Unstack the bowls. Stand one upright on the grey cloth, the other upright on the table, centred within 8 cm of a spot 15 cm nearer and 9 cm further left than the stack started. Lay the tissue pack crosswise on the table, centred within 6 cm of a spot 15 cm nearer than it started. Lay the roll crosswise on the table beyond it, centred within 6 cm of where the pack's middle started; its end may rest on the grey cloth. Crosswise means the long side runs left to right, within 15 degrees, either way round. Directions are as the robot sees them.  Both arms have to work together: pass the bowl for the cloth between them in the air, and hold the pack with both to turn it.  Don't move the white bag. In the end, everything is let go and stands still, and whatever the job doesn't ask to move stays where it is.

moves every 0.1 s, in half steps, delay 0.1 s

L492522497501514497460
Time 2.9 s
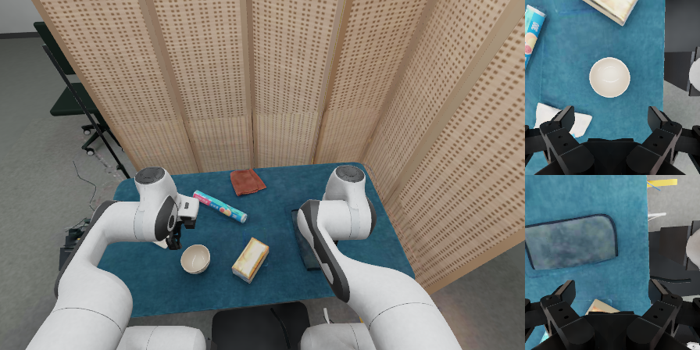C550 R556705348500600499502499400085e560622230 L433704347498600502500502400085e435622227

L487542495503530497460
L480564489504542494460
L476582485506548493460
L477588482505552491463
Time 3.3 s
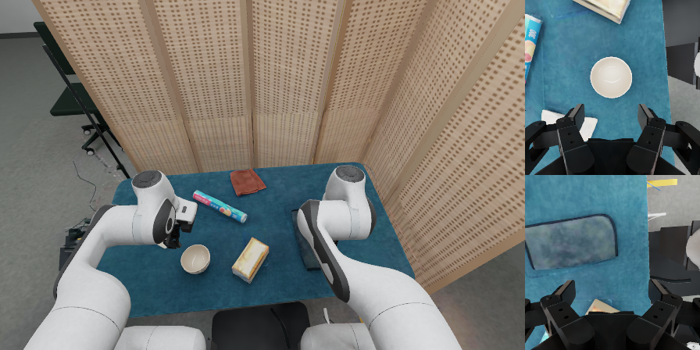C550 R556705348500600499502499400085e560622230 L431710347501600504485504401054e434622227

L478588481506554493472
L480586480506554493481
L481584482506554493490
L481584482506554493500
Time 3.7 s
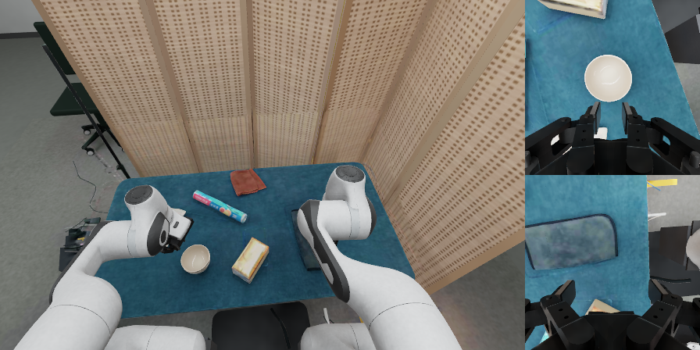C550 R556705348500600499502499400085e560622230 L427721345506600506461508408026e430622227

L480586485506554493500
L480586485506554493500
L480588485505556491500
L483586486505554491500
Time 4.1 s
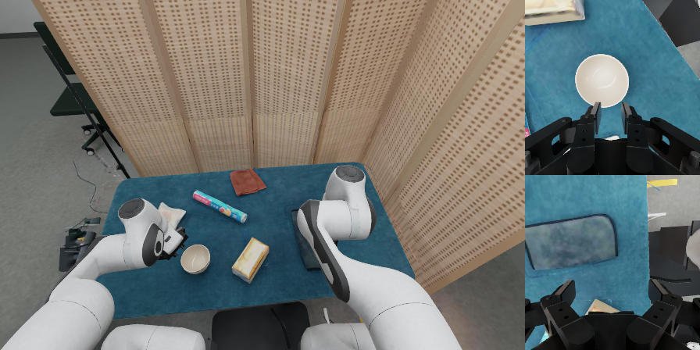C550 R556705348500600499502499400085e560622230 L423731343511599508439513422026e426622230

L484578488504548494500
L487566490503540497500
L490556491501530497500
L492548492500520500500
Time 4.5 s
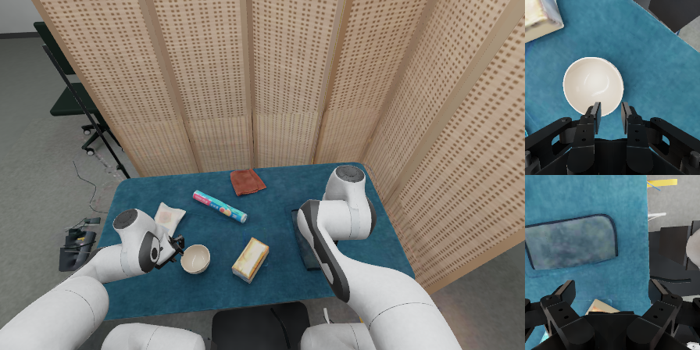C550 R556705348500600499502499400085e560622230 L421740342516598507425517436026e422620235

L492544492500514500500
L494538492500512500500
L494536492500510500500
L496534491500508500500
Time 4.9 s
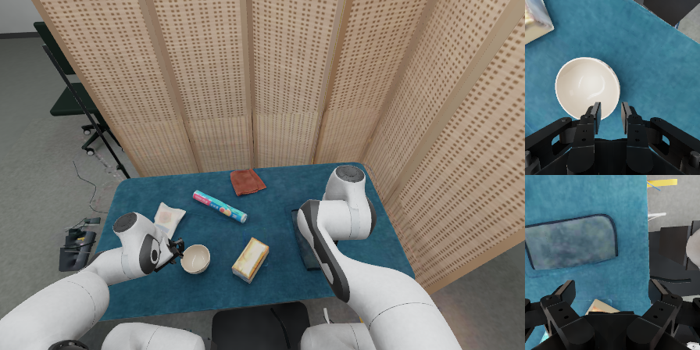C550 R556705348500600499502499400085e560622230 L420744342517598507422517439026e421619239

L496532491498508501500
L496532491498508501500
L497526493498508501500
L499522494
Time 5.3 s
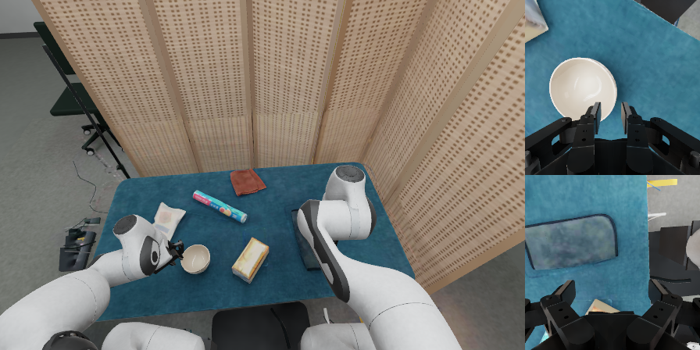C550 R556705348500600499502499400085e560622230 L419747341517598507421517441026e421618241

L502516495
L502514495
L502512495
L500512496
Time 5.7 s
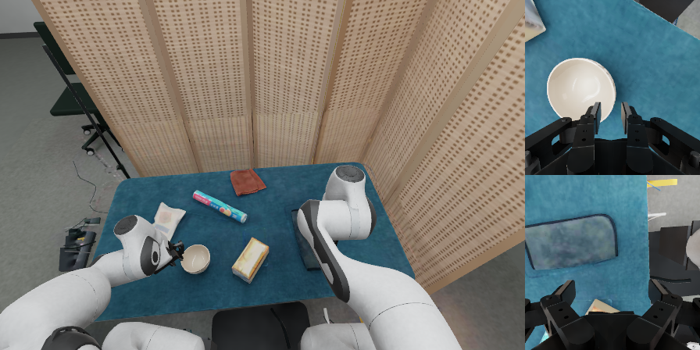C550 R556705348500600499502499400085e560622230 L419748341517598506420517442026e421618243

L500512496
L500508496
L501504497
hold
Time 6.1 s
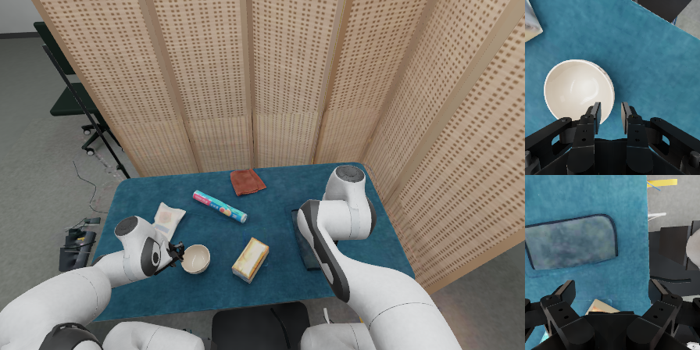C550 R556705348500600499502499400085e560622230 L419749340517598505419517443026e420618244

hold
hold
L503520501499498498500
L505542502
L510560502498500496500
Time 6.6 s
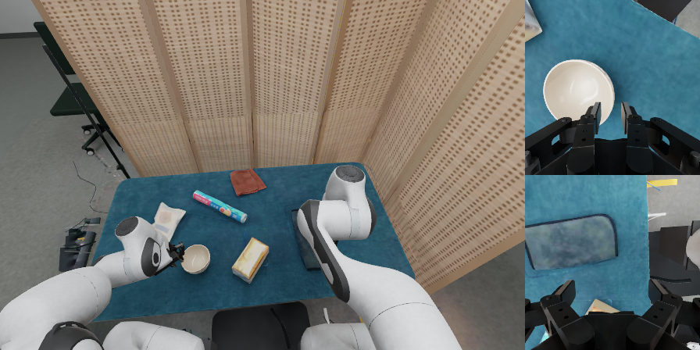C550 R556705348500600499502499400085e560622230 L419750341517598506419517443026e420617245

L512570501
L510562502
L505552502
L502532504
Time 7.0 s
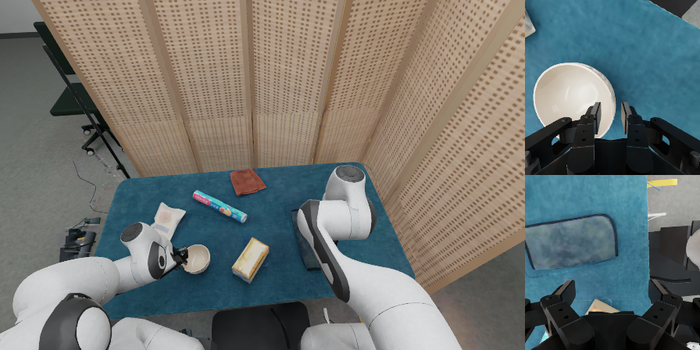C550 R556705348500600499502499400085e560622230 L421758341518598506419519444026e419616255

L499518503
L498506505
L499500507
L499496507
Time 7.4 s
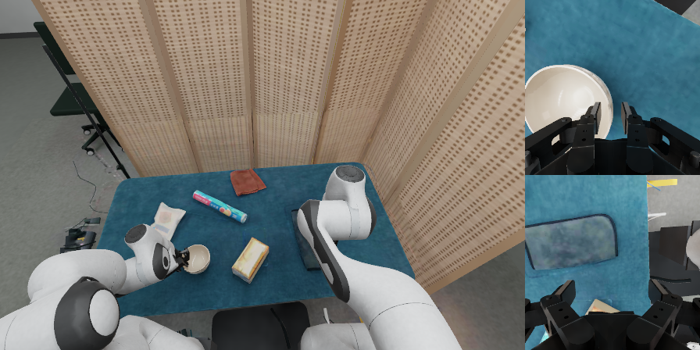C550 R556705348500600499502499400085e560622230 L421762340517598505419517444026e419615261

L499494507
L499492507499498498475
L500492504499498498475
L499492503499498498478
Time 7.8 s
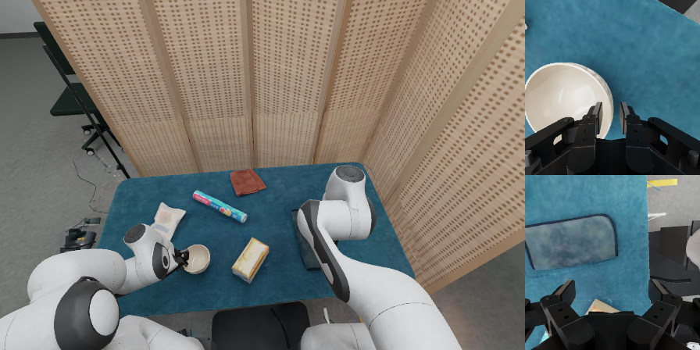C550 R556705348500600499502499400085e560622230 L420761341518598506419518443013e419615261

L501490502499498498487
L502486499497498499495
L502480499497498499495
L502462499497498499495
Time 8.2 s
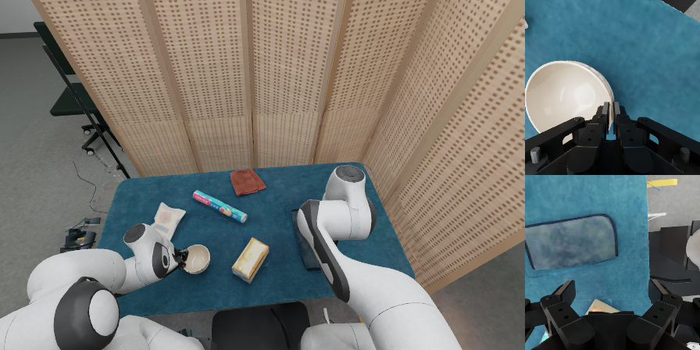C550 R556705348500600499502499400085e560622230 L420761341518598506419518443005e419615260

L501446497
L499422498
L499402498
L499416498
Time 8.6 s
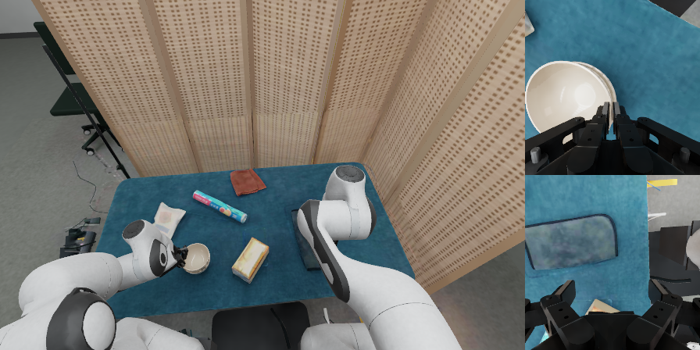C550 R556705348500600499502499400085e560622230 L421756341518598504419517444005e419616255

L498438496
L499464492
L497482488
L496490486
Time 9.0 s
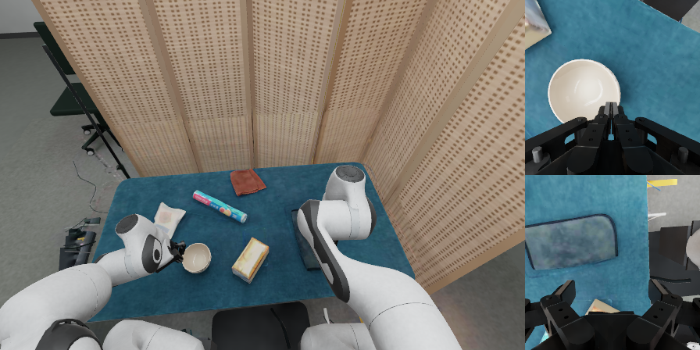C550 R556705348500600499502499400085e560622230 L421748343520598506420520444001e419618245

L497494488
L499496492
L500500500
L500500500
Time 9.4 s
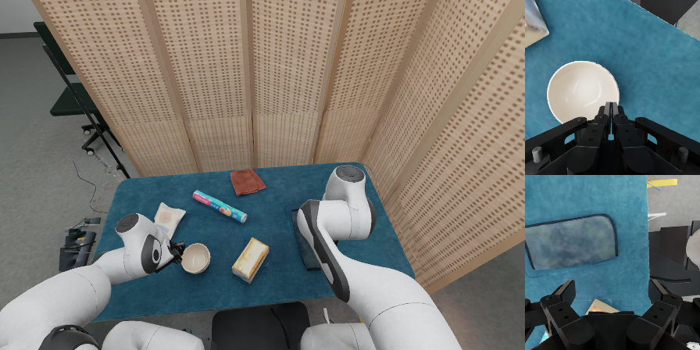C550 R556705348500600499502499400085e560622230 L420747341518598505420517443002e420618243

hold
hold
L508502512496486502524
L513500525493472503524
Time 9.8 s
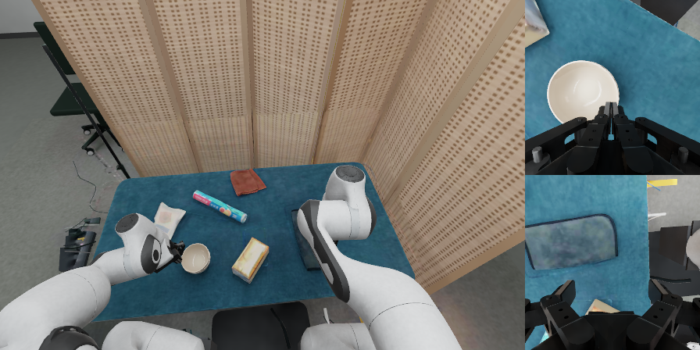C550 R556705348500600499502499400085e560622230 L420747341518598505421517442003e420618243

L519500538489460505521
L519502548486454504513
L520506555485452505500
L520508559485450505500
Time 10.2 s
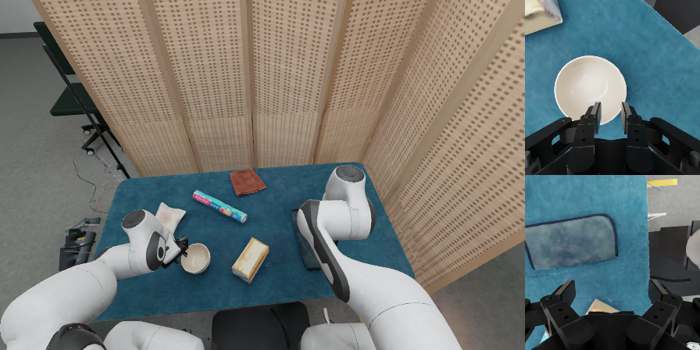C550 R556705348500600499502499400085e560622230 L423746345515599504435513425026e422617246

L521510561483450505500
L523512562482450504500
L525512561482450504500
L528512562482450504500
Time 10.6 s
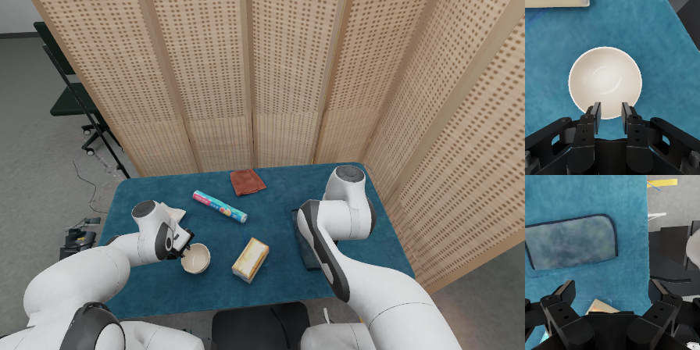C550 R556705348500600499502499400085e560622230 L426745350512599502453507412026e425615253

L527512560484452503500
L525512557486456502500
L523512551487464501500
L521512543489472500500
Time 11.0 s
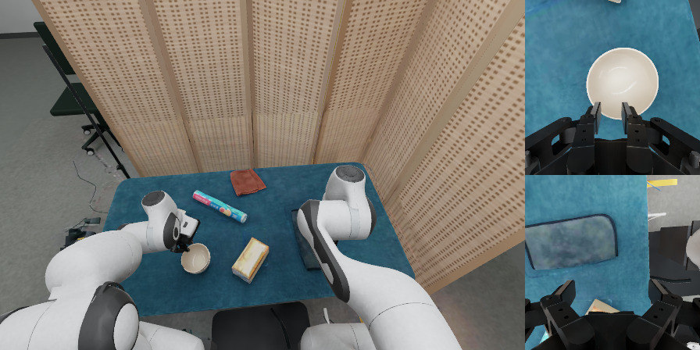C550 R556705348500600499502499400085e560622230 L428745357509600498478500403026e428614262

L520512539489480500500
L521512537491482500500
L521512537493484499500
L521512537493484499500
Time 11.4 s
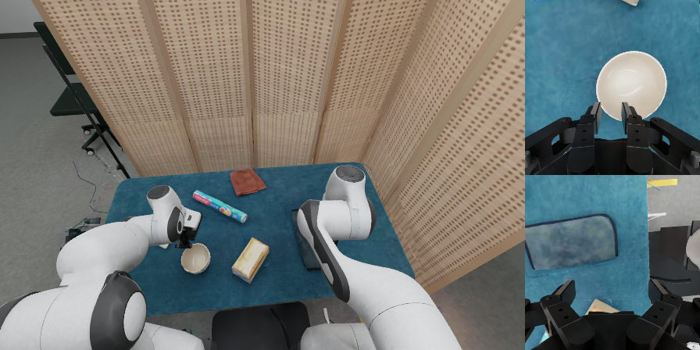C550 R556705348500600499502499400085e560622230 L430745360508600496488497401026e429614266

L522512534493488499500
L519512529495492498500
L517512523497496497500
L515512519
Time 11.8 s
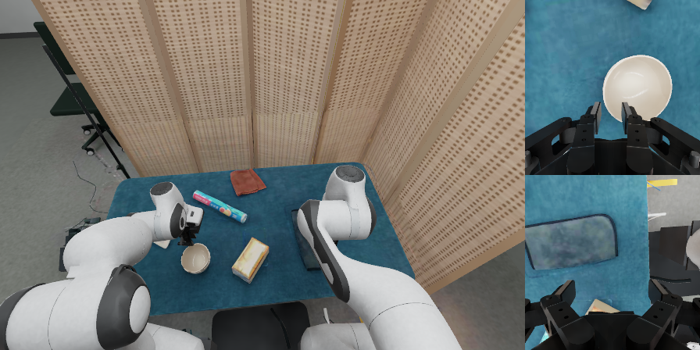C550 R556705348500600499502499400085e560622230 L430745362508600495492495400026e430614269

L513512518
L513510518
L513510518
L511510515
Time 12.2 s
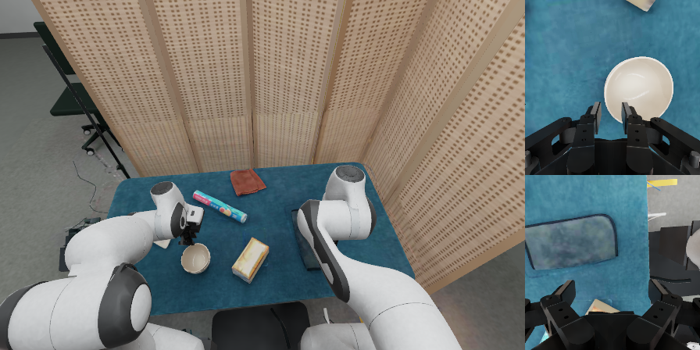C550 R556705348500600499502499400085e560622230 L431745363509599495493495400026e430614270

L505510511
L501506506
L496502502
L496498500
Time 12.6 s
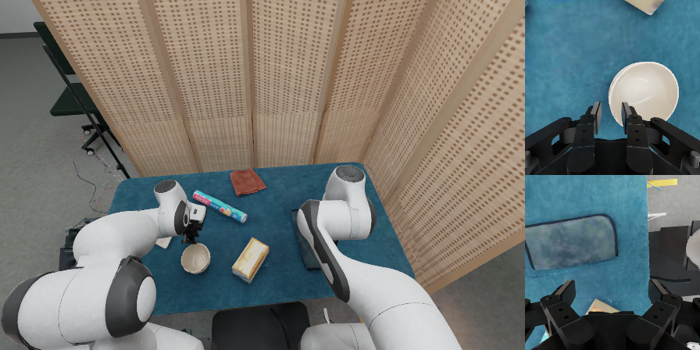C550 R556705348500600499502499400085e560622230 L433747364509599493493494400026e431614273

L497496497
L498496496
L501496497
L503496497
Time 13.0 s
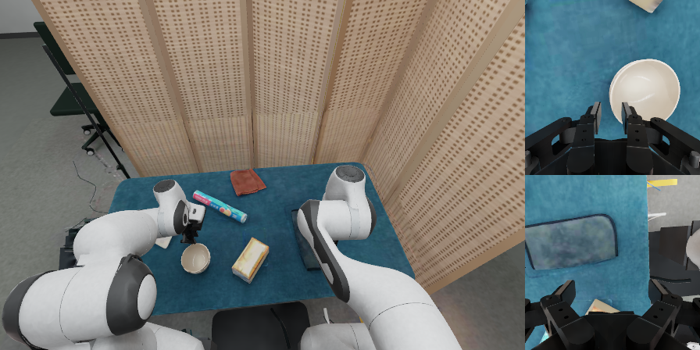C550 R556705348500600499502499400085e560622230 L432747364509599493493494400026e431614274

L503496497
L503496497
L501496497
L501496497
L500498496
L500500496
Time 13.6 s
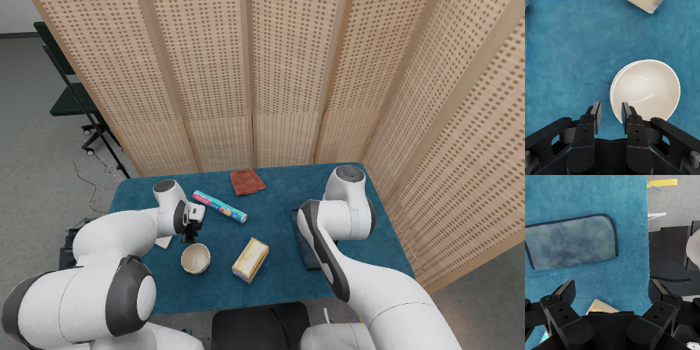C550 R556705348500600499502499400085e560622230 L432747365509599494493495400026e431614273

L499502494
L499502494
L500502496
hold
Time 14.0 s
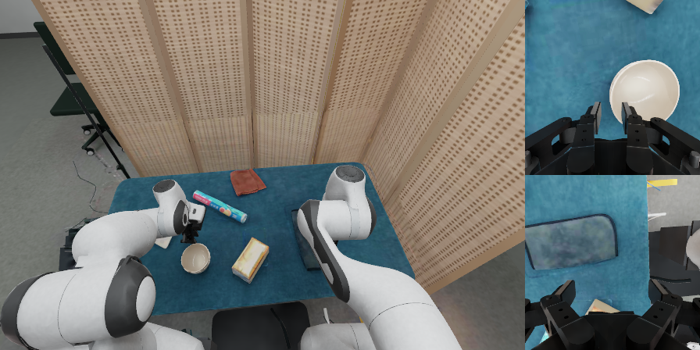C550 R556705348500600499502499400085e560622230 L432747364509599494493494400026e431614273

hold
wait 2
L502524499497500499500
L504548500496500500500
L506570499
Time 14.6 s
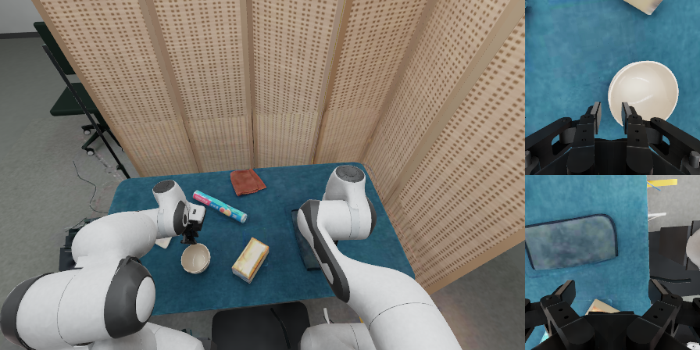C550 R556705348500600499502499400085e560622230 L433747363511599493493494400026e431615274

L504586505
L503584507
L502574510
L501552513
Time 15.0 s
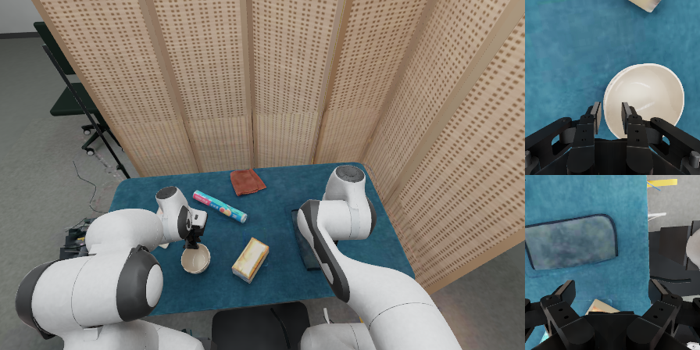C550 R556705348500600499502499400085e560622230 L434757362511599491493492401026e433615280

L501532513
L502518514
L500510515
L500508515501500502475
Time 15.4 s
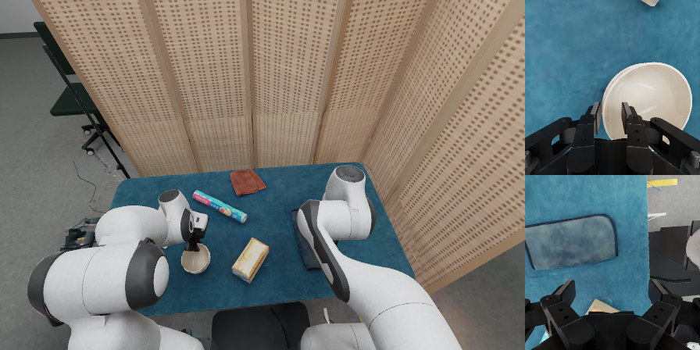C550 R556705348500600499502499400085e560622230 L433760361511599491493491401026e434616283

L500508515501500502475
L500508515501500502478
L500506515501502502487
L500504515501502502495
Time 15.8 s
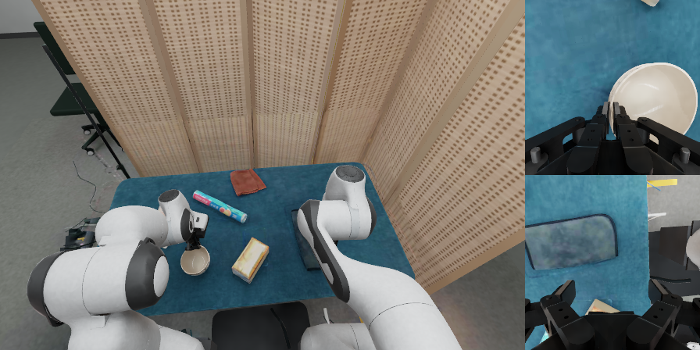C550 R556705348500600499502499400085e560622230 L433759362511599491493491401005e434616283

L500504515
L502496514
L501490513
L502474510
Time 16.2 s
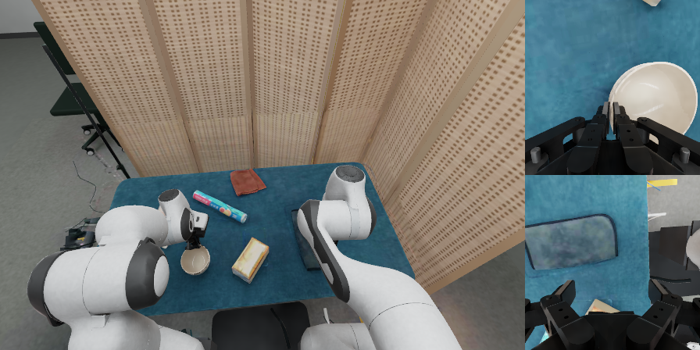C550 R556705348500600499502499400085e560622230 L433759362511599491493492401005e434616283

L501458508
L502432504
L501412502
L497424499
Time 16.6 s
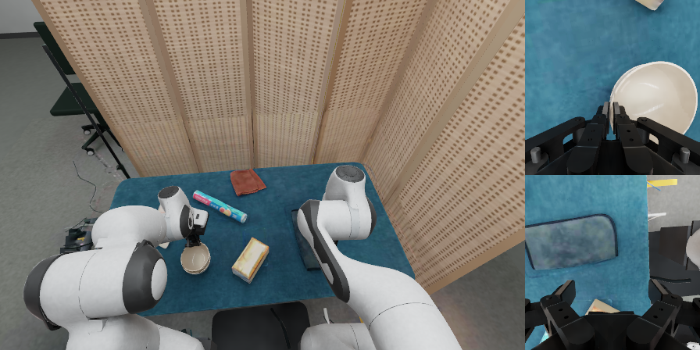C550 R556705348500600499502499400085e560622230 L434755364511599491492492401005e433616281

L494446496
L492472492
L490488491498496505496
L489496490496496506496
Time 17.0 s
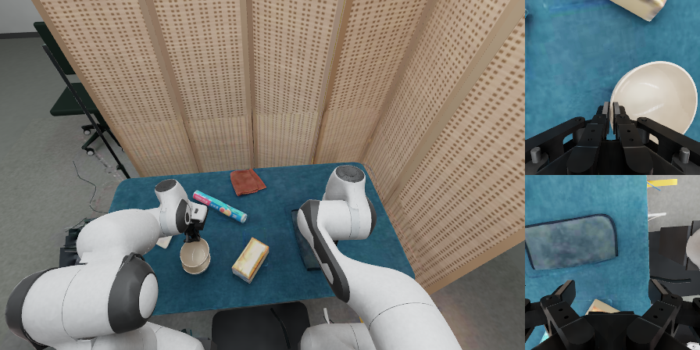C550 R556705348500600499502499400085e560622230 L435747365512599492491493401005e431615275

L490496493
L496496495
L499494498
L502496499
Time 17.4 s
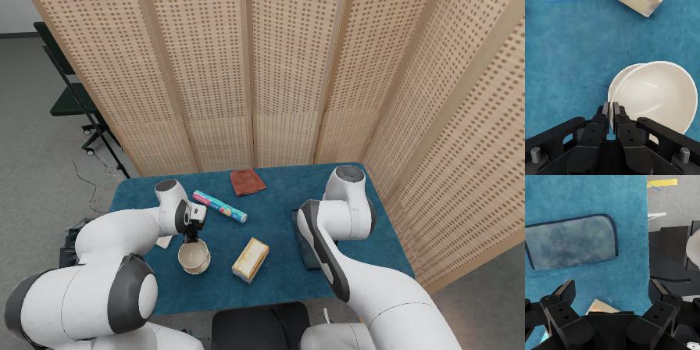C550 R556705348500600499502499400085e560622230 L433747363510599491493491401005e431614274

hold
hold
hold
hold
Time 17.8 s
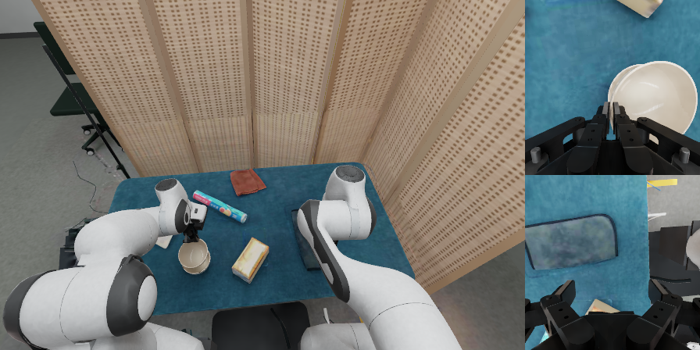C550 R556705348500600499502499400085e560622230 L434747364509599491493492401005e431614273

hold
R475510502503486501460 L501476502499490498496
R452520506505472502460 L502450504497478499496
R427530508509458505461 L517438510496464500496
R410540509510450507470 L530432519496454500496
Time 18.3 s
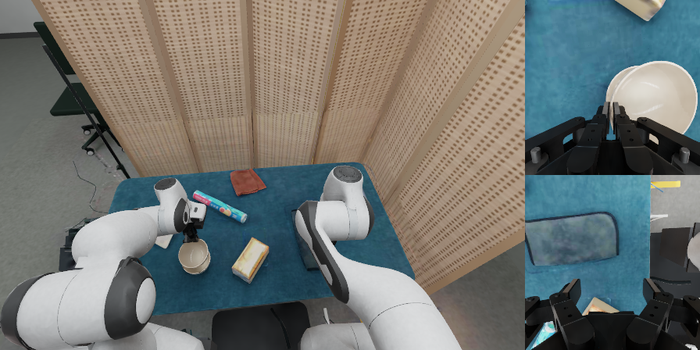C550 R554706349500600501508501400068e561622230 L434744363510599490500490400005e431614272

R404546510508446508479 L547450523496450500496
R404548510508446508487 L561472523494448501496
R406548511509446509500 L570492524493446499496
R406548511509446509500 L576502523492444497496
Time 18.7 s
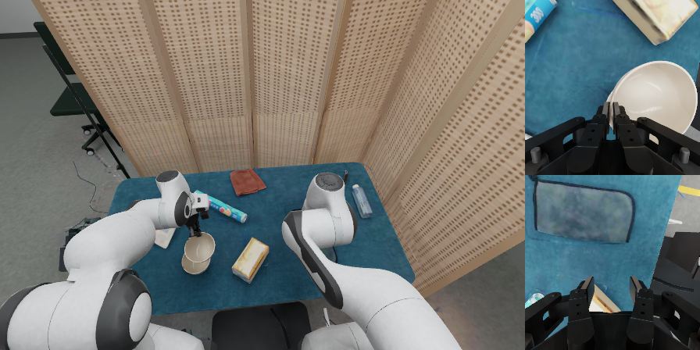C550 R539711350496600506536507407042e566621233 L441737365511599491527489404005e431614268

R406548511509446509500 L579508524491444495496
R406546511508446508500 L579512526491442495496
R406546511508446508500 L583514529491442495496
R406548511508446508500 L585516530492444497496
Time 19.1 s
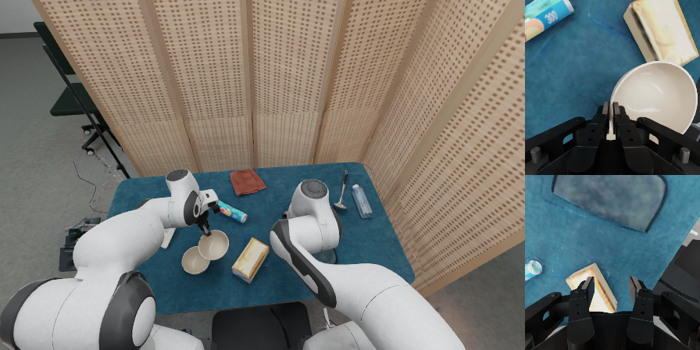C550 R526716352491599509559512420042e568619238 L450736365514599491553485417005e433614269

R407550513508446508500 L588516531492444497496
R407552513508446508500 L588518531495444498496
R411556516506446508500 L589518528494442496496
R411560517506446508500 L591518527494442496496
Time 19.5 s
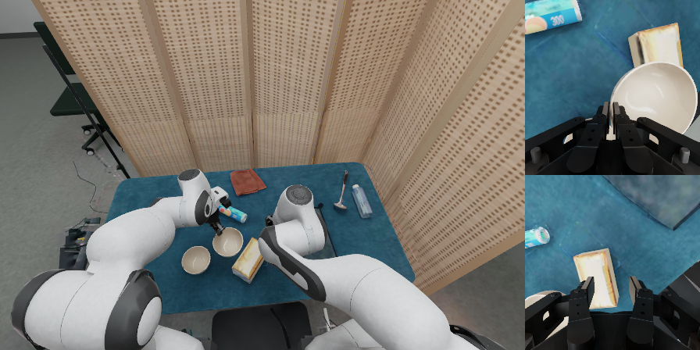C550 R513722353486598511577518439042e568617246 L461737367516598491574482435005e435614271

R422562522503460507500 L587516527496454495496
R432562524502476504500 L578514529498468496496
R448550525499488503500 L561512530498480496496
R462548523499494503500 L543512529500488496496
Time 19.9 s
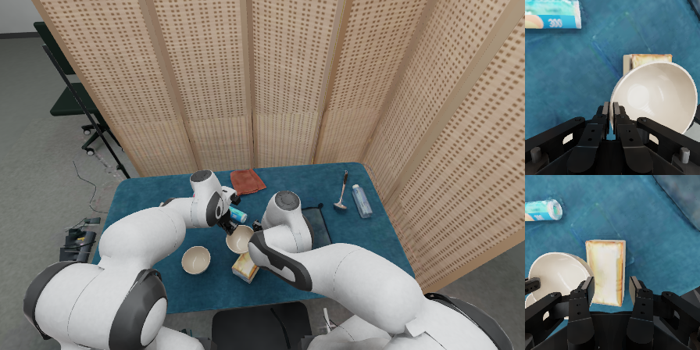C550 R505729354483598511585520452042e565615255 L470738367517598492584481449005e437614273

R471544519 L529512526500492496496
R479542516 L521512523500494496496
R481538511 L519510522500496496496
R483532510 L518510521
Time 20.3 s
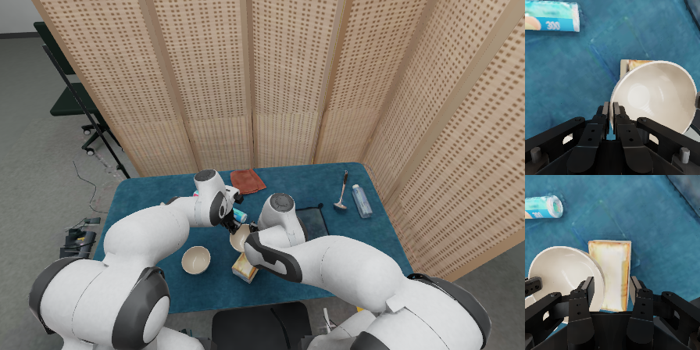C550 R502735356483598510586520453042e562614262 L472738368517598492586481452005e438615275

R484528509 L518510521
R484528509 L517510519
R486528508 L510508513
R485528506 L506506508
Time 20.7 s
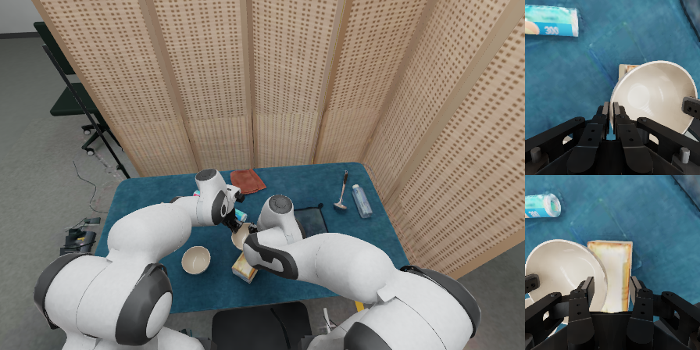C550 R501738357483598510586520453042e560614265 L475739370519598493586480453005e438615276

R485522506 L500500504
R487516506 L496498500
R489512505499498503460 L495496498
R489508505499498503460 L497496497
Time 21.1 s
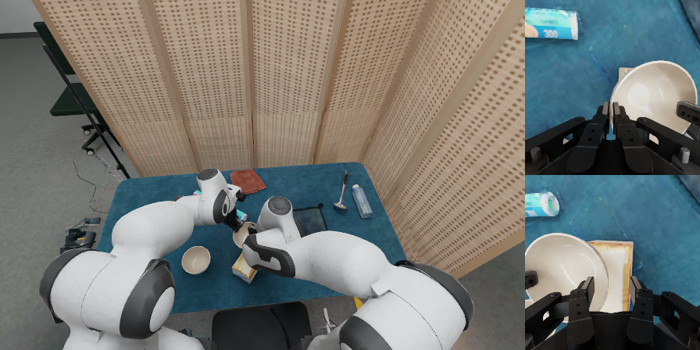C550 R501740357483598510586520453041e559614267 L475740371519598492586480454005e439615278

R490506507501498502461 L498496496
R492506506501498502470 L500496496
R494506505500498500479 L500496496
R498506501498498501488 L498496496
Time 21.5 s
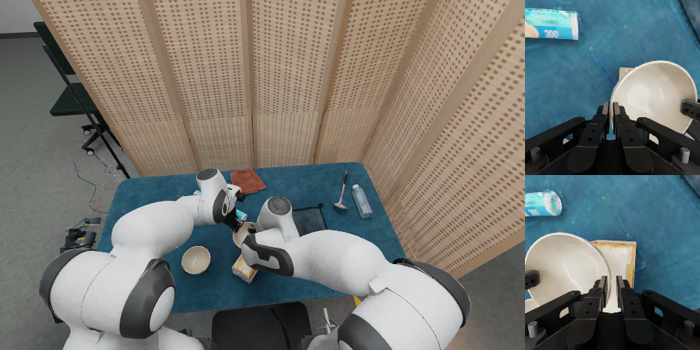C550 R499740358482598510586521453005e558614268 L475740371519598492586480453005e439615278

R502506499497498499495 L498496496
R504504498499498498495 L498496496
R503504497499500498495 L500496496
R503504497 L500496496
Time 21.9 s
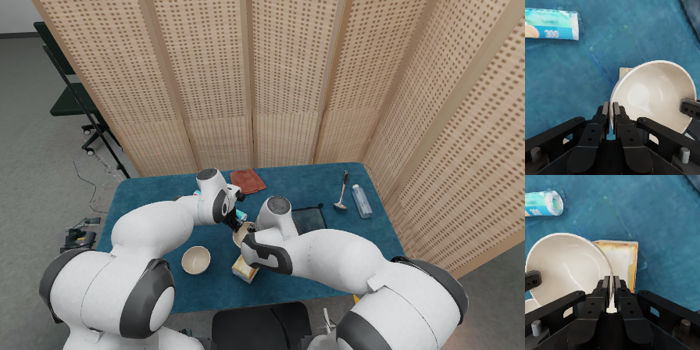C550 R499740358481598510586521454005e558614269 L475740371519598493586480454005e439615278

R503504497 L500496496
R503504497 L500496496
R503504497 L500496496
R503502497 L500496496
R504502498 L500496496
R504502498 L500496496
R504502498 L500496496
R504502498 L500498496
R504502498 L500498496
R504502498
R504502498
R504502498
R504502498 L501498497500500500526
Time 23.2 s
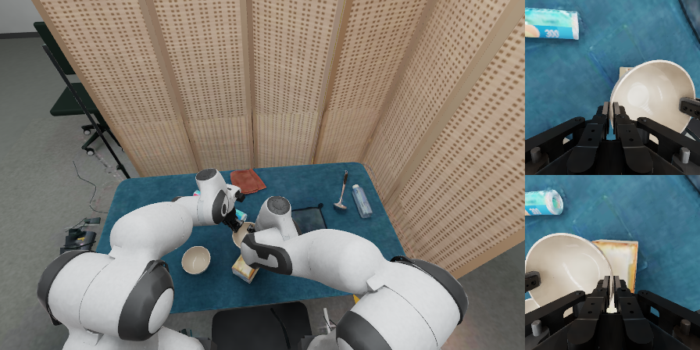C550 R499740358481598510586521454005e558614269 L475739371519598493586480453005e439615277

R504502498 L501498497500500500525
R504502498 L502500499500500500523
R503496501 L498506501500498500514
R502490504 L494514505498496501506
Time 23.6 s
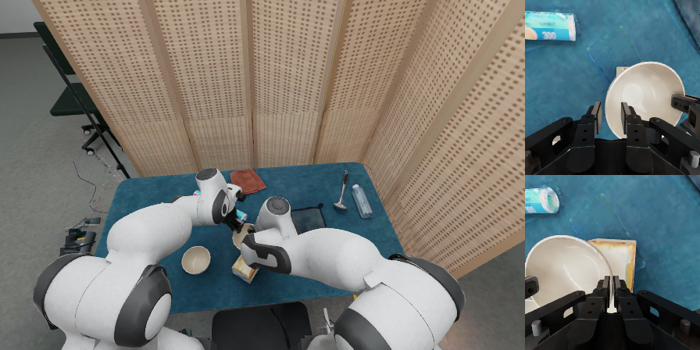C550 R499742357482598509586520453005e557614270 L476737370520598493585480452027e438615275

R502488504 L494518505
R502488504 L494516507
R502488504 L496512511
R502490504 L499510512
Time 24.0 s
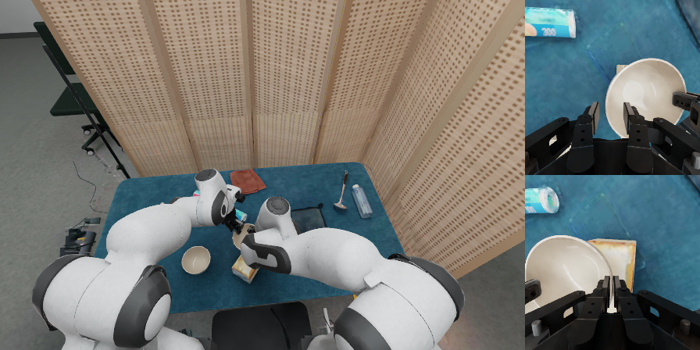C550 R499742357482598509586520454005e557614270 L475738369520598493586479453030e438615275

R503492501 L501506513
R504496500 L503502512
R504500498 L503500512
R503502497 L496468511
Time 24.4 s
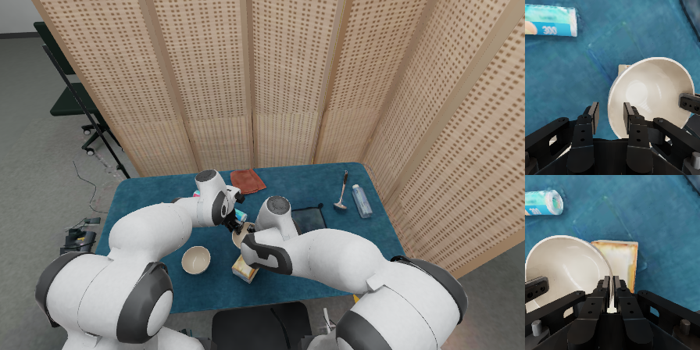C550 R499740358482598510586521454005e558614269 L474740370519598493586479453030e438615277

R503504497 L491438510
R503504497 L491442504
R503504497 L461448491498502501500
R503504497 L430462476499504503500
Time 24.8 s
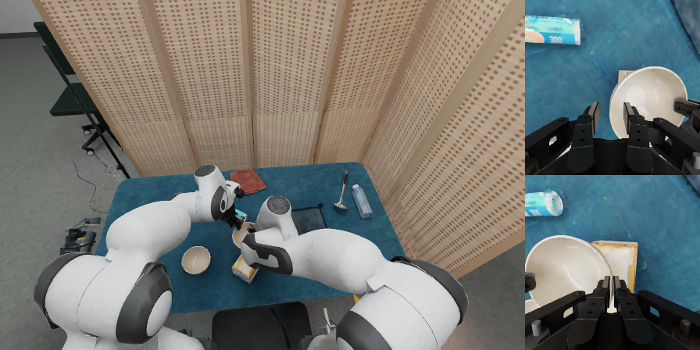C550 R499740358482598510586521454005e558614269 L474734373521598494586479454030e438615276

R501502497 L424474472497506503500
R518502501500502500496 L410482465498512505500
R536504506500506500496 L405488459500518504500
R552504510500510500496 L399490455500522504500
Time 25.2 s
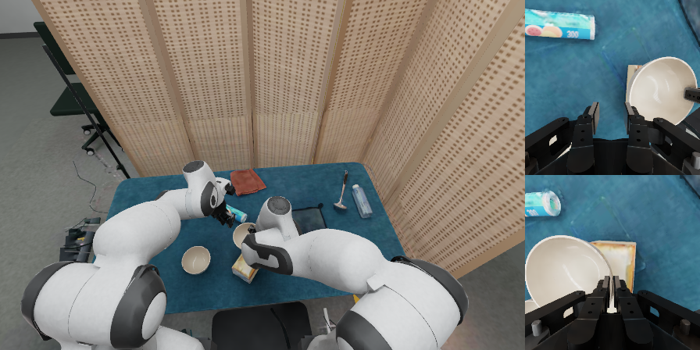C550 R500741358482598510586520453005e558614269 L465732373520598493586479454030e436614273

R548502509500510500496 L417492456500520504500
R558500512500512500496 L416490454500520504500
R565500513501512502496 L414490453500522504500
R579500515501516502496 L405492453499524503500
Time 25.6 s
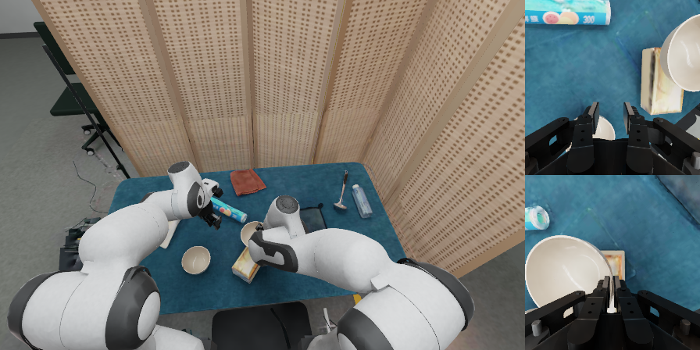C550 R508742359483598510583519447005e559614268 L452732371518598492583480448030e434614271

R567500512503512501496 L419492455499520503500
R569500513503512501496 L419498455499520503500
R571500512503512501496 L417506456497522503500
R579502515503514501496 L412512454498526505500
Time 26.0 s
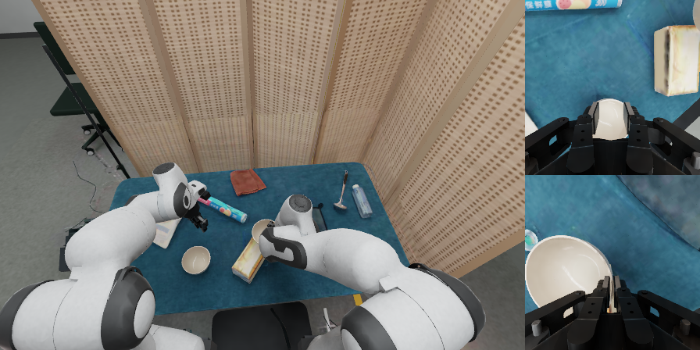C550 R519743361484598511578519440005e561614267 L440732369517598491579481442030e432614269

R566502515503510501496 L427510458497522503500
R568502516504510498496 L436530460499522503500
R573502516504512498496 L444550462499522503500
R581502519504514500496 L443570464497524503500
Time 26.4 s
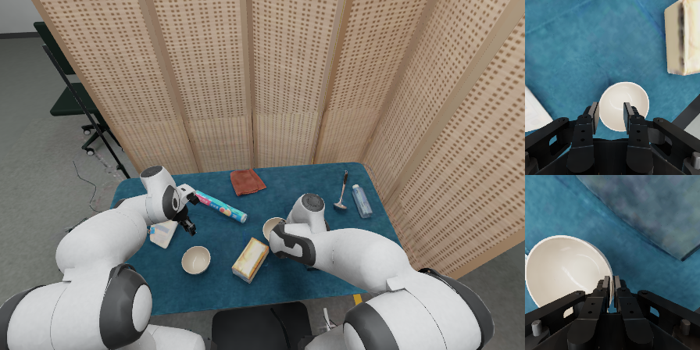C550 R531744364486598512572518433005e562614266 L428735365516598490574481435030e431614269

R566502516503512501496 L455562472498520505500
R569502517504512500496 L467570480498518505500
R574504520504512500496 L480576485500518504500
R584504522504514500496 L485582487500518504500
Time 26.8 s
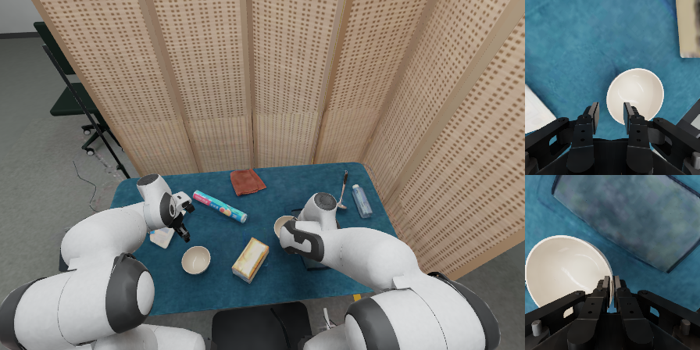C550 R541744366487598512566518427005e563614266 L423744363514598488570482431030e430615274

R594510524504516500496 L489564485499514503500
R597516527504516498496 L494540487500510500500
R595520528504516498496 L498518490500508500500
R589538528503512497496 L500504491502506499500
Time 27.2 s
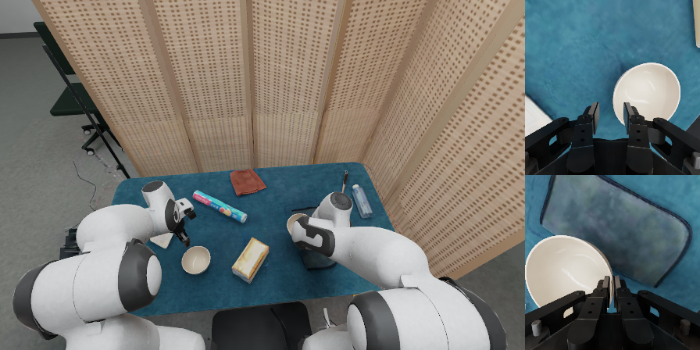C550 R553745367488598514559518421005e564614266 L421752362511598487567482428030e431616280

R581550530503508497496 L503498492501506497500
R571558532 L503498492
R551548530 L502498490
R535548530 L502498490
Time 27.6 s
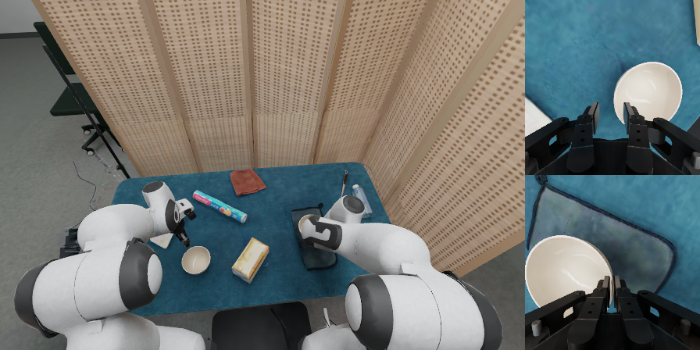C550 R566751368490598515554518418005e565614272 L421753362511598487566482427030e431616281

R522546530 L503498492
R515544528 L504496494
R511542526 L505496496
R511538524 L504496498
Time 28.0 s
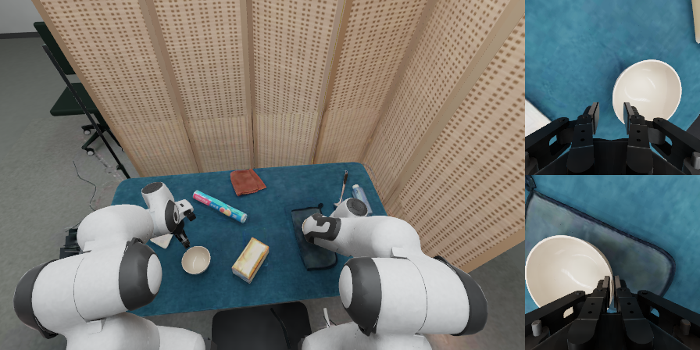C550 R569755369490598514554518418005e564615279 L421753362512598486565482426030e431616281

R508528523 L502496499
R506524524
R506522524
R503524523
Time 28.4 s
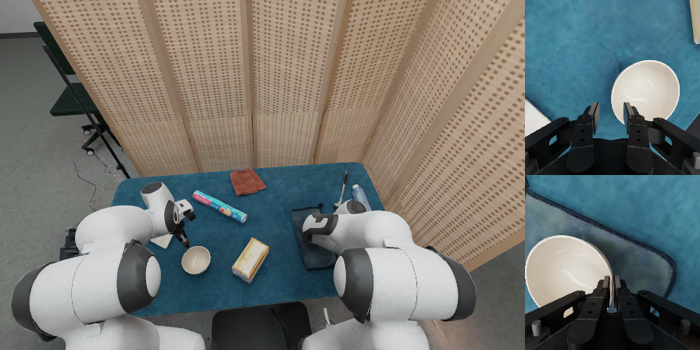C550 R569759369490598514554517418005e563616283 L422752362512598487565482426030e431615280

R505526522
R504524520
R503520521
R503514521
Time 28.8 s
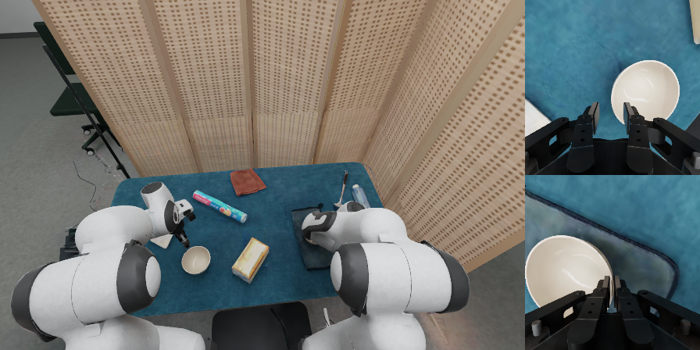C550 R570761369489598514554518418005e562616286 L422752361512598487565482426030e431615279

R501510522
R500508520
R500508520
R500508515
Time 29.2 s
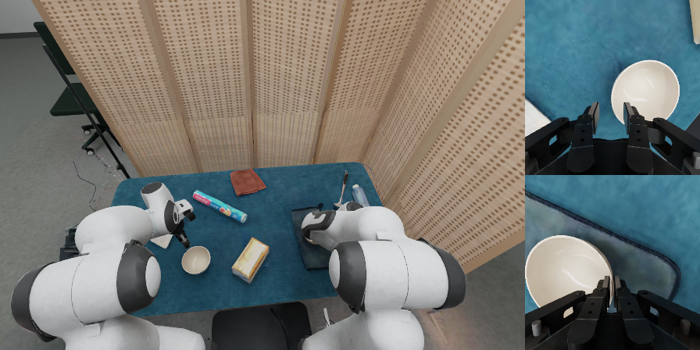C550 R570762370489598515554518418005e561616287 L422752361512598487565482426030e431615279

R502508510
R502504505
R503502501
hold
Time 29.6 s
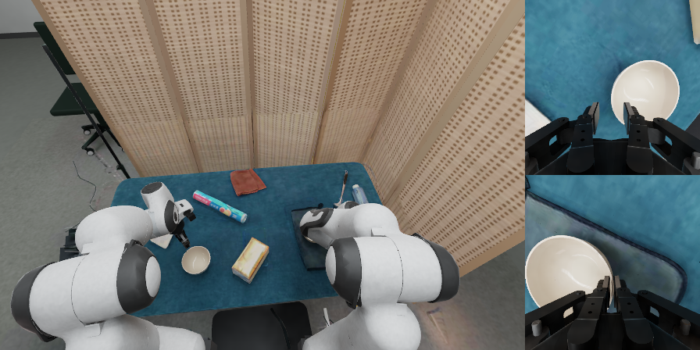C550 R570763372490598516555519419005e560617290 L422752361512598487565482426030e431615279

hold
hold
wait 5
R499500498500502500525 L505526496
R499500498500502500525 L508552492497500497500
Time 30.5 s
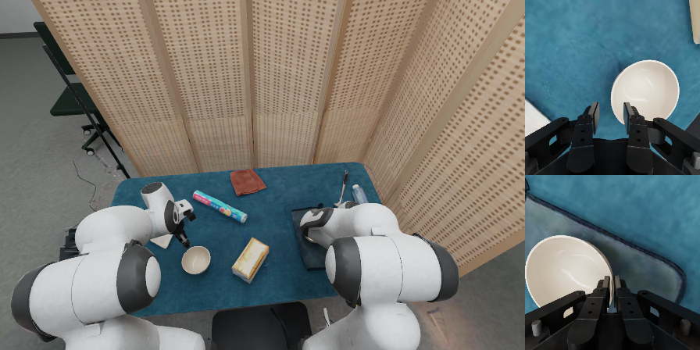C550 R570763372490598516555519419007e560617290 L422753361512598487565482426030e431616281

R499500498500502500523 L511574491
R499500498500502500514 L510586493497500497500
R494470492500502500506 L505578496
R487442486 L504566498
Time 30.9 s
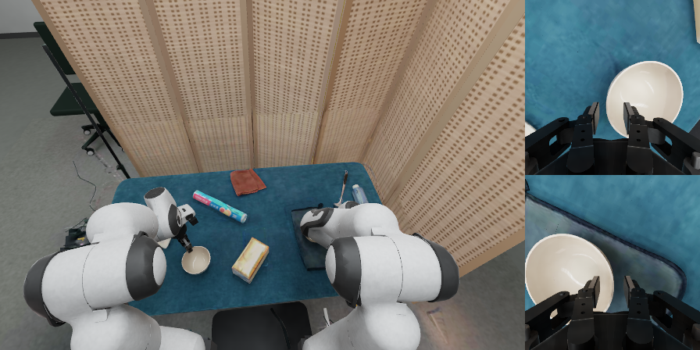C550 R570763372490598516555518418030e561617289 L423761359514598484566478428030e432617286

R487442486 L502542504
R458438479498504505500 L503524507
R437444471494508507500 L502510510506502499500
R420450468490510507500 L503504512506502499500
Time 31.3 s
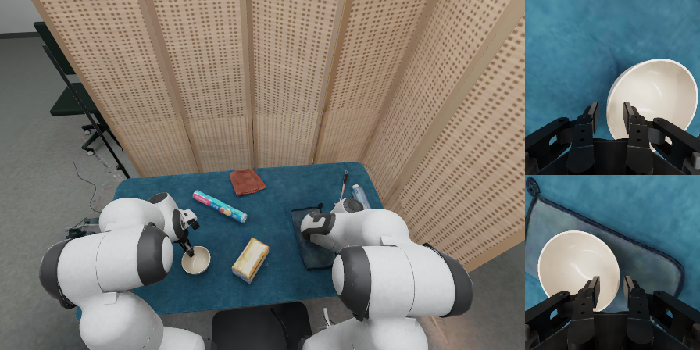C550 R567756372491598516553518417030e562615282 L424767358514597482566477428030e433619292

R407462469487512506540 L502502510506504499470
R404472471486512504540 L502500510504504500470
R403482473484514503540 L501500506504502500474
R433488477487510501540 L500500504503500501483
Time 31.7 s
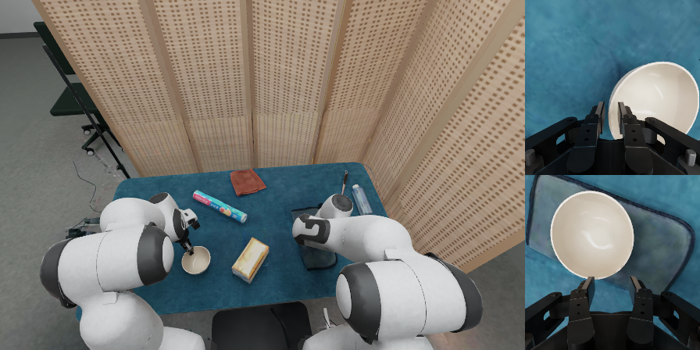C550 R554753369488599512548516414046e562614277 L424767359514598484565478427013e433619292

R435490481487512501536 L498500501503500501492
R432488484487514501527
R419488486486516502519 L497502497
R435488492487510501510 L496502495
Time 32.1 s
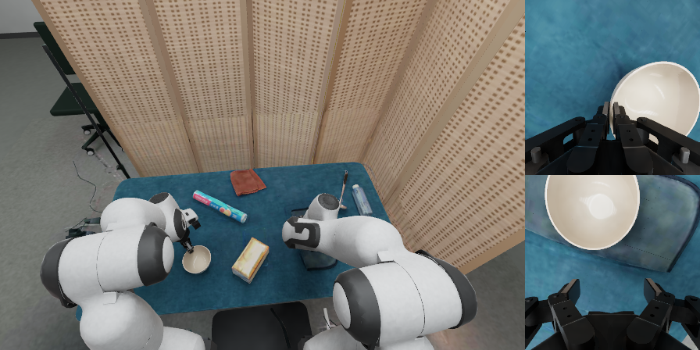C550 R541753366487599507542511410083e560614277 L424767360514598485565479427004e433619292

R429488492487512501500 L496492495
R424490492486514502500 L496484495
R413494491484516503500 L496476495
R431496493486512502500 L498476496
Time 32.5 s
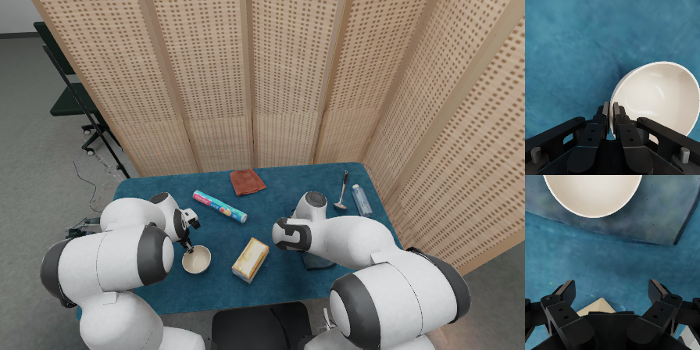C550 R532752365487599503538508408085e559614277 L424767360514598485565479427004e433619292

R428498495486514502500 L500466496
R429500497484514503500 L499458494
R424500497484514503500 L500454491
R429498497486514502500 L500454489
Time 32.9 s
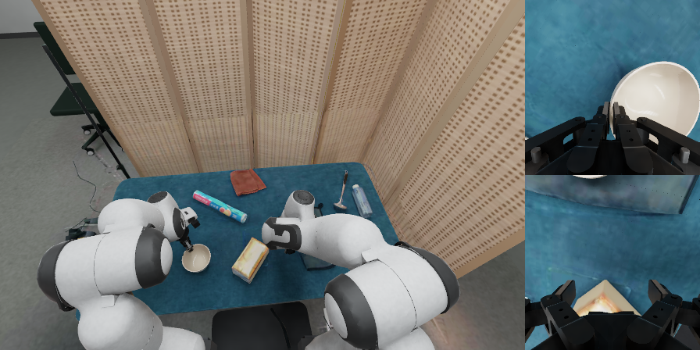C550 R520752363485599498532503405085e556615279 L424764361514598486565480426004e432618290

R438504499487512501500 L499462487
R452508500490508502500 L498472486
R461510500492506501500 L498480486
R470510500492506501500 L498484486
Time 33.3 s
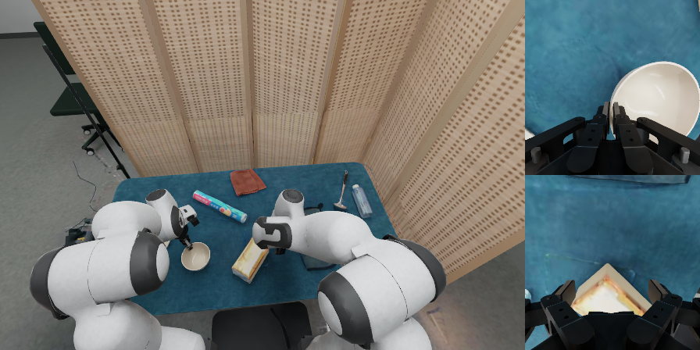C550 R512753362484599496529501404085e553615281 L424762361515598487564481426004e432617287

R472506501494506501500 L496484486494498501496
R473504503494506501500 L497484488
R473504503494506501500 L496484491
R473504503496504500500 L497488497
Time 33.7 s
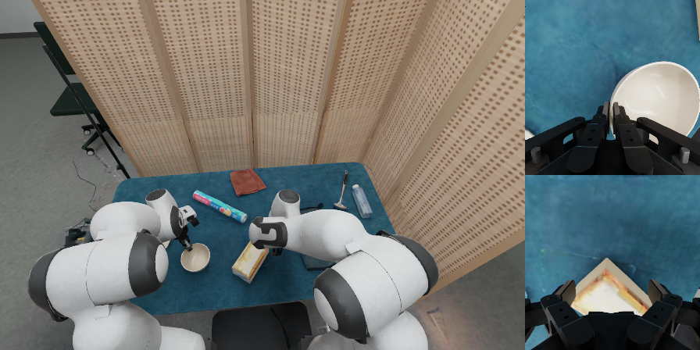C550 R509754361483598494527499404085e552616283 L424761359514598485565479427004e432617286

R476504504496504500500 L497492499
R482502504
R487500506
R490498507
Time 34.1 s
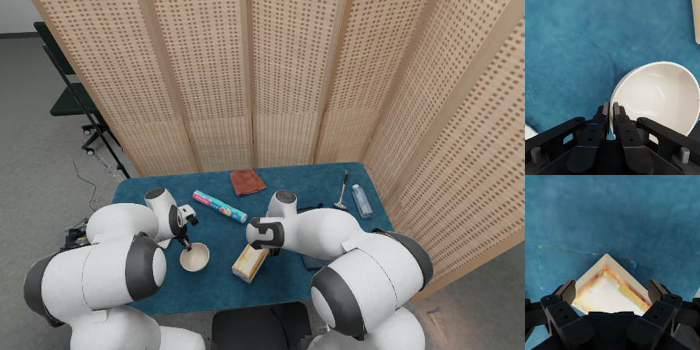C550 R508755361484598493527498404085e551616284 L424759359515598485565479427004e432617285

R492496506 L500504500
R492496506 L501504502
R494496505 L501504502
R496498502 L501504502
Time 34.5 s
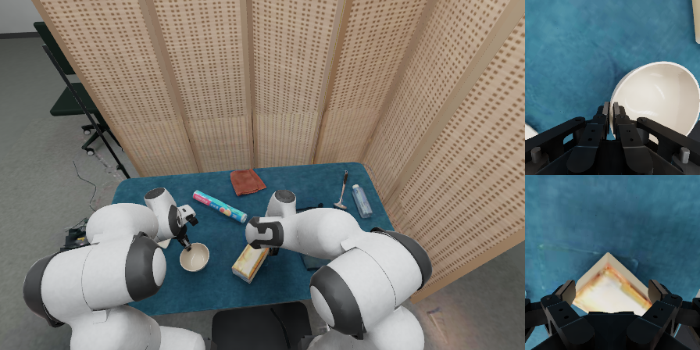C550 R506755362483598494526498403085e551616285 L424759359515598485565479427004e432617285

L501504502
L501504502
R504500500 L501504502
R504498500 L501504502
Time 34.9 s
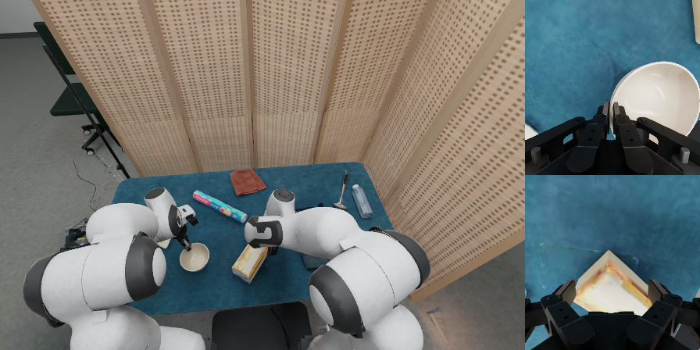C550 R506755362483598493525497403085e550617285 L424759359515598484565479427004e432617285

L501504502
hold
hold
hold
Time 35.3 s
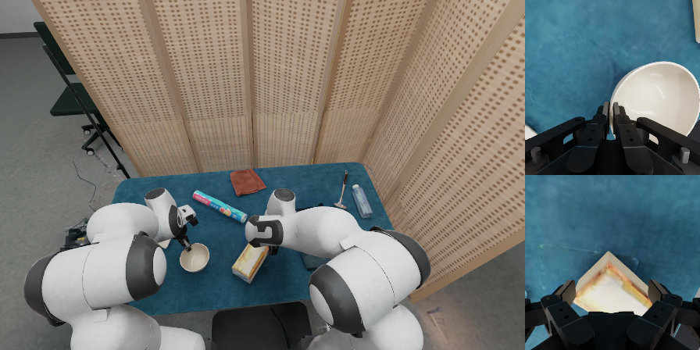C550 R506755362483598492525497403085e550617285 L424760359514598484565478427004e432617285

L500500504
L500500504
L500500504
L500500504
L500500504
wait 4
L486496473
L470492448
L470490441
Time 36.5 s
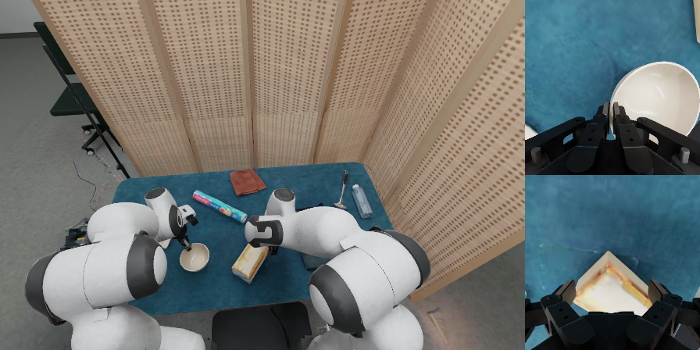C550 R506755362483598492525497403085e550617285 L423760359514598484565478427004e431617285

L463486422
L463484411504502500496
L458482400506502499496
L468482413506502499496
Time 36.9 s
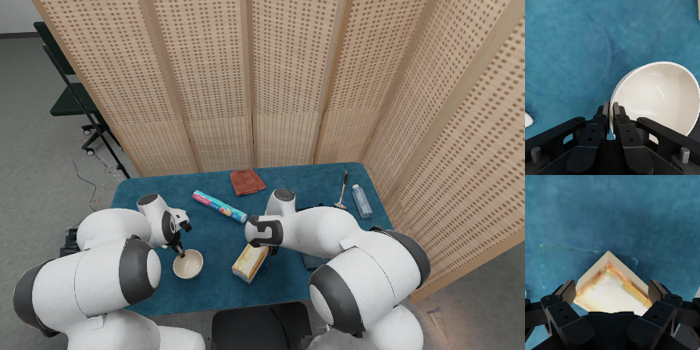C550 R506755362483598493525497403085e550617285 L417760351514597482565478428004e430616281

L469486411508500499496
L468490409508502499496
L465494406506502499496
L473496420506502499496
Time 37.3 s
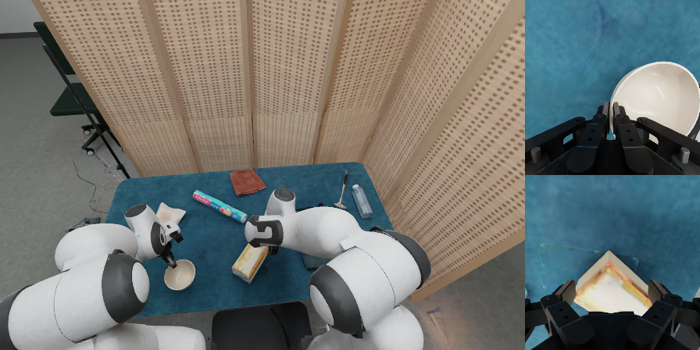C550 R506755362483598493525497403085e550616285 L411760340514598483565478428004e428614272

L478502431506500499496
L486508443506500499496
L488512448506502499496
L489514455
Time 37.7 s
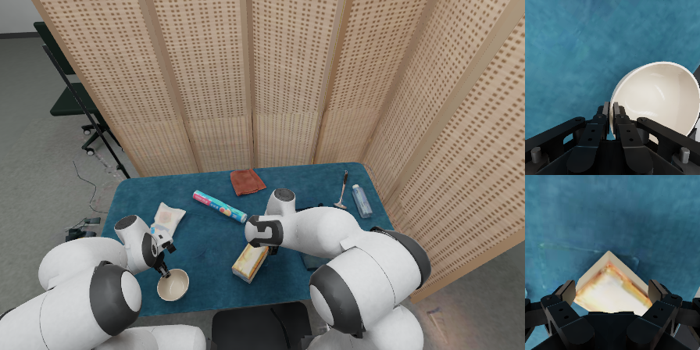C550 R506755362483598493525497403085e550616285 L407762331514598484566479428004e427614266

L491512460
L495506469
L498506475
L497510479
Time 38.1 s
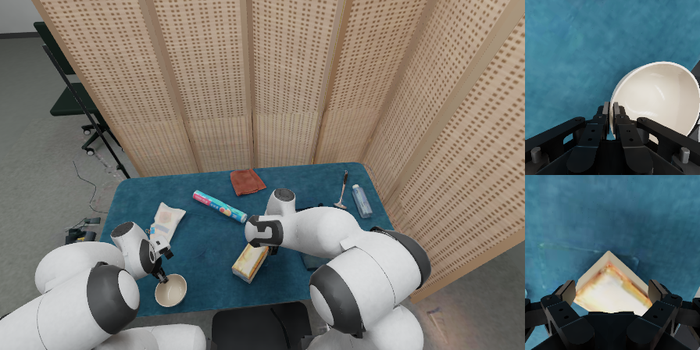C550 R506755362483598493525497403085e550616285 L405764327514598485565479427004e426614266

L498514481
L497518479
L498520481
L499516483
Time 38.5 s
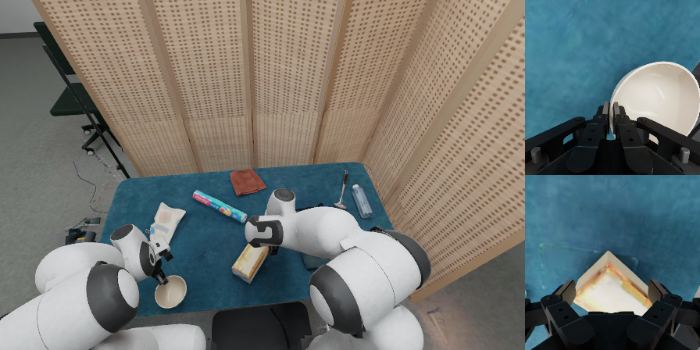C550 R506755362483598492525497403085e550616285 L405765327514598486565480427004e426614266

L500510485
L502506486
L503504488
L502502490
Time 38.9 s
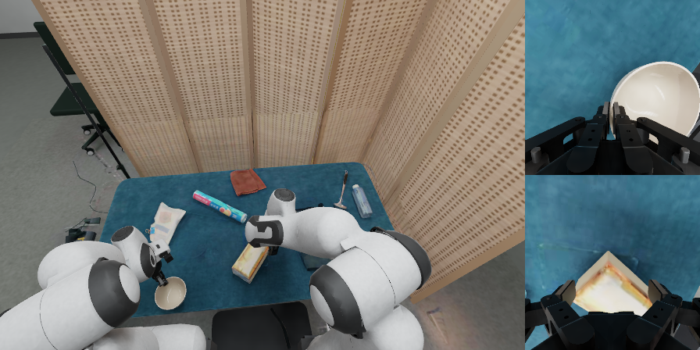C550 R506755362483598493525497403085e551616285 L405766326514598485565480427004e426614268

L501500493
L502498495
L502498499
L504496500
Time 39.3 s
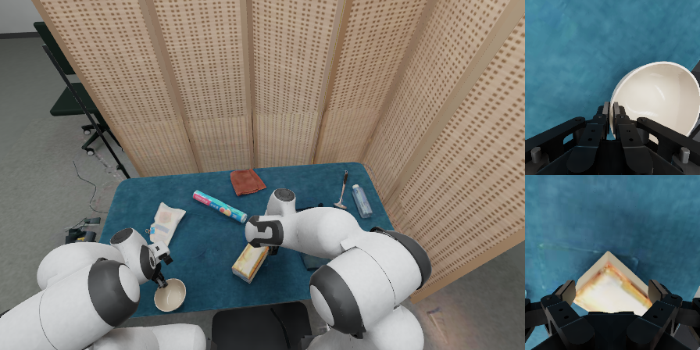C550 R506755362483598493525497403085e551616285 L404767325514598486565480427004e426614267

L505496502
L505496502
L503496503
L503498503
L501498502
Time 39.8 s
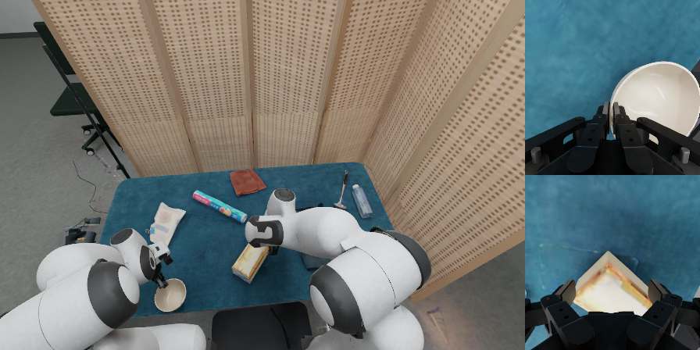C550 R506755362483598493525497403085e551616285 L405767325514598486565480426004e426614267

hold
hold
hold
L500500500500500500526
L500500500500500500526
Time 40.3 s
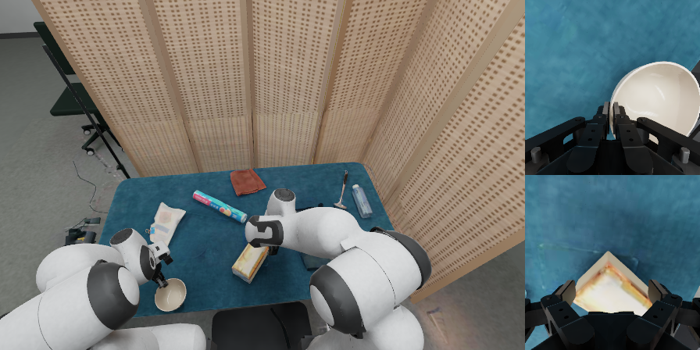C550 R507755362483598493525497403085e551616285 L405767325514598486565480426005e426614267

L500500500500500500523
L500500500500500500515
L500500500500500500506
hold
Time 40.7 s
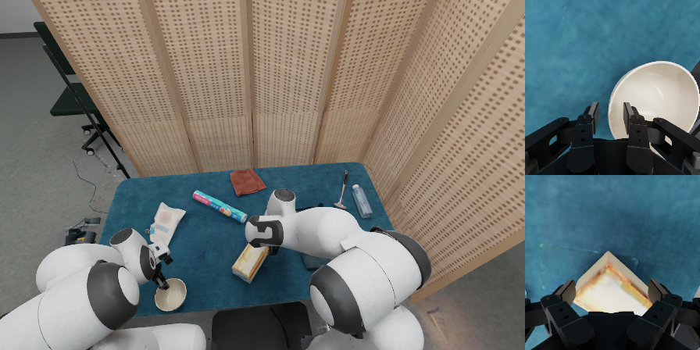C550 R507755362483598493525497403085e551616285 L405767325514598486565481426030e426614265

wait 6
L502474505
L506446513
L529432522502502499500
L548428534502506499500
L557436536503508501500
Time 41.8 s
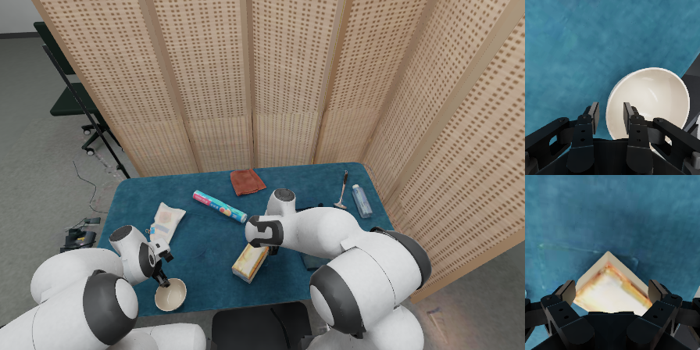C550 R507755362483598493525497403085e551616285 L408760327515598488563481425030e427614260

L573454536504512500540
L585470539505514498540
L592484536505516496540
L597492531505516496540
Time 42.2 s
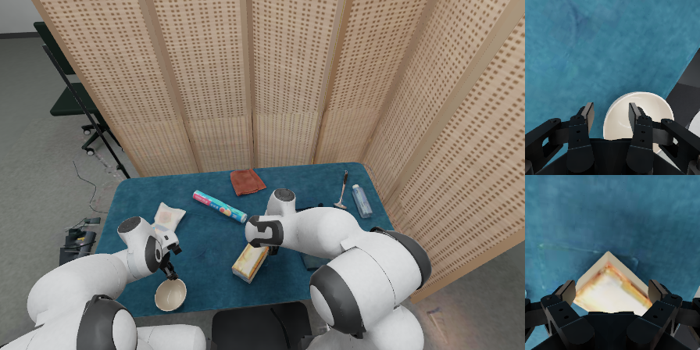C550 R507755362483598493525497403085e551616285 L418754333515598491557484420051e429615253

L599496530506518495535
L595496532509516496526
L598496529509518496517
L601496525512518497509
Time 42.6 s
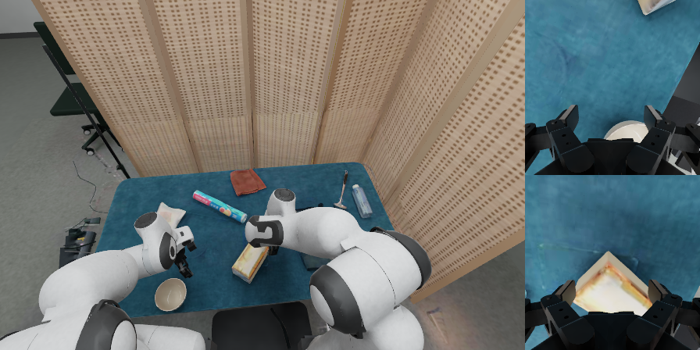C550 R507755362483598493525497403085e551616285 L430753337516598493550485415081e429615253

L599498522512518497500
L602498514511518495500
L602498507509518496500
L600496504509520496500
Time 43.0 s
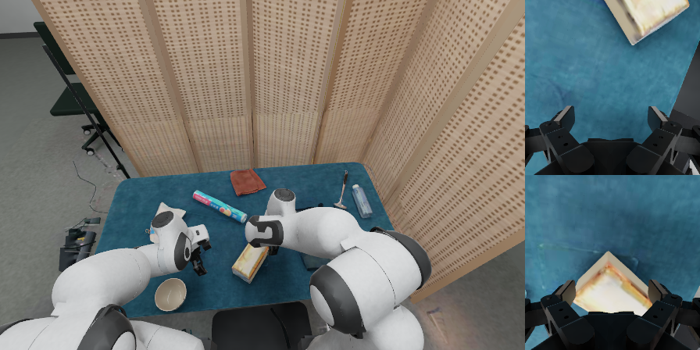C550 R507755362483598493525497403085e551616285 L446753341518598497541490409085e428614254

L601496501511520495500
L598496500511518495500
L591496497509518496500
L573498496507514497500
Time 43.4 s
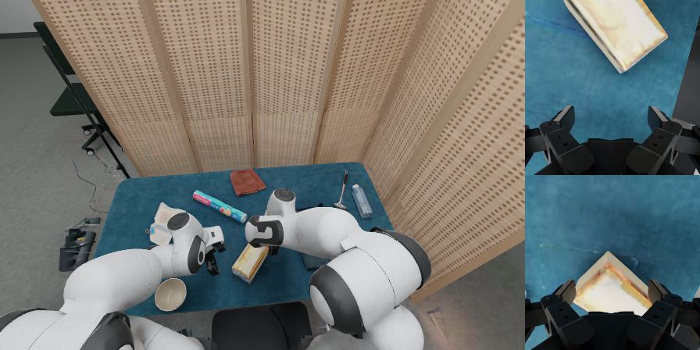C550 R507755362483598493525497403085e551616285 L460752341520598500532494405085e428614255

L560498497505510498500
L550500500504508498500
L543502498504506498500
L539502500
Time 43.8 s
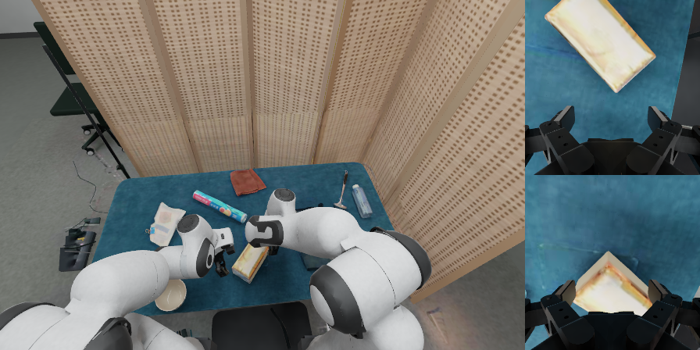C550 R507755362483598493525497403085e551616285 L467751341521598502527496404085e428614255

L535504500
L532506499
L533506501500502500500
L533506501
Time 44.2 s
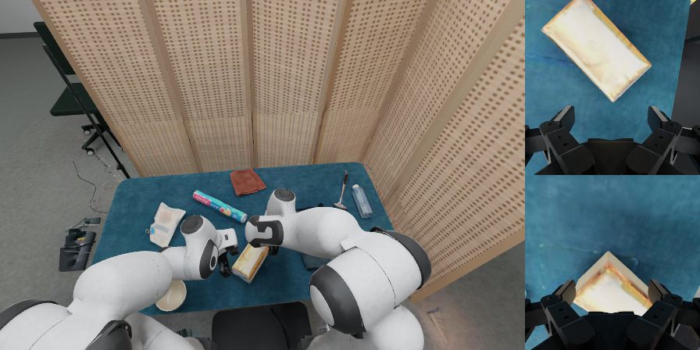C550 R507755362483598493525497403085e551616285 L470750340522598503526497403085e428614256

L529506502
L523508503
L519508504
L515508504
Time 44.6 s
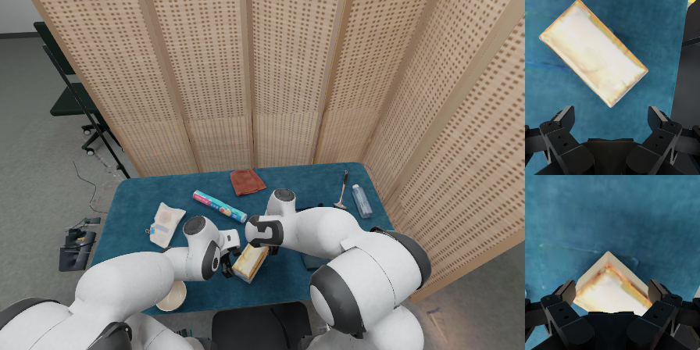C550 R507755362483598493525497403085e551616285 L472750340522597503525498403085e428614256

L515508504
L515508504
L513508505
L510506507
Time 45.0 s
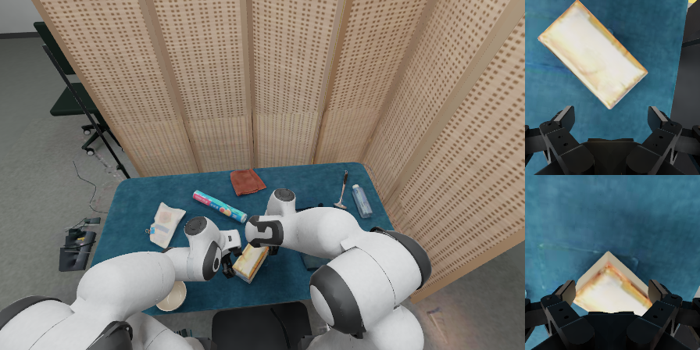C550 R507755362483598493525497403085e551616285 L473751340522597503525497403085e429614256

L505504506
L502500505
hold
hold
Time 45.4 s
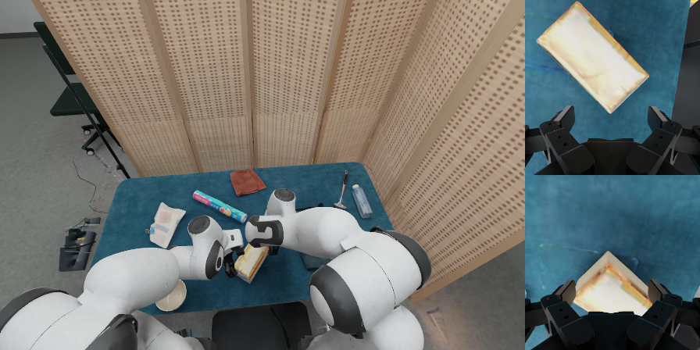C550 R507755362483598493525497403085e551616285 L474752341521598502525497403085e430614259

hold
L497498497
L497498497
L497498497
L497498497
L498498496
L498498496
L498498496
L498498496
L498498496
L500498496
L500498496
L500500496
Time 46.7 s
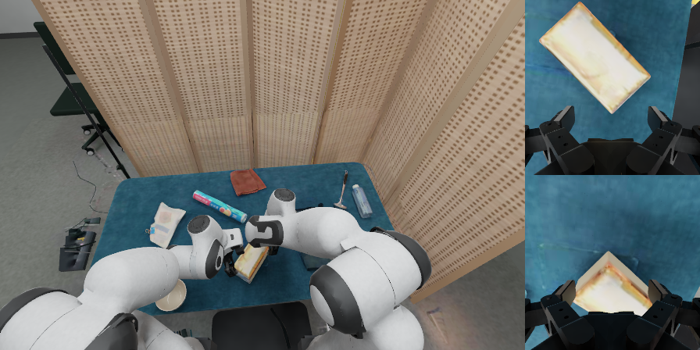C550 R506755362483598493525497403085e551616285 L474751341522598503526497403085e430614259

L498500496
hold
hold
hold
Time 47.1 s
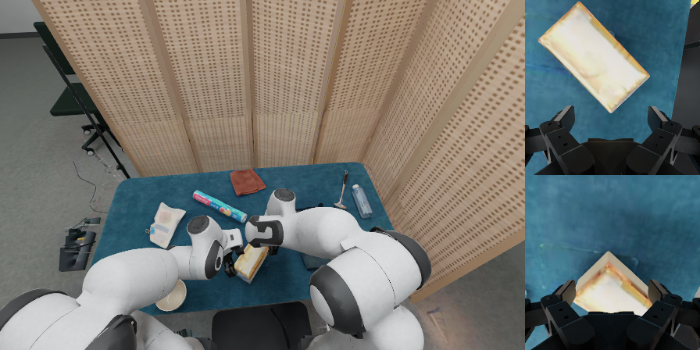C550 R506755362483598493525497403085e550617285 L474751341522598503526497403085e430614259

hold
R496528502499500503500 L506526504500500504500
R494554505499498507500 L511552506499500512500
R493554503498498505500 L510552509499500512500
R491566504496498506500 L509568511499498512500
R489564505498498505500 L508572514500496509500
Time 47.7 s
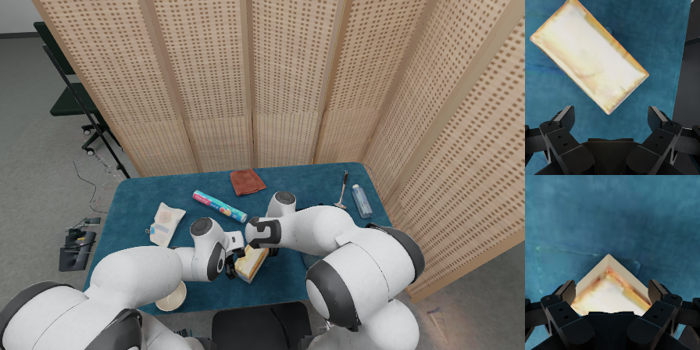C550 R507759362483598493525497403085e549618288 L474755340519598502524497403085e432614262

R486562508499498507500 L510570517501496506500
R486546508499496507500 L511556519501498506500
R484540509498496505500 L507550521
R485534511498498505500 L506544524
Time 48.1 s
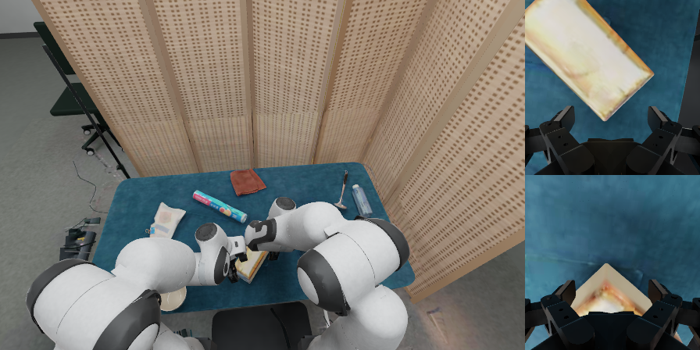C550 R507767361482598492525497403085e546620294 L475762339517598501526497403085e437614270

R483530512499498507500 L506542524
R483528512499498507500 L503540523
R485522511498498505460 L503532521502500504460
R488514512500498504460 L503526521502500504460
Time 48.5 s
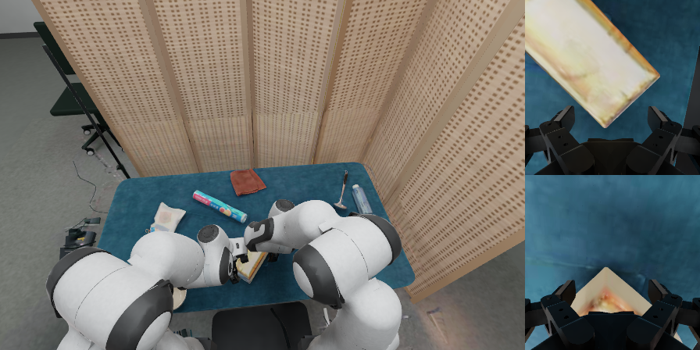C550 R507771361482598492525497403083e544621297 L475766339517598501526497403084e441615275

R488510512500498504460 L503518521502498504460
R488506512501498506463 L503514521502498504463
R487504510499498507472 L502514519502498504473
R487504510498498505481 L501514517502498504482
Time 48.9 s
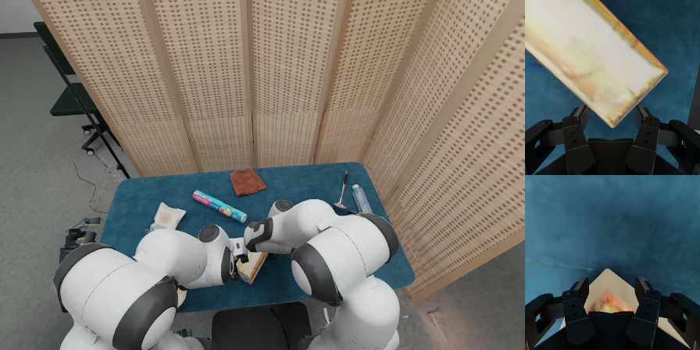C550 R507772362482598493526497403046e544622299 L475767340517599501526497403045e442615277

R489506505498498505490 L503514516502498504491
R489506500 L503512516
R487506495 L506512515
R487504495 L506510513
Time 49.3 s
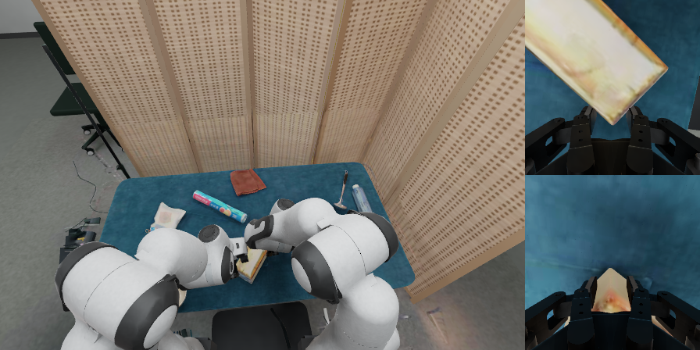C550 R507772363480598493526498403036e544622299 L475767340516599501526497403036e442615278

R487504495 L506510513
R489502494 L506510513
R488502492 L506508513
R488502492 L506508513
R488502492 L506508513
R486500489 L510506517
R483498486 L512504521
R480494480 L513502525
R479492477 L516498530
R479492477 L516498530
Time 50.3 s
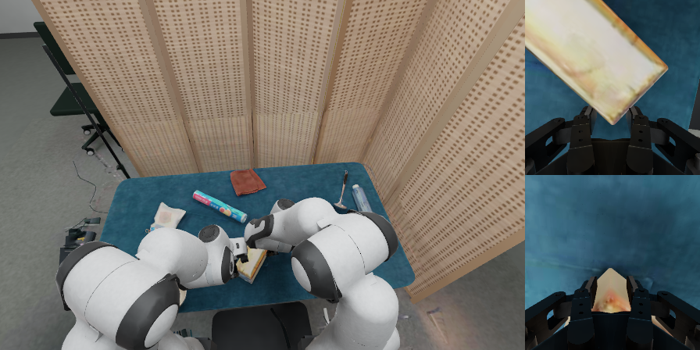C550 R507772363480598493526498404036e544623300 L475768340516599501526497403036e442615278

R479492477 L517498529
R479492477 L517498528
R479492477 L517498528
R479492477 L517498528
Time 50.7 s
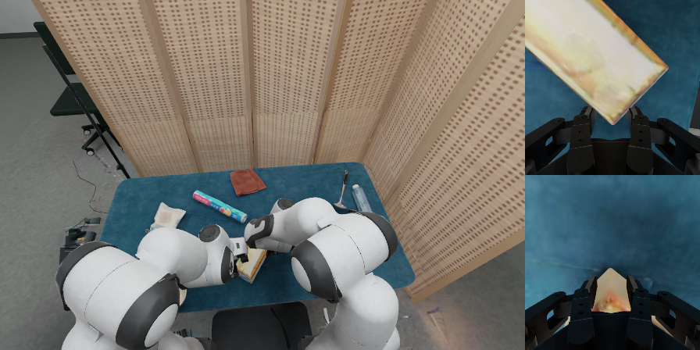C550 R507772363480598493526498404036e544622299 L475768340516599501525497403036e442615278

R479492477 L517498528
R479492477 L517498528
R479492477 L517498528
R479492477 L517498528
R479492477 L517498528
R481474467497508499500 L516480526502506499500
R484454459497514499500 L514460527502514499500
R488444438497530499500 L511450519502528499500
R491438416498542501500 L511442510501538497500
R493442396498550496500 L513448499502546495500
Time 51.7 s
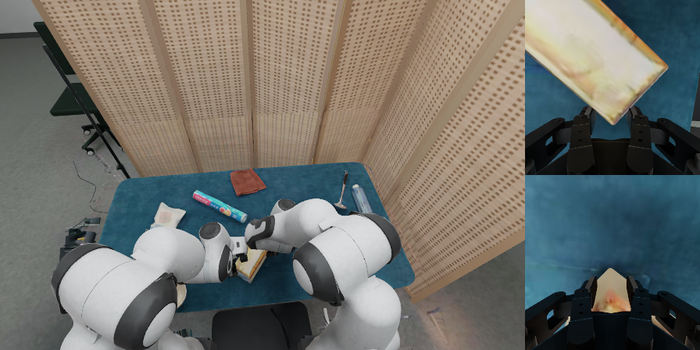C550 R508770362480598493518497402036e545621297 L474766341514599499517497402036e441615277

R493450385500552491500 L514454492501550493500
R488458380501554487500 L518464486503552492500
R484464380501552482500 L521470482503554492500
R482468381500550480500 L524472481504554489500
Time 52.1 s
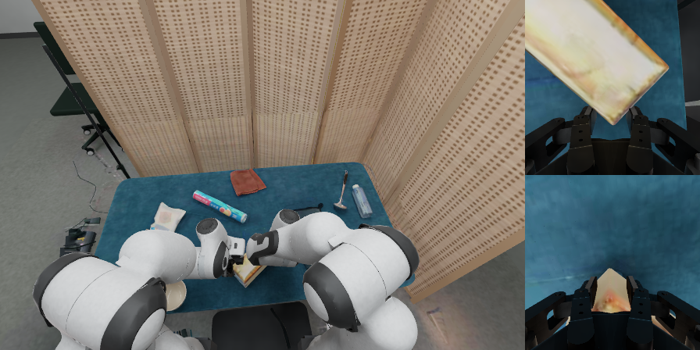C550 R510767350484599497492496400036e548617287 L472764339516599494494495400036e437614273

R481470384499550478500 L530472478504554489500
R481470388497550479500 L536470477504552489500
R480470391497550479500 L542468477504552489500
R482472394497550479500 L547468477501552488500
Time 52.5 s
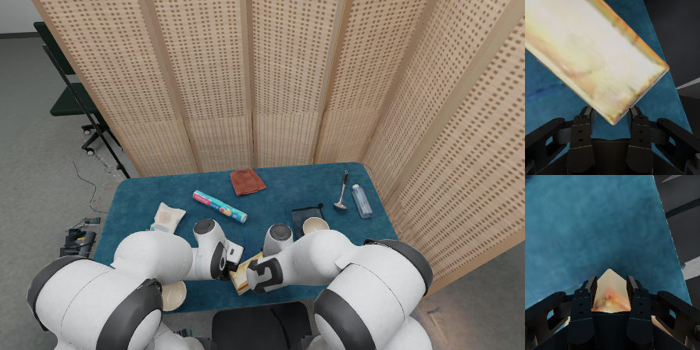C550 R510767335493600496467494406036e550615277 L471764334516598489468495405036e436614272

R481472403497546479500 L549466478501550488500
R480472430500532485500 L548466485502538490500
R481480447502522486500 L548474481502526490500
R482488460503514488500 L547482477500518491500
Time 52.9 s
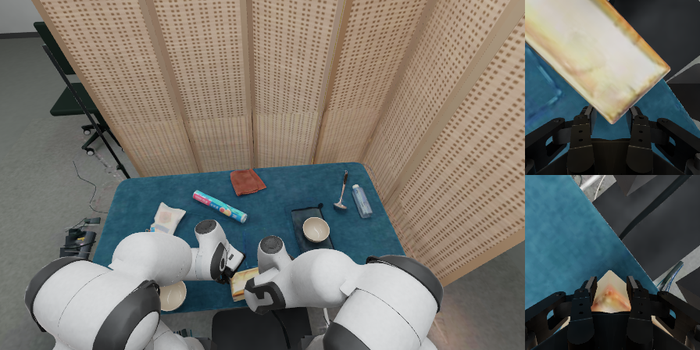C550 R510766321502600491446493416036e551614269 L472764331516598485447495415036e435614272

R480494465502510490500 L542490472500514491500
R481496471502508490500 L542492471499510492500
R478494481504504494500 L540492476499506494500
R476498491505502496500 L536496482501504493500
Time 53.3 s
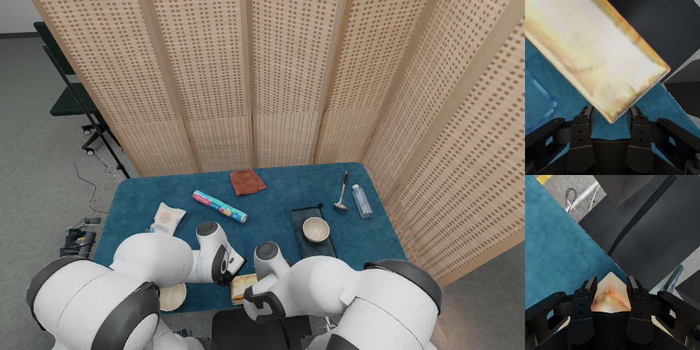C550 R511767315506599488441494419036e551614266 L473765328516597483441496419036e435614272

R475500498505500498500 L535500489502502495500
R475504502506500499500 L534504492
R473508503507500501500 L534506492
R472512506507500501500 L532508492
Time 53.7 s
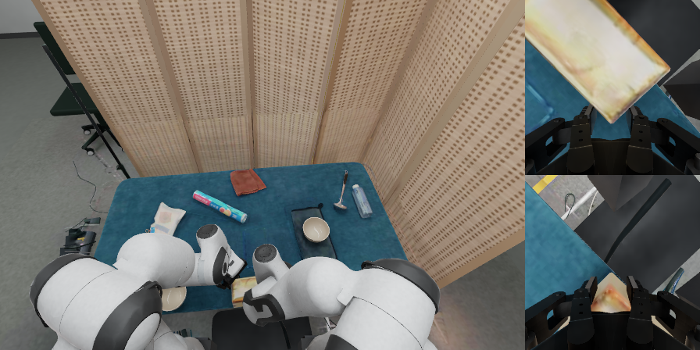C550 R512769313508599487440494420036e550614267 L474767326517597483440496420036e436614273

R473510508509498500500 L530506493
R471506509509498500500 L531502495
R472502510510498502500 L531500495
R471498513508500503500 L529498496
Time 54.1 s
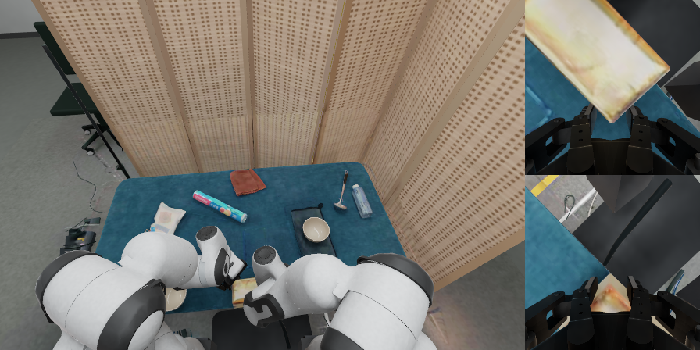C550 R512770312509599487440495420036e549614269 L474768326518597483440497420036e437614274

R470496516508500503500 L530498498
R470496516508500503500 L530498498
R470496516508500503500 L530498498
R470496516508500503500 L530498498
R470496516508498503500 L530496498
R482496513508498499500 L518496501
R492494508506498493500 L505496506
R501494506504500489500 L500496509
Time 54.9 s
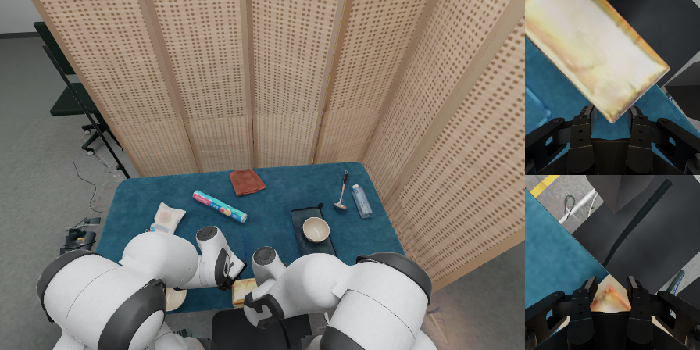C550 R512771312510599487440496420036e549615270 L474768326518597483440497420036e437614274

R508494503501500488500 L491496510
R512494503501500488532 L490496511502500499532
R517496503501502488532 L487496510502500499532
R518464505502502490529 L488466516500500500529
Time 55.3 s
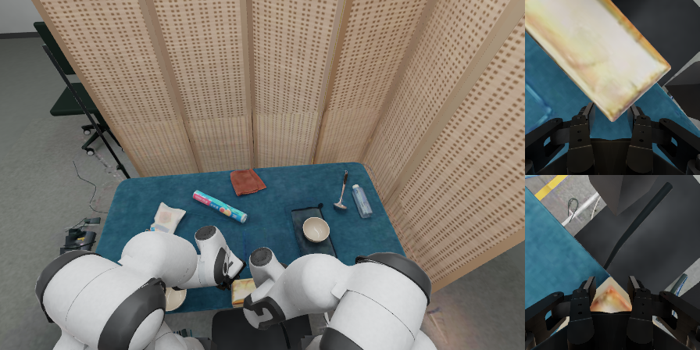C550 R512770312513598488441497419043e549614269 L473768327519597483441497420044e437614274

R520434506500504491521 L487436521500502500520
R539398524501504493513 L480412555501500502511
R555372541505502496500 L476396583503496501500
R572382553507502501500 L471416598505494502500
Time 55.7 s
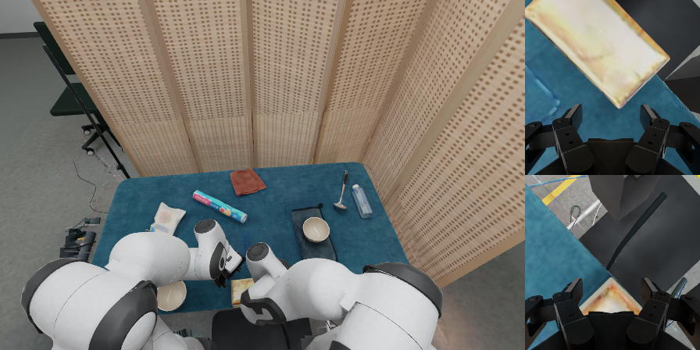C550 R513764313516598485441498419068e552614263 L472762331518597483439497421068e434614271

R582402557511502504500 L468442600505494506500
R591424556511502504500 L465470594504494509500
R578454538507502501500 L471488563500496509500
R583464535506500499500 L472500565498496510511
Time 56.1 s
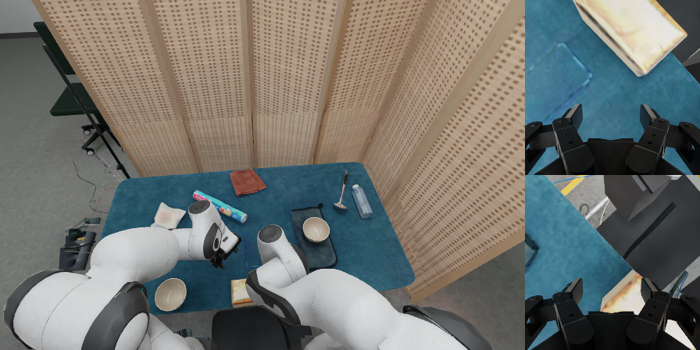C550 R520750322512599488440498420068e560616249 L469752346519598488441502420068e432614269

R586468536507500501500 L469506573497496512511
R593464546507500501500 L466506587499496512507
R580470532507500501500 L470506570498498510500
R581466534507500501500 L468508576498498510500
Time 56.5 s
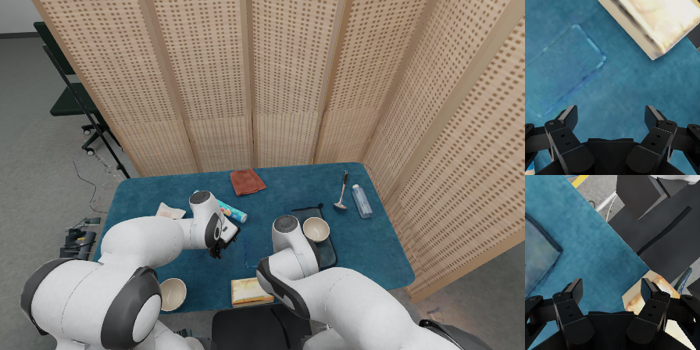C550 R528746329509599491440498420068e561617245 L467752356516598491443502418078e435615275

R580464537507500501500 L467508578499500512500
R588458544507500501500 L464506591499500512500
R572466534 L470504570498500510500
R573464536504500500500 L470504575498500510500
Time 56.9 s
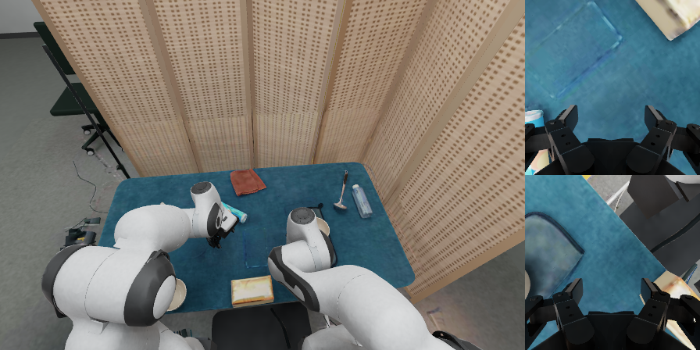C550 R538741337505600495440498420068e562617242 L463752369513599493444501417078e439616283

R574462537505500502500 L470506579500500509500
R581458545505500502500 L466504592500500509500
R569466533 L471504572500502509500
R568468529504500500500 L468506576498500510500
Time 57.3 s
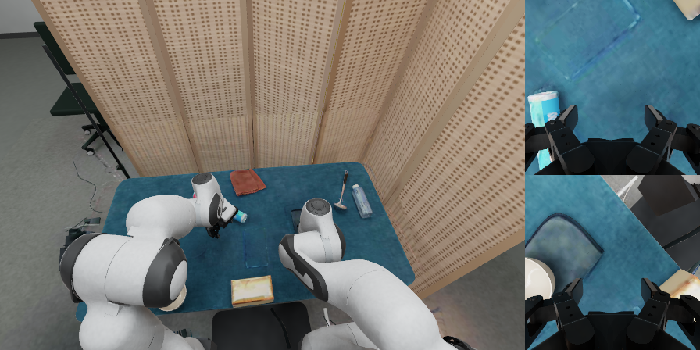C550 R546736345501600498440499420068e562617242 L460752380511599495445502417078e442619290

R564470526503500501500 L470506579498500510500
R568468531503500501500 L466504592500500509500
R558476522 L471504572499500507500
R543486509 L471506577497500508500
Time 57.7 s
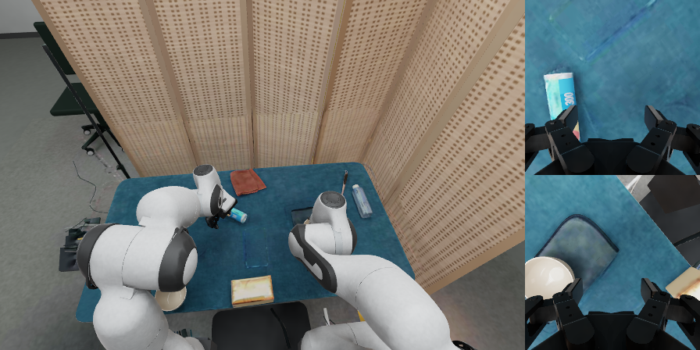C550 R552733349498600501440500420068e562617242 L458752390508600497445502416078e445621296

R528496499 L470506579498500510500
R520500491496498495500 L467506593500500509500
R519500489496498495500 L472506574500500509500
R519500489496498495500 L471512577499500507500
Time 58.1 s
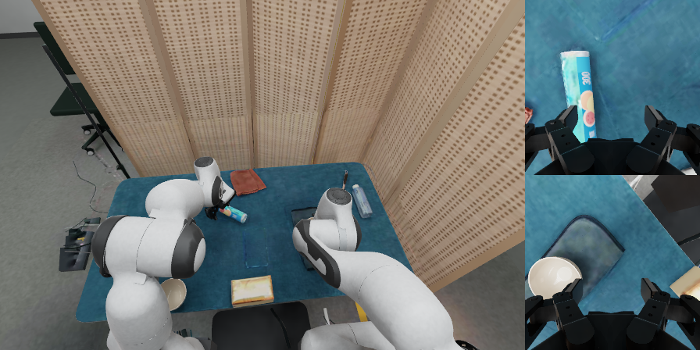C550 R554732351498600501440500420068e562617243 L455752401506600499446502416078e447625303

R516498493 L471516577499500507500
R509498496 L471516578499500507500
R503498497 L473516573499498507500
L478524558496498506500
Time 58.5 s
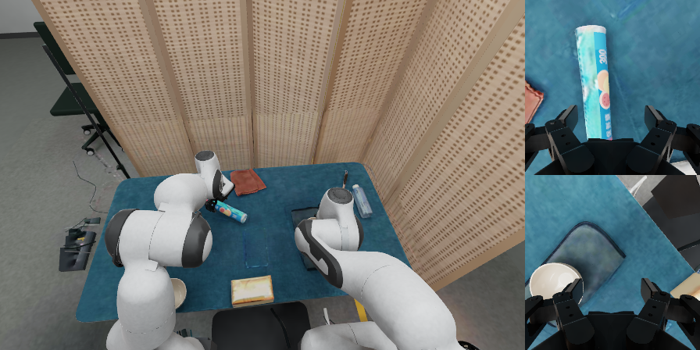C550 R557732350500600500441499420068e563617243 L452754412503600501447502415078e449630310

R495498498 L483528545496500506500
R495498498 L484530533
R496498500 L488528527
L488522523
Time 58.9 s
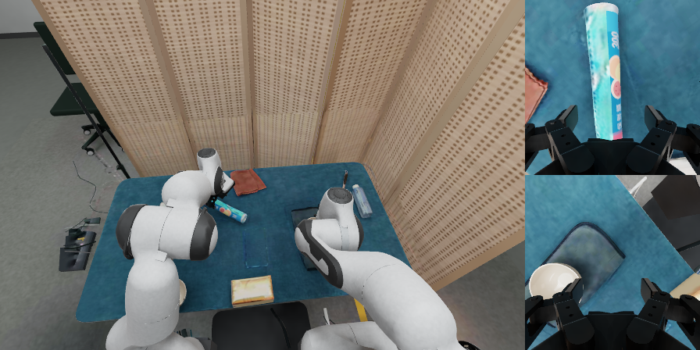C550 R556732350500600499441499419068e563617243 L451758417500600501447501415078e450634315

L489518520
L491516519
L491516519
L494516516
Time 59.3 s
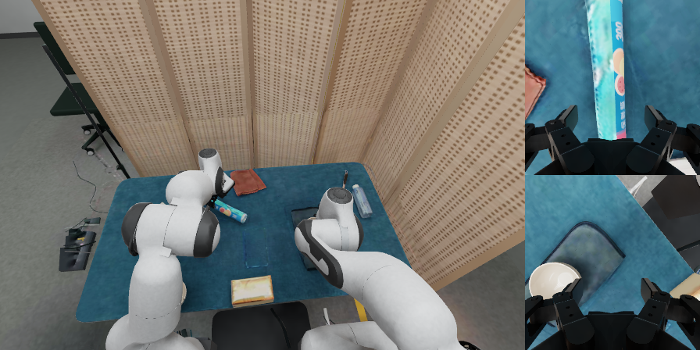C550 R556732350500600500441499419068e563617243 L449760420499600500446500416078e451636318

L495512513
L498508510
L499504507
L498502505
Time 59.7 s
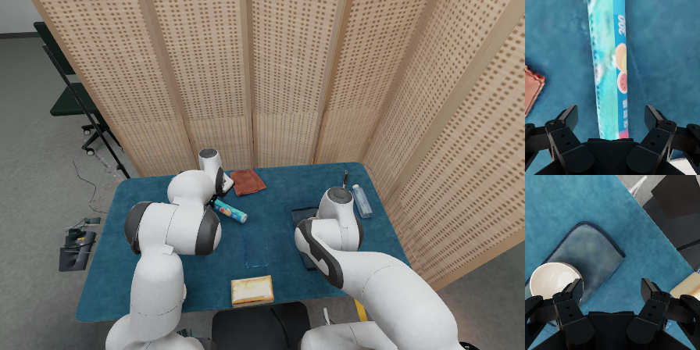C550 R556731350500600500441500420068e563617243 L449762421499600500446500416078e451638319

L500500504
hold
hold
hold
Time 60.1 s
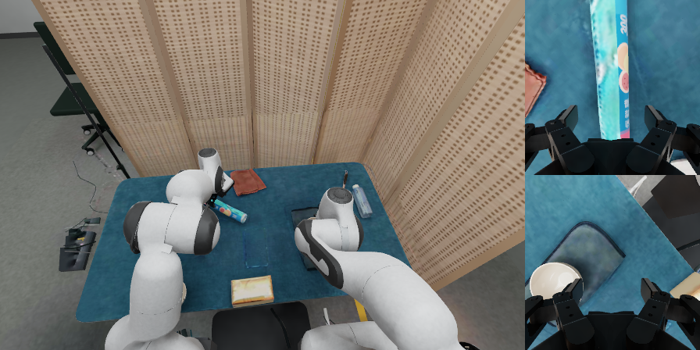C550 R556731350500600500441499420068e563617243 L449762421500600500447500415078e450638320

hold
hold
hold
hold
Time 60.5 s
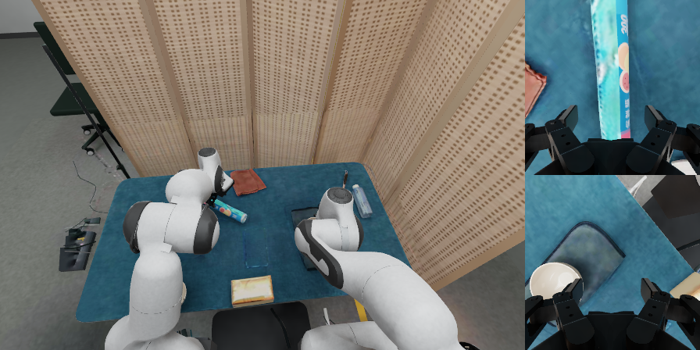C550 R556731350500600500441499420068e563617243 L449762421501600499447500415078e450639320

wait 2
L498524496501494502500
L498548495501490502500
L498566495503490501500
L499576498503490501500
L503558501504492498500
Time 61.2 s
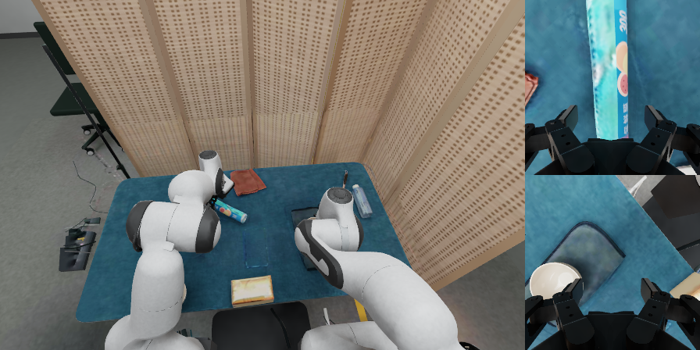C550 R556731350500600500441499420068e563617243 L449767420499600498448498415078e450640322

L503546503504492498500
L504534505505492498500
L504520509505494498500
L504510509505494498500
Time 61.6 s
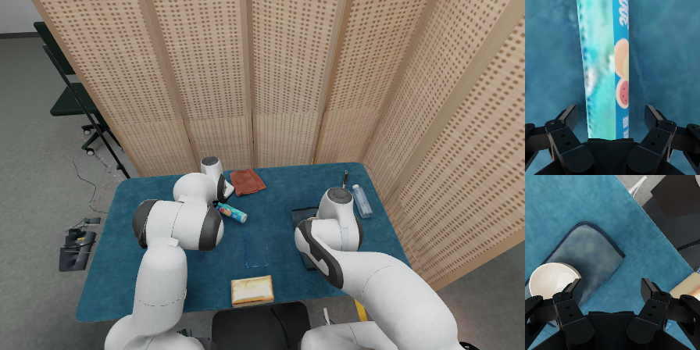C550 R556731350500600500441499420068e563617243 L448775419499600497448497414078e451644325

L504504509505494498460
L504500509505494498460
L504500509505494498460
L504502509505494498460
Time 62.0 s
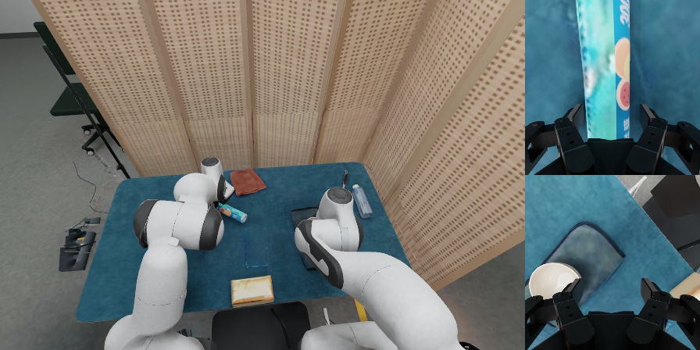C550 R556731350500600500441499420068e563617243 L448775420499600498449497414061e451644325

L504502505505494498460
L503502503504496498460
L502502499502498499460
L501502497500500500460
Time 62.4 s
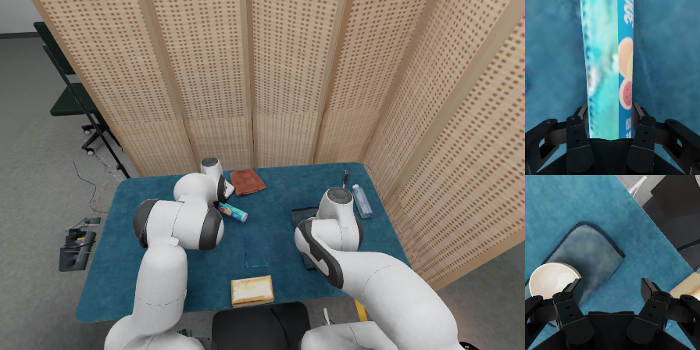C550 R556731350500600500441499420068e563617243 L449775421500600500450500413047e451644325

L500502496
L500502496
L500502496
L500502496
L500476496
L500450496
L500450496
L499452494
L499460492
L496468486
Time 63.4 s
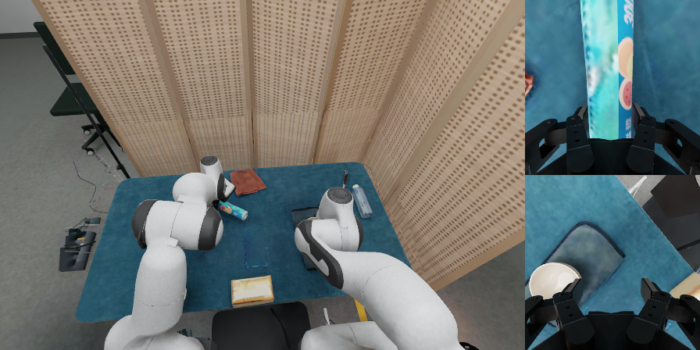C550 R556731350500600500441499420068e563617243 L449773422501600501451501413047e451643324

L495472485
L495474485
L497474488
L496478491
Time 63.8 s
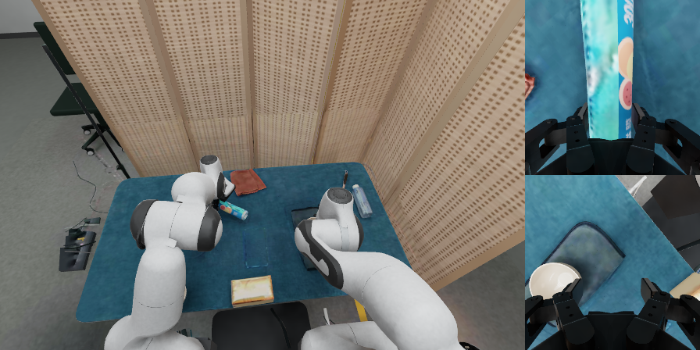C550 R556731350500600500441499420068e563617243 L450771421501600500451501413047e451642324

L496488495
L495498498
L496504500
L498508501
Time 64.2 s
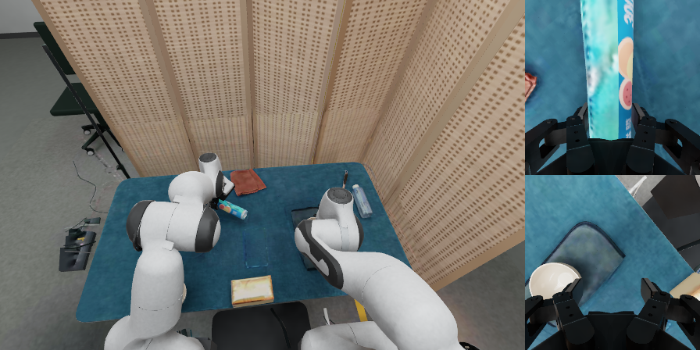C550 R556731350500600500441499420068e563617243 L449768420501600499451500413047e450640322

L502506504
L502504505
L502504505
L501504506
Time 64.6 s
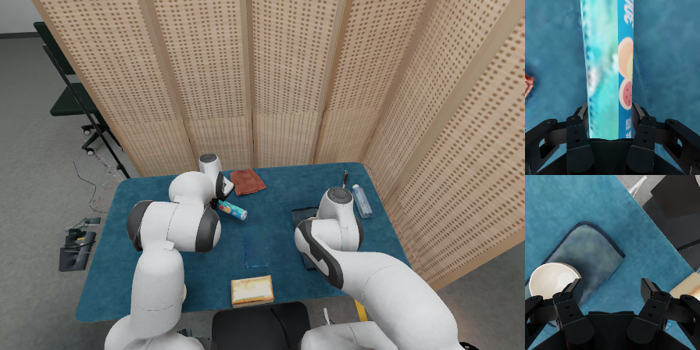C550 R556731350500600500441499420068e563617243 L449768420500600499450499413047e450640322

L499504507
L499504507
L499504507
L501504506
L501504506
L501502506
L501502508
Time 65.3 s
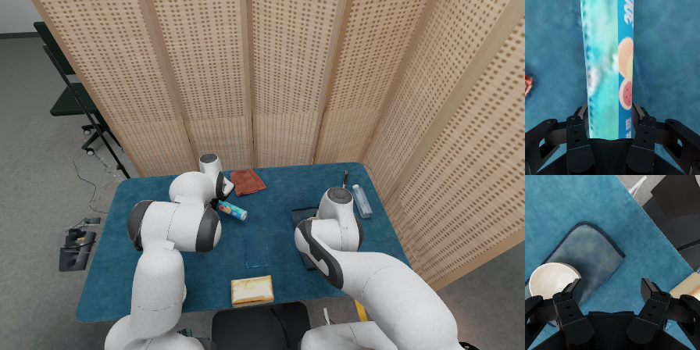C550 R556731350500600500441499420068e563617243 L449769420500600499450499413047e450641322

L501500508
L501500506
hold
hold
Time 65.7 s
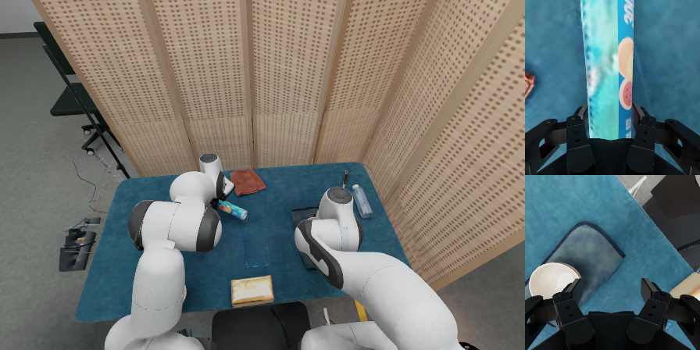C550 R556731350500600500441499420068e563617243 L449769421500600500450499413047e451641322

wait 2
L515490474
L530482449
L528482450
L537478426500492500490
L539476410499482498490
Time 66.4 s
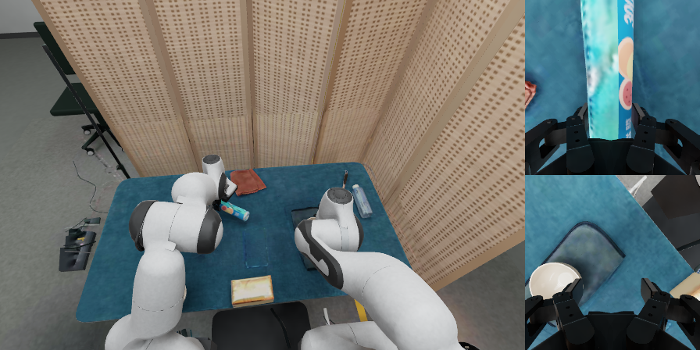C550 R556731350500600500441499420068e563617243 L452769419500600500451500413047e452640321

L543476395499476498490
L530478410499482498490
L531478407500480500490
L533480402502476499490
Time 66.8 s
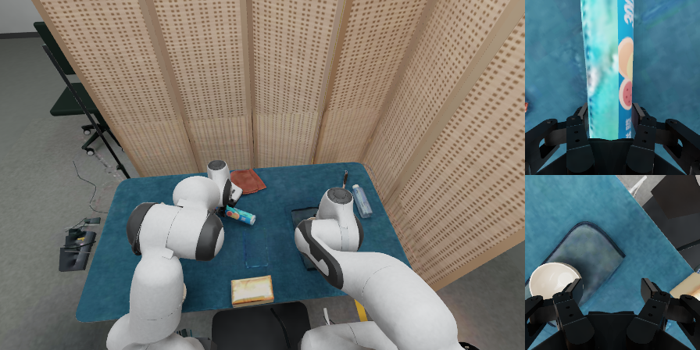C550 R556731350500600500441500420068e563617243 L459768410500600499460499408047e454635316

L538480393502472499490
L530482410500480500490
L532480405499480498490
L532480405499476498490
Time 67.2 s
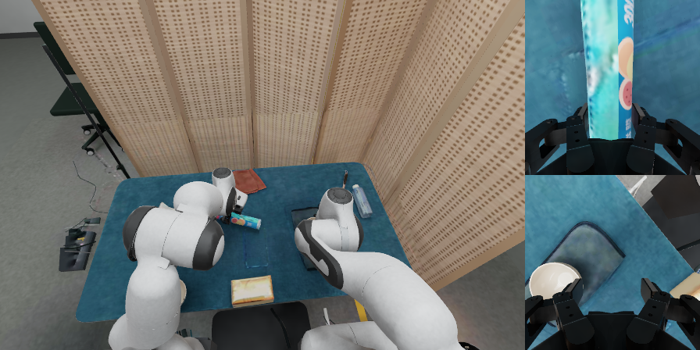C550 R556731350500600500441500420068e563617243 L465768400500600500471500404047e455631310

L537480396501472497490
L526482412502480499490
L531482407502480499490
L532482405500476500490
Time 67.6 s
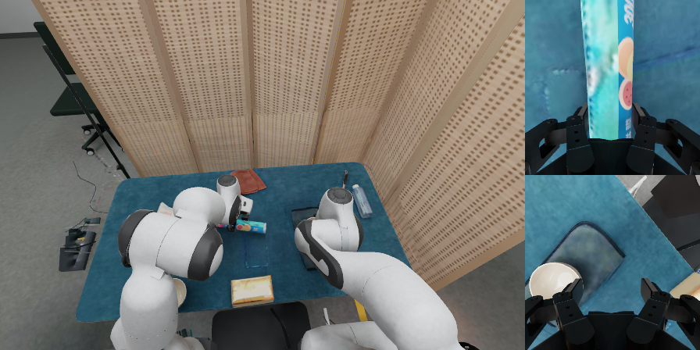C550 R556731350500600500441500420068e563617243 L471767389500600500485500401047e456627303

L537482396499472498490
L527484413499480498490
L530484410501480497490
L529484408501476497490
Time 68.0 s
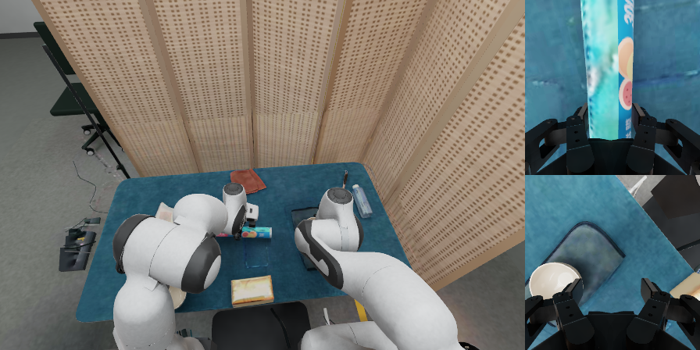C550 R556731350500600500441500420068e563617243 L477767379499600499497499400047e456624298

L535484397501472497490
L527484413501480497490
L528488411501486497490
L528494411501492497490
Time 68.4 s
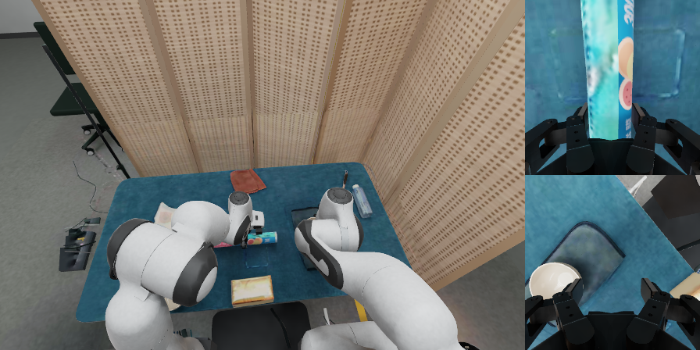C550 R556731350500600500441500420068e563617243 L483767370499600500508500400047e455622294

L529498408499494498490
L524498421
L521506429
L515510441
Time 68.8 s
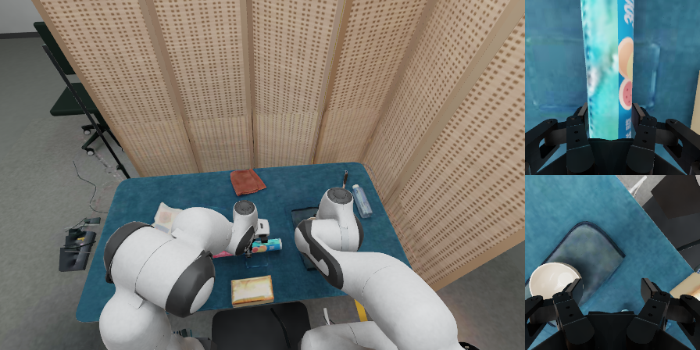C550 R556731350500600500441500420068e563617243 L488768361499600500512500401047e455621290

L511514447
L509514452
L509514457
L506510464
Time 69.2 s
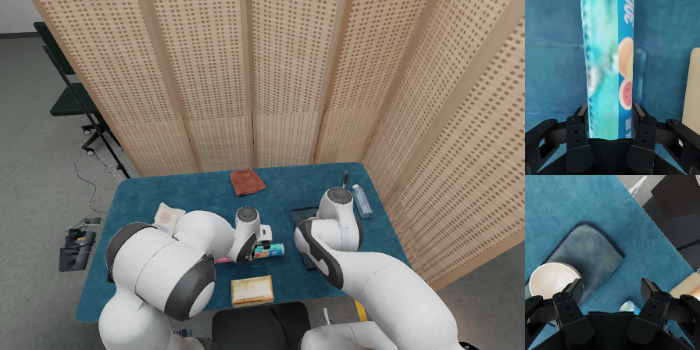C550 R556731350500600500441500420068e563617243 L490770356499600500511500401047e456621290

L505512472
L504516474
L503520477
L502524475
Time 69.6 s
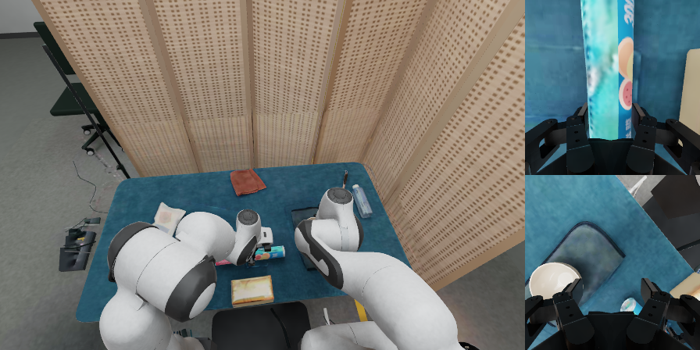C550 R556731350500600500441500420068e563617243 L490771355499600500511500401047e456621290

L501522478
L499518478
L500510480
L499506483
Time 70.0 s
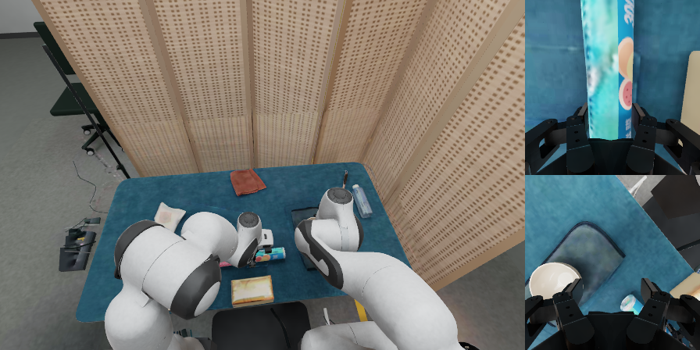C550 R556731350500600500441500420068e563617243 L491774354499600500512500401047e458622291

L499502483
L499502483
L497502484
L497500488
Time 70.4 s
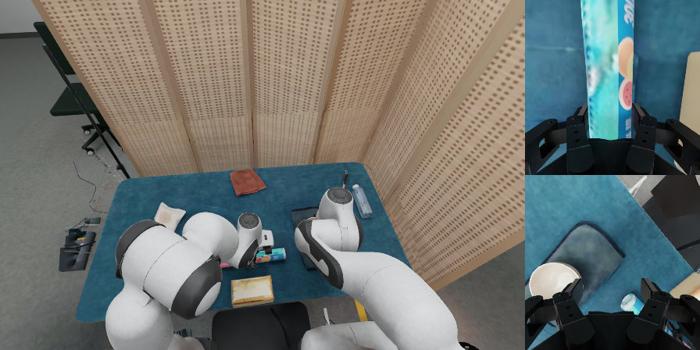C550 R556731350500600500441500420068e563617243 L491774353499600500512500401047e459622291

L495498494
L497496499
L498494501
L500494500
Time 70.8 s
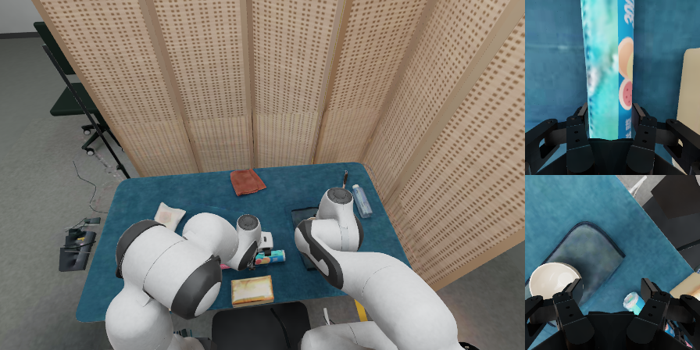C550 R556731350500600500441500420068e563617243 L490775352500600500511500401047e459622291

L502494499
L501494497
L501496497
hold
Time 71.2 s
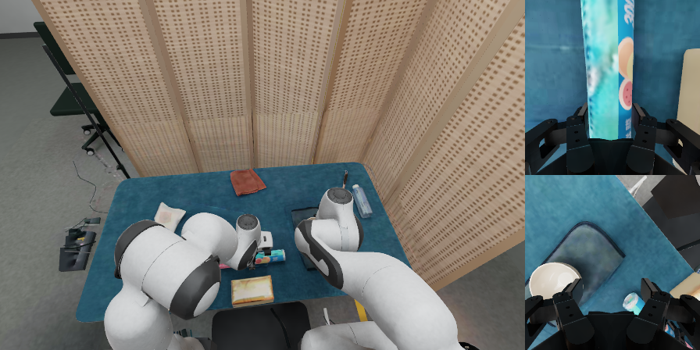C550 R556731350500600500441500420068e563617243 L491774352500600500511500401047e458622291

hold
hold
hold
L500502500500500500519
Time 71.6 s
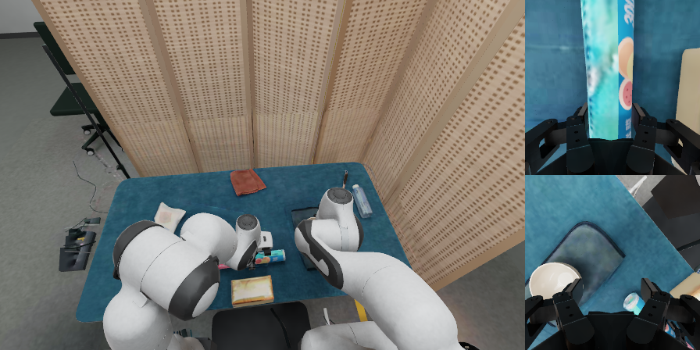C550 R556731350500600500441500420068e563617243 L491774352500600500511500401047e458622291

L500500500500500500519
L500500500500500500519
L500502500500500500513
hold
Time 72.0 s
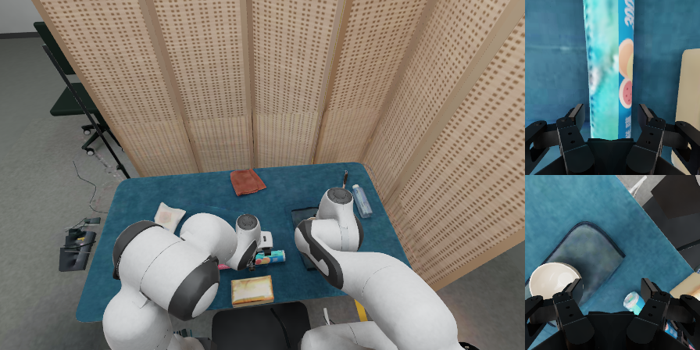C550 R556731350500600500441500420068e563617243 L491774352501600500511500401066e457622290

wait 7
L498474501
L498446501
L498406501
L498372501
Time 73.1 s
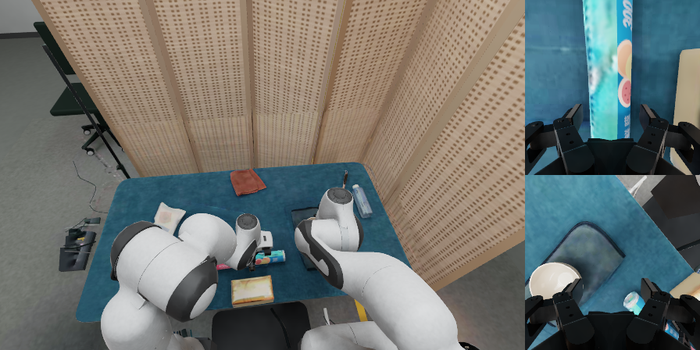C550 R556731350500600500441500420068e563617243 L491771352500600500510500401067e454620288

L497360499
L498358496
L496398495
L492440497
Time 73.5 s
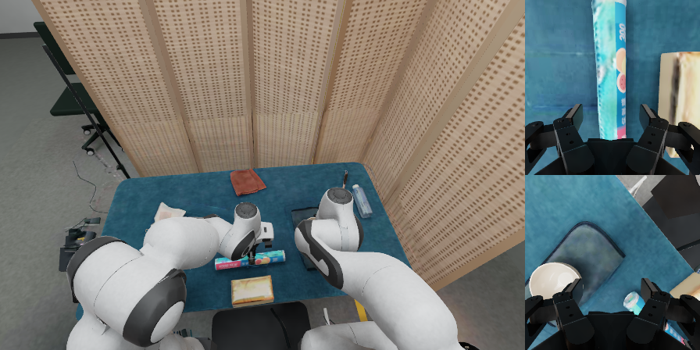C550 R556731350500600500441500420068e563617243 L492752352502600500510499400067e443616279

L488474499
L487494499501496506500
L487502499501496506500
L487500499501496506500
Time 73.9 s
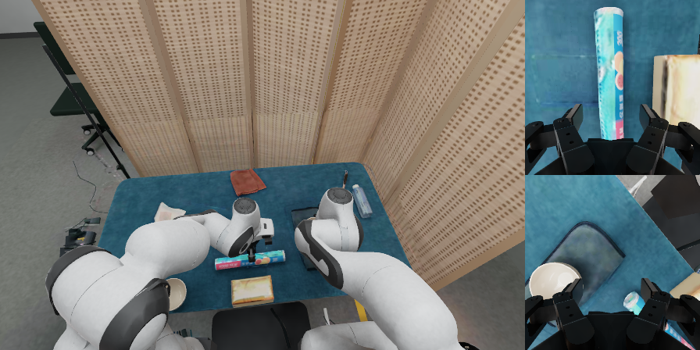C550 R556731350500600500441500420068e563617243 L492749352502600500510500401067e439615275

L491500500
L496498500
hold
L504498498
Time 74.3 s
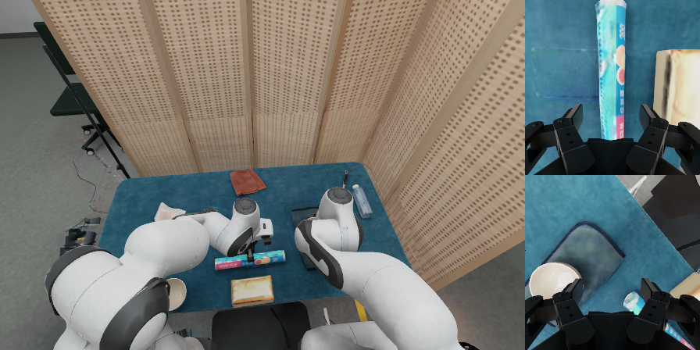C550 R556731350500600500441500420068e563617243 L490750352500600500512500401067e439615275

L505498498
L505498498
L504498498
hold
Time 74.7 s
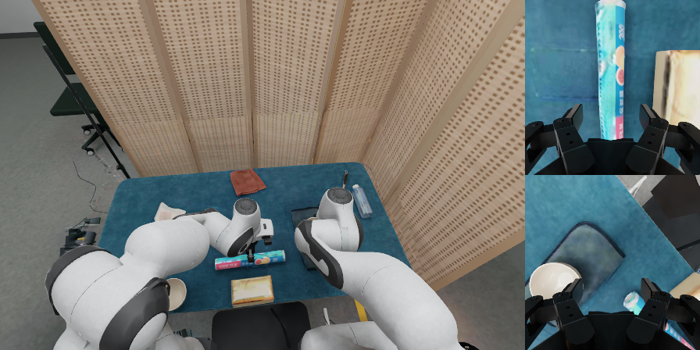C550 R556731350500600500441500420068e563617243 L490750352500600500512500401067e439615275

hold
hold
hold
hold
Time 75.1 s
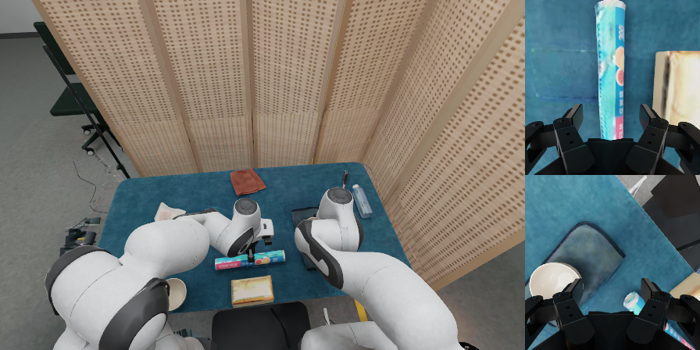C550 R556731350500600500441500420068e563617243 L491749352500600500512500401067e439615275

hold
hold
hold
hold
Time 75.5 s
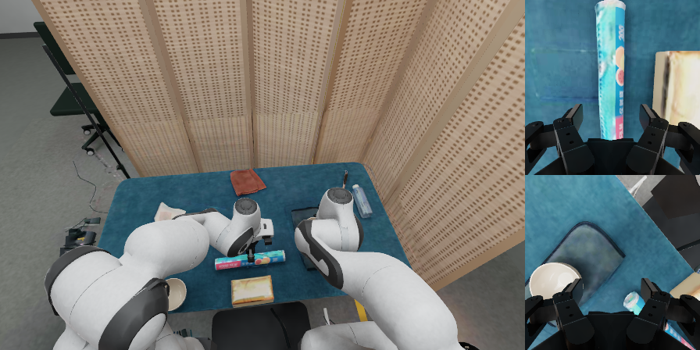C550 R556731350500600500441500420068e563617243 L491749352500600500512500401067e439615275

hold
hold
hold
hold
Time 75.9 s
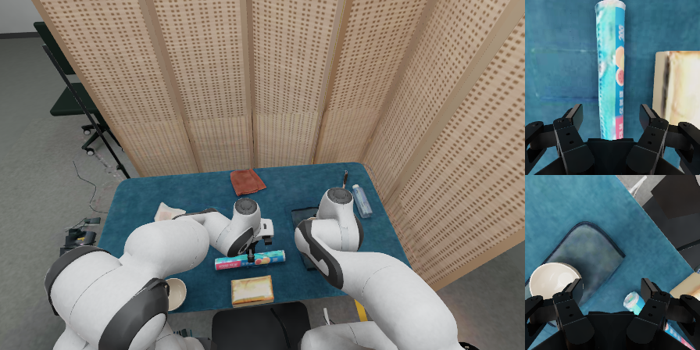C550 R556731350500600500441500420068e563617243 L491749352500600500512500401067e439615275

done
